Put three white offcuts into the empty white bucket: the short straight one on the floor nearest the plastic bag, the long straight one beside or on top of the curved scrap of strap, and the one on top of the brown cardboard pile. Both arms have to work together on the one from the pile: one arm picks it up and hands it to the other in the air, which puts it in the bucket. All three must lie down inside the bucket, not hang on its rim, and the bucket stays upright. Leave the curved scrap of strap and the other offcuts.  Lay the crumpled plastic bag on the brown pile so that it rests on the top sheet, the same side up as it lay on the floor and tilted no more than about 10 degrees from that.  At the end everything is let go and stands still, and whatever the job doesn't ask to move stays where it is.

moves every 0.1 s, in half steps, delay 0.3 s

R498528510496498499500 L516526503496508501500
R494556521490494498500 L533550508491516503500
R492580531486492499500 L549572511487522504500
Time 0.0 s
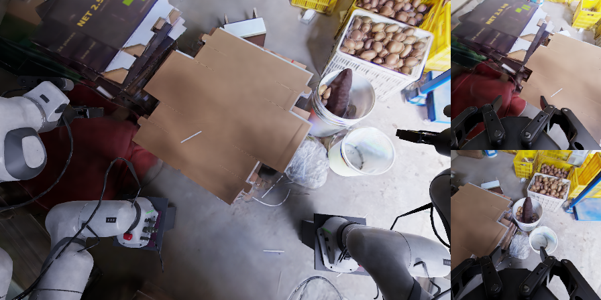C576 R637660301503588548599502490088e608615153 L379658326502588547600502492088e384614174

R494572533488492498500 L546562514489520504500
R495576538488490498500 L552564517487522504500
R497580540489490496500 L552566517487524504500
R497586540487488496500 L558574519487528506500
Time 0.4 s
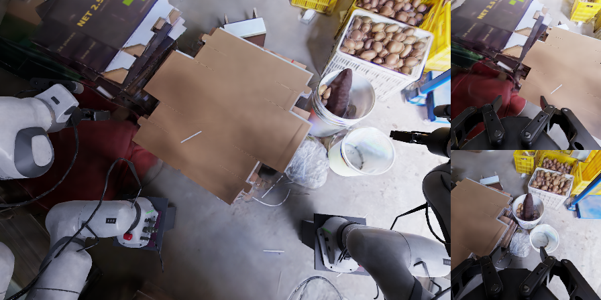C576 R636667302502590544600502491088e609612156 L383665325503590543599503487088e383612176

R498572534489490496500 L550562517489524504500
R498576534489488496500 L552564517489524504500
R498580534489488494500 L552566516489524504500
R498588534489488494500 L558574517487526504500
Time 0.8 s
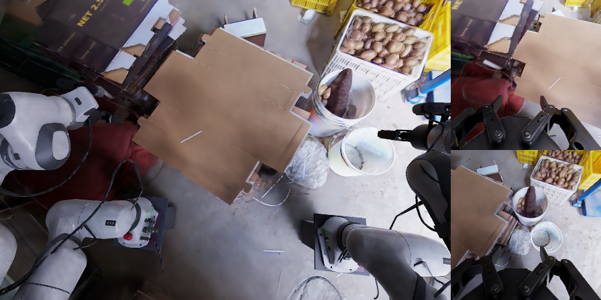C576 R635679306501593538600501494088e611603165 L389675327505593536597504476088e379606183

R499574528491490494500 L550562513489522504500
R499578526491488494500 L550566513489524504465
R497582526491488494500 L553570512489524504465
R495590526491486494500 L557576510489526504468
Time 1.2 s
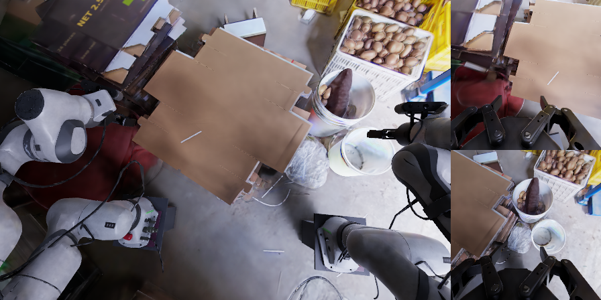C576 R634689310501595532600500498088e614597174 L395684328506595530594505466088e377601190

R498576522491488496500 L549564509491522503478
R498580520491488496500 L550568507491522503467
R499582518493488495500 L550572505491524503477
R496590520493488495500 L555578502489526502479
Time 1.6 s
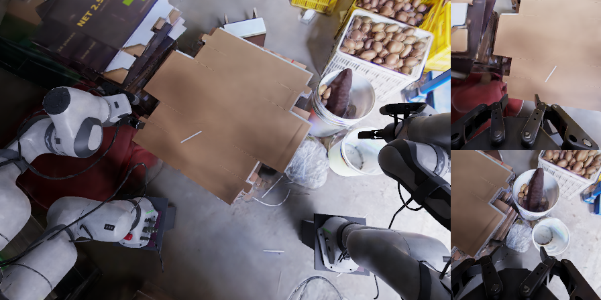C576 R632702312500596526600499502088e616591188 L402696329506597523589505455060e377594202

R499576518495490495500 L548566503491522503487
R498580514493488495477 L549570501491522503500
R496584513493488495477 L551574501491522503500
R496590513493486495480 L555580500491524503500
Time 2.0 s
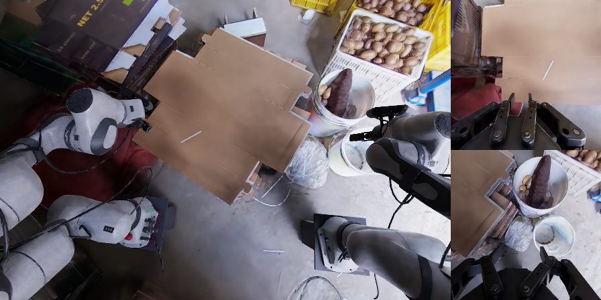C576 R631714314501598522600498506088e617587201 L408706329506598518583505445034e378590213

R498576514494488497490 L547566500494520501500
R498580514494488497484 L547570500492520501500
R497584516496488497485 L549572501492522501500
R495592515494488497488 L555578500491524503500
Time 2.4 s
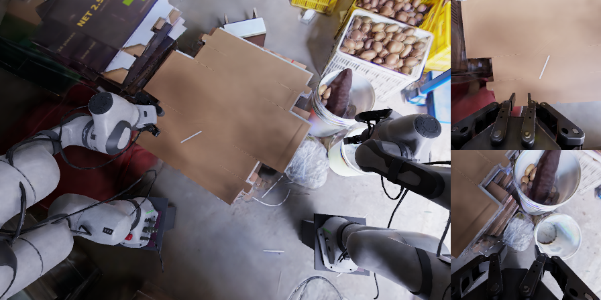C576 R629726313501598517599497510065e618586214 L413717328504599513577505436032e381587225

R496578513496490497500 L548566503493520503500
R496582513496490497500 L550570503493520503500
R496584513496490499500 L550574505493522503500
R492592511496490499500 L554582504491524503500
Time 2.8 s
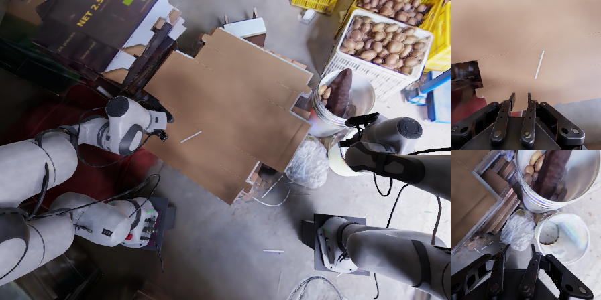C576 R628738313502599514599496516050e618587228 L419728326504600509570504429032e385586237

R494578513496492499500 L546568504493520503500
R492584511496490497500 L548572505491520503500
R494588509496490499500 L550576505491522503500
R495594507496490499500 L554584504491526503500
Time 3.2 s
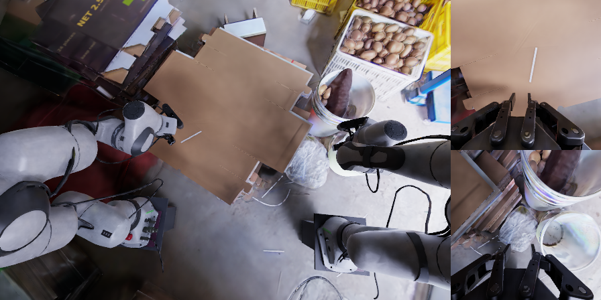C576 R626750312502599511598496520050e617591243 L424739325502600505562503422032e392587249

R499580508498492500500 L546572504493520503500
R499584508498492500500 L533550506496514501500
R495588507498490500500 L523526510500508500500
R493596505498490502500 L514506513502506500500
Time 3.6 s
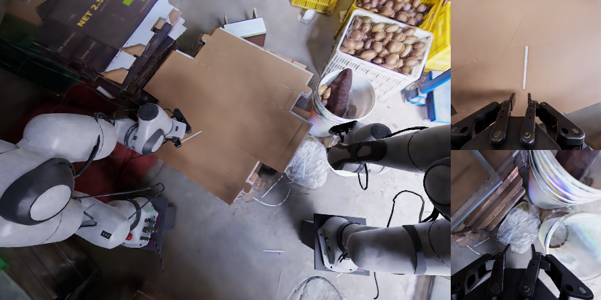C576 R624762312502600507597496525050e616598256 L430749323500600501554501416032e398591261

R495580507498492502500 L510496510
R495584505498490502500 L508494510
R495588505500490502500 L507494507
R493592505500490502500 L505494505
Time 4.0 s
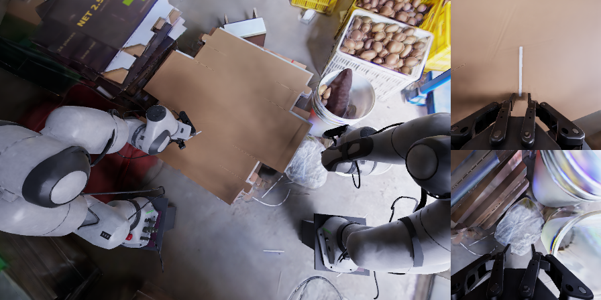C576 R623774310502600504596497528050e617606268 L432755323500600499551499414032e402594267

R493580505500490502500 L502496502
R493574505500490502500
R495564507502490502500
R495554507502492502500
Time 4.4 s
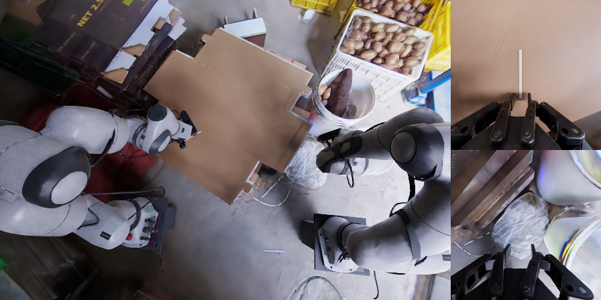C576 R621785309501600502595498532050e618616278 L433754324500600500550500413032e402594267

R495546507502492502500
R495538507502492502500
R496530509504494503500
R496526509504494503500
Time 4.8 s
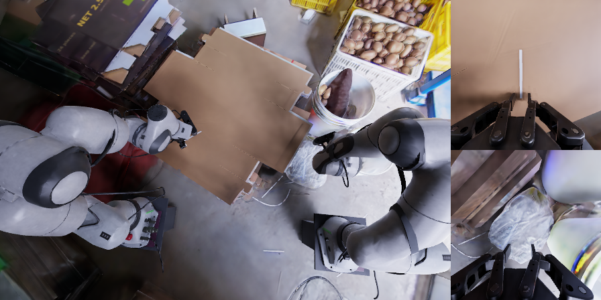C576 R621795308501600500594499534050e618624284 L433754324499600500549500413032e402594267

R496522509504494503500
R497520508504494503500
R497520508504494503500
R499516508504494503500
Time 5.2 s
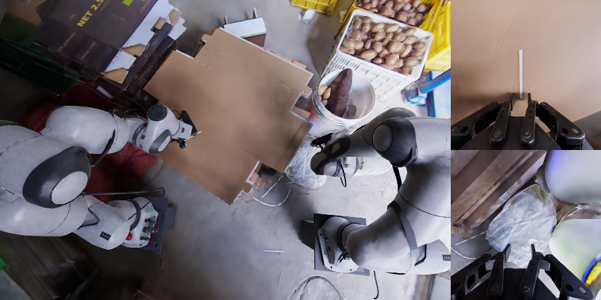C576 R620800307501600499593499536050e618629287 L433754324499600500549500413032e402594267

R498510510
R500504510
R500500510
R500500510
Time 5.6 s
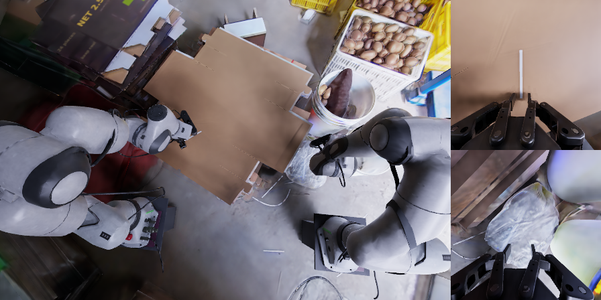C576 R620802307501600499593500537050e618632288 L433754325499600500549500413032e402594267

R501498508
R501500506
hold
hold
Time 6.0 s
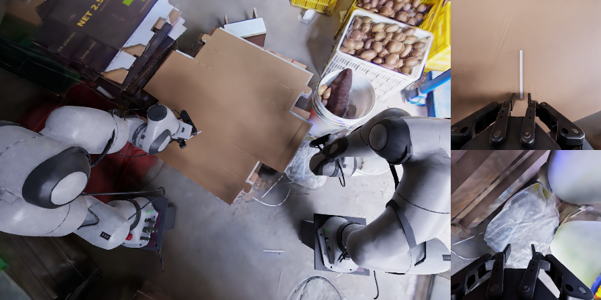C576 R619803308501600499593500538050e618632288 L433754325500600500549500413032e402594267

hold
hold
hold
hold
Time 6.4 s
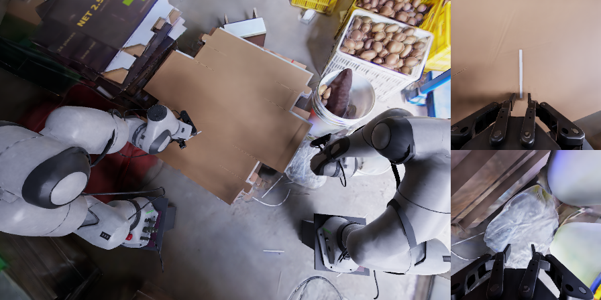C576 R620803308500600500592500539050e620633288 L433754324499600500549500413032e402594267

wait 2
R500516500 L503506505500500500490
R500534502 L505510507500500500490
R500548502500502500500 L506516509500500500492
R500556502 L506518511
R502548502 L506520511
R501542504 L506522511
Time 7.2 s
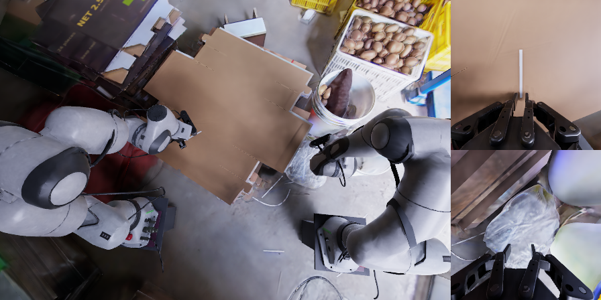C576 R619804308499600500592500539050e620634289 L433754324499600500550500413022e402594267

R501536506 L508522512
R501532506 L508522514
R501522504 L508520514
R502520502 L509520516
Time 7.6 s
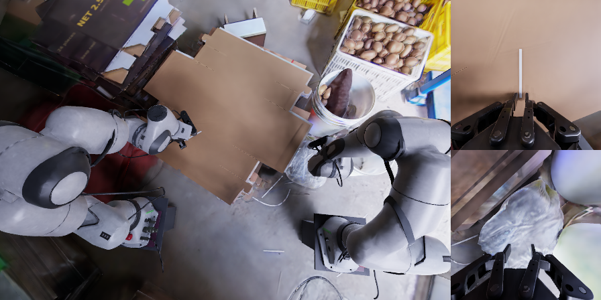C576 R619811308499600500592500539050e620641292 L433754324499600500550500413022e402594267

R502518502 L509522516
R502514502 L509522516
R502516502 L508522514
R502518502 L506520511
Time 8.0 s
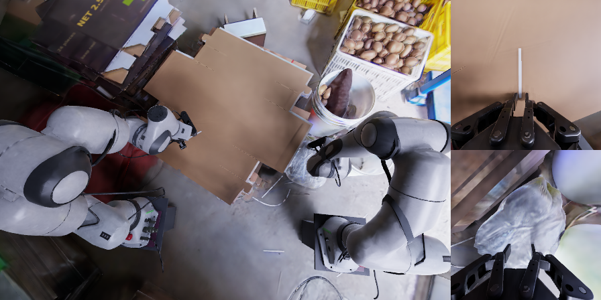C576 R619815308499600500592500539050e620645293 L433755324499600500550500413022e403594268

R502516502 L504518511
R502512502 L504514509
R502510502 L504512509
R502508500500502498476 L504510509500500498489
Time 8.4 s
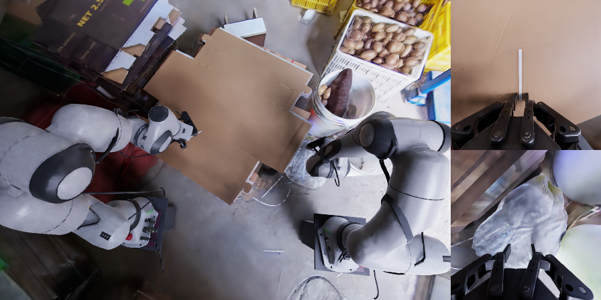C576 R619817309499600500592500539050e620647293 L433757324499600500550500413022e404595269

R502508500500502498476 L504510511500500498489
R502508500500504498479 L504510509500500500491
R508508499498504498489 L503510505
R513510498 L503510505
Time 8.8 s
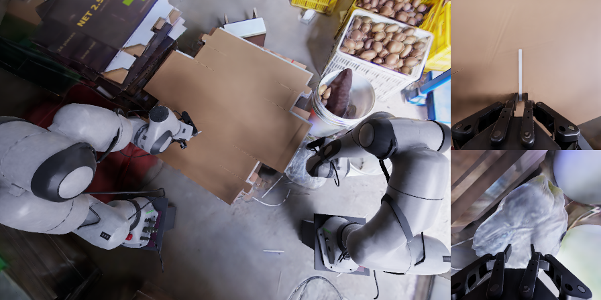C576 R619817309499600500592501539042e620647293 L434757325499600500550500413015e404596270

R513510498 L503510505
R513510498 L503510505
R513508498 L503510505
R513508498 L503510505
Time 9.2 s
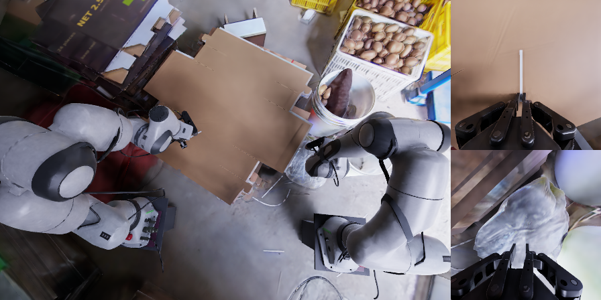C576 R618817309499600501592501539026e620647294 L434757325500600500550500413010e404596270

R513508498 L503510505
R513508498 L503510505
R513508498 L503510505
R511508498498502498486 L503510505500500500495
R511508498498502498486 L503510505500500500495
R511508498498502498489 L503510505
R507508495 L504508501
R503506492 L504508501
R503506492 L504508501
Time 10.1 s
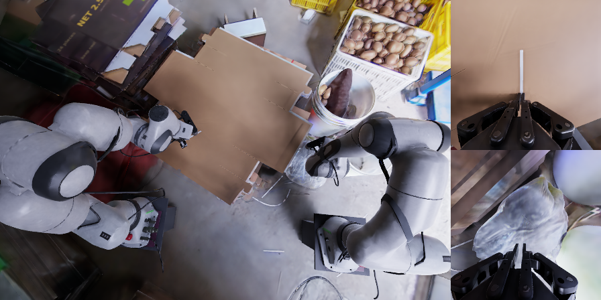C576 R619817309499600501592500538013e620647294 L433757326499600500550501413005e404596270

R503506492 L504508501
R503506492 L504508501
R503506492 L504508501
R503506492 L504508501
R503506492 L504508501
R503506492498500500488 L504510501498502500490
R503506492498500500488 L504510501
R503506492498500500491 L504510501
R503506492498500500491 L504510501
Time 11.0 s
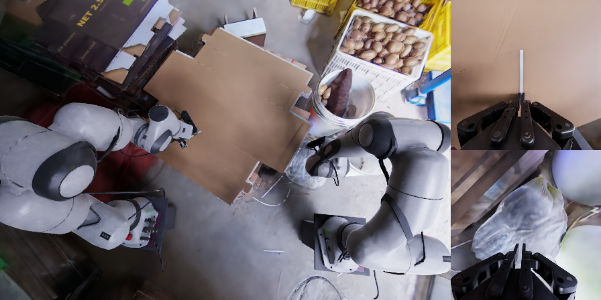C576 R619817310499600501593500538010e620647294 L433757326499600500550501413005e404596270

R503506492498500500491 L504510501
R503506492 L504510501
R503506492 L504510501
R503506492 L504510501
R503506492 L504510501
R503506492 L504510501
R503506492 L504510501
R503506492 L504510501
R503506492 L504510501
R503506492 L504510501
R503506492 L504510501
R503506492 L504510501
R503506492 L504510501
R503488492 L504506501
R503468492 L502500500
R501440492 L502496500
R502412490 L500492500
R492398468494500499491 L504480501
R480394443488500500491 L506470501
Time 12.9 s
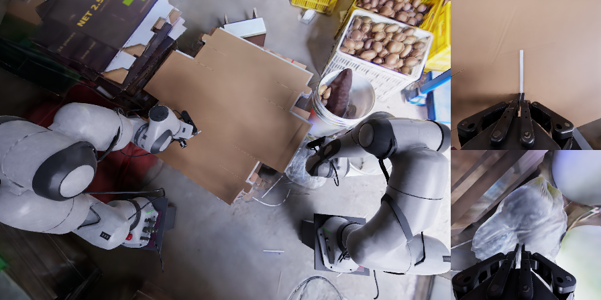C576 R619817310499600501593500538009e620646293 L433757326499600500550501413004e404596270

R466404417484502501491 L515458505
R457414401481502503491 L520448504
R453424400481502503491 L522444500
R457412413481502503491 L528440501
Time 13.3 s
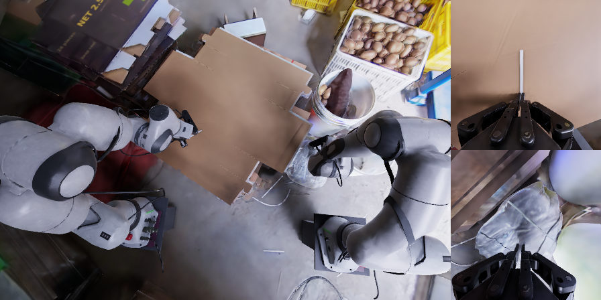C576 R619809308500600500593500538009e620639291 L434757327500600501550501413004e404596270

R462396428484502501491 L535438500498502500496
R468382441486504499491 L539440499
R474368455488504500491 L542444493
R478360464490504498491 L543448487
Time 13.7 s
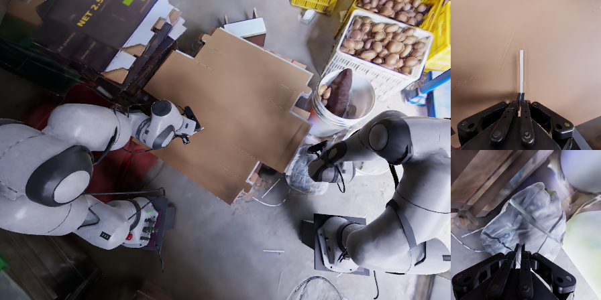C576 R615804297498600493593504537009e618632288 L438752329500600501549501413004e403595268

R481356468492504499491 L542452483496502501496
R485378471494504499491 L531460483
R489378474494504499491 L529464477
R491380474494504499491 L530468469
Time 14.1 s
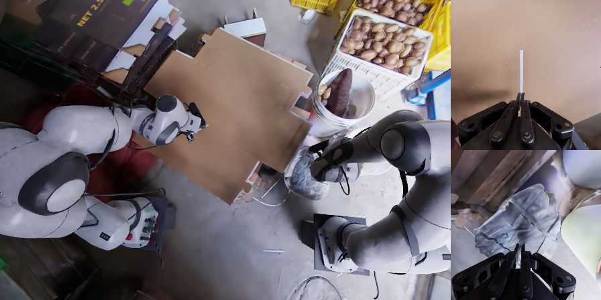C576 R612790292498599487593507536009e615618279 L445746331500600501547501412004e403593265

R492374476496504499491 L533468463
R492388478 L529470465
R494386479498504498491 L529470461498500500496
R494384477 L530470459
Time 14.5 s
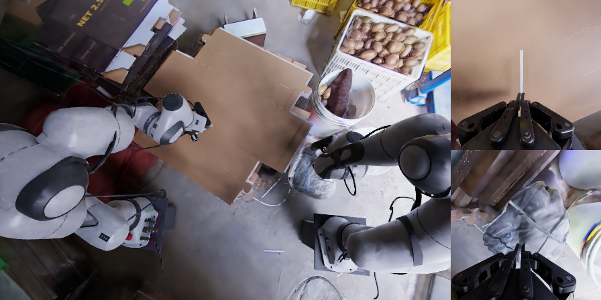C576 R611777292498599485594507535009e614605267 L451744329500600501546501411004e404593263

R496378479 L533470453
R494394479498502500491 L524472456498500502496
R498392479 L525472454
R500390478500502498491 L525474454
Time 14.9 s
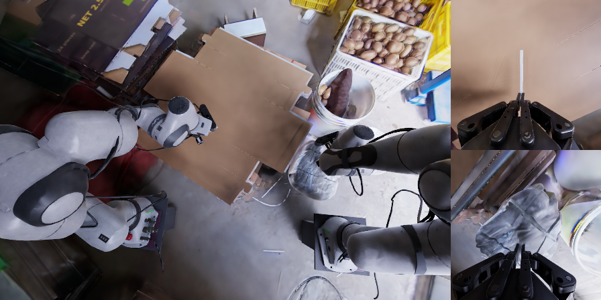C576 R611764293498599484594507533009e614596253 L457742326500600501546501411004e405592262

R502384480 L529472452498502502496
R500400480 L522474459
R497398481 L524474458
R495398485502502498491 L526472458
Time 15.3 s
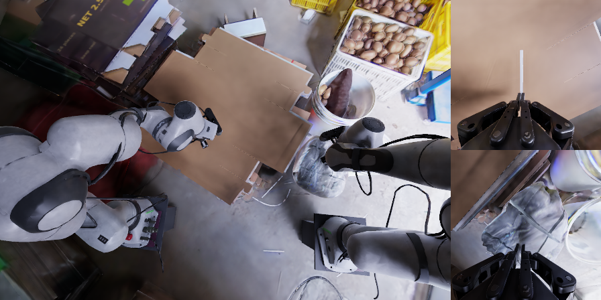C576 R612751295498599483595507531009e614590239 L463741321501600501545500411004e406592260

R494392489 L531472455
R494408489 L523472462
R484410499503500496491 L524474460497502504496
R473412505 L524474460
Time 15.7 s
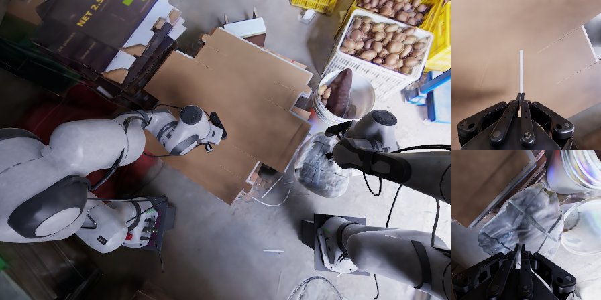C576 R612738296498599484595506530009e615587225 L468740316501600501544500410004e407592259

R463408514503500496491 L530472457
R464426508 L523474463
R455434514503498496491 L523474463
R444440518 L523476462
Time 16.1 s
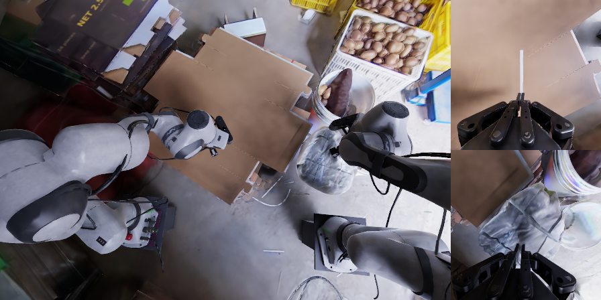C576 R611728298498599486595506529009e615586216 L473740311501600500544500410004e407592257

R434440527501496496491 L528476458500502502496
R442450520 L521478465
R437458525500498498491 L523478465
R430466530 L523478465
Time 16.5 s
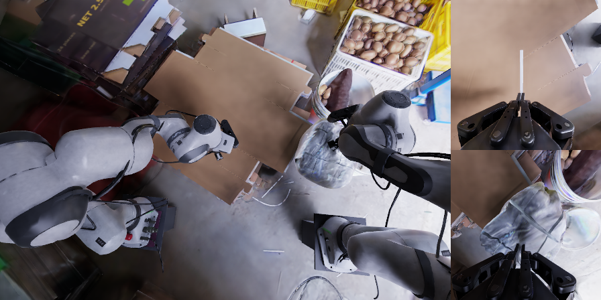C576 R606718304500599489595504529009e615586212 L479738307501600500543499410004e409592256

R422470537498498500491 L529478463
R430476528 L522480467
R425482531498496500491 L524480466499502504496
R423484535 L527482464
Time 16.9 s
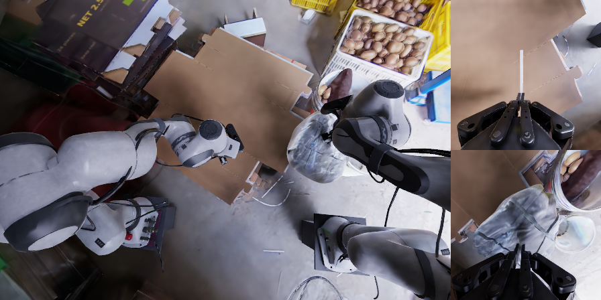C576 R598711311501600492595501531009e614586213 L485737301502600500543499410004e410592255

R415484542 L531482463
R425486533498498500491 L524486468
R425488535 L526488468
R422488537498498500491 L526488468499502504496
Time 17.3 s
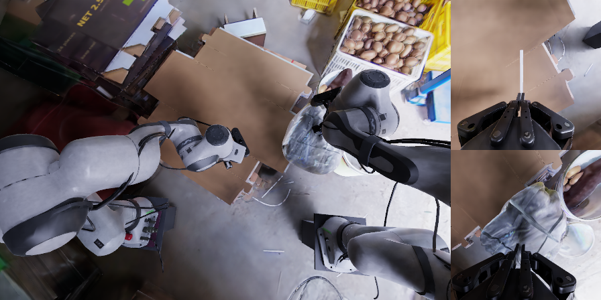C576 R589709319502600494595500532009e612586219 L490735297502600500542499409004e411592254

R417488542 L530488467
R429488532498496500491 L523488472
R429490534 L521488475
R428490538498496498491 L516490479
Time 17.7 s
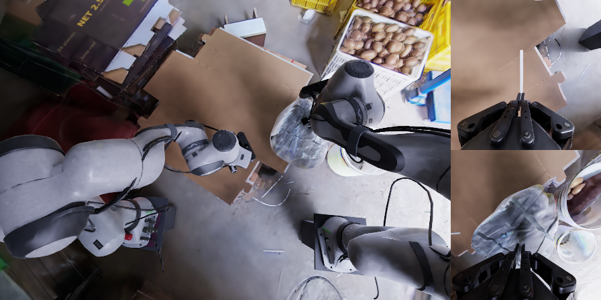C576 R580708326501600495595501532009e610587226 L494734293502600500542500409004e412592253

R421490545 L516490479499502506496
R431490534499496496491 L511490482
R428494536 L506490487
R426496537498496498491 L499492492
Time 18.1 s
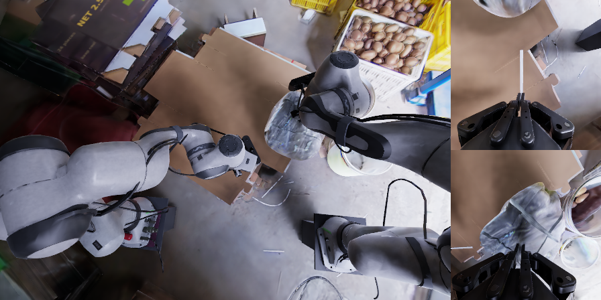C576 R569707334500600497594501533009e608589235 L500733288502600500541500409004e413593253

R419496542498496498491 L495492495
R431496532 L492492497
R429502534498496498491 L492492497
R426508537 L492492497
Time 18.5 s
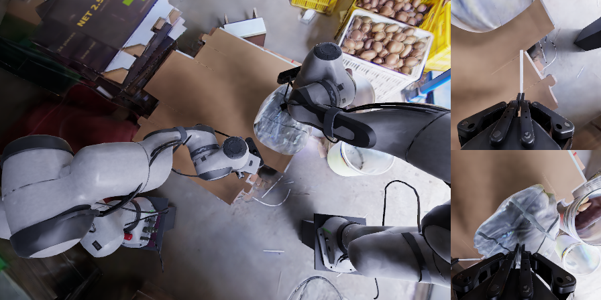C576 R560707342500600498594501534009e605592243 L502733287501600500540500408004e415593253

R421510543500494498491 L494492497
R431508532 L494492497
R432518530 L494494499
R431528532 L496494501
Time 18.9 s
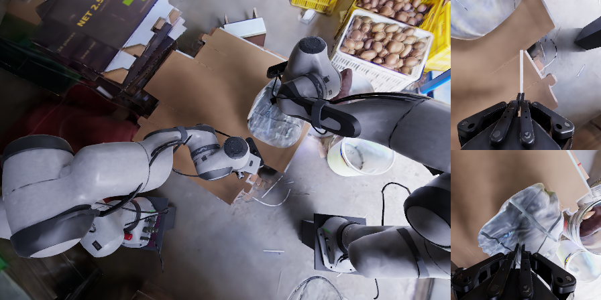C576 R552709349499600499594501535009e602595250 L501733287500600500540500408004e415593253

R428536536498496498491 L495494503
R436550527 L495494503
R448554517 L495496503
R459550511 L496496501
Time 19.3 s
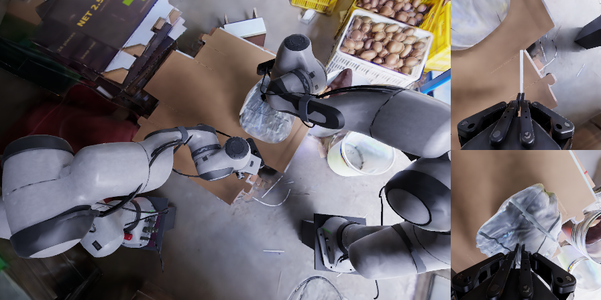C576 R542714357499600500593501536009e598602259 L501733286499600499540500408004e415593253

R468540508 L496500501
R473518503 L496500499
R478510500 L496502497
R480506496 L496502497
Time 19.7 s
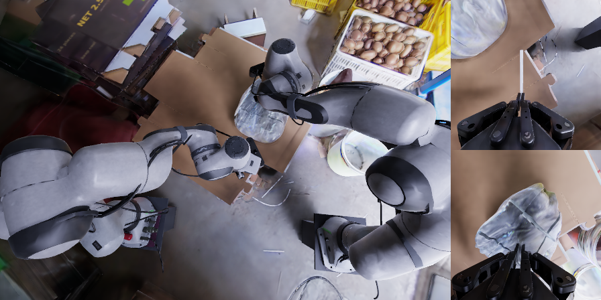C576 R537724360500600498593501537009e595608267 L501732286499600500540500408004e414593253

R483506495 L496502497
R483506493
R483506491
R483506491
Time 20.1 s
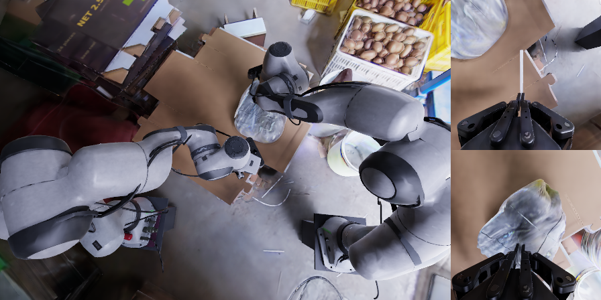C576 R536729362499600498593501537009e594611270 L501732286499600500540500408004e414593253

R485506491
R485502491
R485496491
R485494491
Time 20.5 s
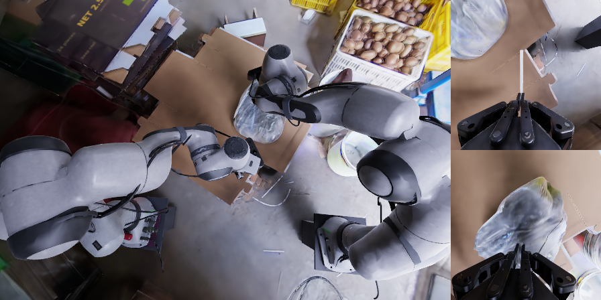C576 R536731362499600498593501537009e593612271 L500732286499600500540500408004e414593253

R485492491
R485492491
R487492492
R487492492
R491494492
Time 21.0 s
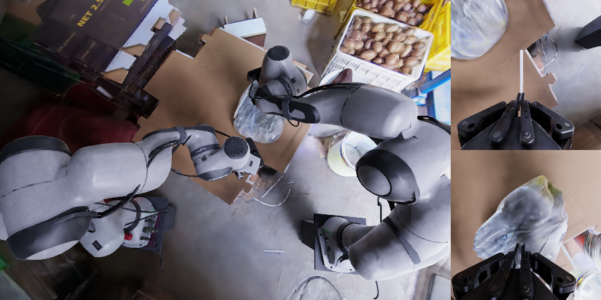C576 R536732362500600498593501537009e593613271 L500732286499600500540500408004e414593253

R497496493
R503496494
R507498495
R507498495
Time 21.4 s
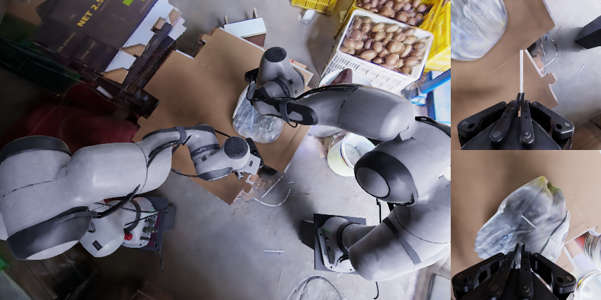C576 R533732361500600500593500538009e592613270 L500732286499600500540500408004e414593253

R507498495
R507498495
R505498495
R505500495
R503500496
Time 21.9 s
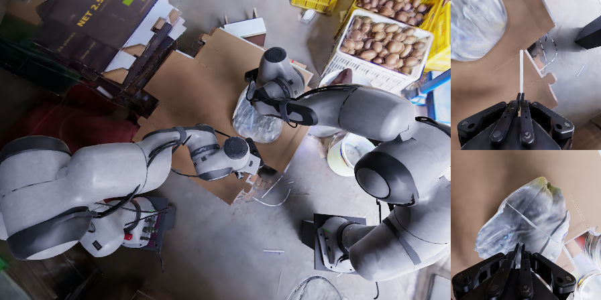C576 R533732361500600500593500537009e592613270 L501732286499600500540500408004e414593253

hold
hold
R500498498500500500521
R500498500500500500521
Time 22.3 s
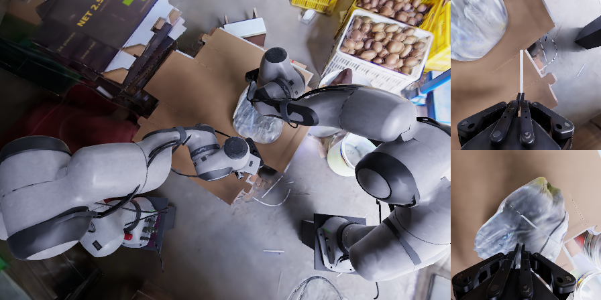C576 R534731361500600500593500537009e592612270 L501732286499600500540500408004e414593253

R500498500500500500521
R500498500500500500511
hold
hold
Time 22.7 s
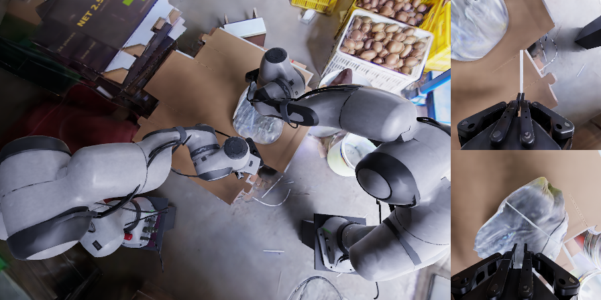C576 R534732360500600500593500537023e592612270 L501732286499600500540500408004e414593253

hold
hold
hold
hold
R500480502 L531500506501502494496
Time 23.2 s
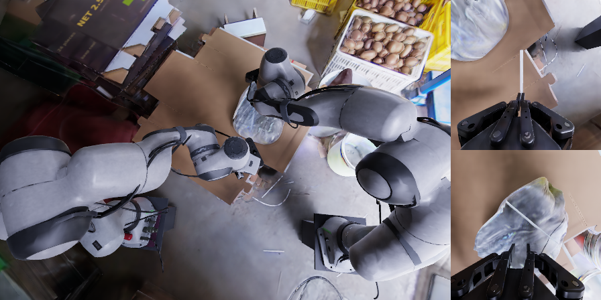C576 R534732360500600500593500537030e592612270 L501732286499600500540500408004e414593253

R500460502 L561498513504502489496
R500446500 L580498517504504487496
R505434493498504500500 L596500517505504485496
R511430486498508500500 L606502519505502485496
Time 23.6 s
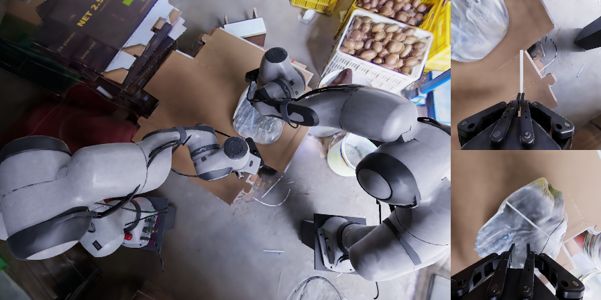C576 R534731361500600500593500537030e592611269 L502732287501600501540500408004e414593253

R514434480496512501500 L609504518505502485496
R524446468496522501500 L611506516505500485496
R534458457496528501500 L613506516505500485496
R541468453494532501500 L611508516504500487496
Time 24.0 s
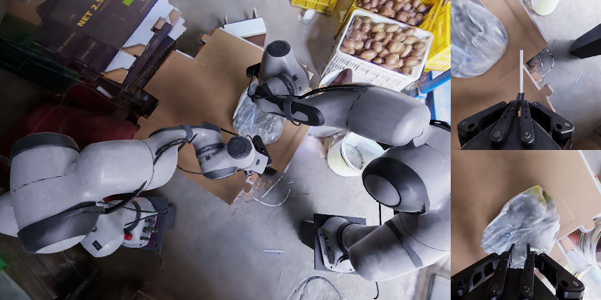C576 R535722361501600502593499536030e593608266 L513730290510599504537500407004e417595255

R546474449494534501508 L612508520505500485496
R548478448496536501508 L614508523505498485496
R546480449496536501506 L610508522505498485496
R546482449498536502500 L610508522507498485496
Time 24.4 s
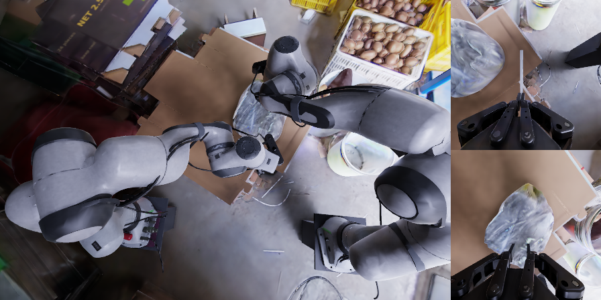C576 R538715358500600502597499525030e596604261 L526729291518598506535499406004e422598258

R543484451498536502500 L612508522507498483496
R541486455500534502500 L610508522507498485496
R540488457502536502500 L612508522507498483496
R540488457502536502500 L614508523507498483496
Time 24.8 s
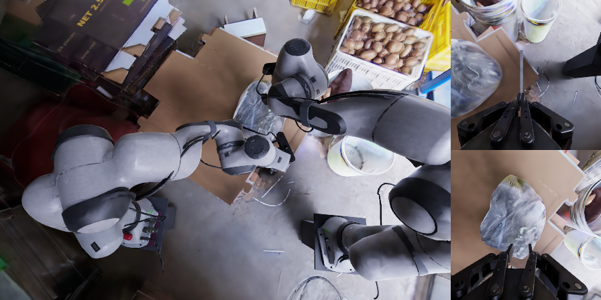C576 R546712351501600500600499506038e599598254 L542728294528596508533499406004e428603262

R538490458501536504500 L610510522507498483496
R538490458501536504500 L612510520507498483496
R540490460501536504500 L614510521509498481496
R537490462503536505500 L612510520509498483496
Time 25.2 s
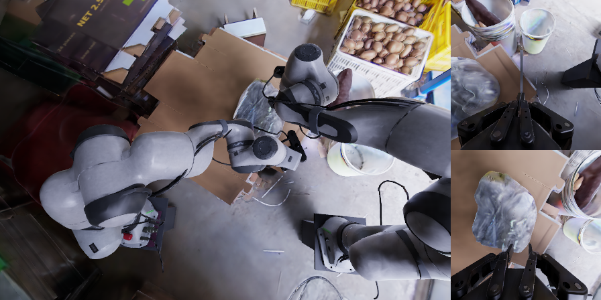C576 R553711344502600499599497488038e601594248 L556727296537592511532499405004e435608264

R543490455503540505500 L585512515506498489496
R550490450504546503500 L557514510503496492496
R555488443504550503500 L535514510
R557488441503552505500 L521512508
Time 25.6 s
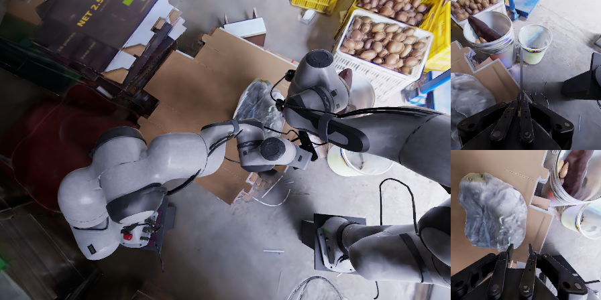C576 R560710338502600498595497470038e604591241 L569726299545588514531499405004e441614265

R558486439503552505500 L515510507
R558486439503552505500 L513510504
R558488439505552505500 L512508500
R558488439505552505500 L510508500
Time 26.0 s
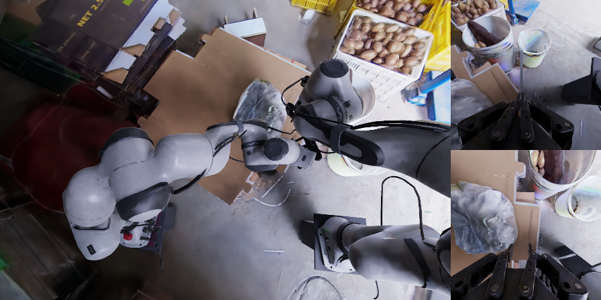C576 R568710330503600498585497448038e608588232 L573726300548587515531499405004e443617265

R558488439505552505500 L506506501
R555488443506550503500
R538488460506538503500 L497500504
R530488467505534505500 L496498501
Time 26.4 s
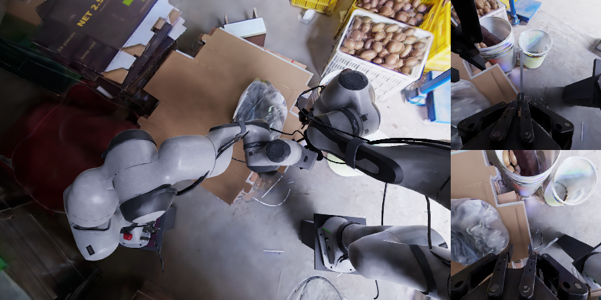C576 R578709320502600498569497427038e611586221 L575727299548586516532500405004e445619265

R525488472505530505500 L496498499
R525490476503528505500 L496498499
R522490482503524505500 L496498499
R517490487503522505500 L496498499
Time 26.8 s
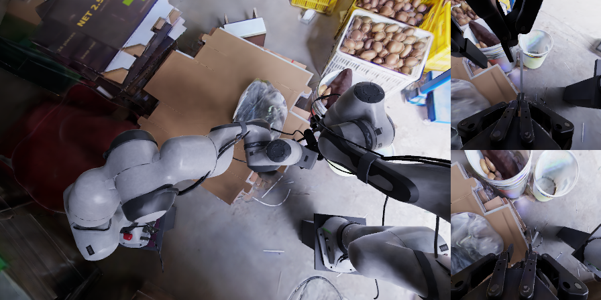C576 R586709312502600498553497415038e614586211 L575728300548586516532500405004e445619265

R514490490503518505500 L496498499
R509490494503516505500 L496498499
R509490496503514505500 L496498499
R507490497503514505500 L496498499
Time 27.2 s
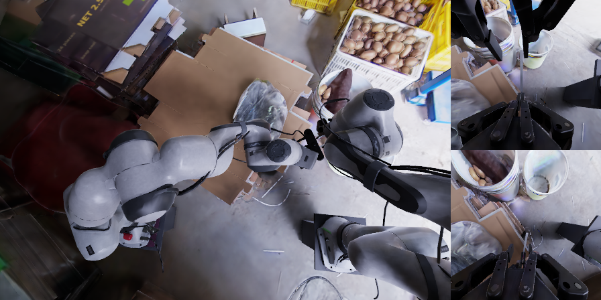C576 R589709308502600499543498410038e615587206 L575728300548586516532500405004e445619265

R509488497503514505500 L496498499
R504488501503510505500 L496498499
R501490504501508504500 L496498499
R497490508501504504500 L496498499
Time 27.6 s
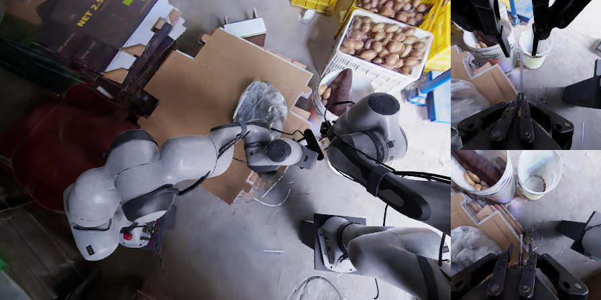C576 R592709306502600499536498407038e615587202 L575728300548586516532500405004e445619265

R494490509 L496498499
R494490511 L496498497
R494490511
R494490511
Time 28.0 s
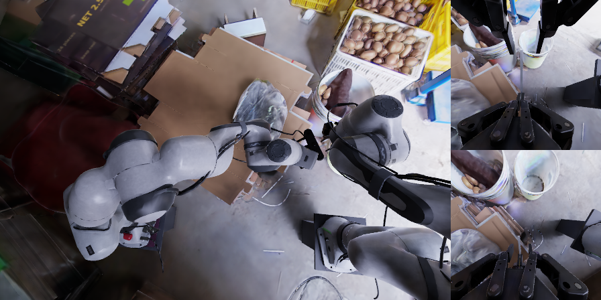C576 R593708305502600500533499406038e615587200 L575728300547587516532500405004e445619265

R496492511
R496494509
R499498506
hold
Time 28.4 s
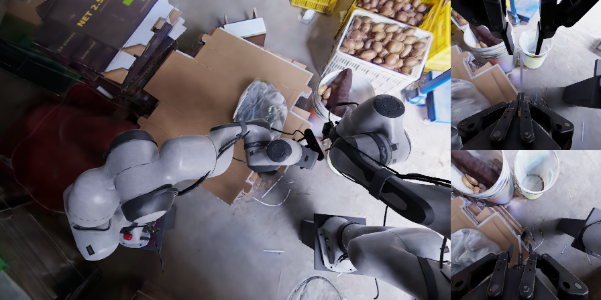C576 R593708305501600500532500405038e615587200 L575727300547587516532500405004e445619265

hold
hold
hold
hold
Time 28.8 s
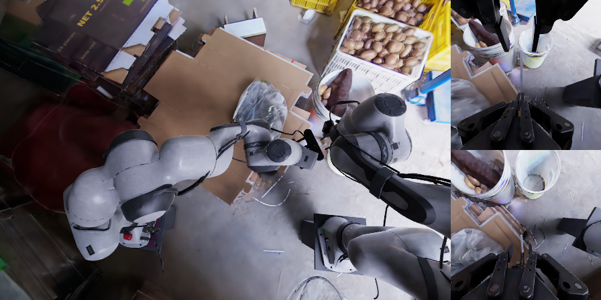C576 R593707306500600501531501405038e615587200 L575728300547587516532500405004e445619265

R498518500
R498534502
R496544501
R495548503
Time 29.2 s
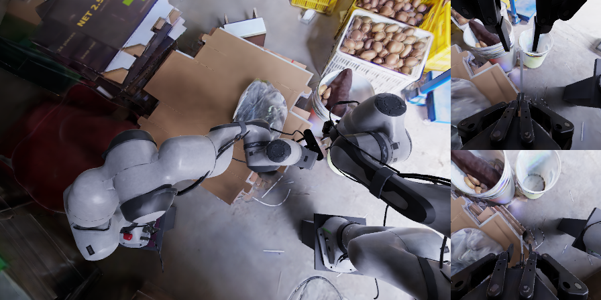C576 R593707306500600500532500405038e615587200 L575728300547587516532500405004e445619265

R496546501
R496540499
R496532499
R496528499
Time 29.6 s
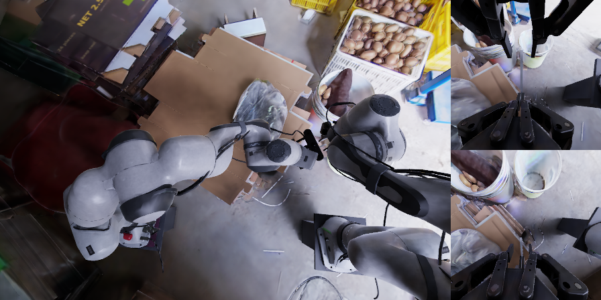C576 R592711306500600499532499405038e615587204 L575728300547587516532500405004e445619265

R494526499
R494526499
R494520497
R494516497
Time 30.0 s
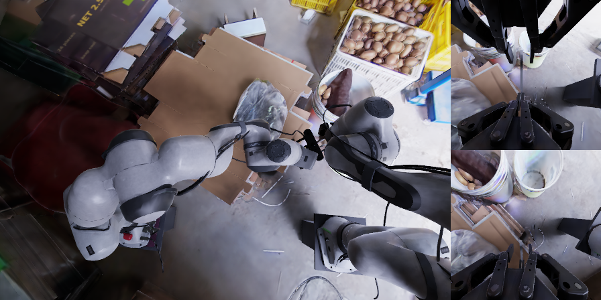C576 R592716306500600498532498405038e614586208 L575728300547587516532500405004e445619265

R494510497
R494506497
R494506497
R494506497504498499482
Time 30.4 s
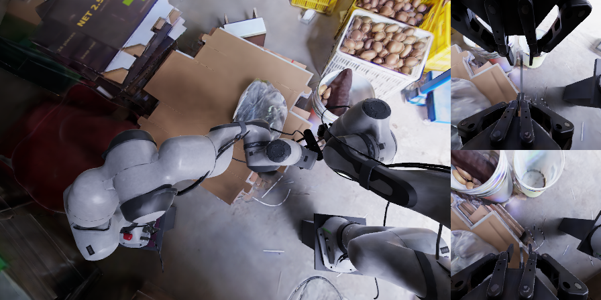C576 R592719306500600498532498405038e614586210 L575728300547587516532500405004e445619265

R497506495504498499482
R499504496502500500466
R501500496502500500475
R502498498502500500484
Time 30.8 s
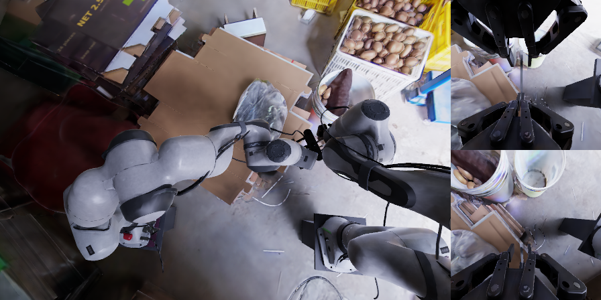C576 R592719307500600499533499405030e614586210 L575728300547587516532500405004e445619265

R502496500502500500493
R502496500502500500495
R502496500500500500495
R502496500500500500495
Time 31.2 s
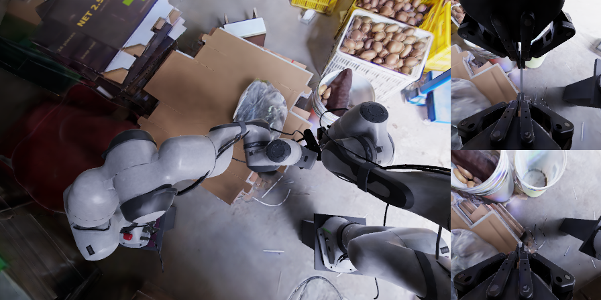C576 R592720306500600500533500406005e614586210 L575727300547587516532500405004e445619265

hold
L500500500500500502536
L500502500500500502536
L500502500500500502534
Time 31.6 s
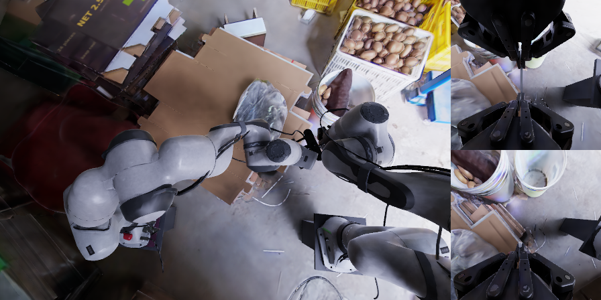C576 R592720306500600500533500406005e614586210 L575727300547587516532500405004e445619265

L500502502500500502524
L500502502500500502515
L500502502500500502505
hold
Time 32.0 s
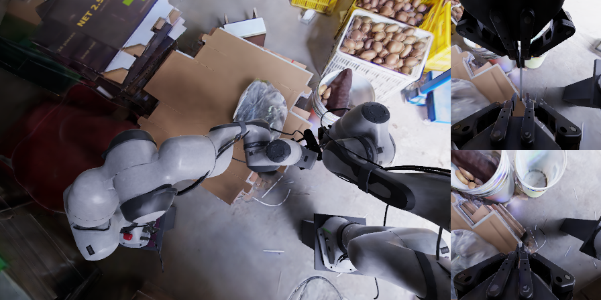C576 R592719306500600501533501405005e614586209 L575727300548587516532500405030e445619265

hold
hold
hold
L504498501
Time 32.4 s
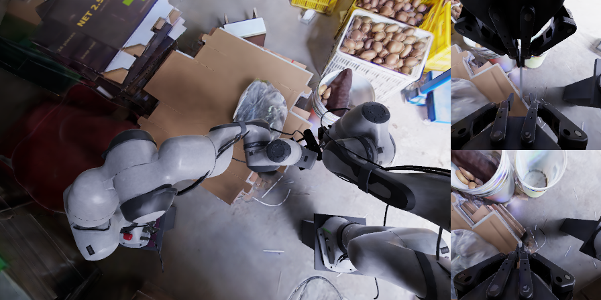C576 R592719306500600501533501406005e614586209 L574728300547587516532500405040e445619265

L504498501
hold
hold
hold
hold
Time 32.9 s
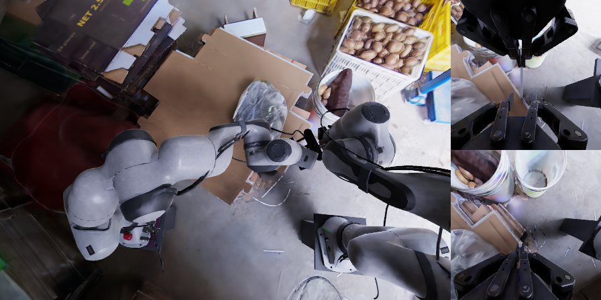C576 R592719306500600500533500406005e614586209 L574727300547587516532500405040e445619265

hold
R523514506 L490486498
R550528513 L479472494
R574542519498502500495 L467456492
R571542521 L463456491
R577546526 L438458493499496506515
R579548526 L418464495496494509515
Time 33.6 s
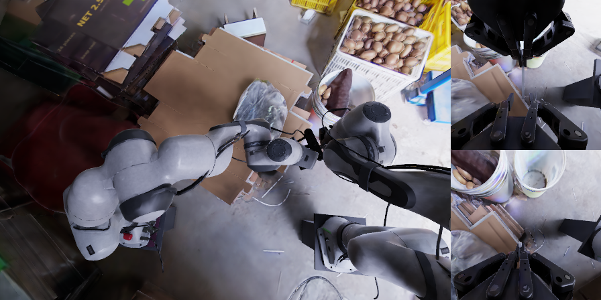C576 R595721306500600499533499406005e614586211 L575726300547587516532500405040e444618265

R588550530503498496495 L401466496496492511513
R577542526 L409472496496492509500
R579542526501498496495 L401474496496492509533
R582542529 L395478495494492511533
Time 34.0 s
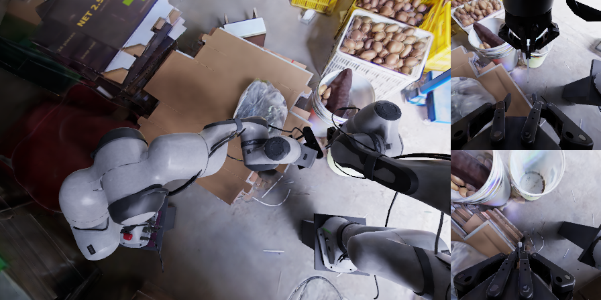C576 R605726308498600497531498405005e614586217 L570721300546588516533500406054e440613264

R592544531 L387478498494490511531
R580540529 L401480496494492509521
R582542527 L399480498496492509512
R585542526 L395480495496490509500
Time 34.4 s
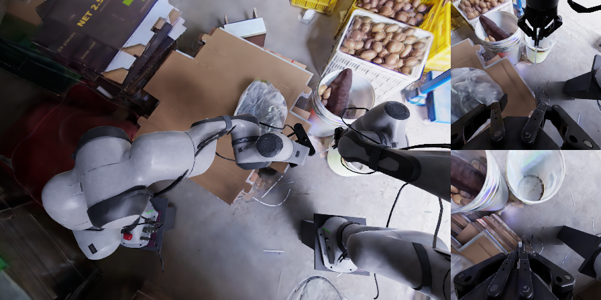C576 R615732309498600496531497405005e615587224 L560718302541590516537500407072e434607263

R595546525503498496495 L389478496494490511500
R581538523 L403480497495492507500
R586540522 L401478498497492508500
R586542522 L397478498497490508500
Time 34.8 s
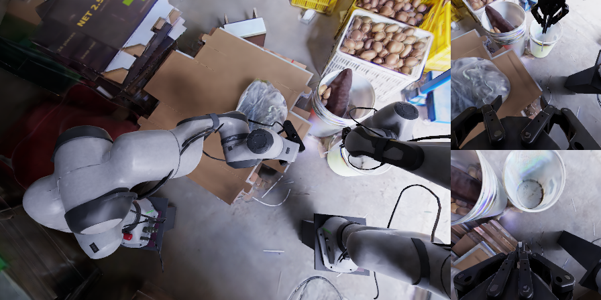C576 R626737311498600496531497405005e617588231 L548717303536592516540500408088e427602261

R591544523 L391478498496490509500
R578538520 L405480497497492508500
R580540519 L403478497497492508500
R584542519 L401478496497492508500
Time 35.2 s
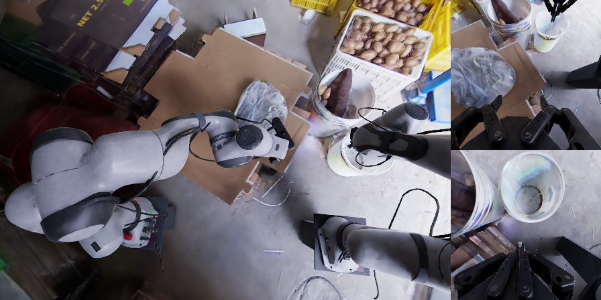C576 R638742312498600495532496405005e620590238 L537715304531594515543500410088e421597258

R592544519 L392478499495490507500
R580538517502498498495 L407480497497492506500
R585538515 L405478499497492506500
R589540516 L401478496497490506500
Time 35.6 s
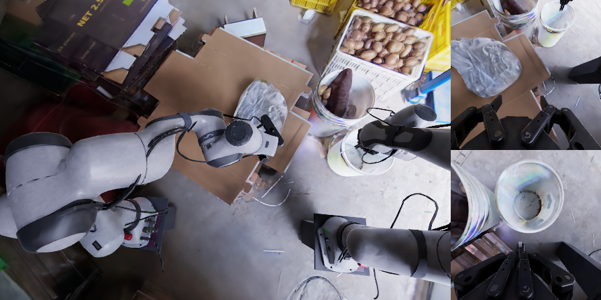C576 R649747313498600495532496405005e623592245 L526713305526595514546500411088e415593254

R592542517 L397478498495490507500
R583538515505498497495 L409480498497492506500
R577536514505498497495 L421480500497492504500
R567532512505500497495 L433482498498494502500
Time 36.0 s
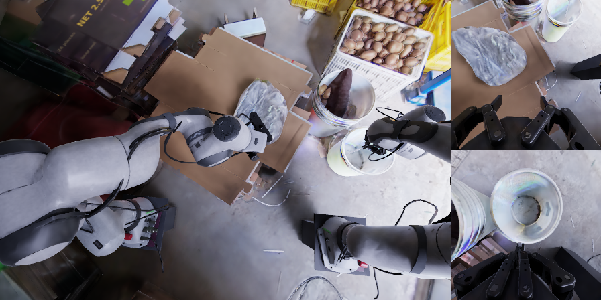C576 R660752313497600495532496405005e627596251 L514711306522597513549500413088e408591250

R559528513505500495495 L442486498498494502500
R550524513505500495495 L447488499
R542520514505498495495 L454488498
R536518513 L460490499
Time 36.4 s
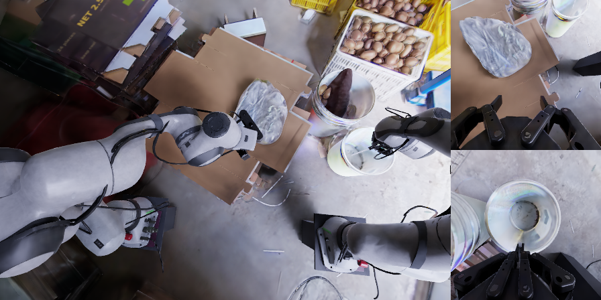C576 R669756313496600495532497405005e632599255 L506709307519598511551500414088e404589246

R532514512 L464490499500494500500
R530514512 L465490500
R528512511 L467490500
R528514511 L467490500
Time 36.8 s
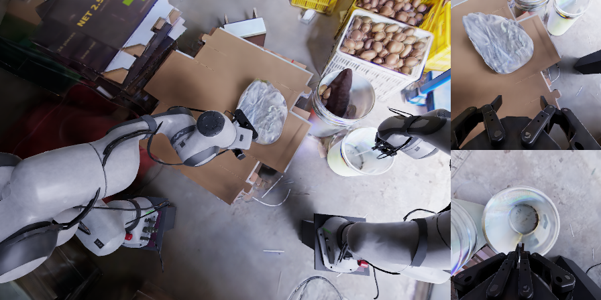C576 R675759314497600496533497406005e634601258 L501709307518598511552500414088e401588244

R524512513 L470490499
R518510511 L474490497
R514508513 L476492498
R510506512 L480492498
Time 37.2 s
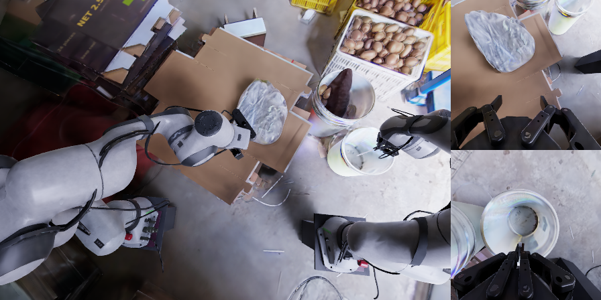C576 R678760314497600496533497406005e636602259 L499708307517598511552501415088e400588243

R510504512 L480492498
R510504510 L484492499
R509504508 L488494498
R506504503 L494496497
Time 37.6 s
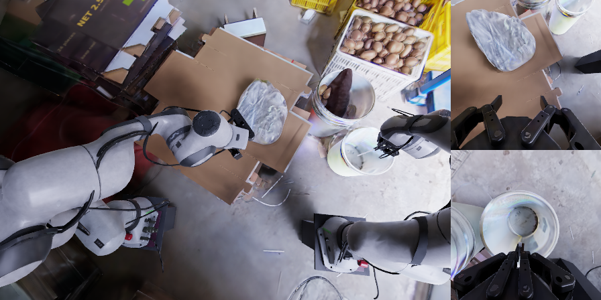C576 R679760314497600496533497406005e636603260 L498708307517598511553501415088e399587242

R504502503
L504502499
L506504499
L506504499
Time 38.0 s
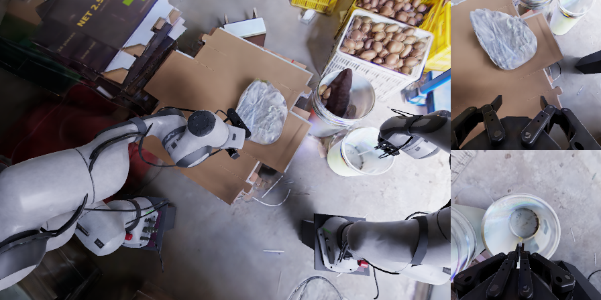C576 R680761315499600497533498406005e637604260 L495707307517598512554500416088e397587241

L506504499
L506504499
L506504501
L506504503
L506504503
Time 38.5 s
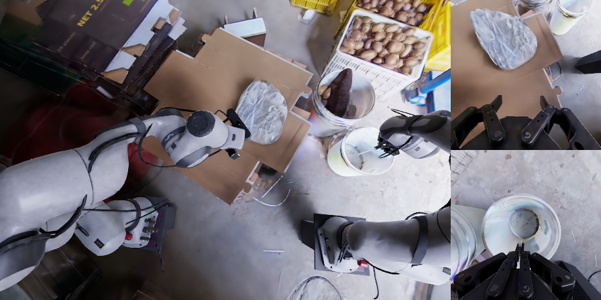C576 R680761315499600498533498406005e637604260 L495707306517598512554500416088e397587240

L506502503
L506502503
L506500503
L504500503
L504498503
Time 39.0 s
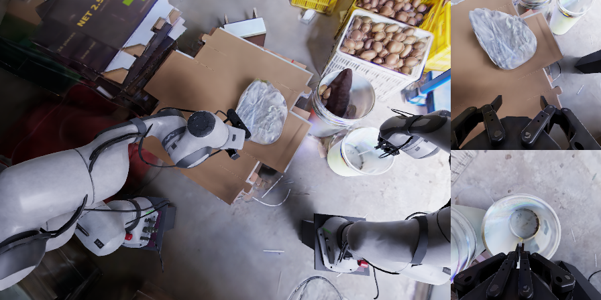C576 R680761315499600498533498406005e637604260 L495707306517598511554500416088e397587241

L504498503
hold
hold
R498528498
R498558498
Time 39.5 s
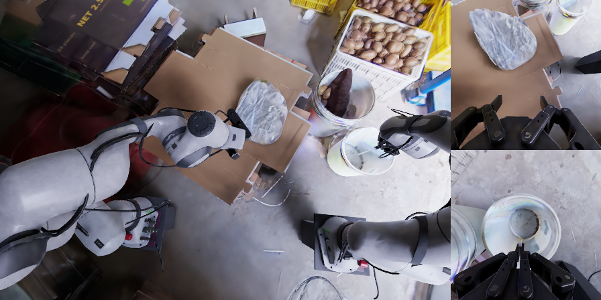C576 R680761315499600498533498406005e637604260 L496707307518598512554500416088e397587241

R500588498
R502582498
R506590503
R509592508
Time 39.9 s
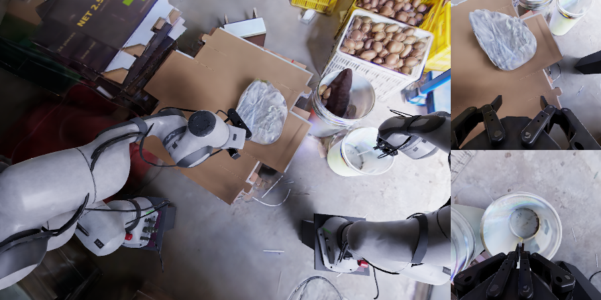C576 R679764315498600498533498406005e638605262 L496707307518598512554500416088e398587241

R508598510
R508582510
R509588508
R508592510
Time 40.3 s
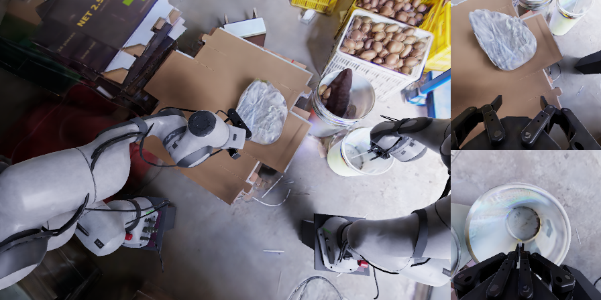C576 R679774314498600497533498406005e641612268 L496707307518598512554500416088e398587241

R508600510
R506584509
R507588507
R506592509
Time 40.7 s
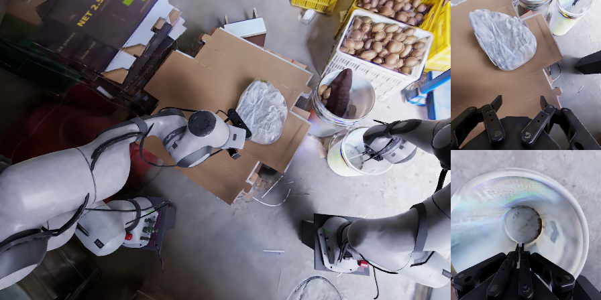C576 R679788314498600497533498406005e647622275 L496707307518598512554500416088e398587241

R506600509
R506584509
R507590507
R508592510
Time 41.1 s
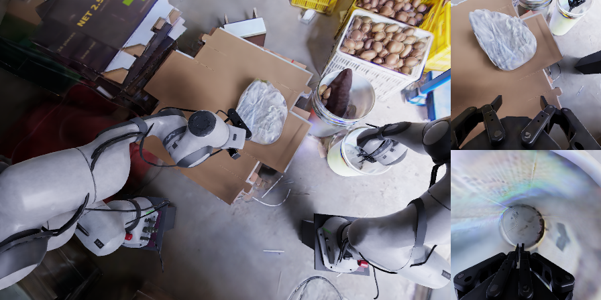C576 R679800314498600497533497406005e650632279 L496707307518598512554500416088e398587241

R508598510
R506584509
R507580507
R507570507
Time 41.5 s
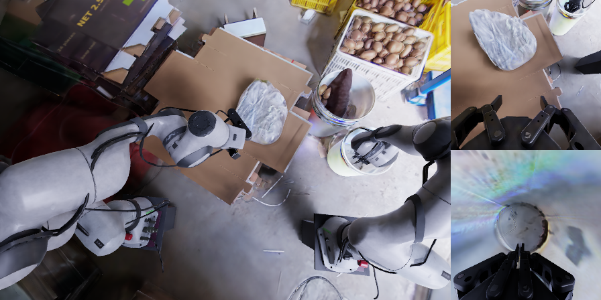C576 R679810314498600496533497406005e653642282 L496707307518598512554500416088e398587241

R506562509
R506552509
R507544507
R505538507
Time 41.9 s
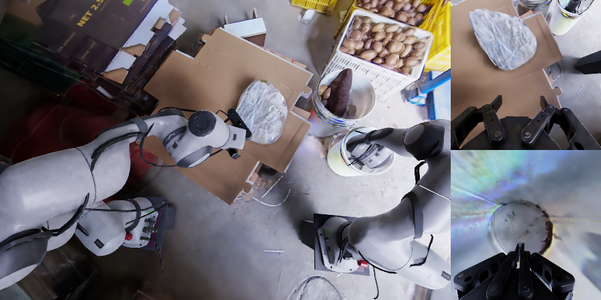C576 R679822314498600496533497406005e655653284 L496707307518598511554500416088e398587241

R505532505
R503530505
R503528505
R503526505
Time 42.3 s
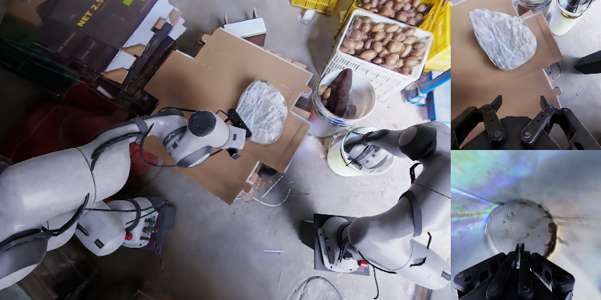C576 R679828314498600497533497405005e656659285 L496707307518598511554500416088e398587241

R504522503
R504516503
R502514502
R502514502
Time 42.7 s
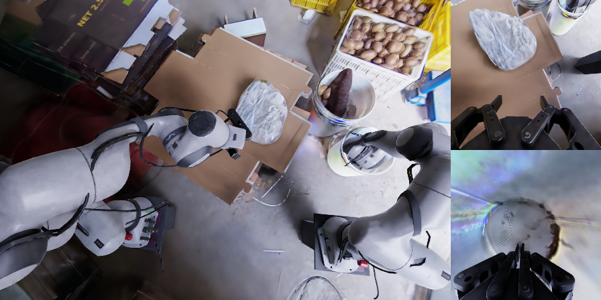C576 R679831314498600497532497405005e656662285 L496707307518598511554500416088e398587241

R502514502
R502512500
R500510500
R498506500
hold
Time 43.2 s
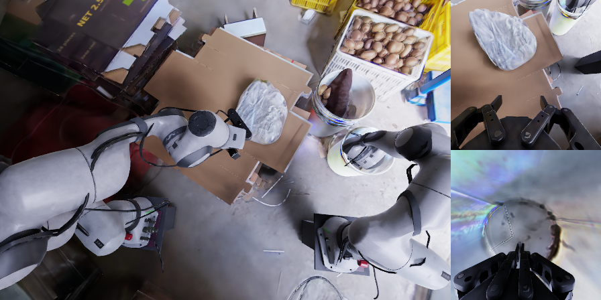C576 R680832315499600497533498406005e656663285 L496707307518598511554500416088e398587241

R496500499
R496498497
R496498497
R496498497
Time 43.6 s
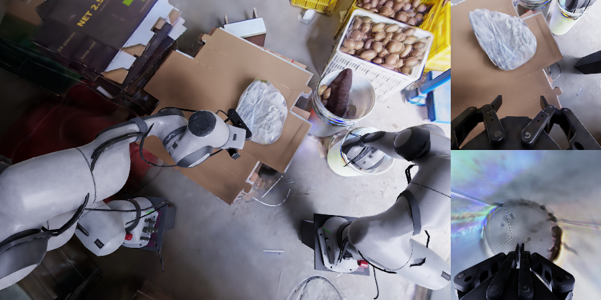C576 R680833315499600498533498406005e656664285 L496707307518598511554500416088e398587241

R496498497
R496498497
R496498497
R498496498
R502494498
R504494499
R504494499498500500517
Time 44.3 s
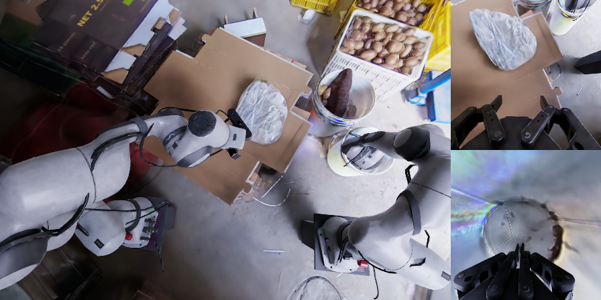C576 R679834315499600498533498406005e656665285 L496707307518598511554500416088e398587241

R504494499498500500517
R504494499498500500516
R504494499498500500506
R504494499
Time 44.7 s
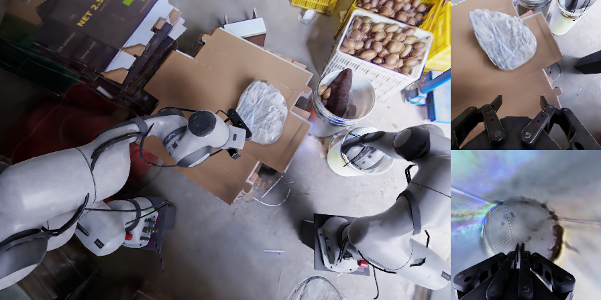C576 R679834315499600498533498406011e656665285 L496707307518598511554500416088e398587241

R504494499
R502494498
R500494498
R498496498
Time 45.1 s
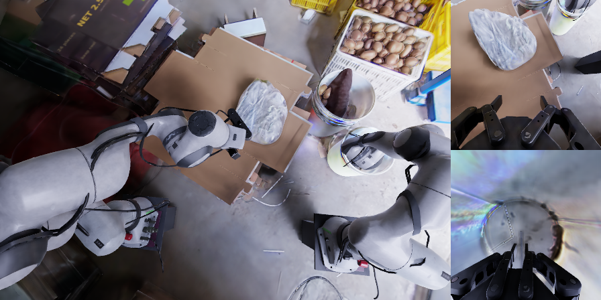C576 R679834315499600498533498406022e656665285 L496707307518598511554500416088e398587241

hold
hold
hold
hold
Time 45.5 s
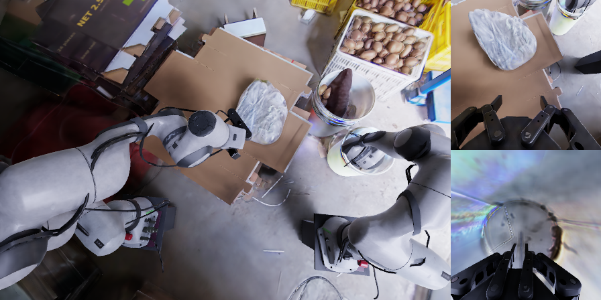C576 R680833315499600497533498406022e656664285 L496707307518598511554500416088e398587241

hold
hold
hold
hold
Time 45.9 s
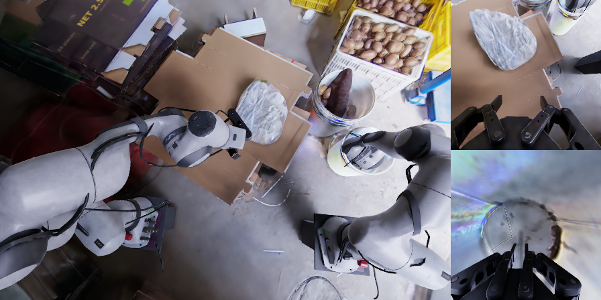C576 R680833315498600497533498406022e656664285 L496707307518598511554500416088e398587241

hold
hold
hold
R500466500
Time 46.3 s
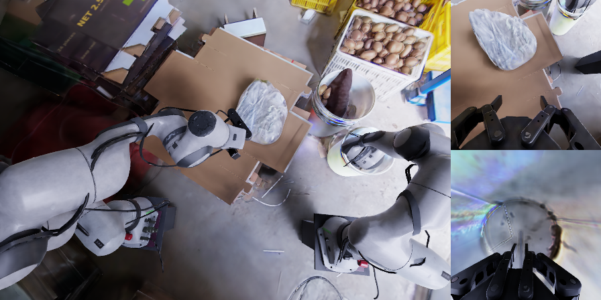C576 R679833315499600497533497406022e656663285 L496707307518598511554500416088e398587241

R500430500
R500386502
R500352500
R494332497
R491324492
R488324488
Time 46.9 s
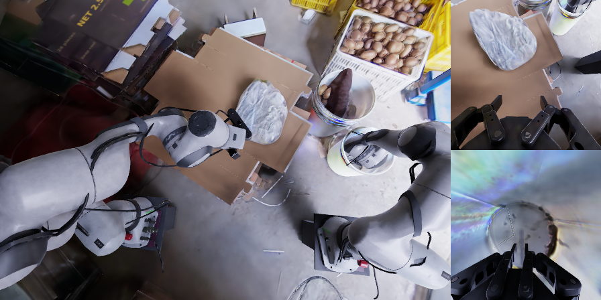C576 R680825315500600497533498406022e655656285 L496707307518598511554500416088e398587241

R488326486
R486330485
R486332489
R459346491497502504500
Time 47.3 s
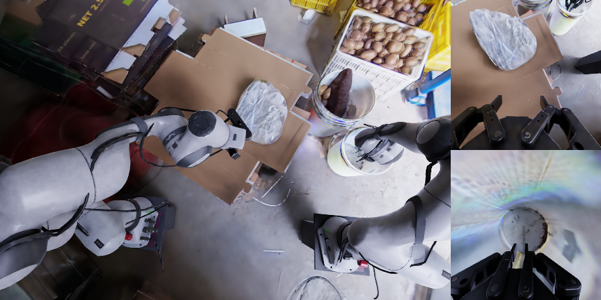C576 R681801316500600497533498406022e650635280 L496707307518598511554500416088e398587241

R435358490
R414396491496502501500
R404428491494502501500
R402454492494502499500
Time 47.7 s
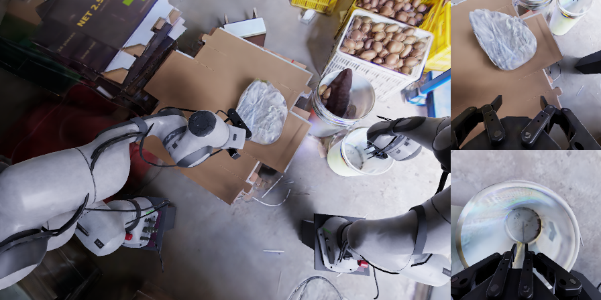C576 R679778315498600496532497405022e642616271 L496707307518598511554500416088e398587241

R406480491494504497500
R410496492495504495500
R414506493495504495500
R443506500
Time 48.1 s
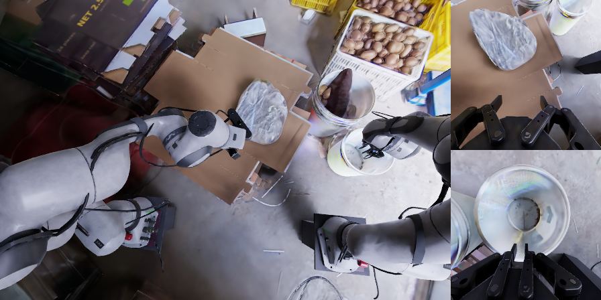C576 R664767313497600492530493405022e631605265 L496707307518598511554500416088e398587241

R449514503499502494500
R449524503501502492500
R440534503501502492500
R454532508503500492500
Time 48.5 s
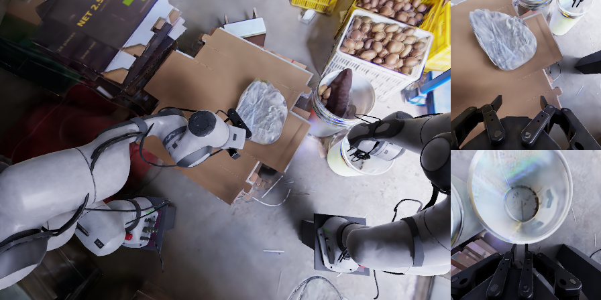C576 R649768310498599487528488405022e623604265 L496707307518598511554500416088e398587241

R454546508505500493508
R454556506506500491508
R447568503506502491506
R456560506505502493500
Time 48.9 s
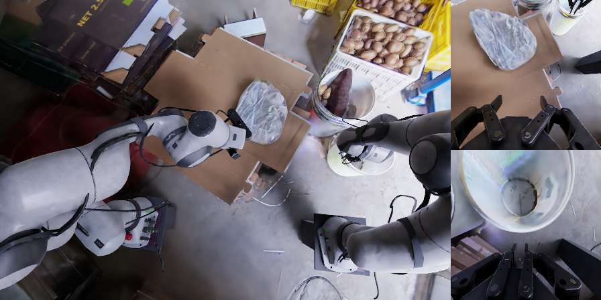C576 R640771307500599485526486405023e618605266 L496707307518598511554500416088e398587241

R452566506507502495514
R452572506507502495514
R447580501507504495511
R459568505507504495500
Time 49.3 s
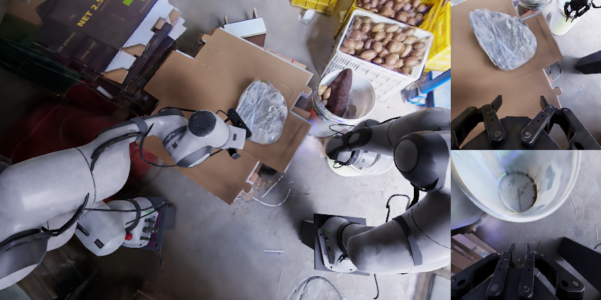C576 R632777304504599485526484405031e614608271 L496707307518598511554500416088e398587241

R455572502509504496500
R453576500509502496500
R448582497511504496500
R457572500509502496500
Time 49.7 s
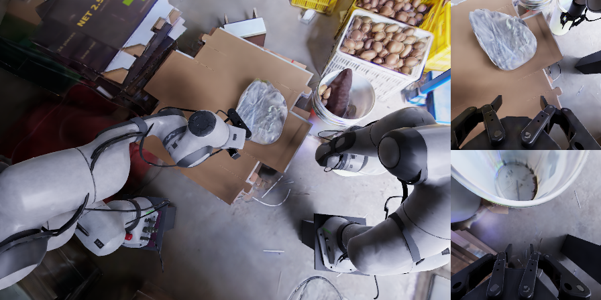C576 R626784301505599485525484404044e610614276 L496707307518598511554500416088e398587241

R456576498509502497500
R454580498511504498500
R448586495511504498500
R460576499511504498500
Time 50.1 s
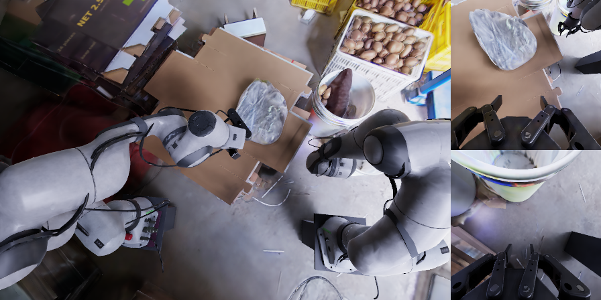C576 R618793296507599487524485404044e606622281 L496707307518598511554500416088e398587241

R456580496511504498500
R454584494511504498500
R447590488510504500500
R457576492510504500500
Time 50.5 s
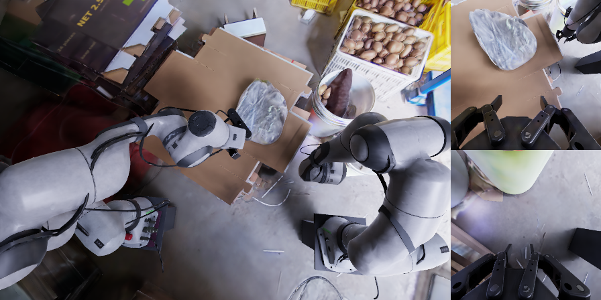C576 R612802292508599489523487404044e602630286 L496707307518598511554500416088e398587241

R455580490510504500500
R453582488512506500500
R448590483512506500500
R457576488510504500500
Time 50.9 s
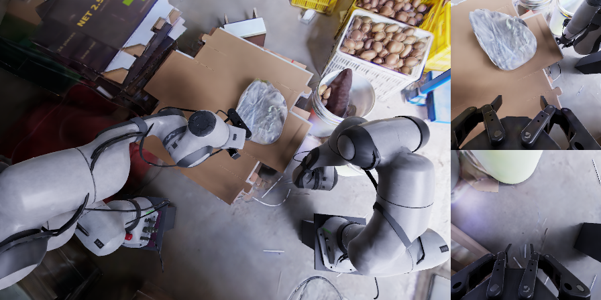C576 R605810288508599491522489403044e599640290 L496707307518598511554500416088e398587241

R454580486510504500500
R452580487510506502500
R450580487510506502500
R453576488510506502500e469594501
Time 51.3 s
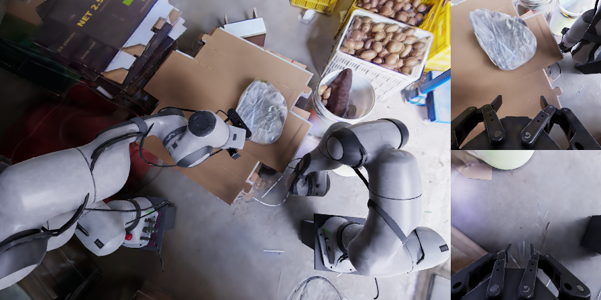C576 R599818284507600493522492403044e597650292 L496707307518598511554500416088e398587241

R461568491510506500500e466584496
R464560496510504500500
R465552500508502501500
R469546503508502501500
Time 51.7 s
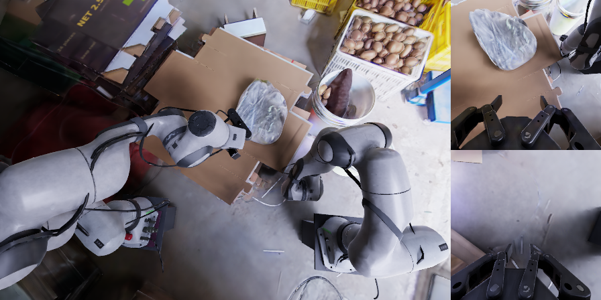C576 R593827280505600495520494402044e593661293 L496707307518598511554500416088e398587241

R475540506508504503500
R477536506508504501500
R479534504508504501500e485540493
R477532502508502501500
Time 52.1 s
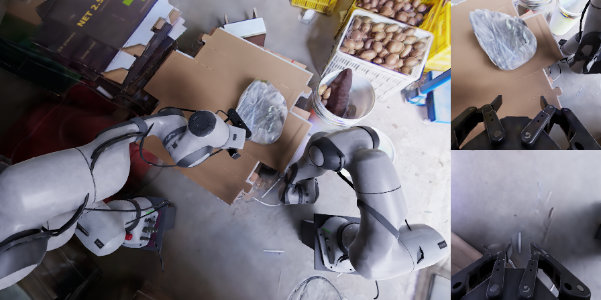C576 R589832278506600496520495402044e588667292 L496707307518598511554500416088e398587241

R477532502506502501500
R485528503506502501500
R490526508506502501500
R494522509506502501500
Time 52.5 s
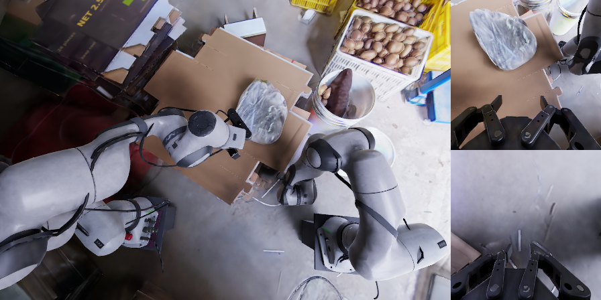C576 R587834277505600497519496402044e587669291 L496707307518598511554500416088e398587241

R496520511506500501500
R496518509506500501500
R496518509506500501500
R497518508
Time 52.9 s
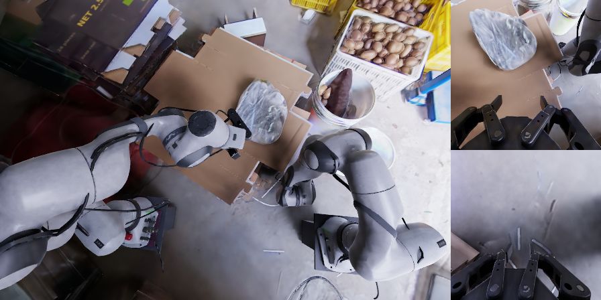C576 R585835277505600497519496402044e585670291 L496707307518598511554500416088e398587241

R497514504
R498508502
hold
hold
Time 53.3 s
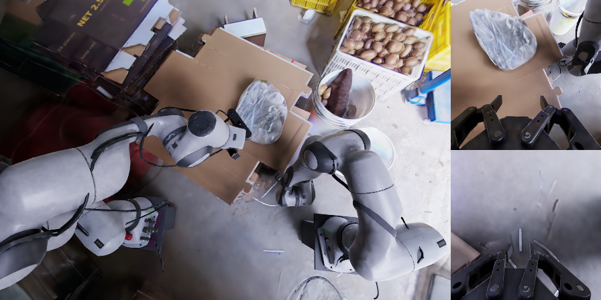C576 R585836278505600499519498402044e585672291 L496707307518598511554500416088e398587241

R498496502
R498496500
R498496500
R498496498
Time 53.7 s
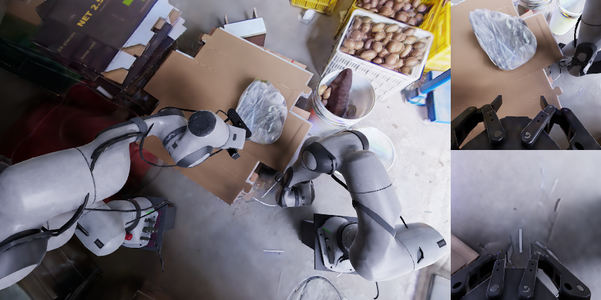C576 R585838278505600500519499402044e585674291 L496707307518598511554500416088e398587241

R498496498
R500496498
R500496500
R502496500
R502496500
R506500501500500500478
R512504502500500502478
R515510505502500502482
R519514506502498502491
R518514503e506516501
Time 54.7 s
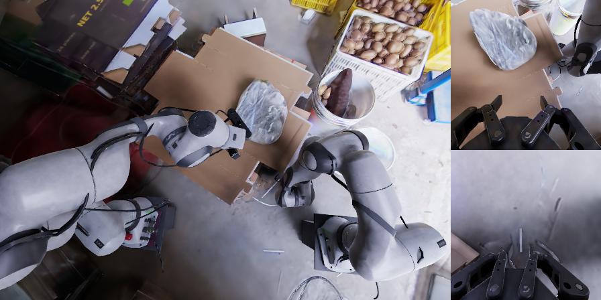C576 R585838278505600500519499402036e586674291 L496707307518598511554500416088e398587241

R518518499e498520498
R516520499
R513520496
R509520497
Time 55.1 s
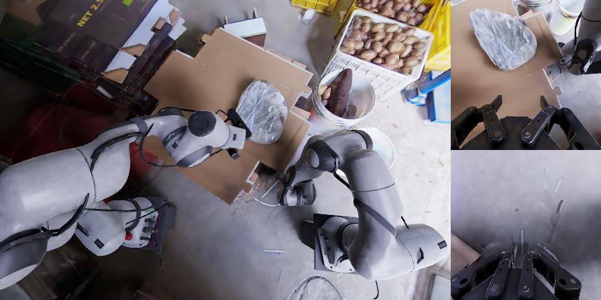C576 R586838279503600500520499402022e588674292 L496707307518598511554500416088e398587241

R506520501
R506522503
R506524503
R508524503
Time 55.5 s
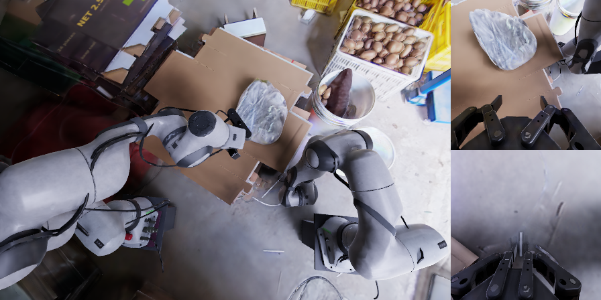C576 R587839278503600499521499402022e589675292 L496707307518598511554500416088e398587241

R508522503
R508520503e477520490
R508518503502504498488e477518490
R508516501503502496488
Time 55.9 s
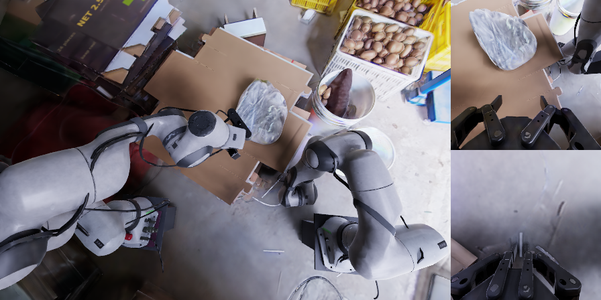C576 R587840278503600499521499402022e589676292 L496707307518598511554500416088e398587241

R506514501503502496491
R500510500
R498506500
R498506500
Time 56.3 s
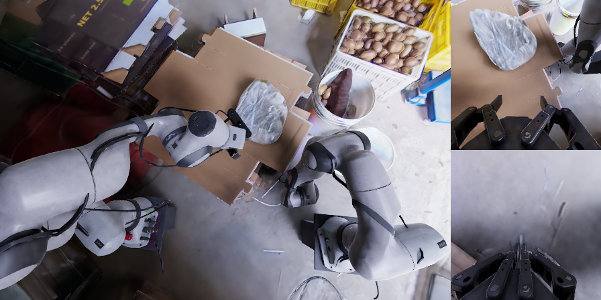C576 R588841279503600500520499402010e588677291 L496707307518598511554500416088e398587241

R498506500
R498506500
R498506502
R498506500
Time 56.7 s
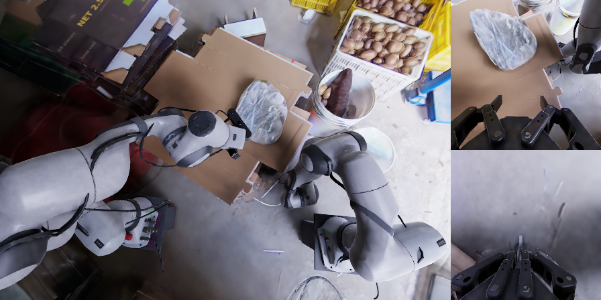C576 R588841279504600501520500402010e585678290 L496707307518598511554500416088e398587241

R498506500500500500495
R498506502500500500495
R498506502e508506501
R497506504e510506502
R497506504
R497506504
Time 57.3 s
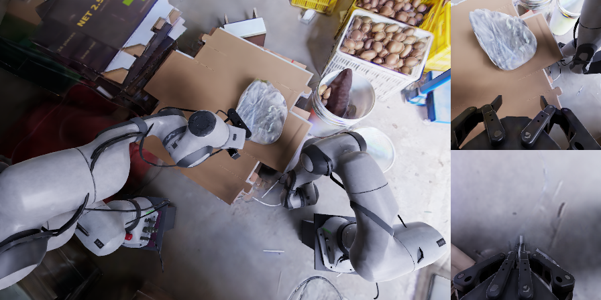C576 R588841279504600501520500402005e585678290 L496707307518598511554500416088e398587241

R497506504
R497506504
R497506504
R497506504
R497506504500500502490
R497506504
R497506504e504506501
R497506504e504506501
R497506504
R497506504
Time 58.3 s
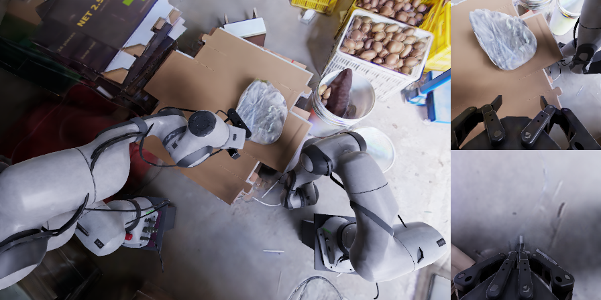C576 R588842278504600501520500402004e585678290 L496707307518598512554500416088e398587241

R497506504
R497506504
R497506504
R497506504
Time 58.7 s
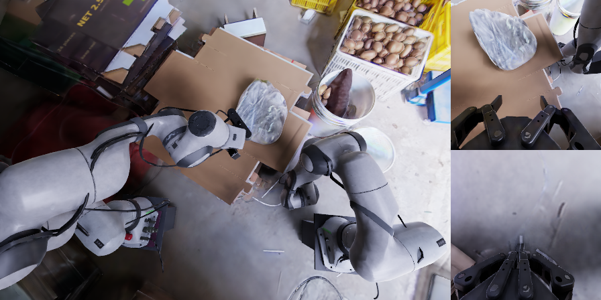C576 R588841279504600501520500402004e585677290 L496707307518598512554500416088e398587241

R497506504
R497506504
R497506504
R497506504
R497506504
R497506504
R497506504
R498496502
R498484500
R505452505498500500496
R512422510496500499496
R535384531492502499496
R559356545490502498496
R576340552486502499496
R564368530486502501496
R567366524484502501496
R569364521483500503496
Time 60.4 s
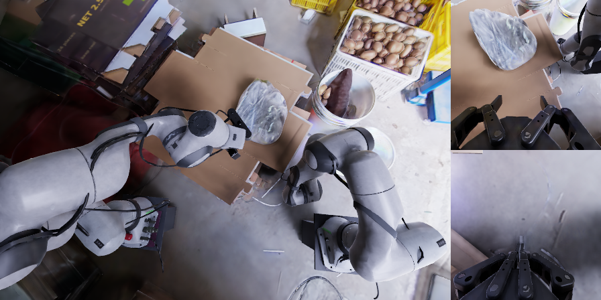C576 R592832285505600502520501402004e587667291 L496707307518598512554500416088e398587241

R577354526485498503496
R583342533487498504496
R564372516489498504496
R565370514489498504496
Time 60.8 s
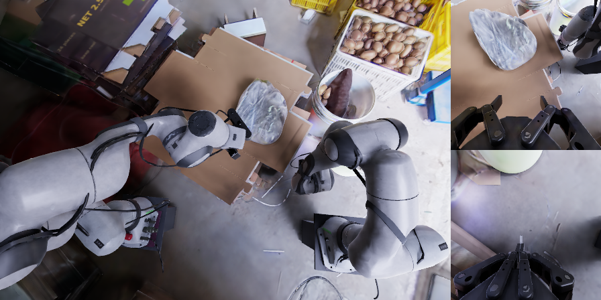C576 R601817294505600498517497402004e597648291 L496707307518598512554500416088e398587241

R565368512489496506496
R576358518489496506496
R589348524491496506496
R570378509493496505496
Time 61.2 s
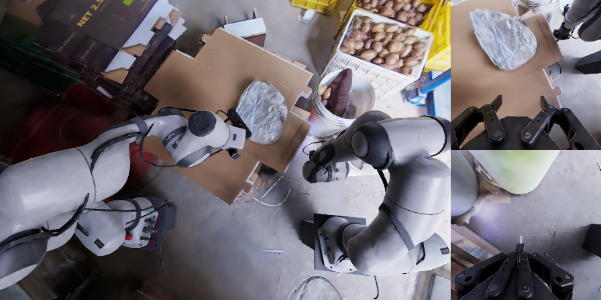C576 R612801302505600495516494401004e607630286 L496707307518598512554500416088e398587241

R572380505495496507496
R581388502495494507496
R598386508495494507496
R606406509497494508496
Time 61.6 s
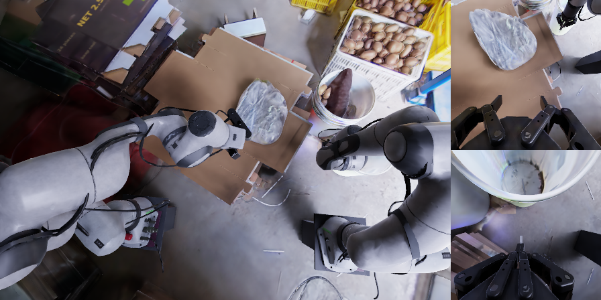C576 R622787309503600493516492402004e615616278 L496707307518598512554500416088e398587241

R604428509499494508496
R597452505499494508496
R567470500497494508496
R563482501497494508496
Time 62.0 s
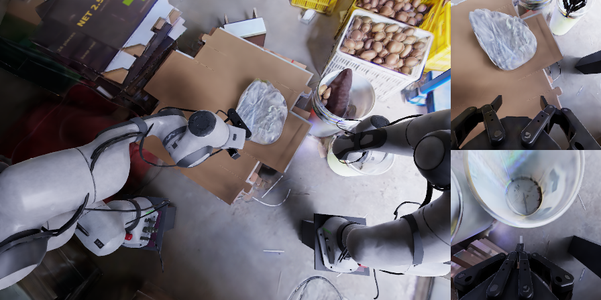C576 R638772313502600492516492402004e624606268 L496707307518598512554500416088e398587241

R564486504499494508496
R572490507499494506496
R564494504499496506496
R558500502499496508496
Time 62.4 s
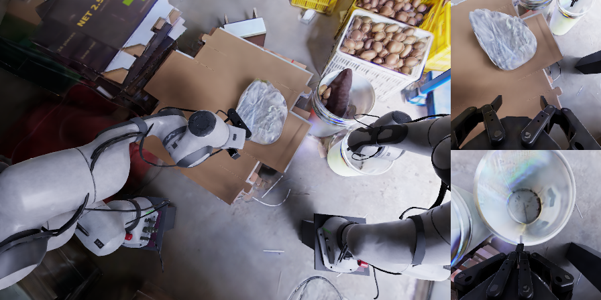C576 R651769315501600493517493402004e630605264 L496707307518598512554500416088e398587241

R549504501499494508496
R543504500499494508496
R535502500499496508496
R527500499499496506496
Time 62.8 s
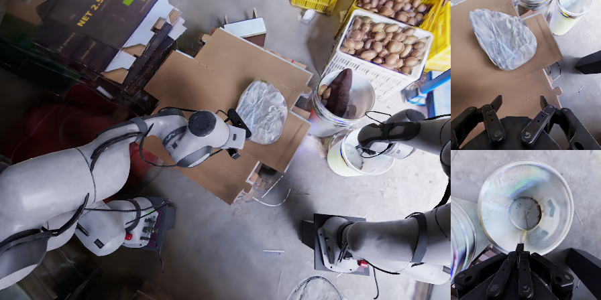C576 R662768317500600494518494402004e635606264 L496707307518598512554500416088e398587241

R518500499499496506496
R513498496499496508496
R513498496499496508496
R513498494499498508496
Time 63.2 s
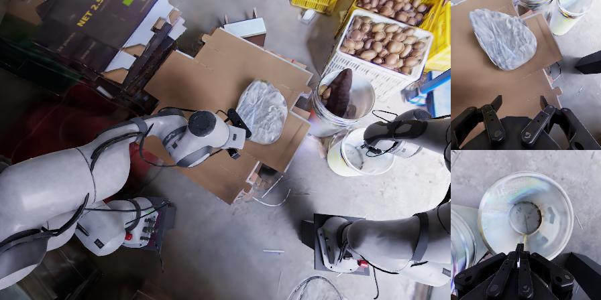C576 R668769318500600494518494402004e639608265 L496707307518598512554500416088e398587241

R513496494499498508496
R509496494499498508496
R501496494499496508496
R497496493499496508496
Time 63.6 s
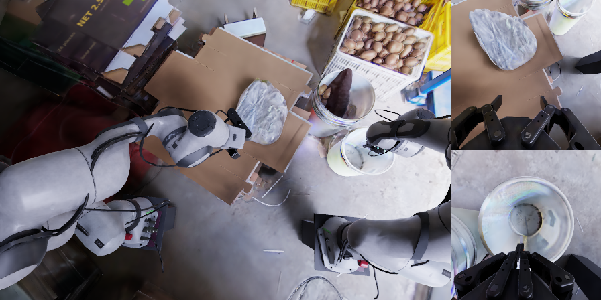C576 R671769319500600495519495402004e640608265 L496707307518598512554500416088e398587241

R493494493499498506496
R491494492499498506496
R491494492499498506496
R491494492499498506496
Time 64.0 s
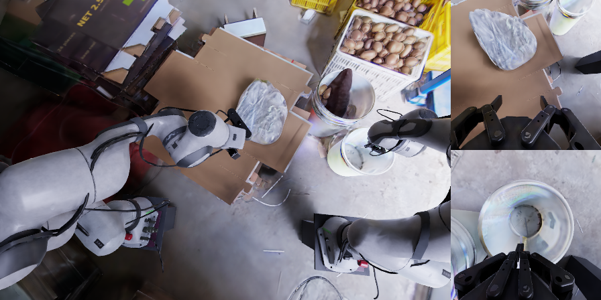C576 R673770319500600495519495402004e641609265 L496707307518598512554500416088e398587241

R493494493499498506496
R497492493
R499492496
R498492498
R498492500
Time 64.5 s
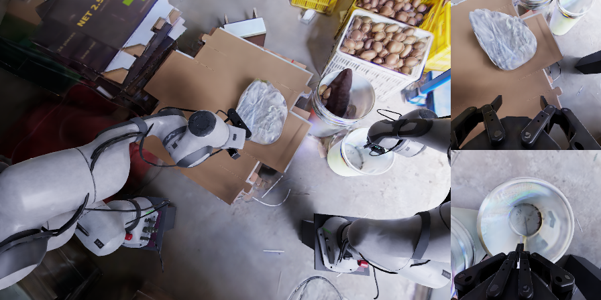C576 R672770319498600494520495402004e642609265 L496707307518598512554500416088e398587241

R496492499
R498494500
R498498498
R499500496
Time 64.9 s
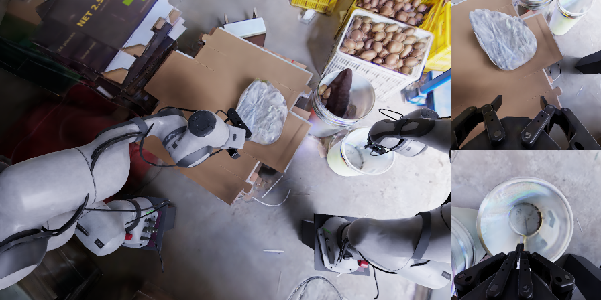C576 R672770318497600494520495402004e642609264 L496707307518598512554500416088e398587241

R499502496
R499502496
hold
hold
hold
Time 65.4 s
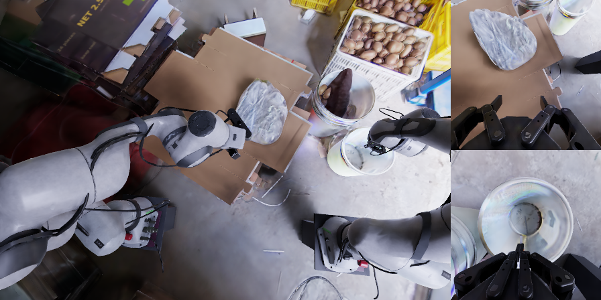C576 R672769319497600494520495402004e642608264 L496707307518598512554500416088e398587241

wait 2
R502530500
R502560500
R502584502
R503608507
R506622511
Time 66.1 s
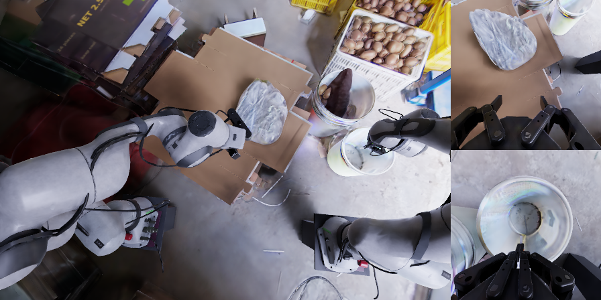C576 R672769318497600494520495402004e642608264 L496707307518598512554500416088e398587241

R509626516
R511628520
R510628522
R510626522
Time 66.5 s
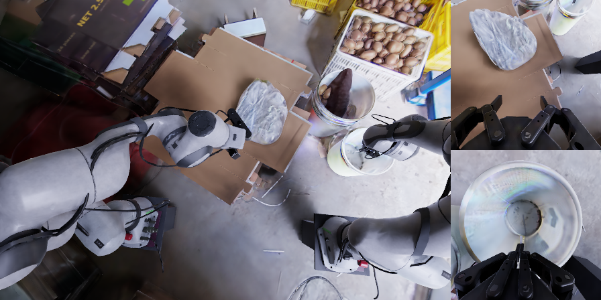C576 R671781316497600493520494402004e645616270 L496707307518598512554500416088e398587241

R509626520
R509626520
R507626519
R507628519
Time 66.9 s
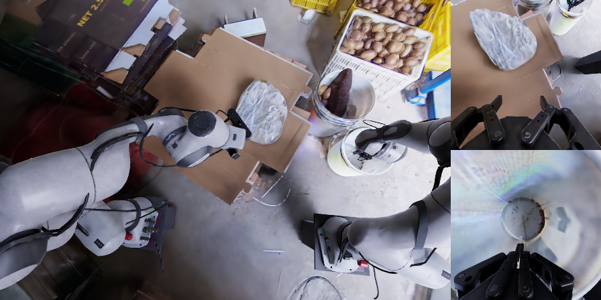C576 R671795316497600493520493402004e649628277 L496707307518598512554500416088e398587241

R507628519
R505622517
R505600517
R505588517
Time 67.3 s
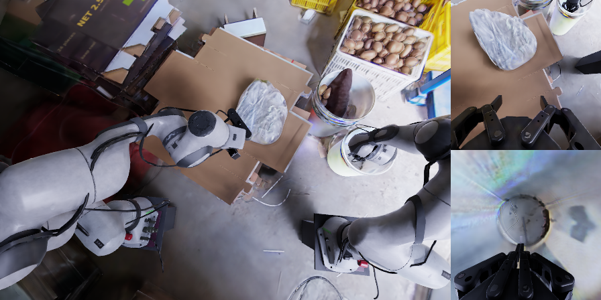C576 R671810316497600492520493402004e652640282 L496707307518598512554500416088e398587241

R503578517
R503570515
R502566513
R502560511
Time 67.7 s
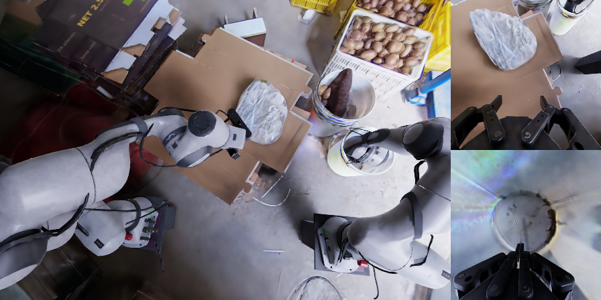C576 R672821317497600492520493402004e653652285 L496707307518598512554500416088e398587241

R500554510
R500550510
R501548508
R499546508
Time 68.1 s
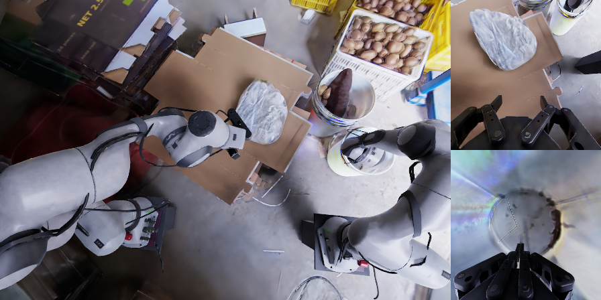C576 R672827317497600492520493402004e654657286 L496707307518598512554500416088e398587241

R499544508
R499538506
R499534506
R499528506
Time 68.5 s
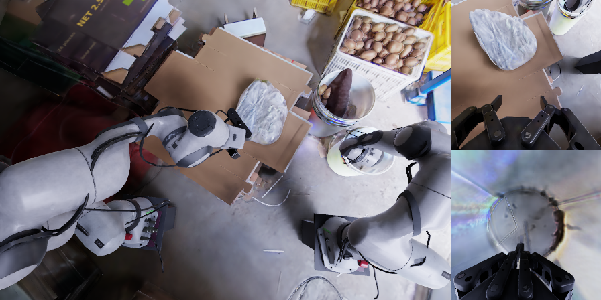C576 R672831318497600492520493402004e654661286 L496707307518598512554500416088e398587241

R499526506
R497524506
R497524504
R497522504
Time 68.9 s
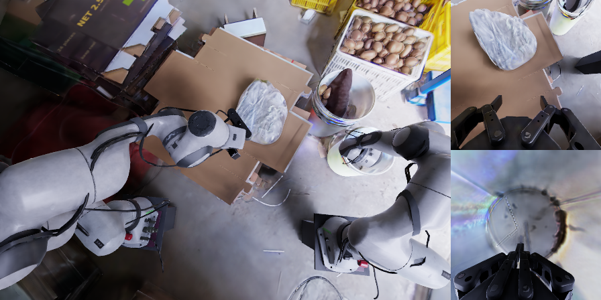C576 R672832318497600492520493402004e654662286 L496707307518598512554500416088e398587241

R498518502
R500510502
hold
R502496502
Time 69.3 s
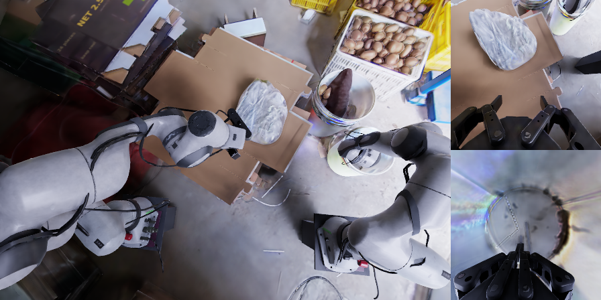C576 R672834318497600494520494402004e654664286 L496707307518598512554500416088e398587241

R502494502
R500494500
R498494498
R497494495
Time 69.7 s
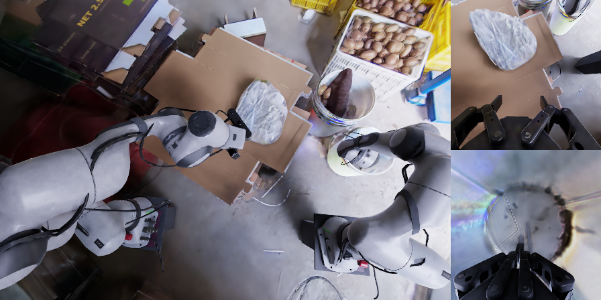C576 R672836319497600494520495402004e654666286 L496707307518598512554500416088e398587241

R497494495
R499494496
R499494496
R499494496
R499494496500500502518
R499494496500500502518
R499494496500500500517
R498496498500500500507
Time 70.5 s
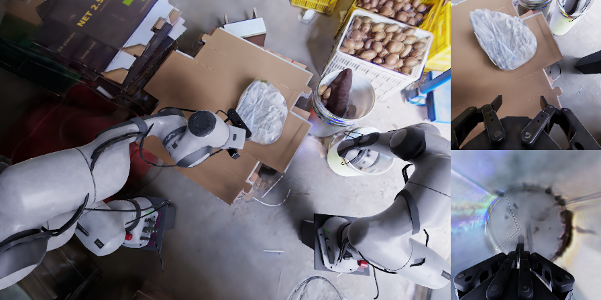C576 R672836319497600495520495402004e654666286 L496707307518598512554500416088e398587241

hold
hold
hold
hold
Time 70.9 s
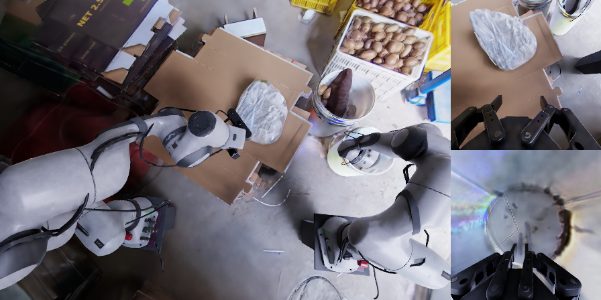C576 R672835318497600494520495402022e655665286 L496707307518598512554500416088e398587241

hold
R502466500
R502430500
R502384500
R500350500
R497330495
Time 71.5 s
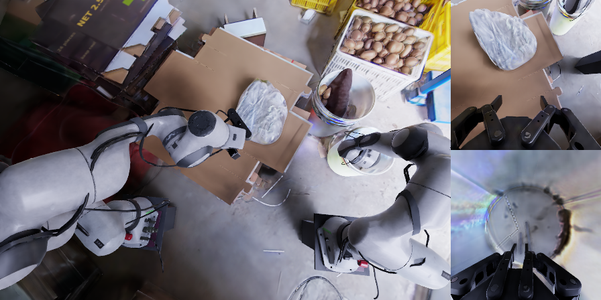C576 R672834318497600495520495402022e655663286 L496707307518598512554500416088e398587241

R494322487
R489320482493500503500
R489322480493500503500
R489324480
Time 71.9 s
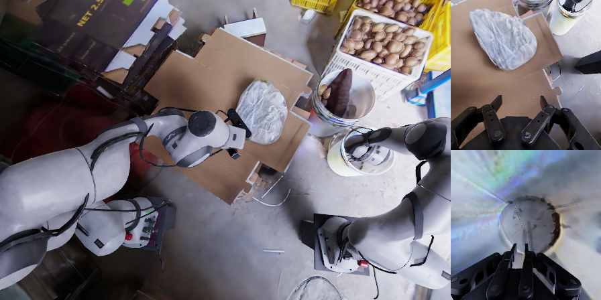C576 R673815321498600497520497402022e653647283 L496707307518598512554500416088e398587241

R489326482
R465342477496498501500
R441356475494496499500
R416394471494494497500e417408444
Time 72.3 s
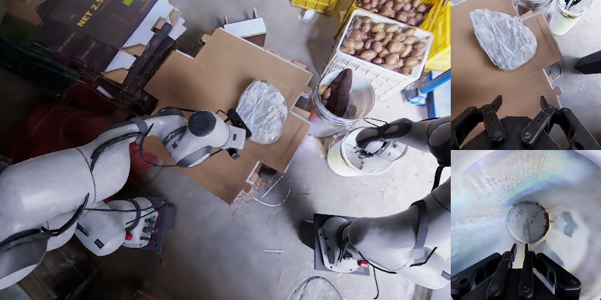C576 R673791320497600496520496402022e649625275 L496707307518598512554500416088e398587241

R402428470494494497500
R398454469493496495500
R404482468493498495500
R414502472495498493500
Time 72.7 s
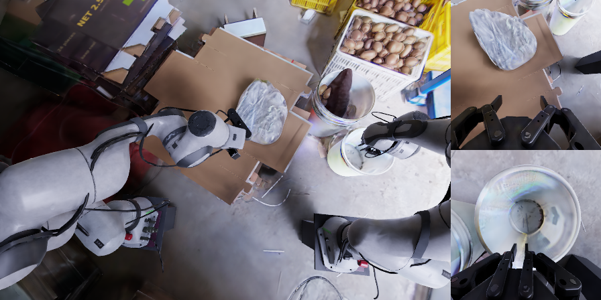C576 R668773318497600495523496403022e642610266 L496707307518598512554500416088e398587241

R421514476497498493500
R450514487499498494500
R455526488501498492500
R457538488501498492500
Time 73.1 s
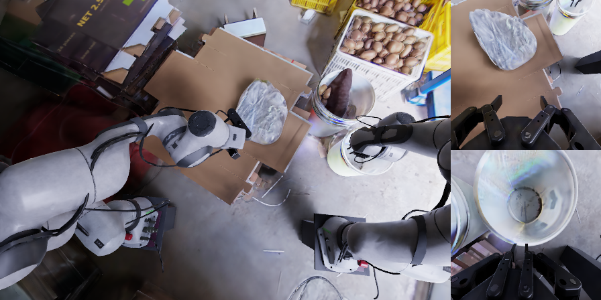C576 R649769312498600491528492404022e631604263 L496707307518598512554500416088e398587241

R450552487502498490500
R461548493501500492500
R461558493501498492500
R465566492501498492500
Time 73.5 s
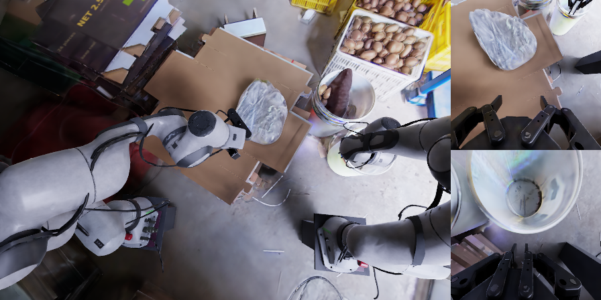C576 R639772308500600490531491405022e627605265 L496707307518598512554500416088e398587241

R463576489502496490500
R473568493501498492500
R469572492504498491500
R469576490504498491500
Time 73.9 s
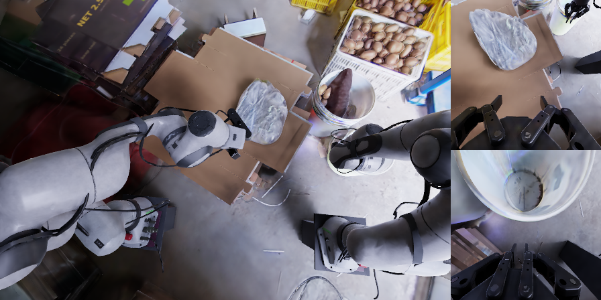C576 R632778304502599490533490406022e623608270 L496707307518598512554500416088e398587241

R466582486504496491500
R475570491504498491500
R474574489504498491519
R475578491504496491519
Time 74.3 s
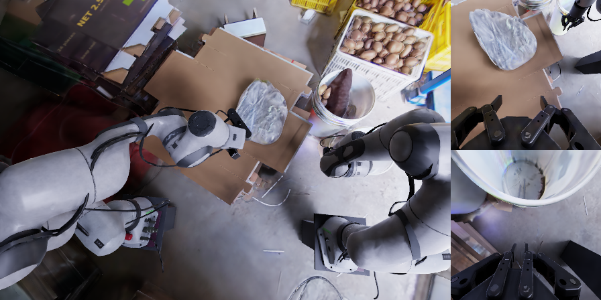C576 R624787299504599490537489408022e616616278 L496707307518598512554500416088e398587241

R470586488504496489516
R480574496506498491507
R477580494506498489500
R475584491506498489500
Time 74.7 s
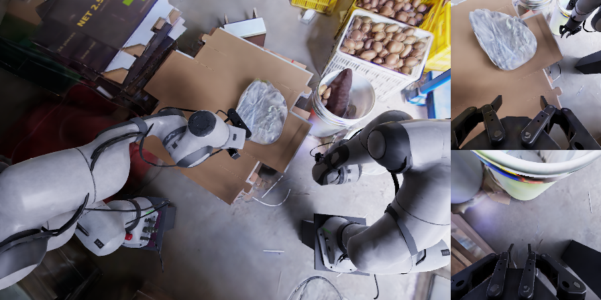C576 R618796294506599490541489409038e609624283 L496707307518598512554500416088e398587241

R470590488506496489500
R475578493506498491500
R469580490508496491500
R466584488510496492500
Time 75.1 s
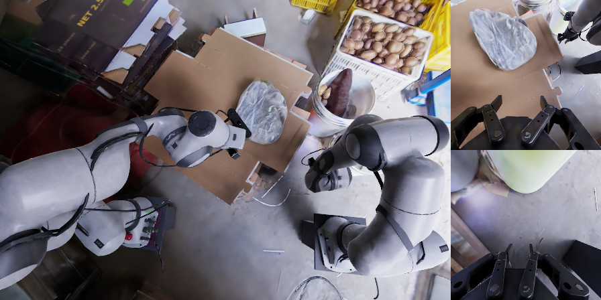C576 R612804289509599491544488411041e601634287 L496707307518598512554500416088e398587241

R463590481510496492500
R470578486508498491500
R468580484510496492500
R464582483512494492500
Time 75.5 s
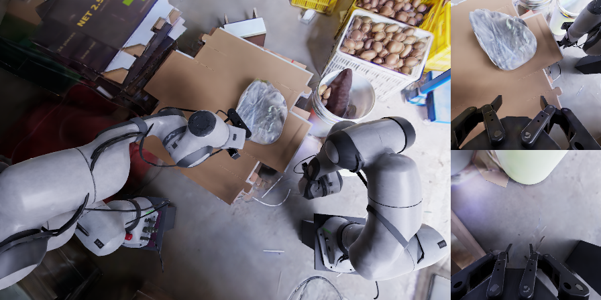C576 R607813284511599493548488413041e592644289 L496707307518598512554500416088e398587241

R459586478512494492500
R466576484511496494500
R461574481511494494500
R457572480513494494500
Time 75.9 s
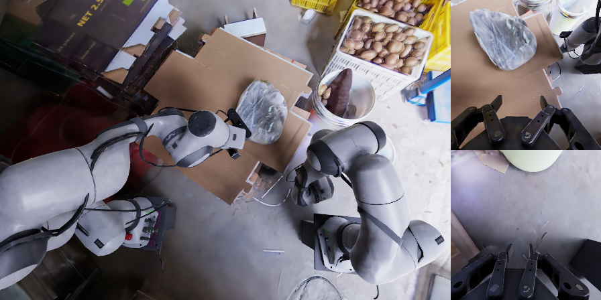C576 R601821279514599495552489415041e582655288 L496707307518598512554500416088e398587241

R448574474515492495500
R458562482513496496500
R450552483513494496500
R439542487513494498500
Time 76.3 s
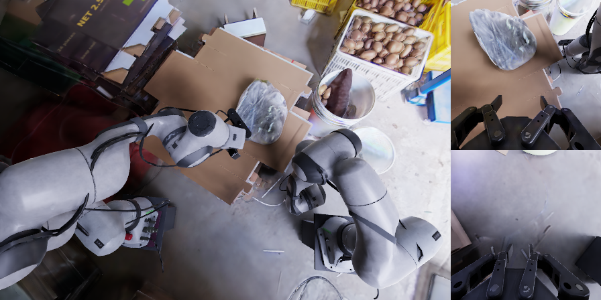C576 R594829273515599499556490418041e571664284 L496707307518598512554500416088e398587241

R427534489514492501500
R442528494512496500500
R437524499512494502500
R436520505509494504500e451516444
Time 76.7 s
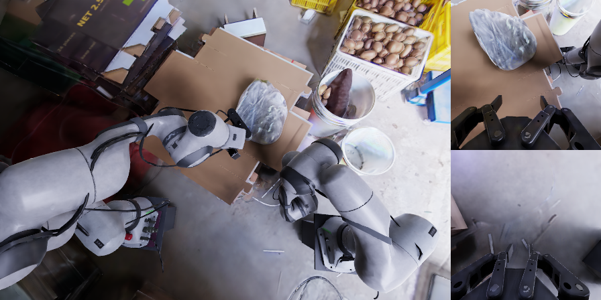C576 R586833268515599502560492420041e563670277 L496707307518598512554500416088e398587241

R431520510509494504500
R437518511508494503500
R446516517504494503500
R458516521502496502500
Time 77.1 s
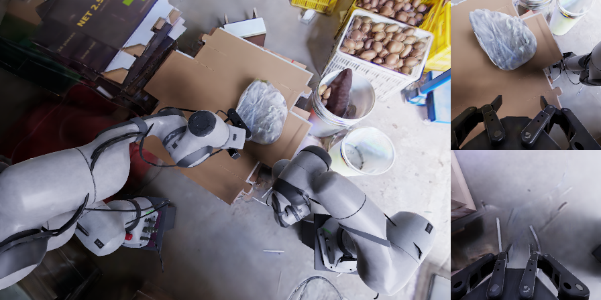C576 R574834266512599506565497424041e555671270 L496707307518598512554500416088e398587241

R467514525
R473512524498500502500
R476512522
R480510519496498499500
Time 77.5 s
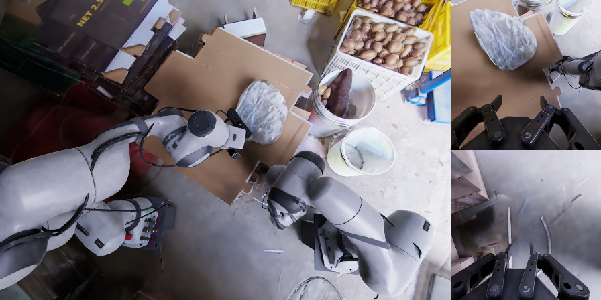C576 R565835266509599509568500427041e551671265 L496707307518598512554500416088e398587241

R482510519496496499500
R482510519
R484510520
R491510517
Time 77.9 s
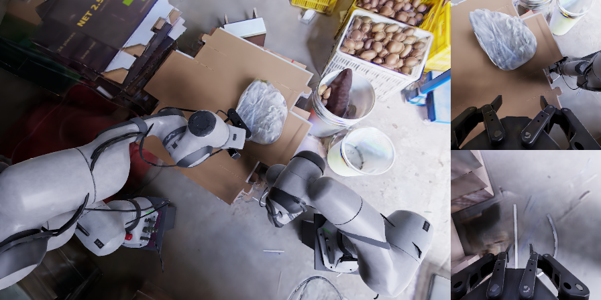C576 R561835268507599509569501427041e551671265 L496707307518598512554500416088e398587241

R498510514
R500510512
R502510511
R502508511
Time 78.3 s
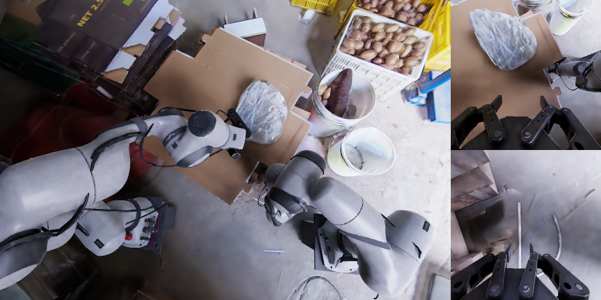C576 R559835269507599508569501428041e551670265 L496707307518598512554500416088e398587241

R501506508
R500504502
hold
R499502496
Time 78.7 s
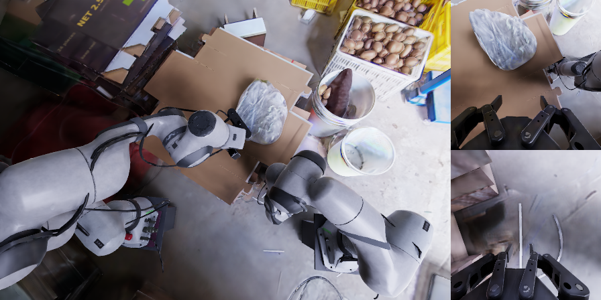C576 R559836271508599507569500428041e551670265 L496707307518598512554500416088e398587241

R500502498
hold
R504502501
R504502501
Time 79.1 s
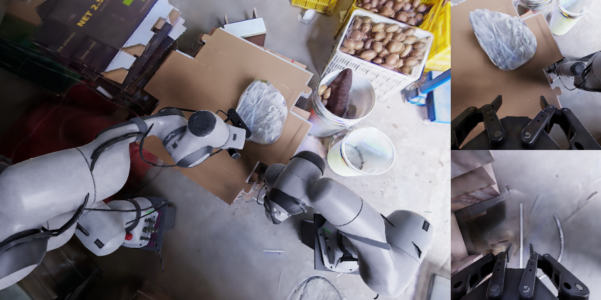C576 R559836271508599507570500429041e550670265 L496707307518598512554500416088e398587241

hold
hold
hold
hold
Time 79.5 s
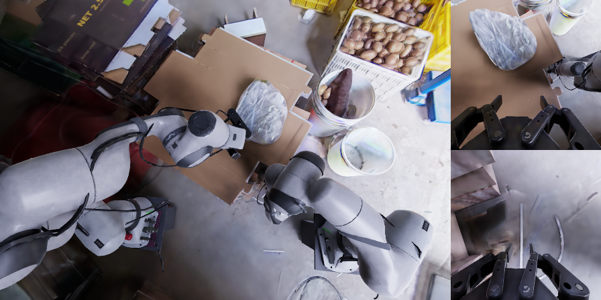C576 R559836271508599507570500429041e550670264 L496707307518598512554500416088e398587241

hold
hold
hold
hold
R499506504502498500481
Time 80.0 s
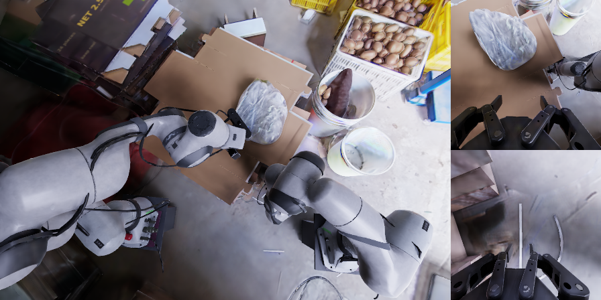C576 R559837271508599507570499428041e550670264 L496707307518598512554500416088e398587241

R503512507502498498481
R504518509504498499484
R506522511505498497494
R504518509505498497500
R503516509505498497500
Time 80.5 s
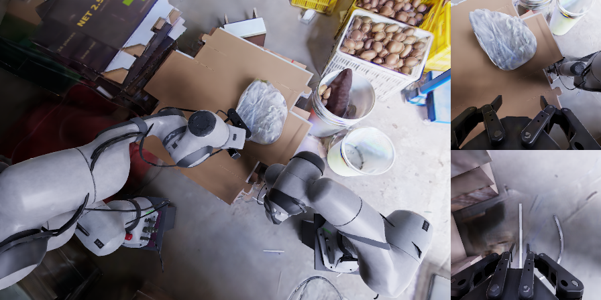C576 R560837271508599507570499428025e550671264 L496707307518598512554500416088e398587241

R501514506
R501512506
R501510506
R503510505
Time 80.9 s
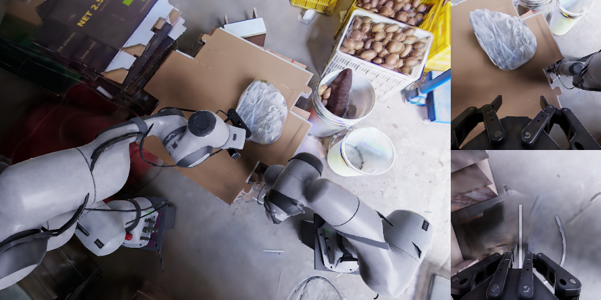C576 R560840272509599508570500429022e550673264 L496707307518598512554500416088e398587241

R503508505
R501508504
R501508504
R501506504
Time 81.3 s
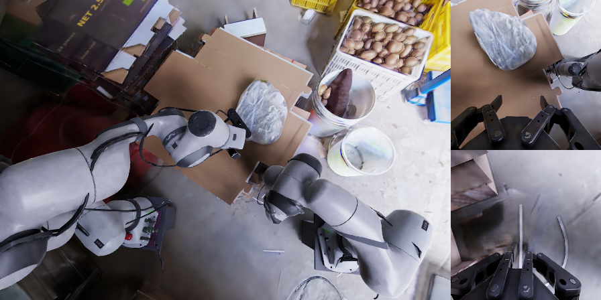C576 R560841272509599509570500429022e550675263 L496707307518598512554500416088e398587241

R501506504e487508481
R501506504502500498488e487508481
R502506502502498498488
R502506502502498498491
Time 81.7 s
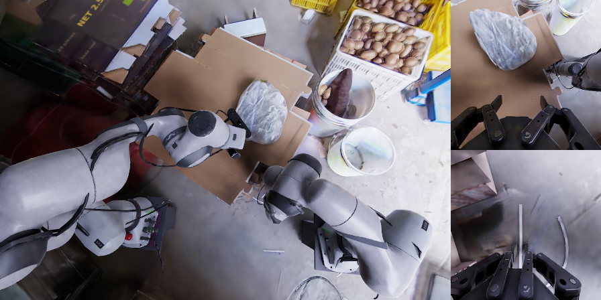C576 R560841272509599509570500429022e550675263 L496707307518598512554500416088e398587241

R500502502e494502491
hold
hold
hold
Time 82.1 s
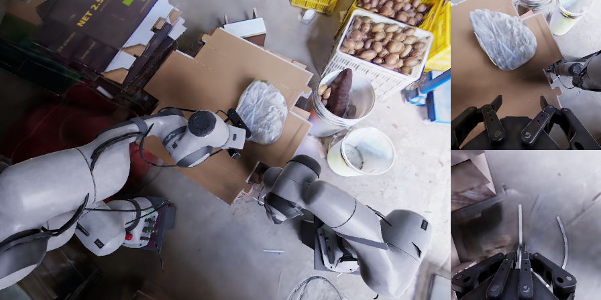C576 R561841272509599509570500429010e549675262 L496707307518598512554500416088e398587241

hold
hold
hold
R500502502500500500495
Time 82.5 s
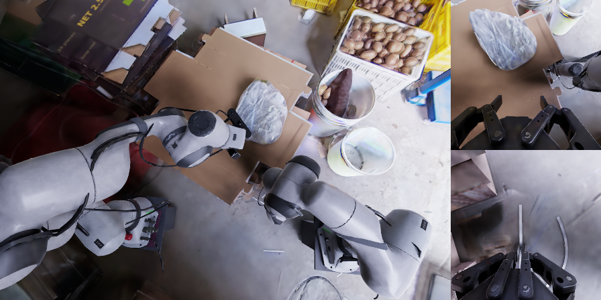C576 R561841272510599510570500429010e549675262 L496707307518598512554500416088e398587241

R500502502500500500495
hold
R500500502
hold
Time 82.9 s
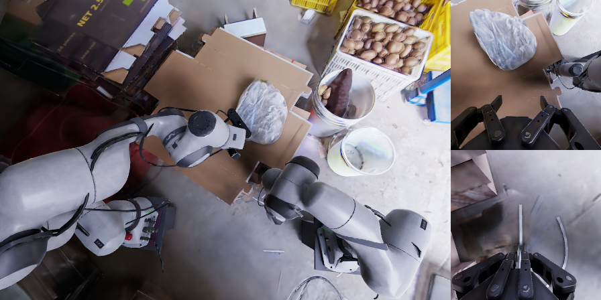C576 R561841272510599510571500429009e548675261 L496707307518598512554500416088e398587241

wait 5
R500500502500500500490
hold
hold
hold
hold
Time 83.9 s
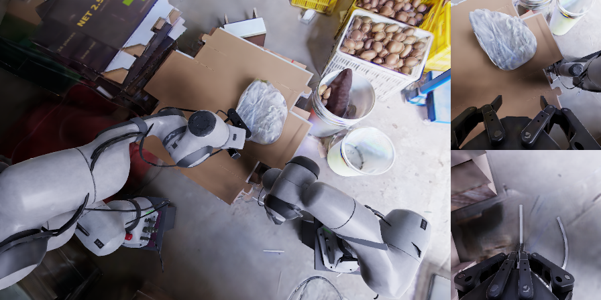C576 R561841272510599510571500429004e548675261 L496707307518598512554500416088e398587241

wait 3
R500488498
R501476496
R514454488500502500496
R526432480502504498496
R555434477499510496496
R580442476497512495496
R595454479495514493496
R576464485497512495496
R575470499494510499496
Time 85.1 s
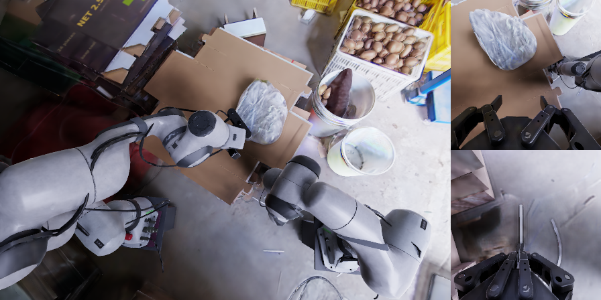C576 R565838271512599510569499428004e548673262 L496707307518598512554500416088e398587241

R573474511494508501496
R582476519491506503496
R568478516493504503496
R567470522493502505496
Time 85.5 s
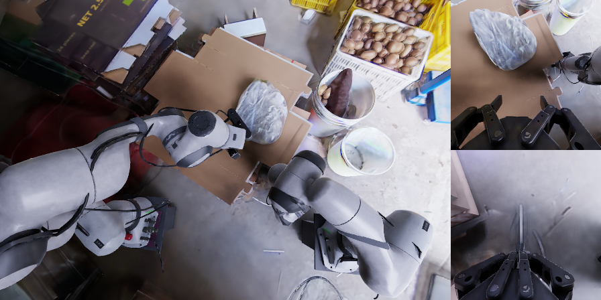C576 R576836270516598508565495424004e551672265 L496707307518598512554500416088e398587241

R564462528493500505496
R567454534491498504496
R548454525493498505496
R546424537491498504496
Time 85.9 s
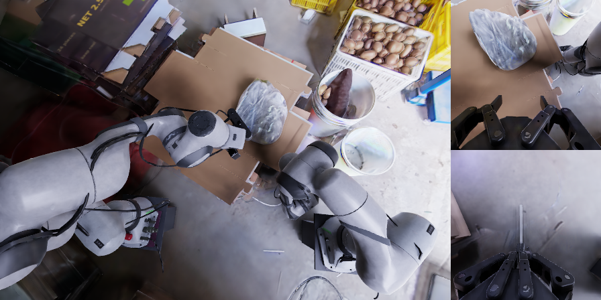C576 R589836275517598504561492421004e561672276 L496707307518598512554500416088e398587241

R546396547489496504496
R546366559487494506496
R547344565485492505496
R531370540487494506496
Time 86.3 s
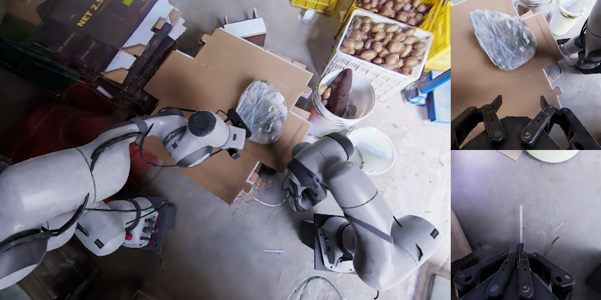C576 R599832282517599502560492421004e571667283 L496707307518598512554500416088e398587241

R528362534489494506496
R527358531488492508496
R532346536490490508496
R538334546490490508496
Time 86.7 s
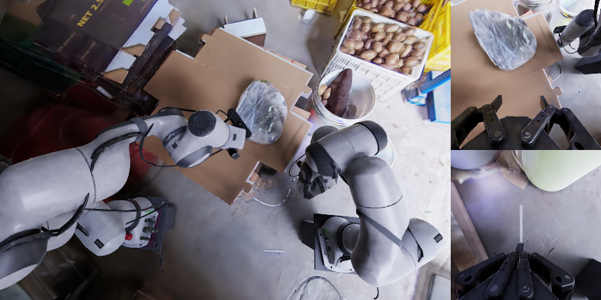C576 R606817294516599499562489422004e583649287 L496707307518598512554500416088e398587241

R546326547492488509496
R532366524495490507496
R533366520496490509496
R540368515496490509496
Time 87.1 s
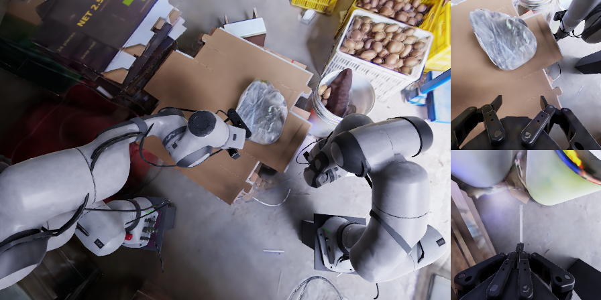C576 R612800304515599496564488424004e594631284 L496707307518598512554500416088e398587241

R551360521496488509496
R577360524498488510496
R596366519498490512496
R601396506498490510496
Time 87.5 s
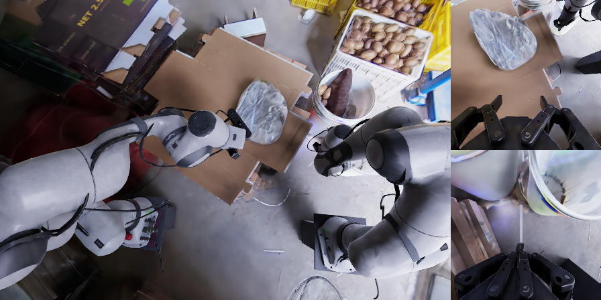C576 R619783312513599495566488426004e606614275 L496707307518598512554500416088e398587241

R594428495500492510496
R583454489500492510496
R551472487498494510496
R551482489500494510496
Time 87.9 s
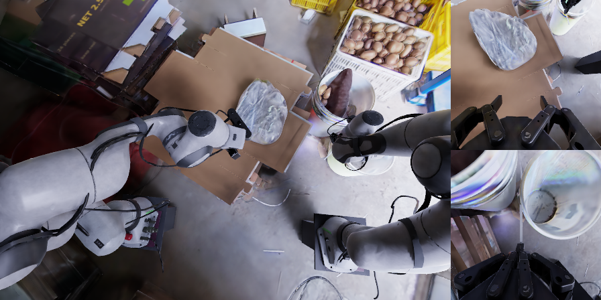C576 R635767317509599495568490427004e620603264 L496707307518598512554500416088e398587241

R556486494501494508496
R570488496503496509496
R558490496501496508496
R562496495503496509496
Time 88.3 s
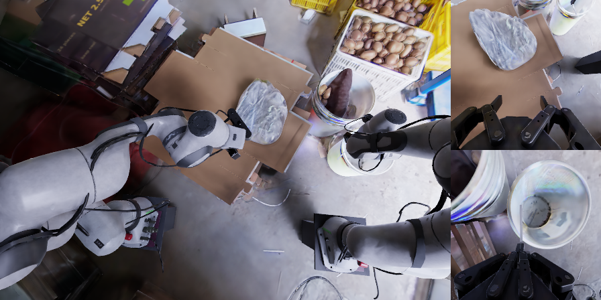C576 R646764316507600495569491428004e626601261 L496707307518598512554500416088e398587241

R564502495503496509496
R570506496504496509496
R560506497503496509496
R553508497503496509496
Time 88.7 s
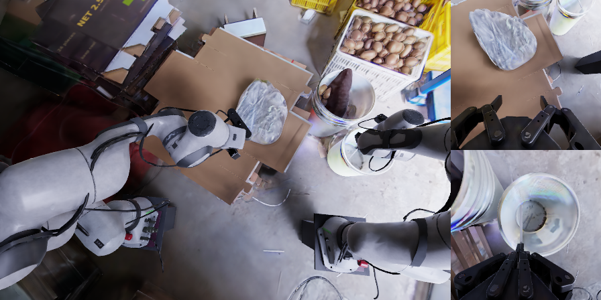C576 R660762316505600496569493428004e633601259 L496707307518598512554500416088e398587241

R543508500503496509496
R534506502505496507496
R526506503505496507496
R520504504503496507496
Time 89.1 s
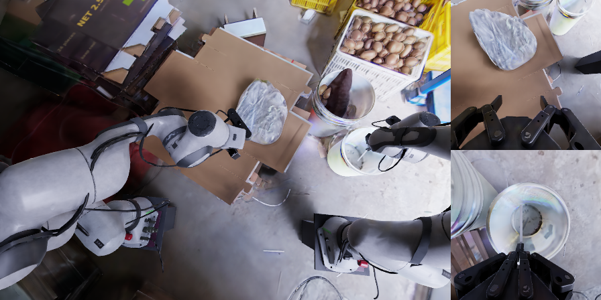C576 R671763314503600497569495428004e639603258 L496707307518598512554500416088e398587241

R513502504503496505496
R509502504503498505496
R508502503503498505496
R508502503503496507496
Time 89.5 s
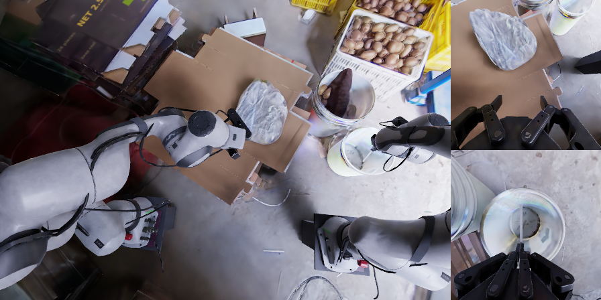C576 R677764314502600498570497428004e642604258 L496707307518598512554500416088e398587241

R508500503503496507496
R506500503503496505496
R500498502503498505496
R493498503503498505496
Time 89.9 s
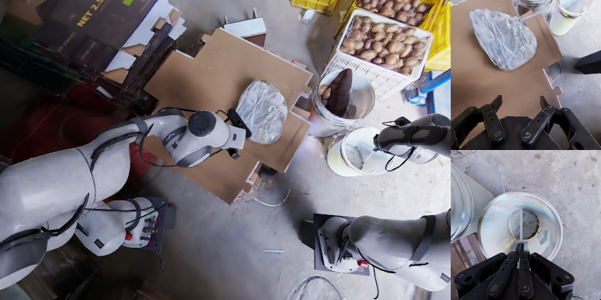C576 R680765314502600498570497428004e644605258 L496707307518598512554500416088e398587241

R489498504503496505496
R489498504503496505496
R489498504503496505496
R489498504503496505496
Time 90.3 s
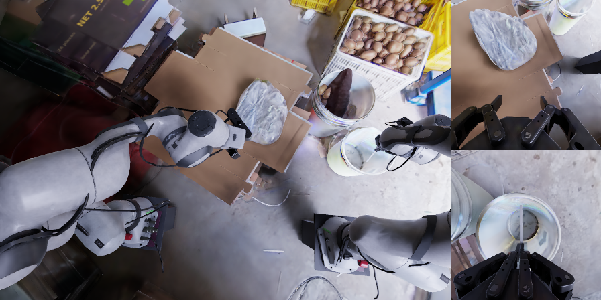C576 R682765314502600498569498428004e645606258 L496707307518598512554500416088e398587241

R491498503
R494498499
R496498497
hold
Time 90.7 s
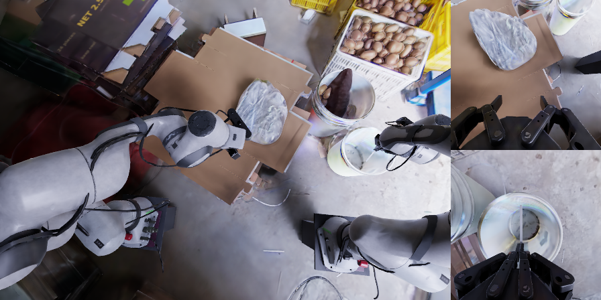C576 R681765314500600499570499429004e646606258 L496707307518598512554500416088e398587241

hold
hold
hold
hold
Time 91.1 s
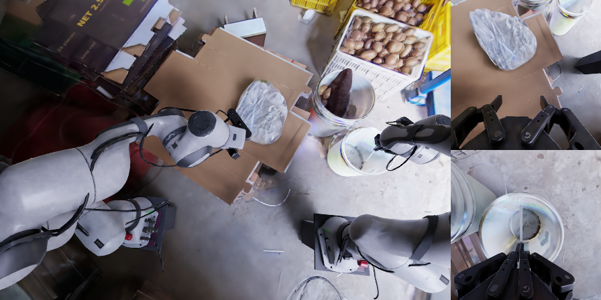C576 R681765315499600500571500429004e646606258 L496707307518598512554500416088e398587241

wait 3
R502496500
R502496500
R502526502
R501556504
R501586504
R503580507
R506594509
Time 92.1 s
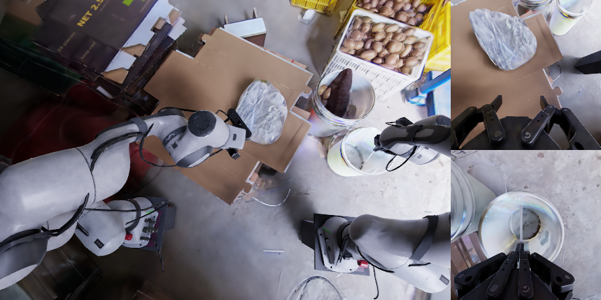C576 R680766314499600500571500429004e646606258 L496707307518598512554500416088e398587241

R512600514
R513610517
R516590515
R516596513
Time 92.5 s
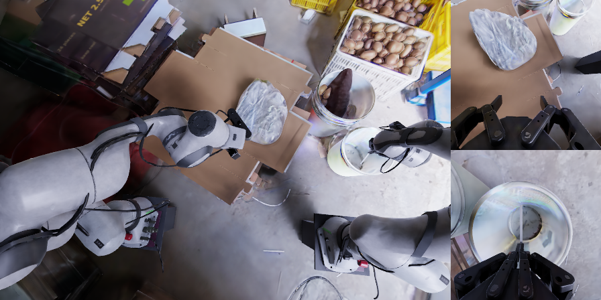C576 R679774313498600500571501429004e649611262 L496707307518598512554500416088e398587241

R516600513
R516610513
R514592513
R514598511
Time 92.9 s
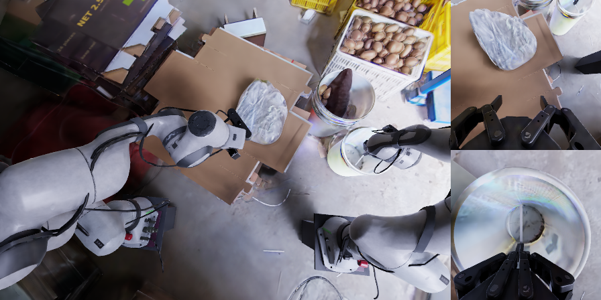C576 R679786313498600500570502429004e654621269 L496707307518598512554500416088e398587241

R514604511
R514612511
R514594511
R512600510499498494496
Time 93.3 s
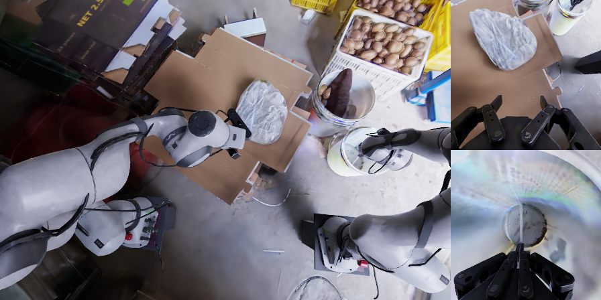C576 R679798313497600500570502429004e658630273 L496707307518598512554500416088e398587241

R512604510499498494496
R512610510499498494496
R513596508499498494496
R513590506499498494496
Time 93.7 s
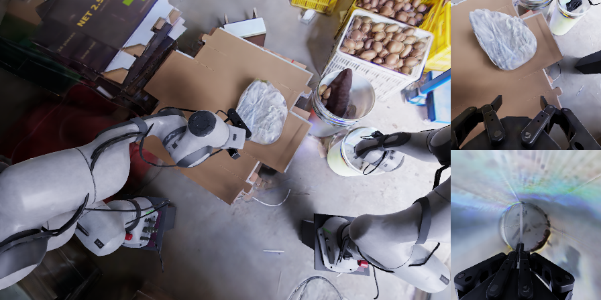C576 R679809314497600500570502428004e660641277 L496707307518598512554500416088e398587241

R513580506501498494496
R513572506501498494496
R511566506
R511558504
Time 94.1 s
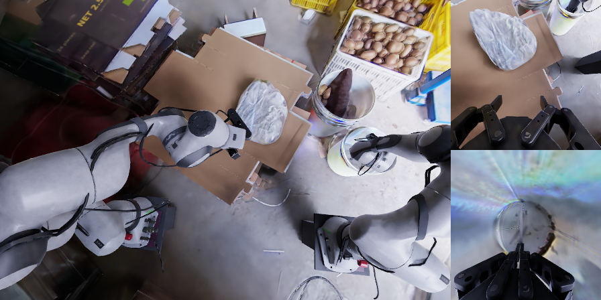C576 R679820314497600500570502429004e661651280 L496707307518598512554500416088e398587241

R509552504
R510548502
R510544502
R508544499
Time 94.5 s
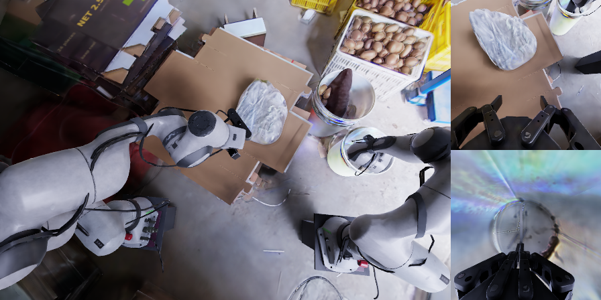C576 R679826314497600500570502428004e662657281 L496707307518598512554500416088e398587241

R508542499
R508538499
R508532499499498494496
R508526499499498494496
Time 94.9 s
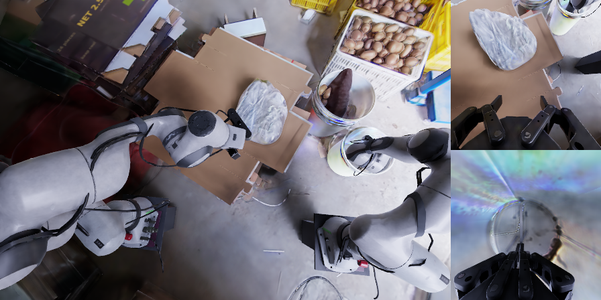C576 R679829315497600500570502428004e662660281 L496707307518598512554500416088e398587241

R509522497499498496496
R507520497
R507520497
R505520497
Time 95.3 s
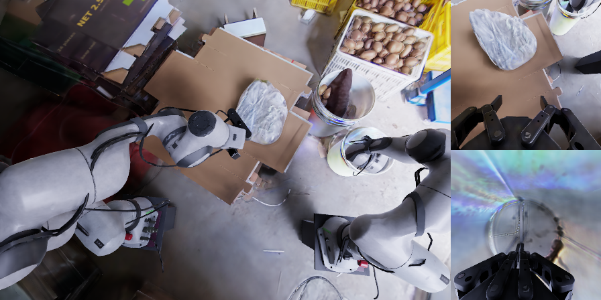C576 R679831315497600500570502428004e662662281 L496707307518598512554500416088e398587241

R502516498
R500510502
R500502502
hold
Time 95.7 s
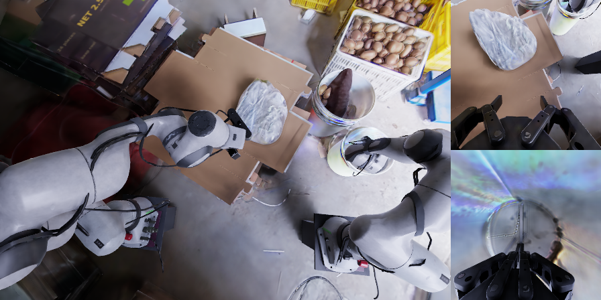C576 R680833315498600500570501429004e662664282 L496707307518598512554500416088e398587241

R502494500
R502496498
R500496498
R498496498
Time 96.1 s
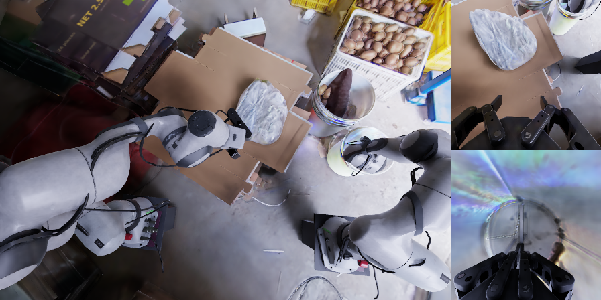C576 R680834315499600500570500429004e661665282 L496707307518598512554500416088e398587241

R498496498
R498496498
R498496498
R498496498
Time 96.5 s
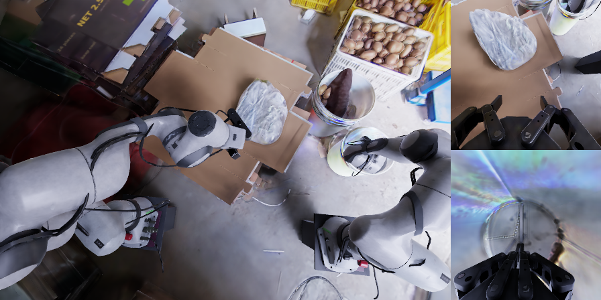C576 R681834315500600500570500429004e661665282 L496707307518598512554500416088e398587241

R498496498500500500518
R498496498500500500518
R498496498500500500517
R498496498500500500507
R498496498
R498496498
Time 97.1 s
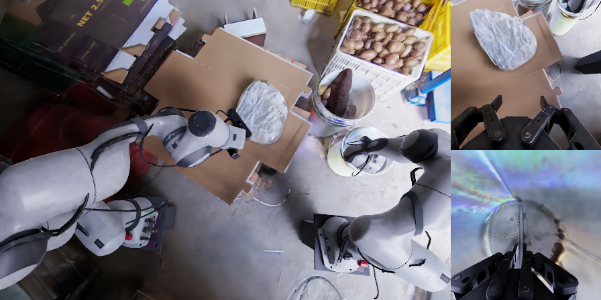C576 R681834315500600500570500429018e661665282 L496707307518598512554500416088e398587241

R500496500
hold
R500456500
R500414500
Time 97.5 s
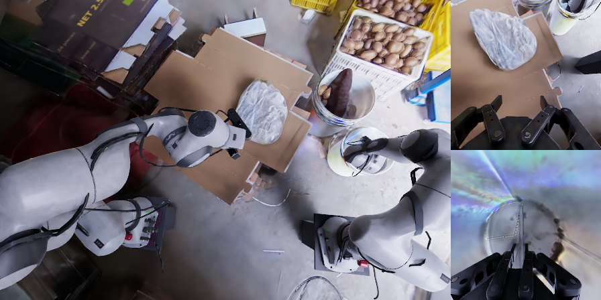C576 R680834315500600500570500429022e661665282 L496707307518598512554500416088e398587241

R500376498
R498352498
R496340491
R490340486
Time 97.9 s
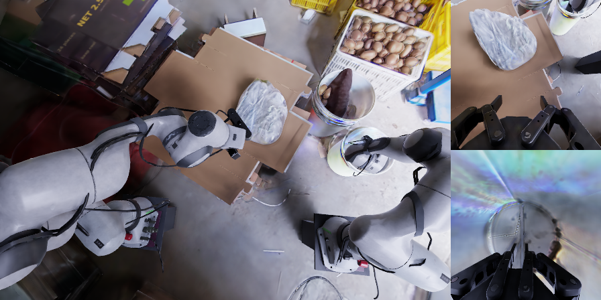C576 R681829315500600500570500429022e661660282 L496707307518598512554500416088e398587241

R487342481495500505500
R487344481493500505500
R487346483495500505509
R486346487495500505509
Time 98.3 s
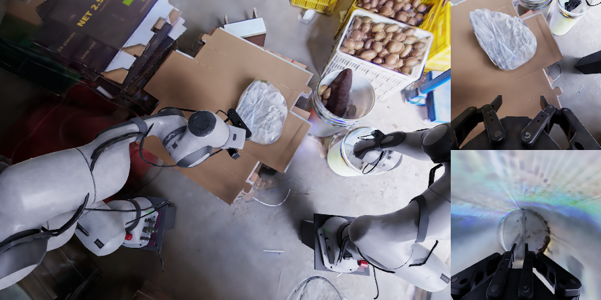C576 R682808317501600502570500429022e658641278 L496707307518598512554500416088e398587241

R486346489497500504535
R485346491497500504528
R485346493497498504540
R487346494497498504540
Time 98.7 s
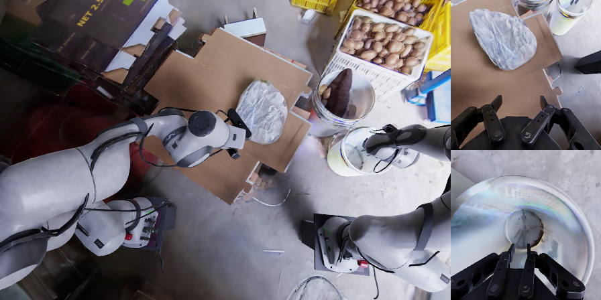C576 R682786316501600501570500429033e653621270 L496707307518598512554500416088e398587241

R489388496497500504535
R489432496497500504526
R488472498497500504517
R488496500497500506508
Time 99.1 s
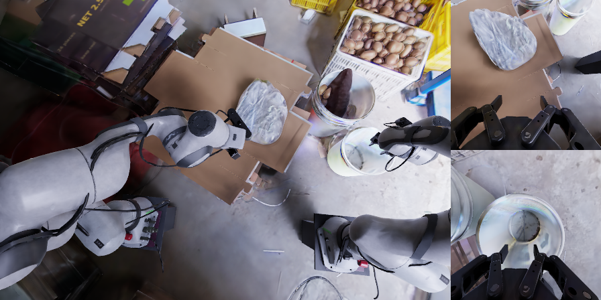C576 R682765315501600501570500429066e646607259 L496707307518598512554500416088e398587241

R491504504
R494502509
R498500514
R501500514
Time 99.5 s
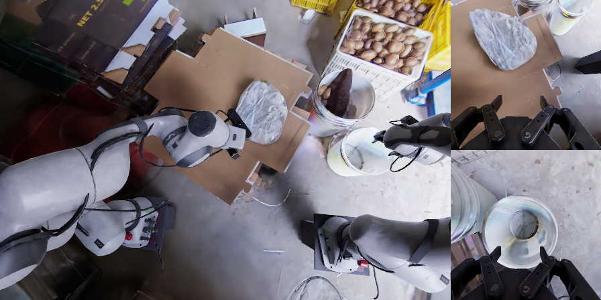C576 R681759313502600500570499429088e643601253 L496707307518598512554500416088e398587241

R504500513
R503502509
R503504505
R502506502
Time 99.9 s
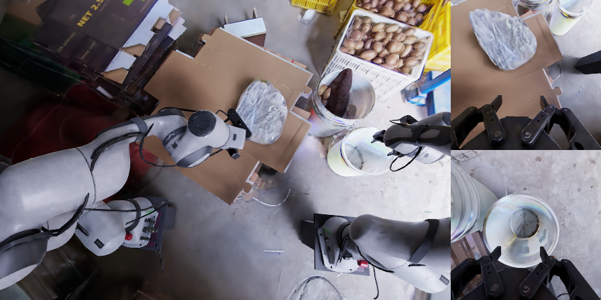C576 R680758314500600499570499429088e643601253 L496707307518598512554500416088e398587241

R500506500
hold
hold
hold
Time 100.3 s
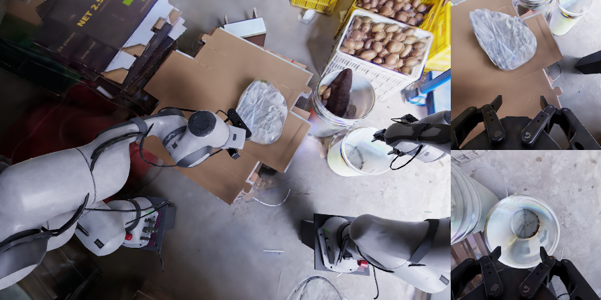C576 R680758315499600499570500429088e643602254 L496707307518598512554500416088e398587241

hold
hold
hold
hold
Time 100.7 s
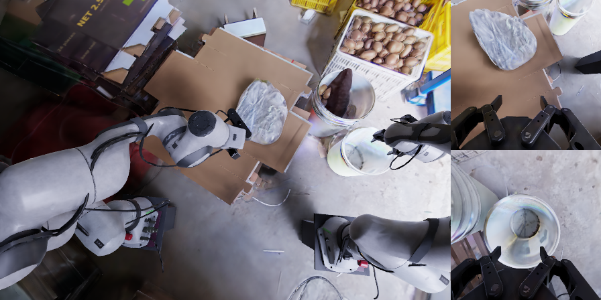C576 R680759315499600499570500429088e643602254 L496707307518598512554500416088e398587241

hold
hold
hold
hold
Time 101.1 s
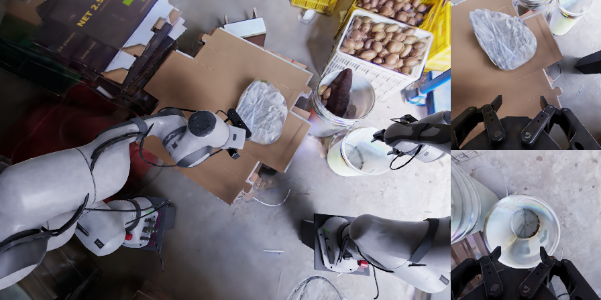C576 R680759315499600499570500429088e643602254 L496707307518598512554500416088e398587241

hold
hold
hold
hold
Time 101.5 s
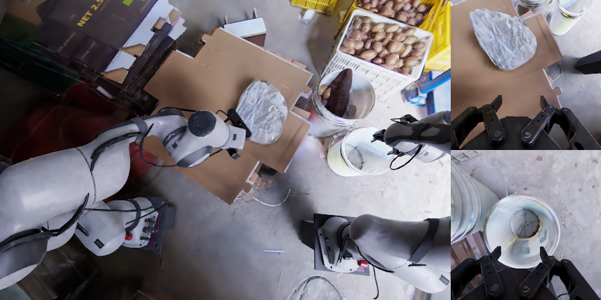C576 R680759315499600499570500429088e643602254 L496707307518598512554500416088e398587241

done
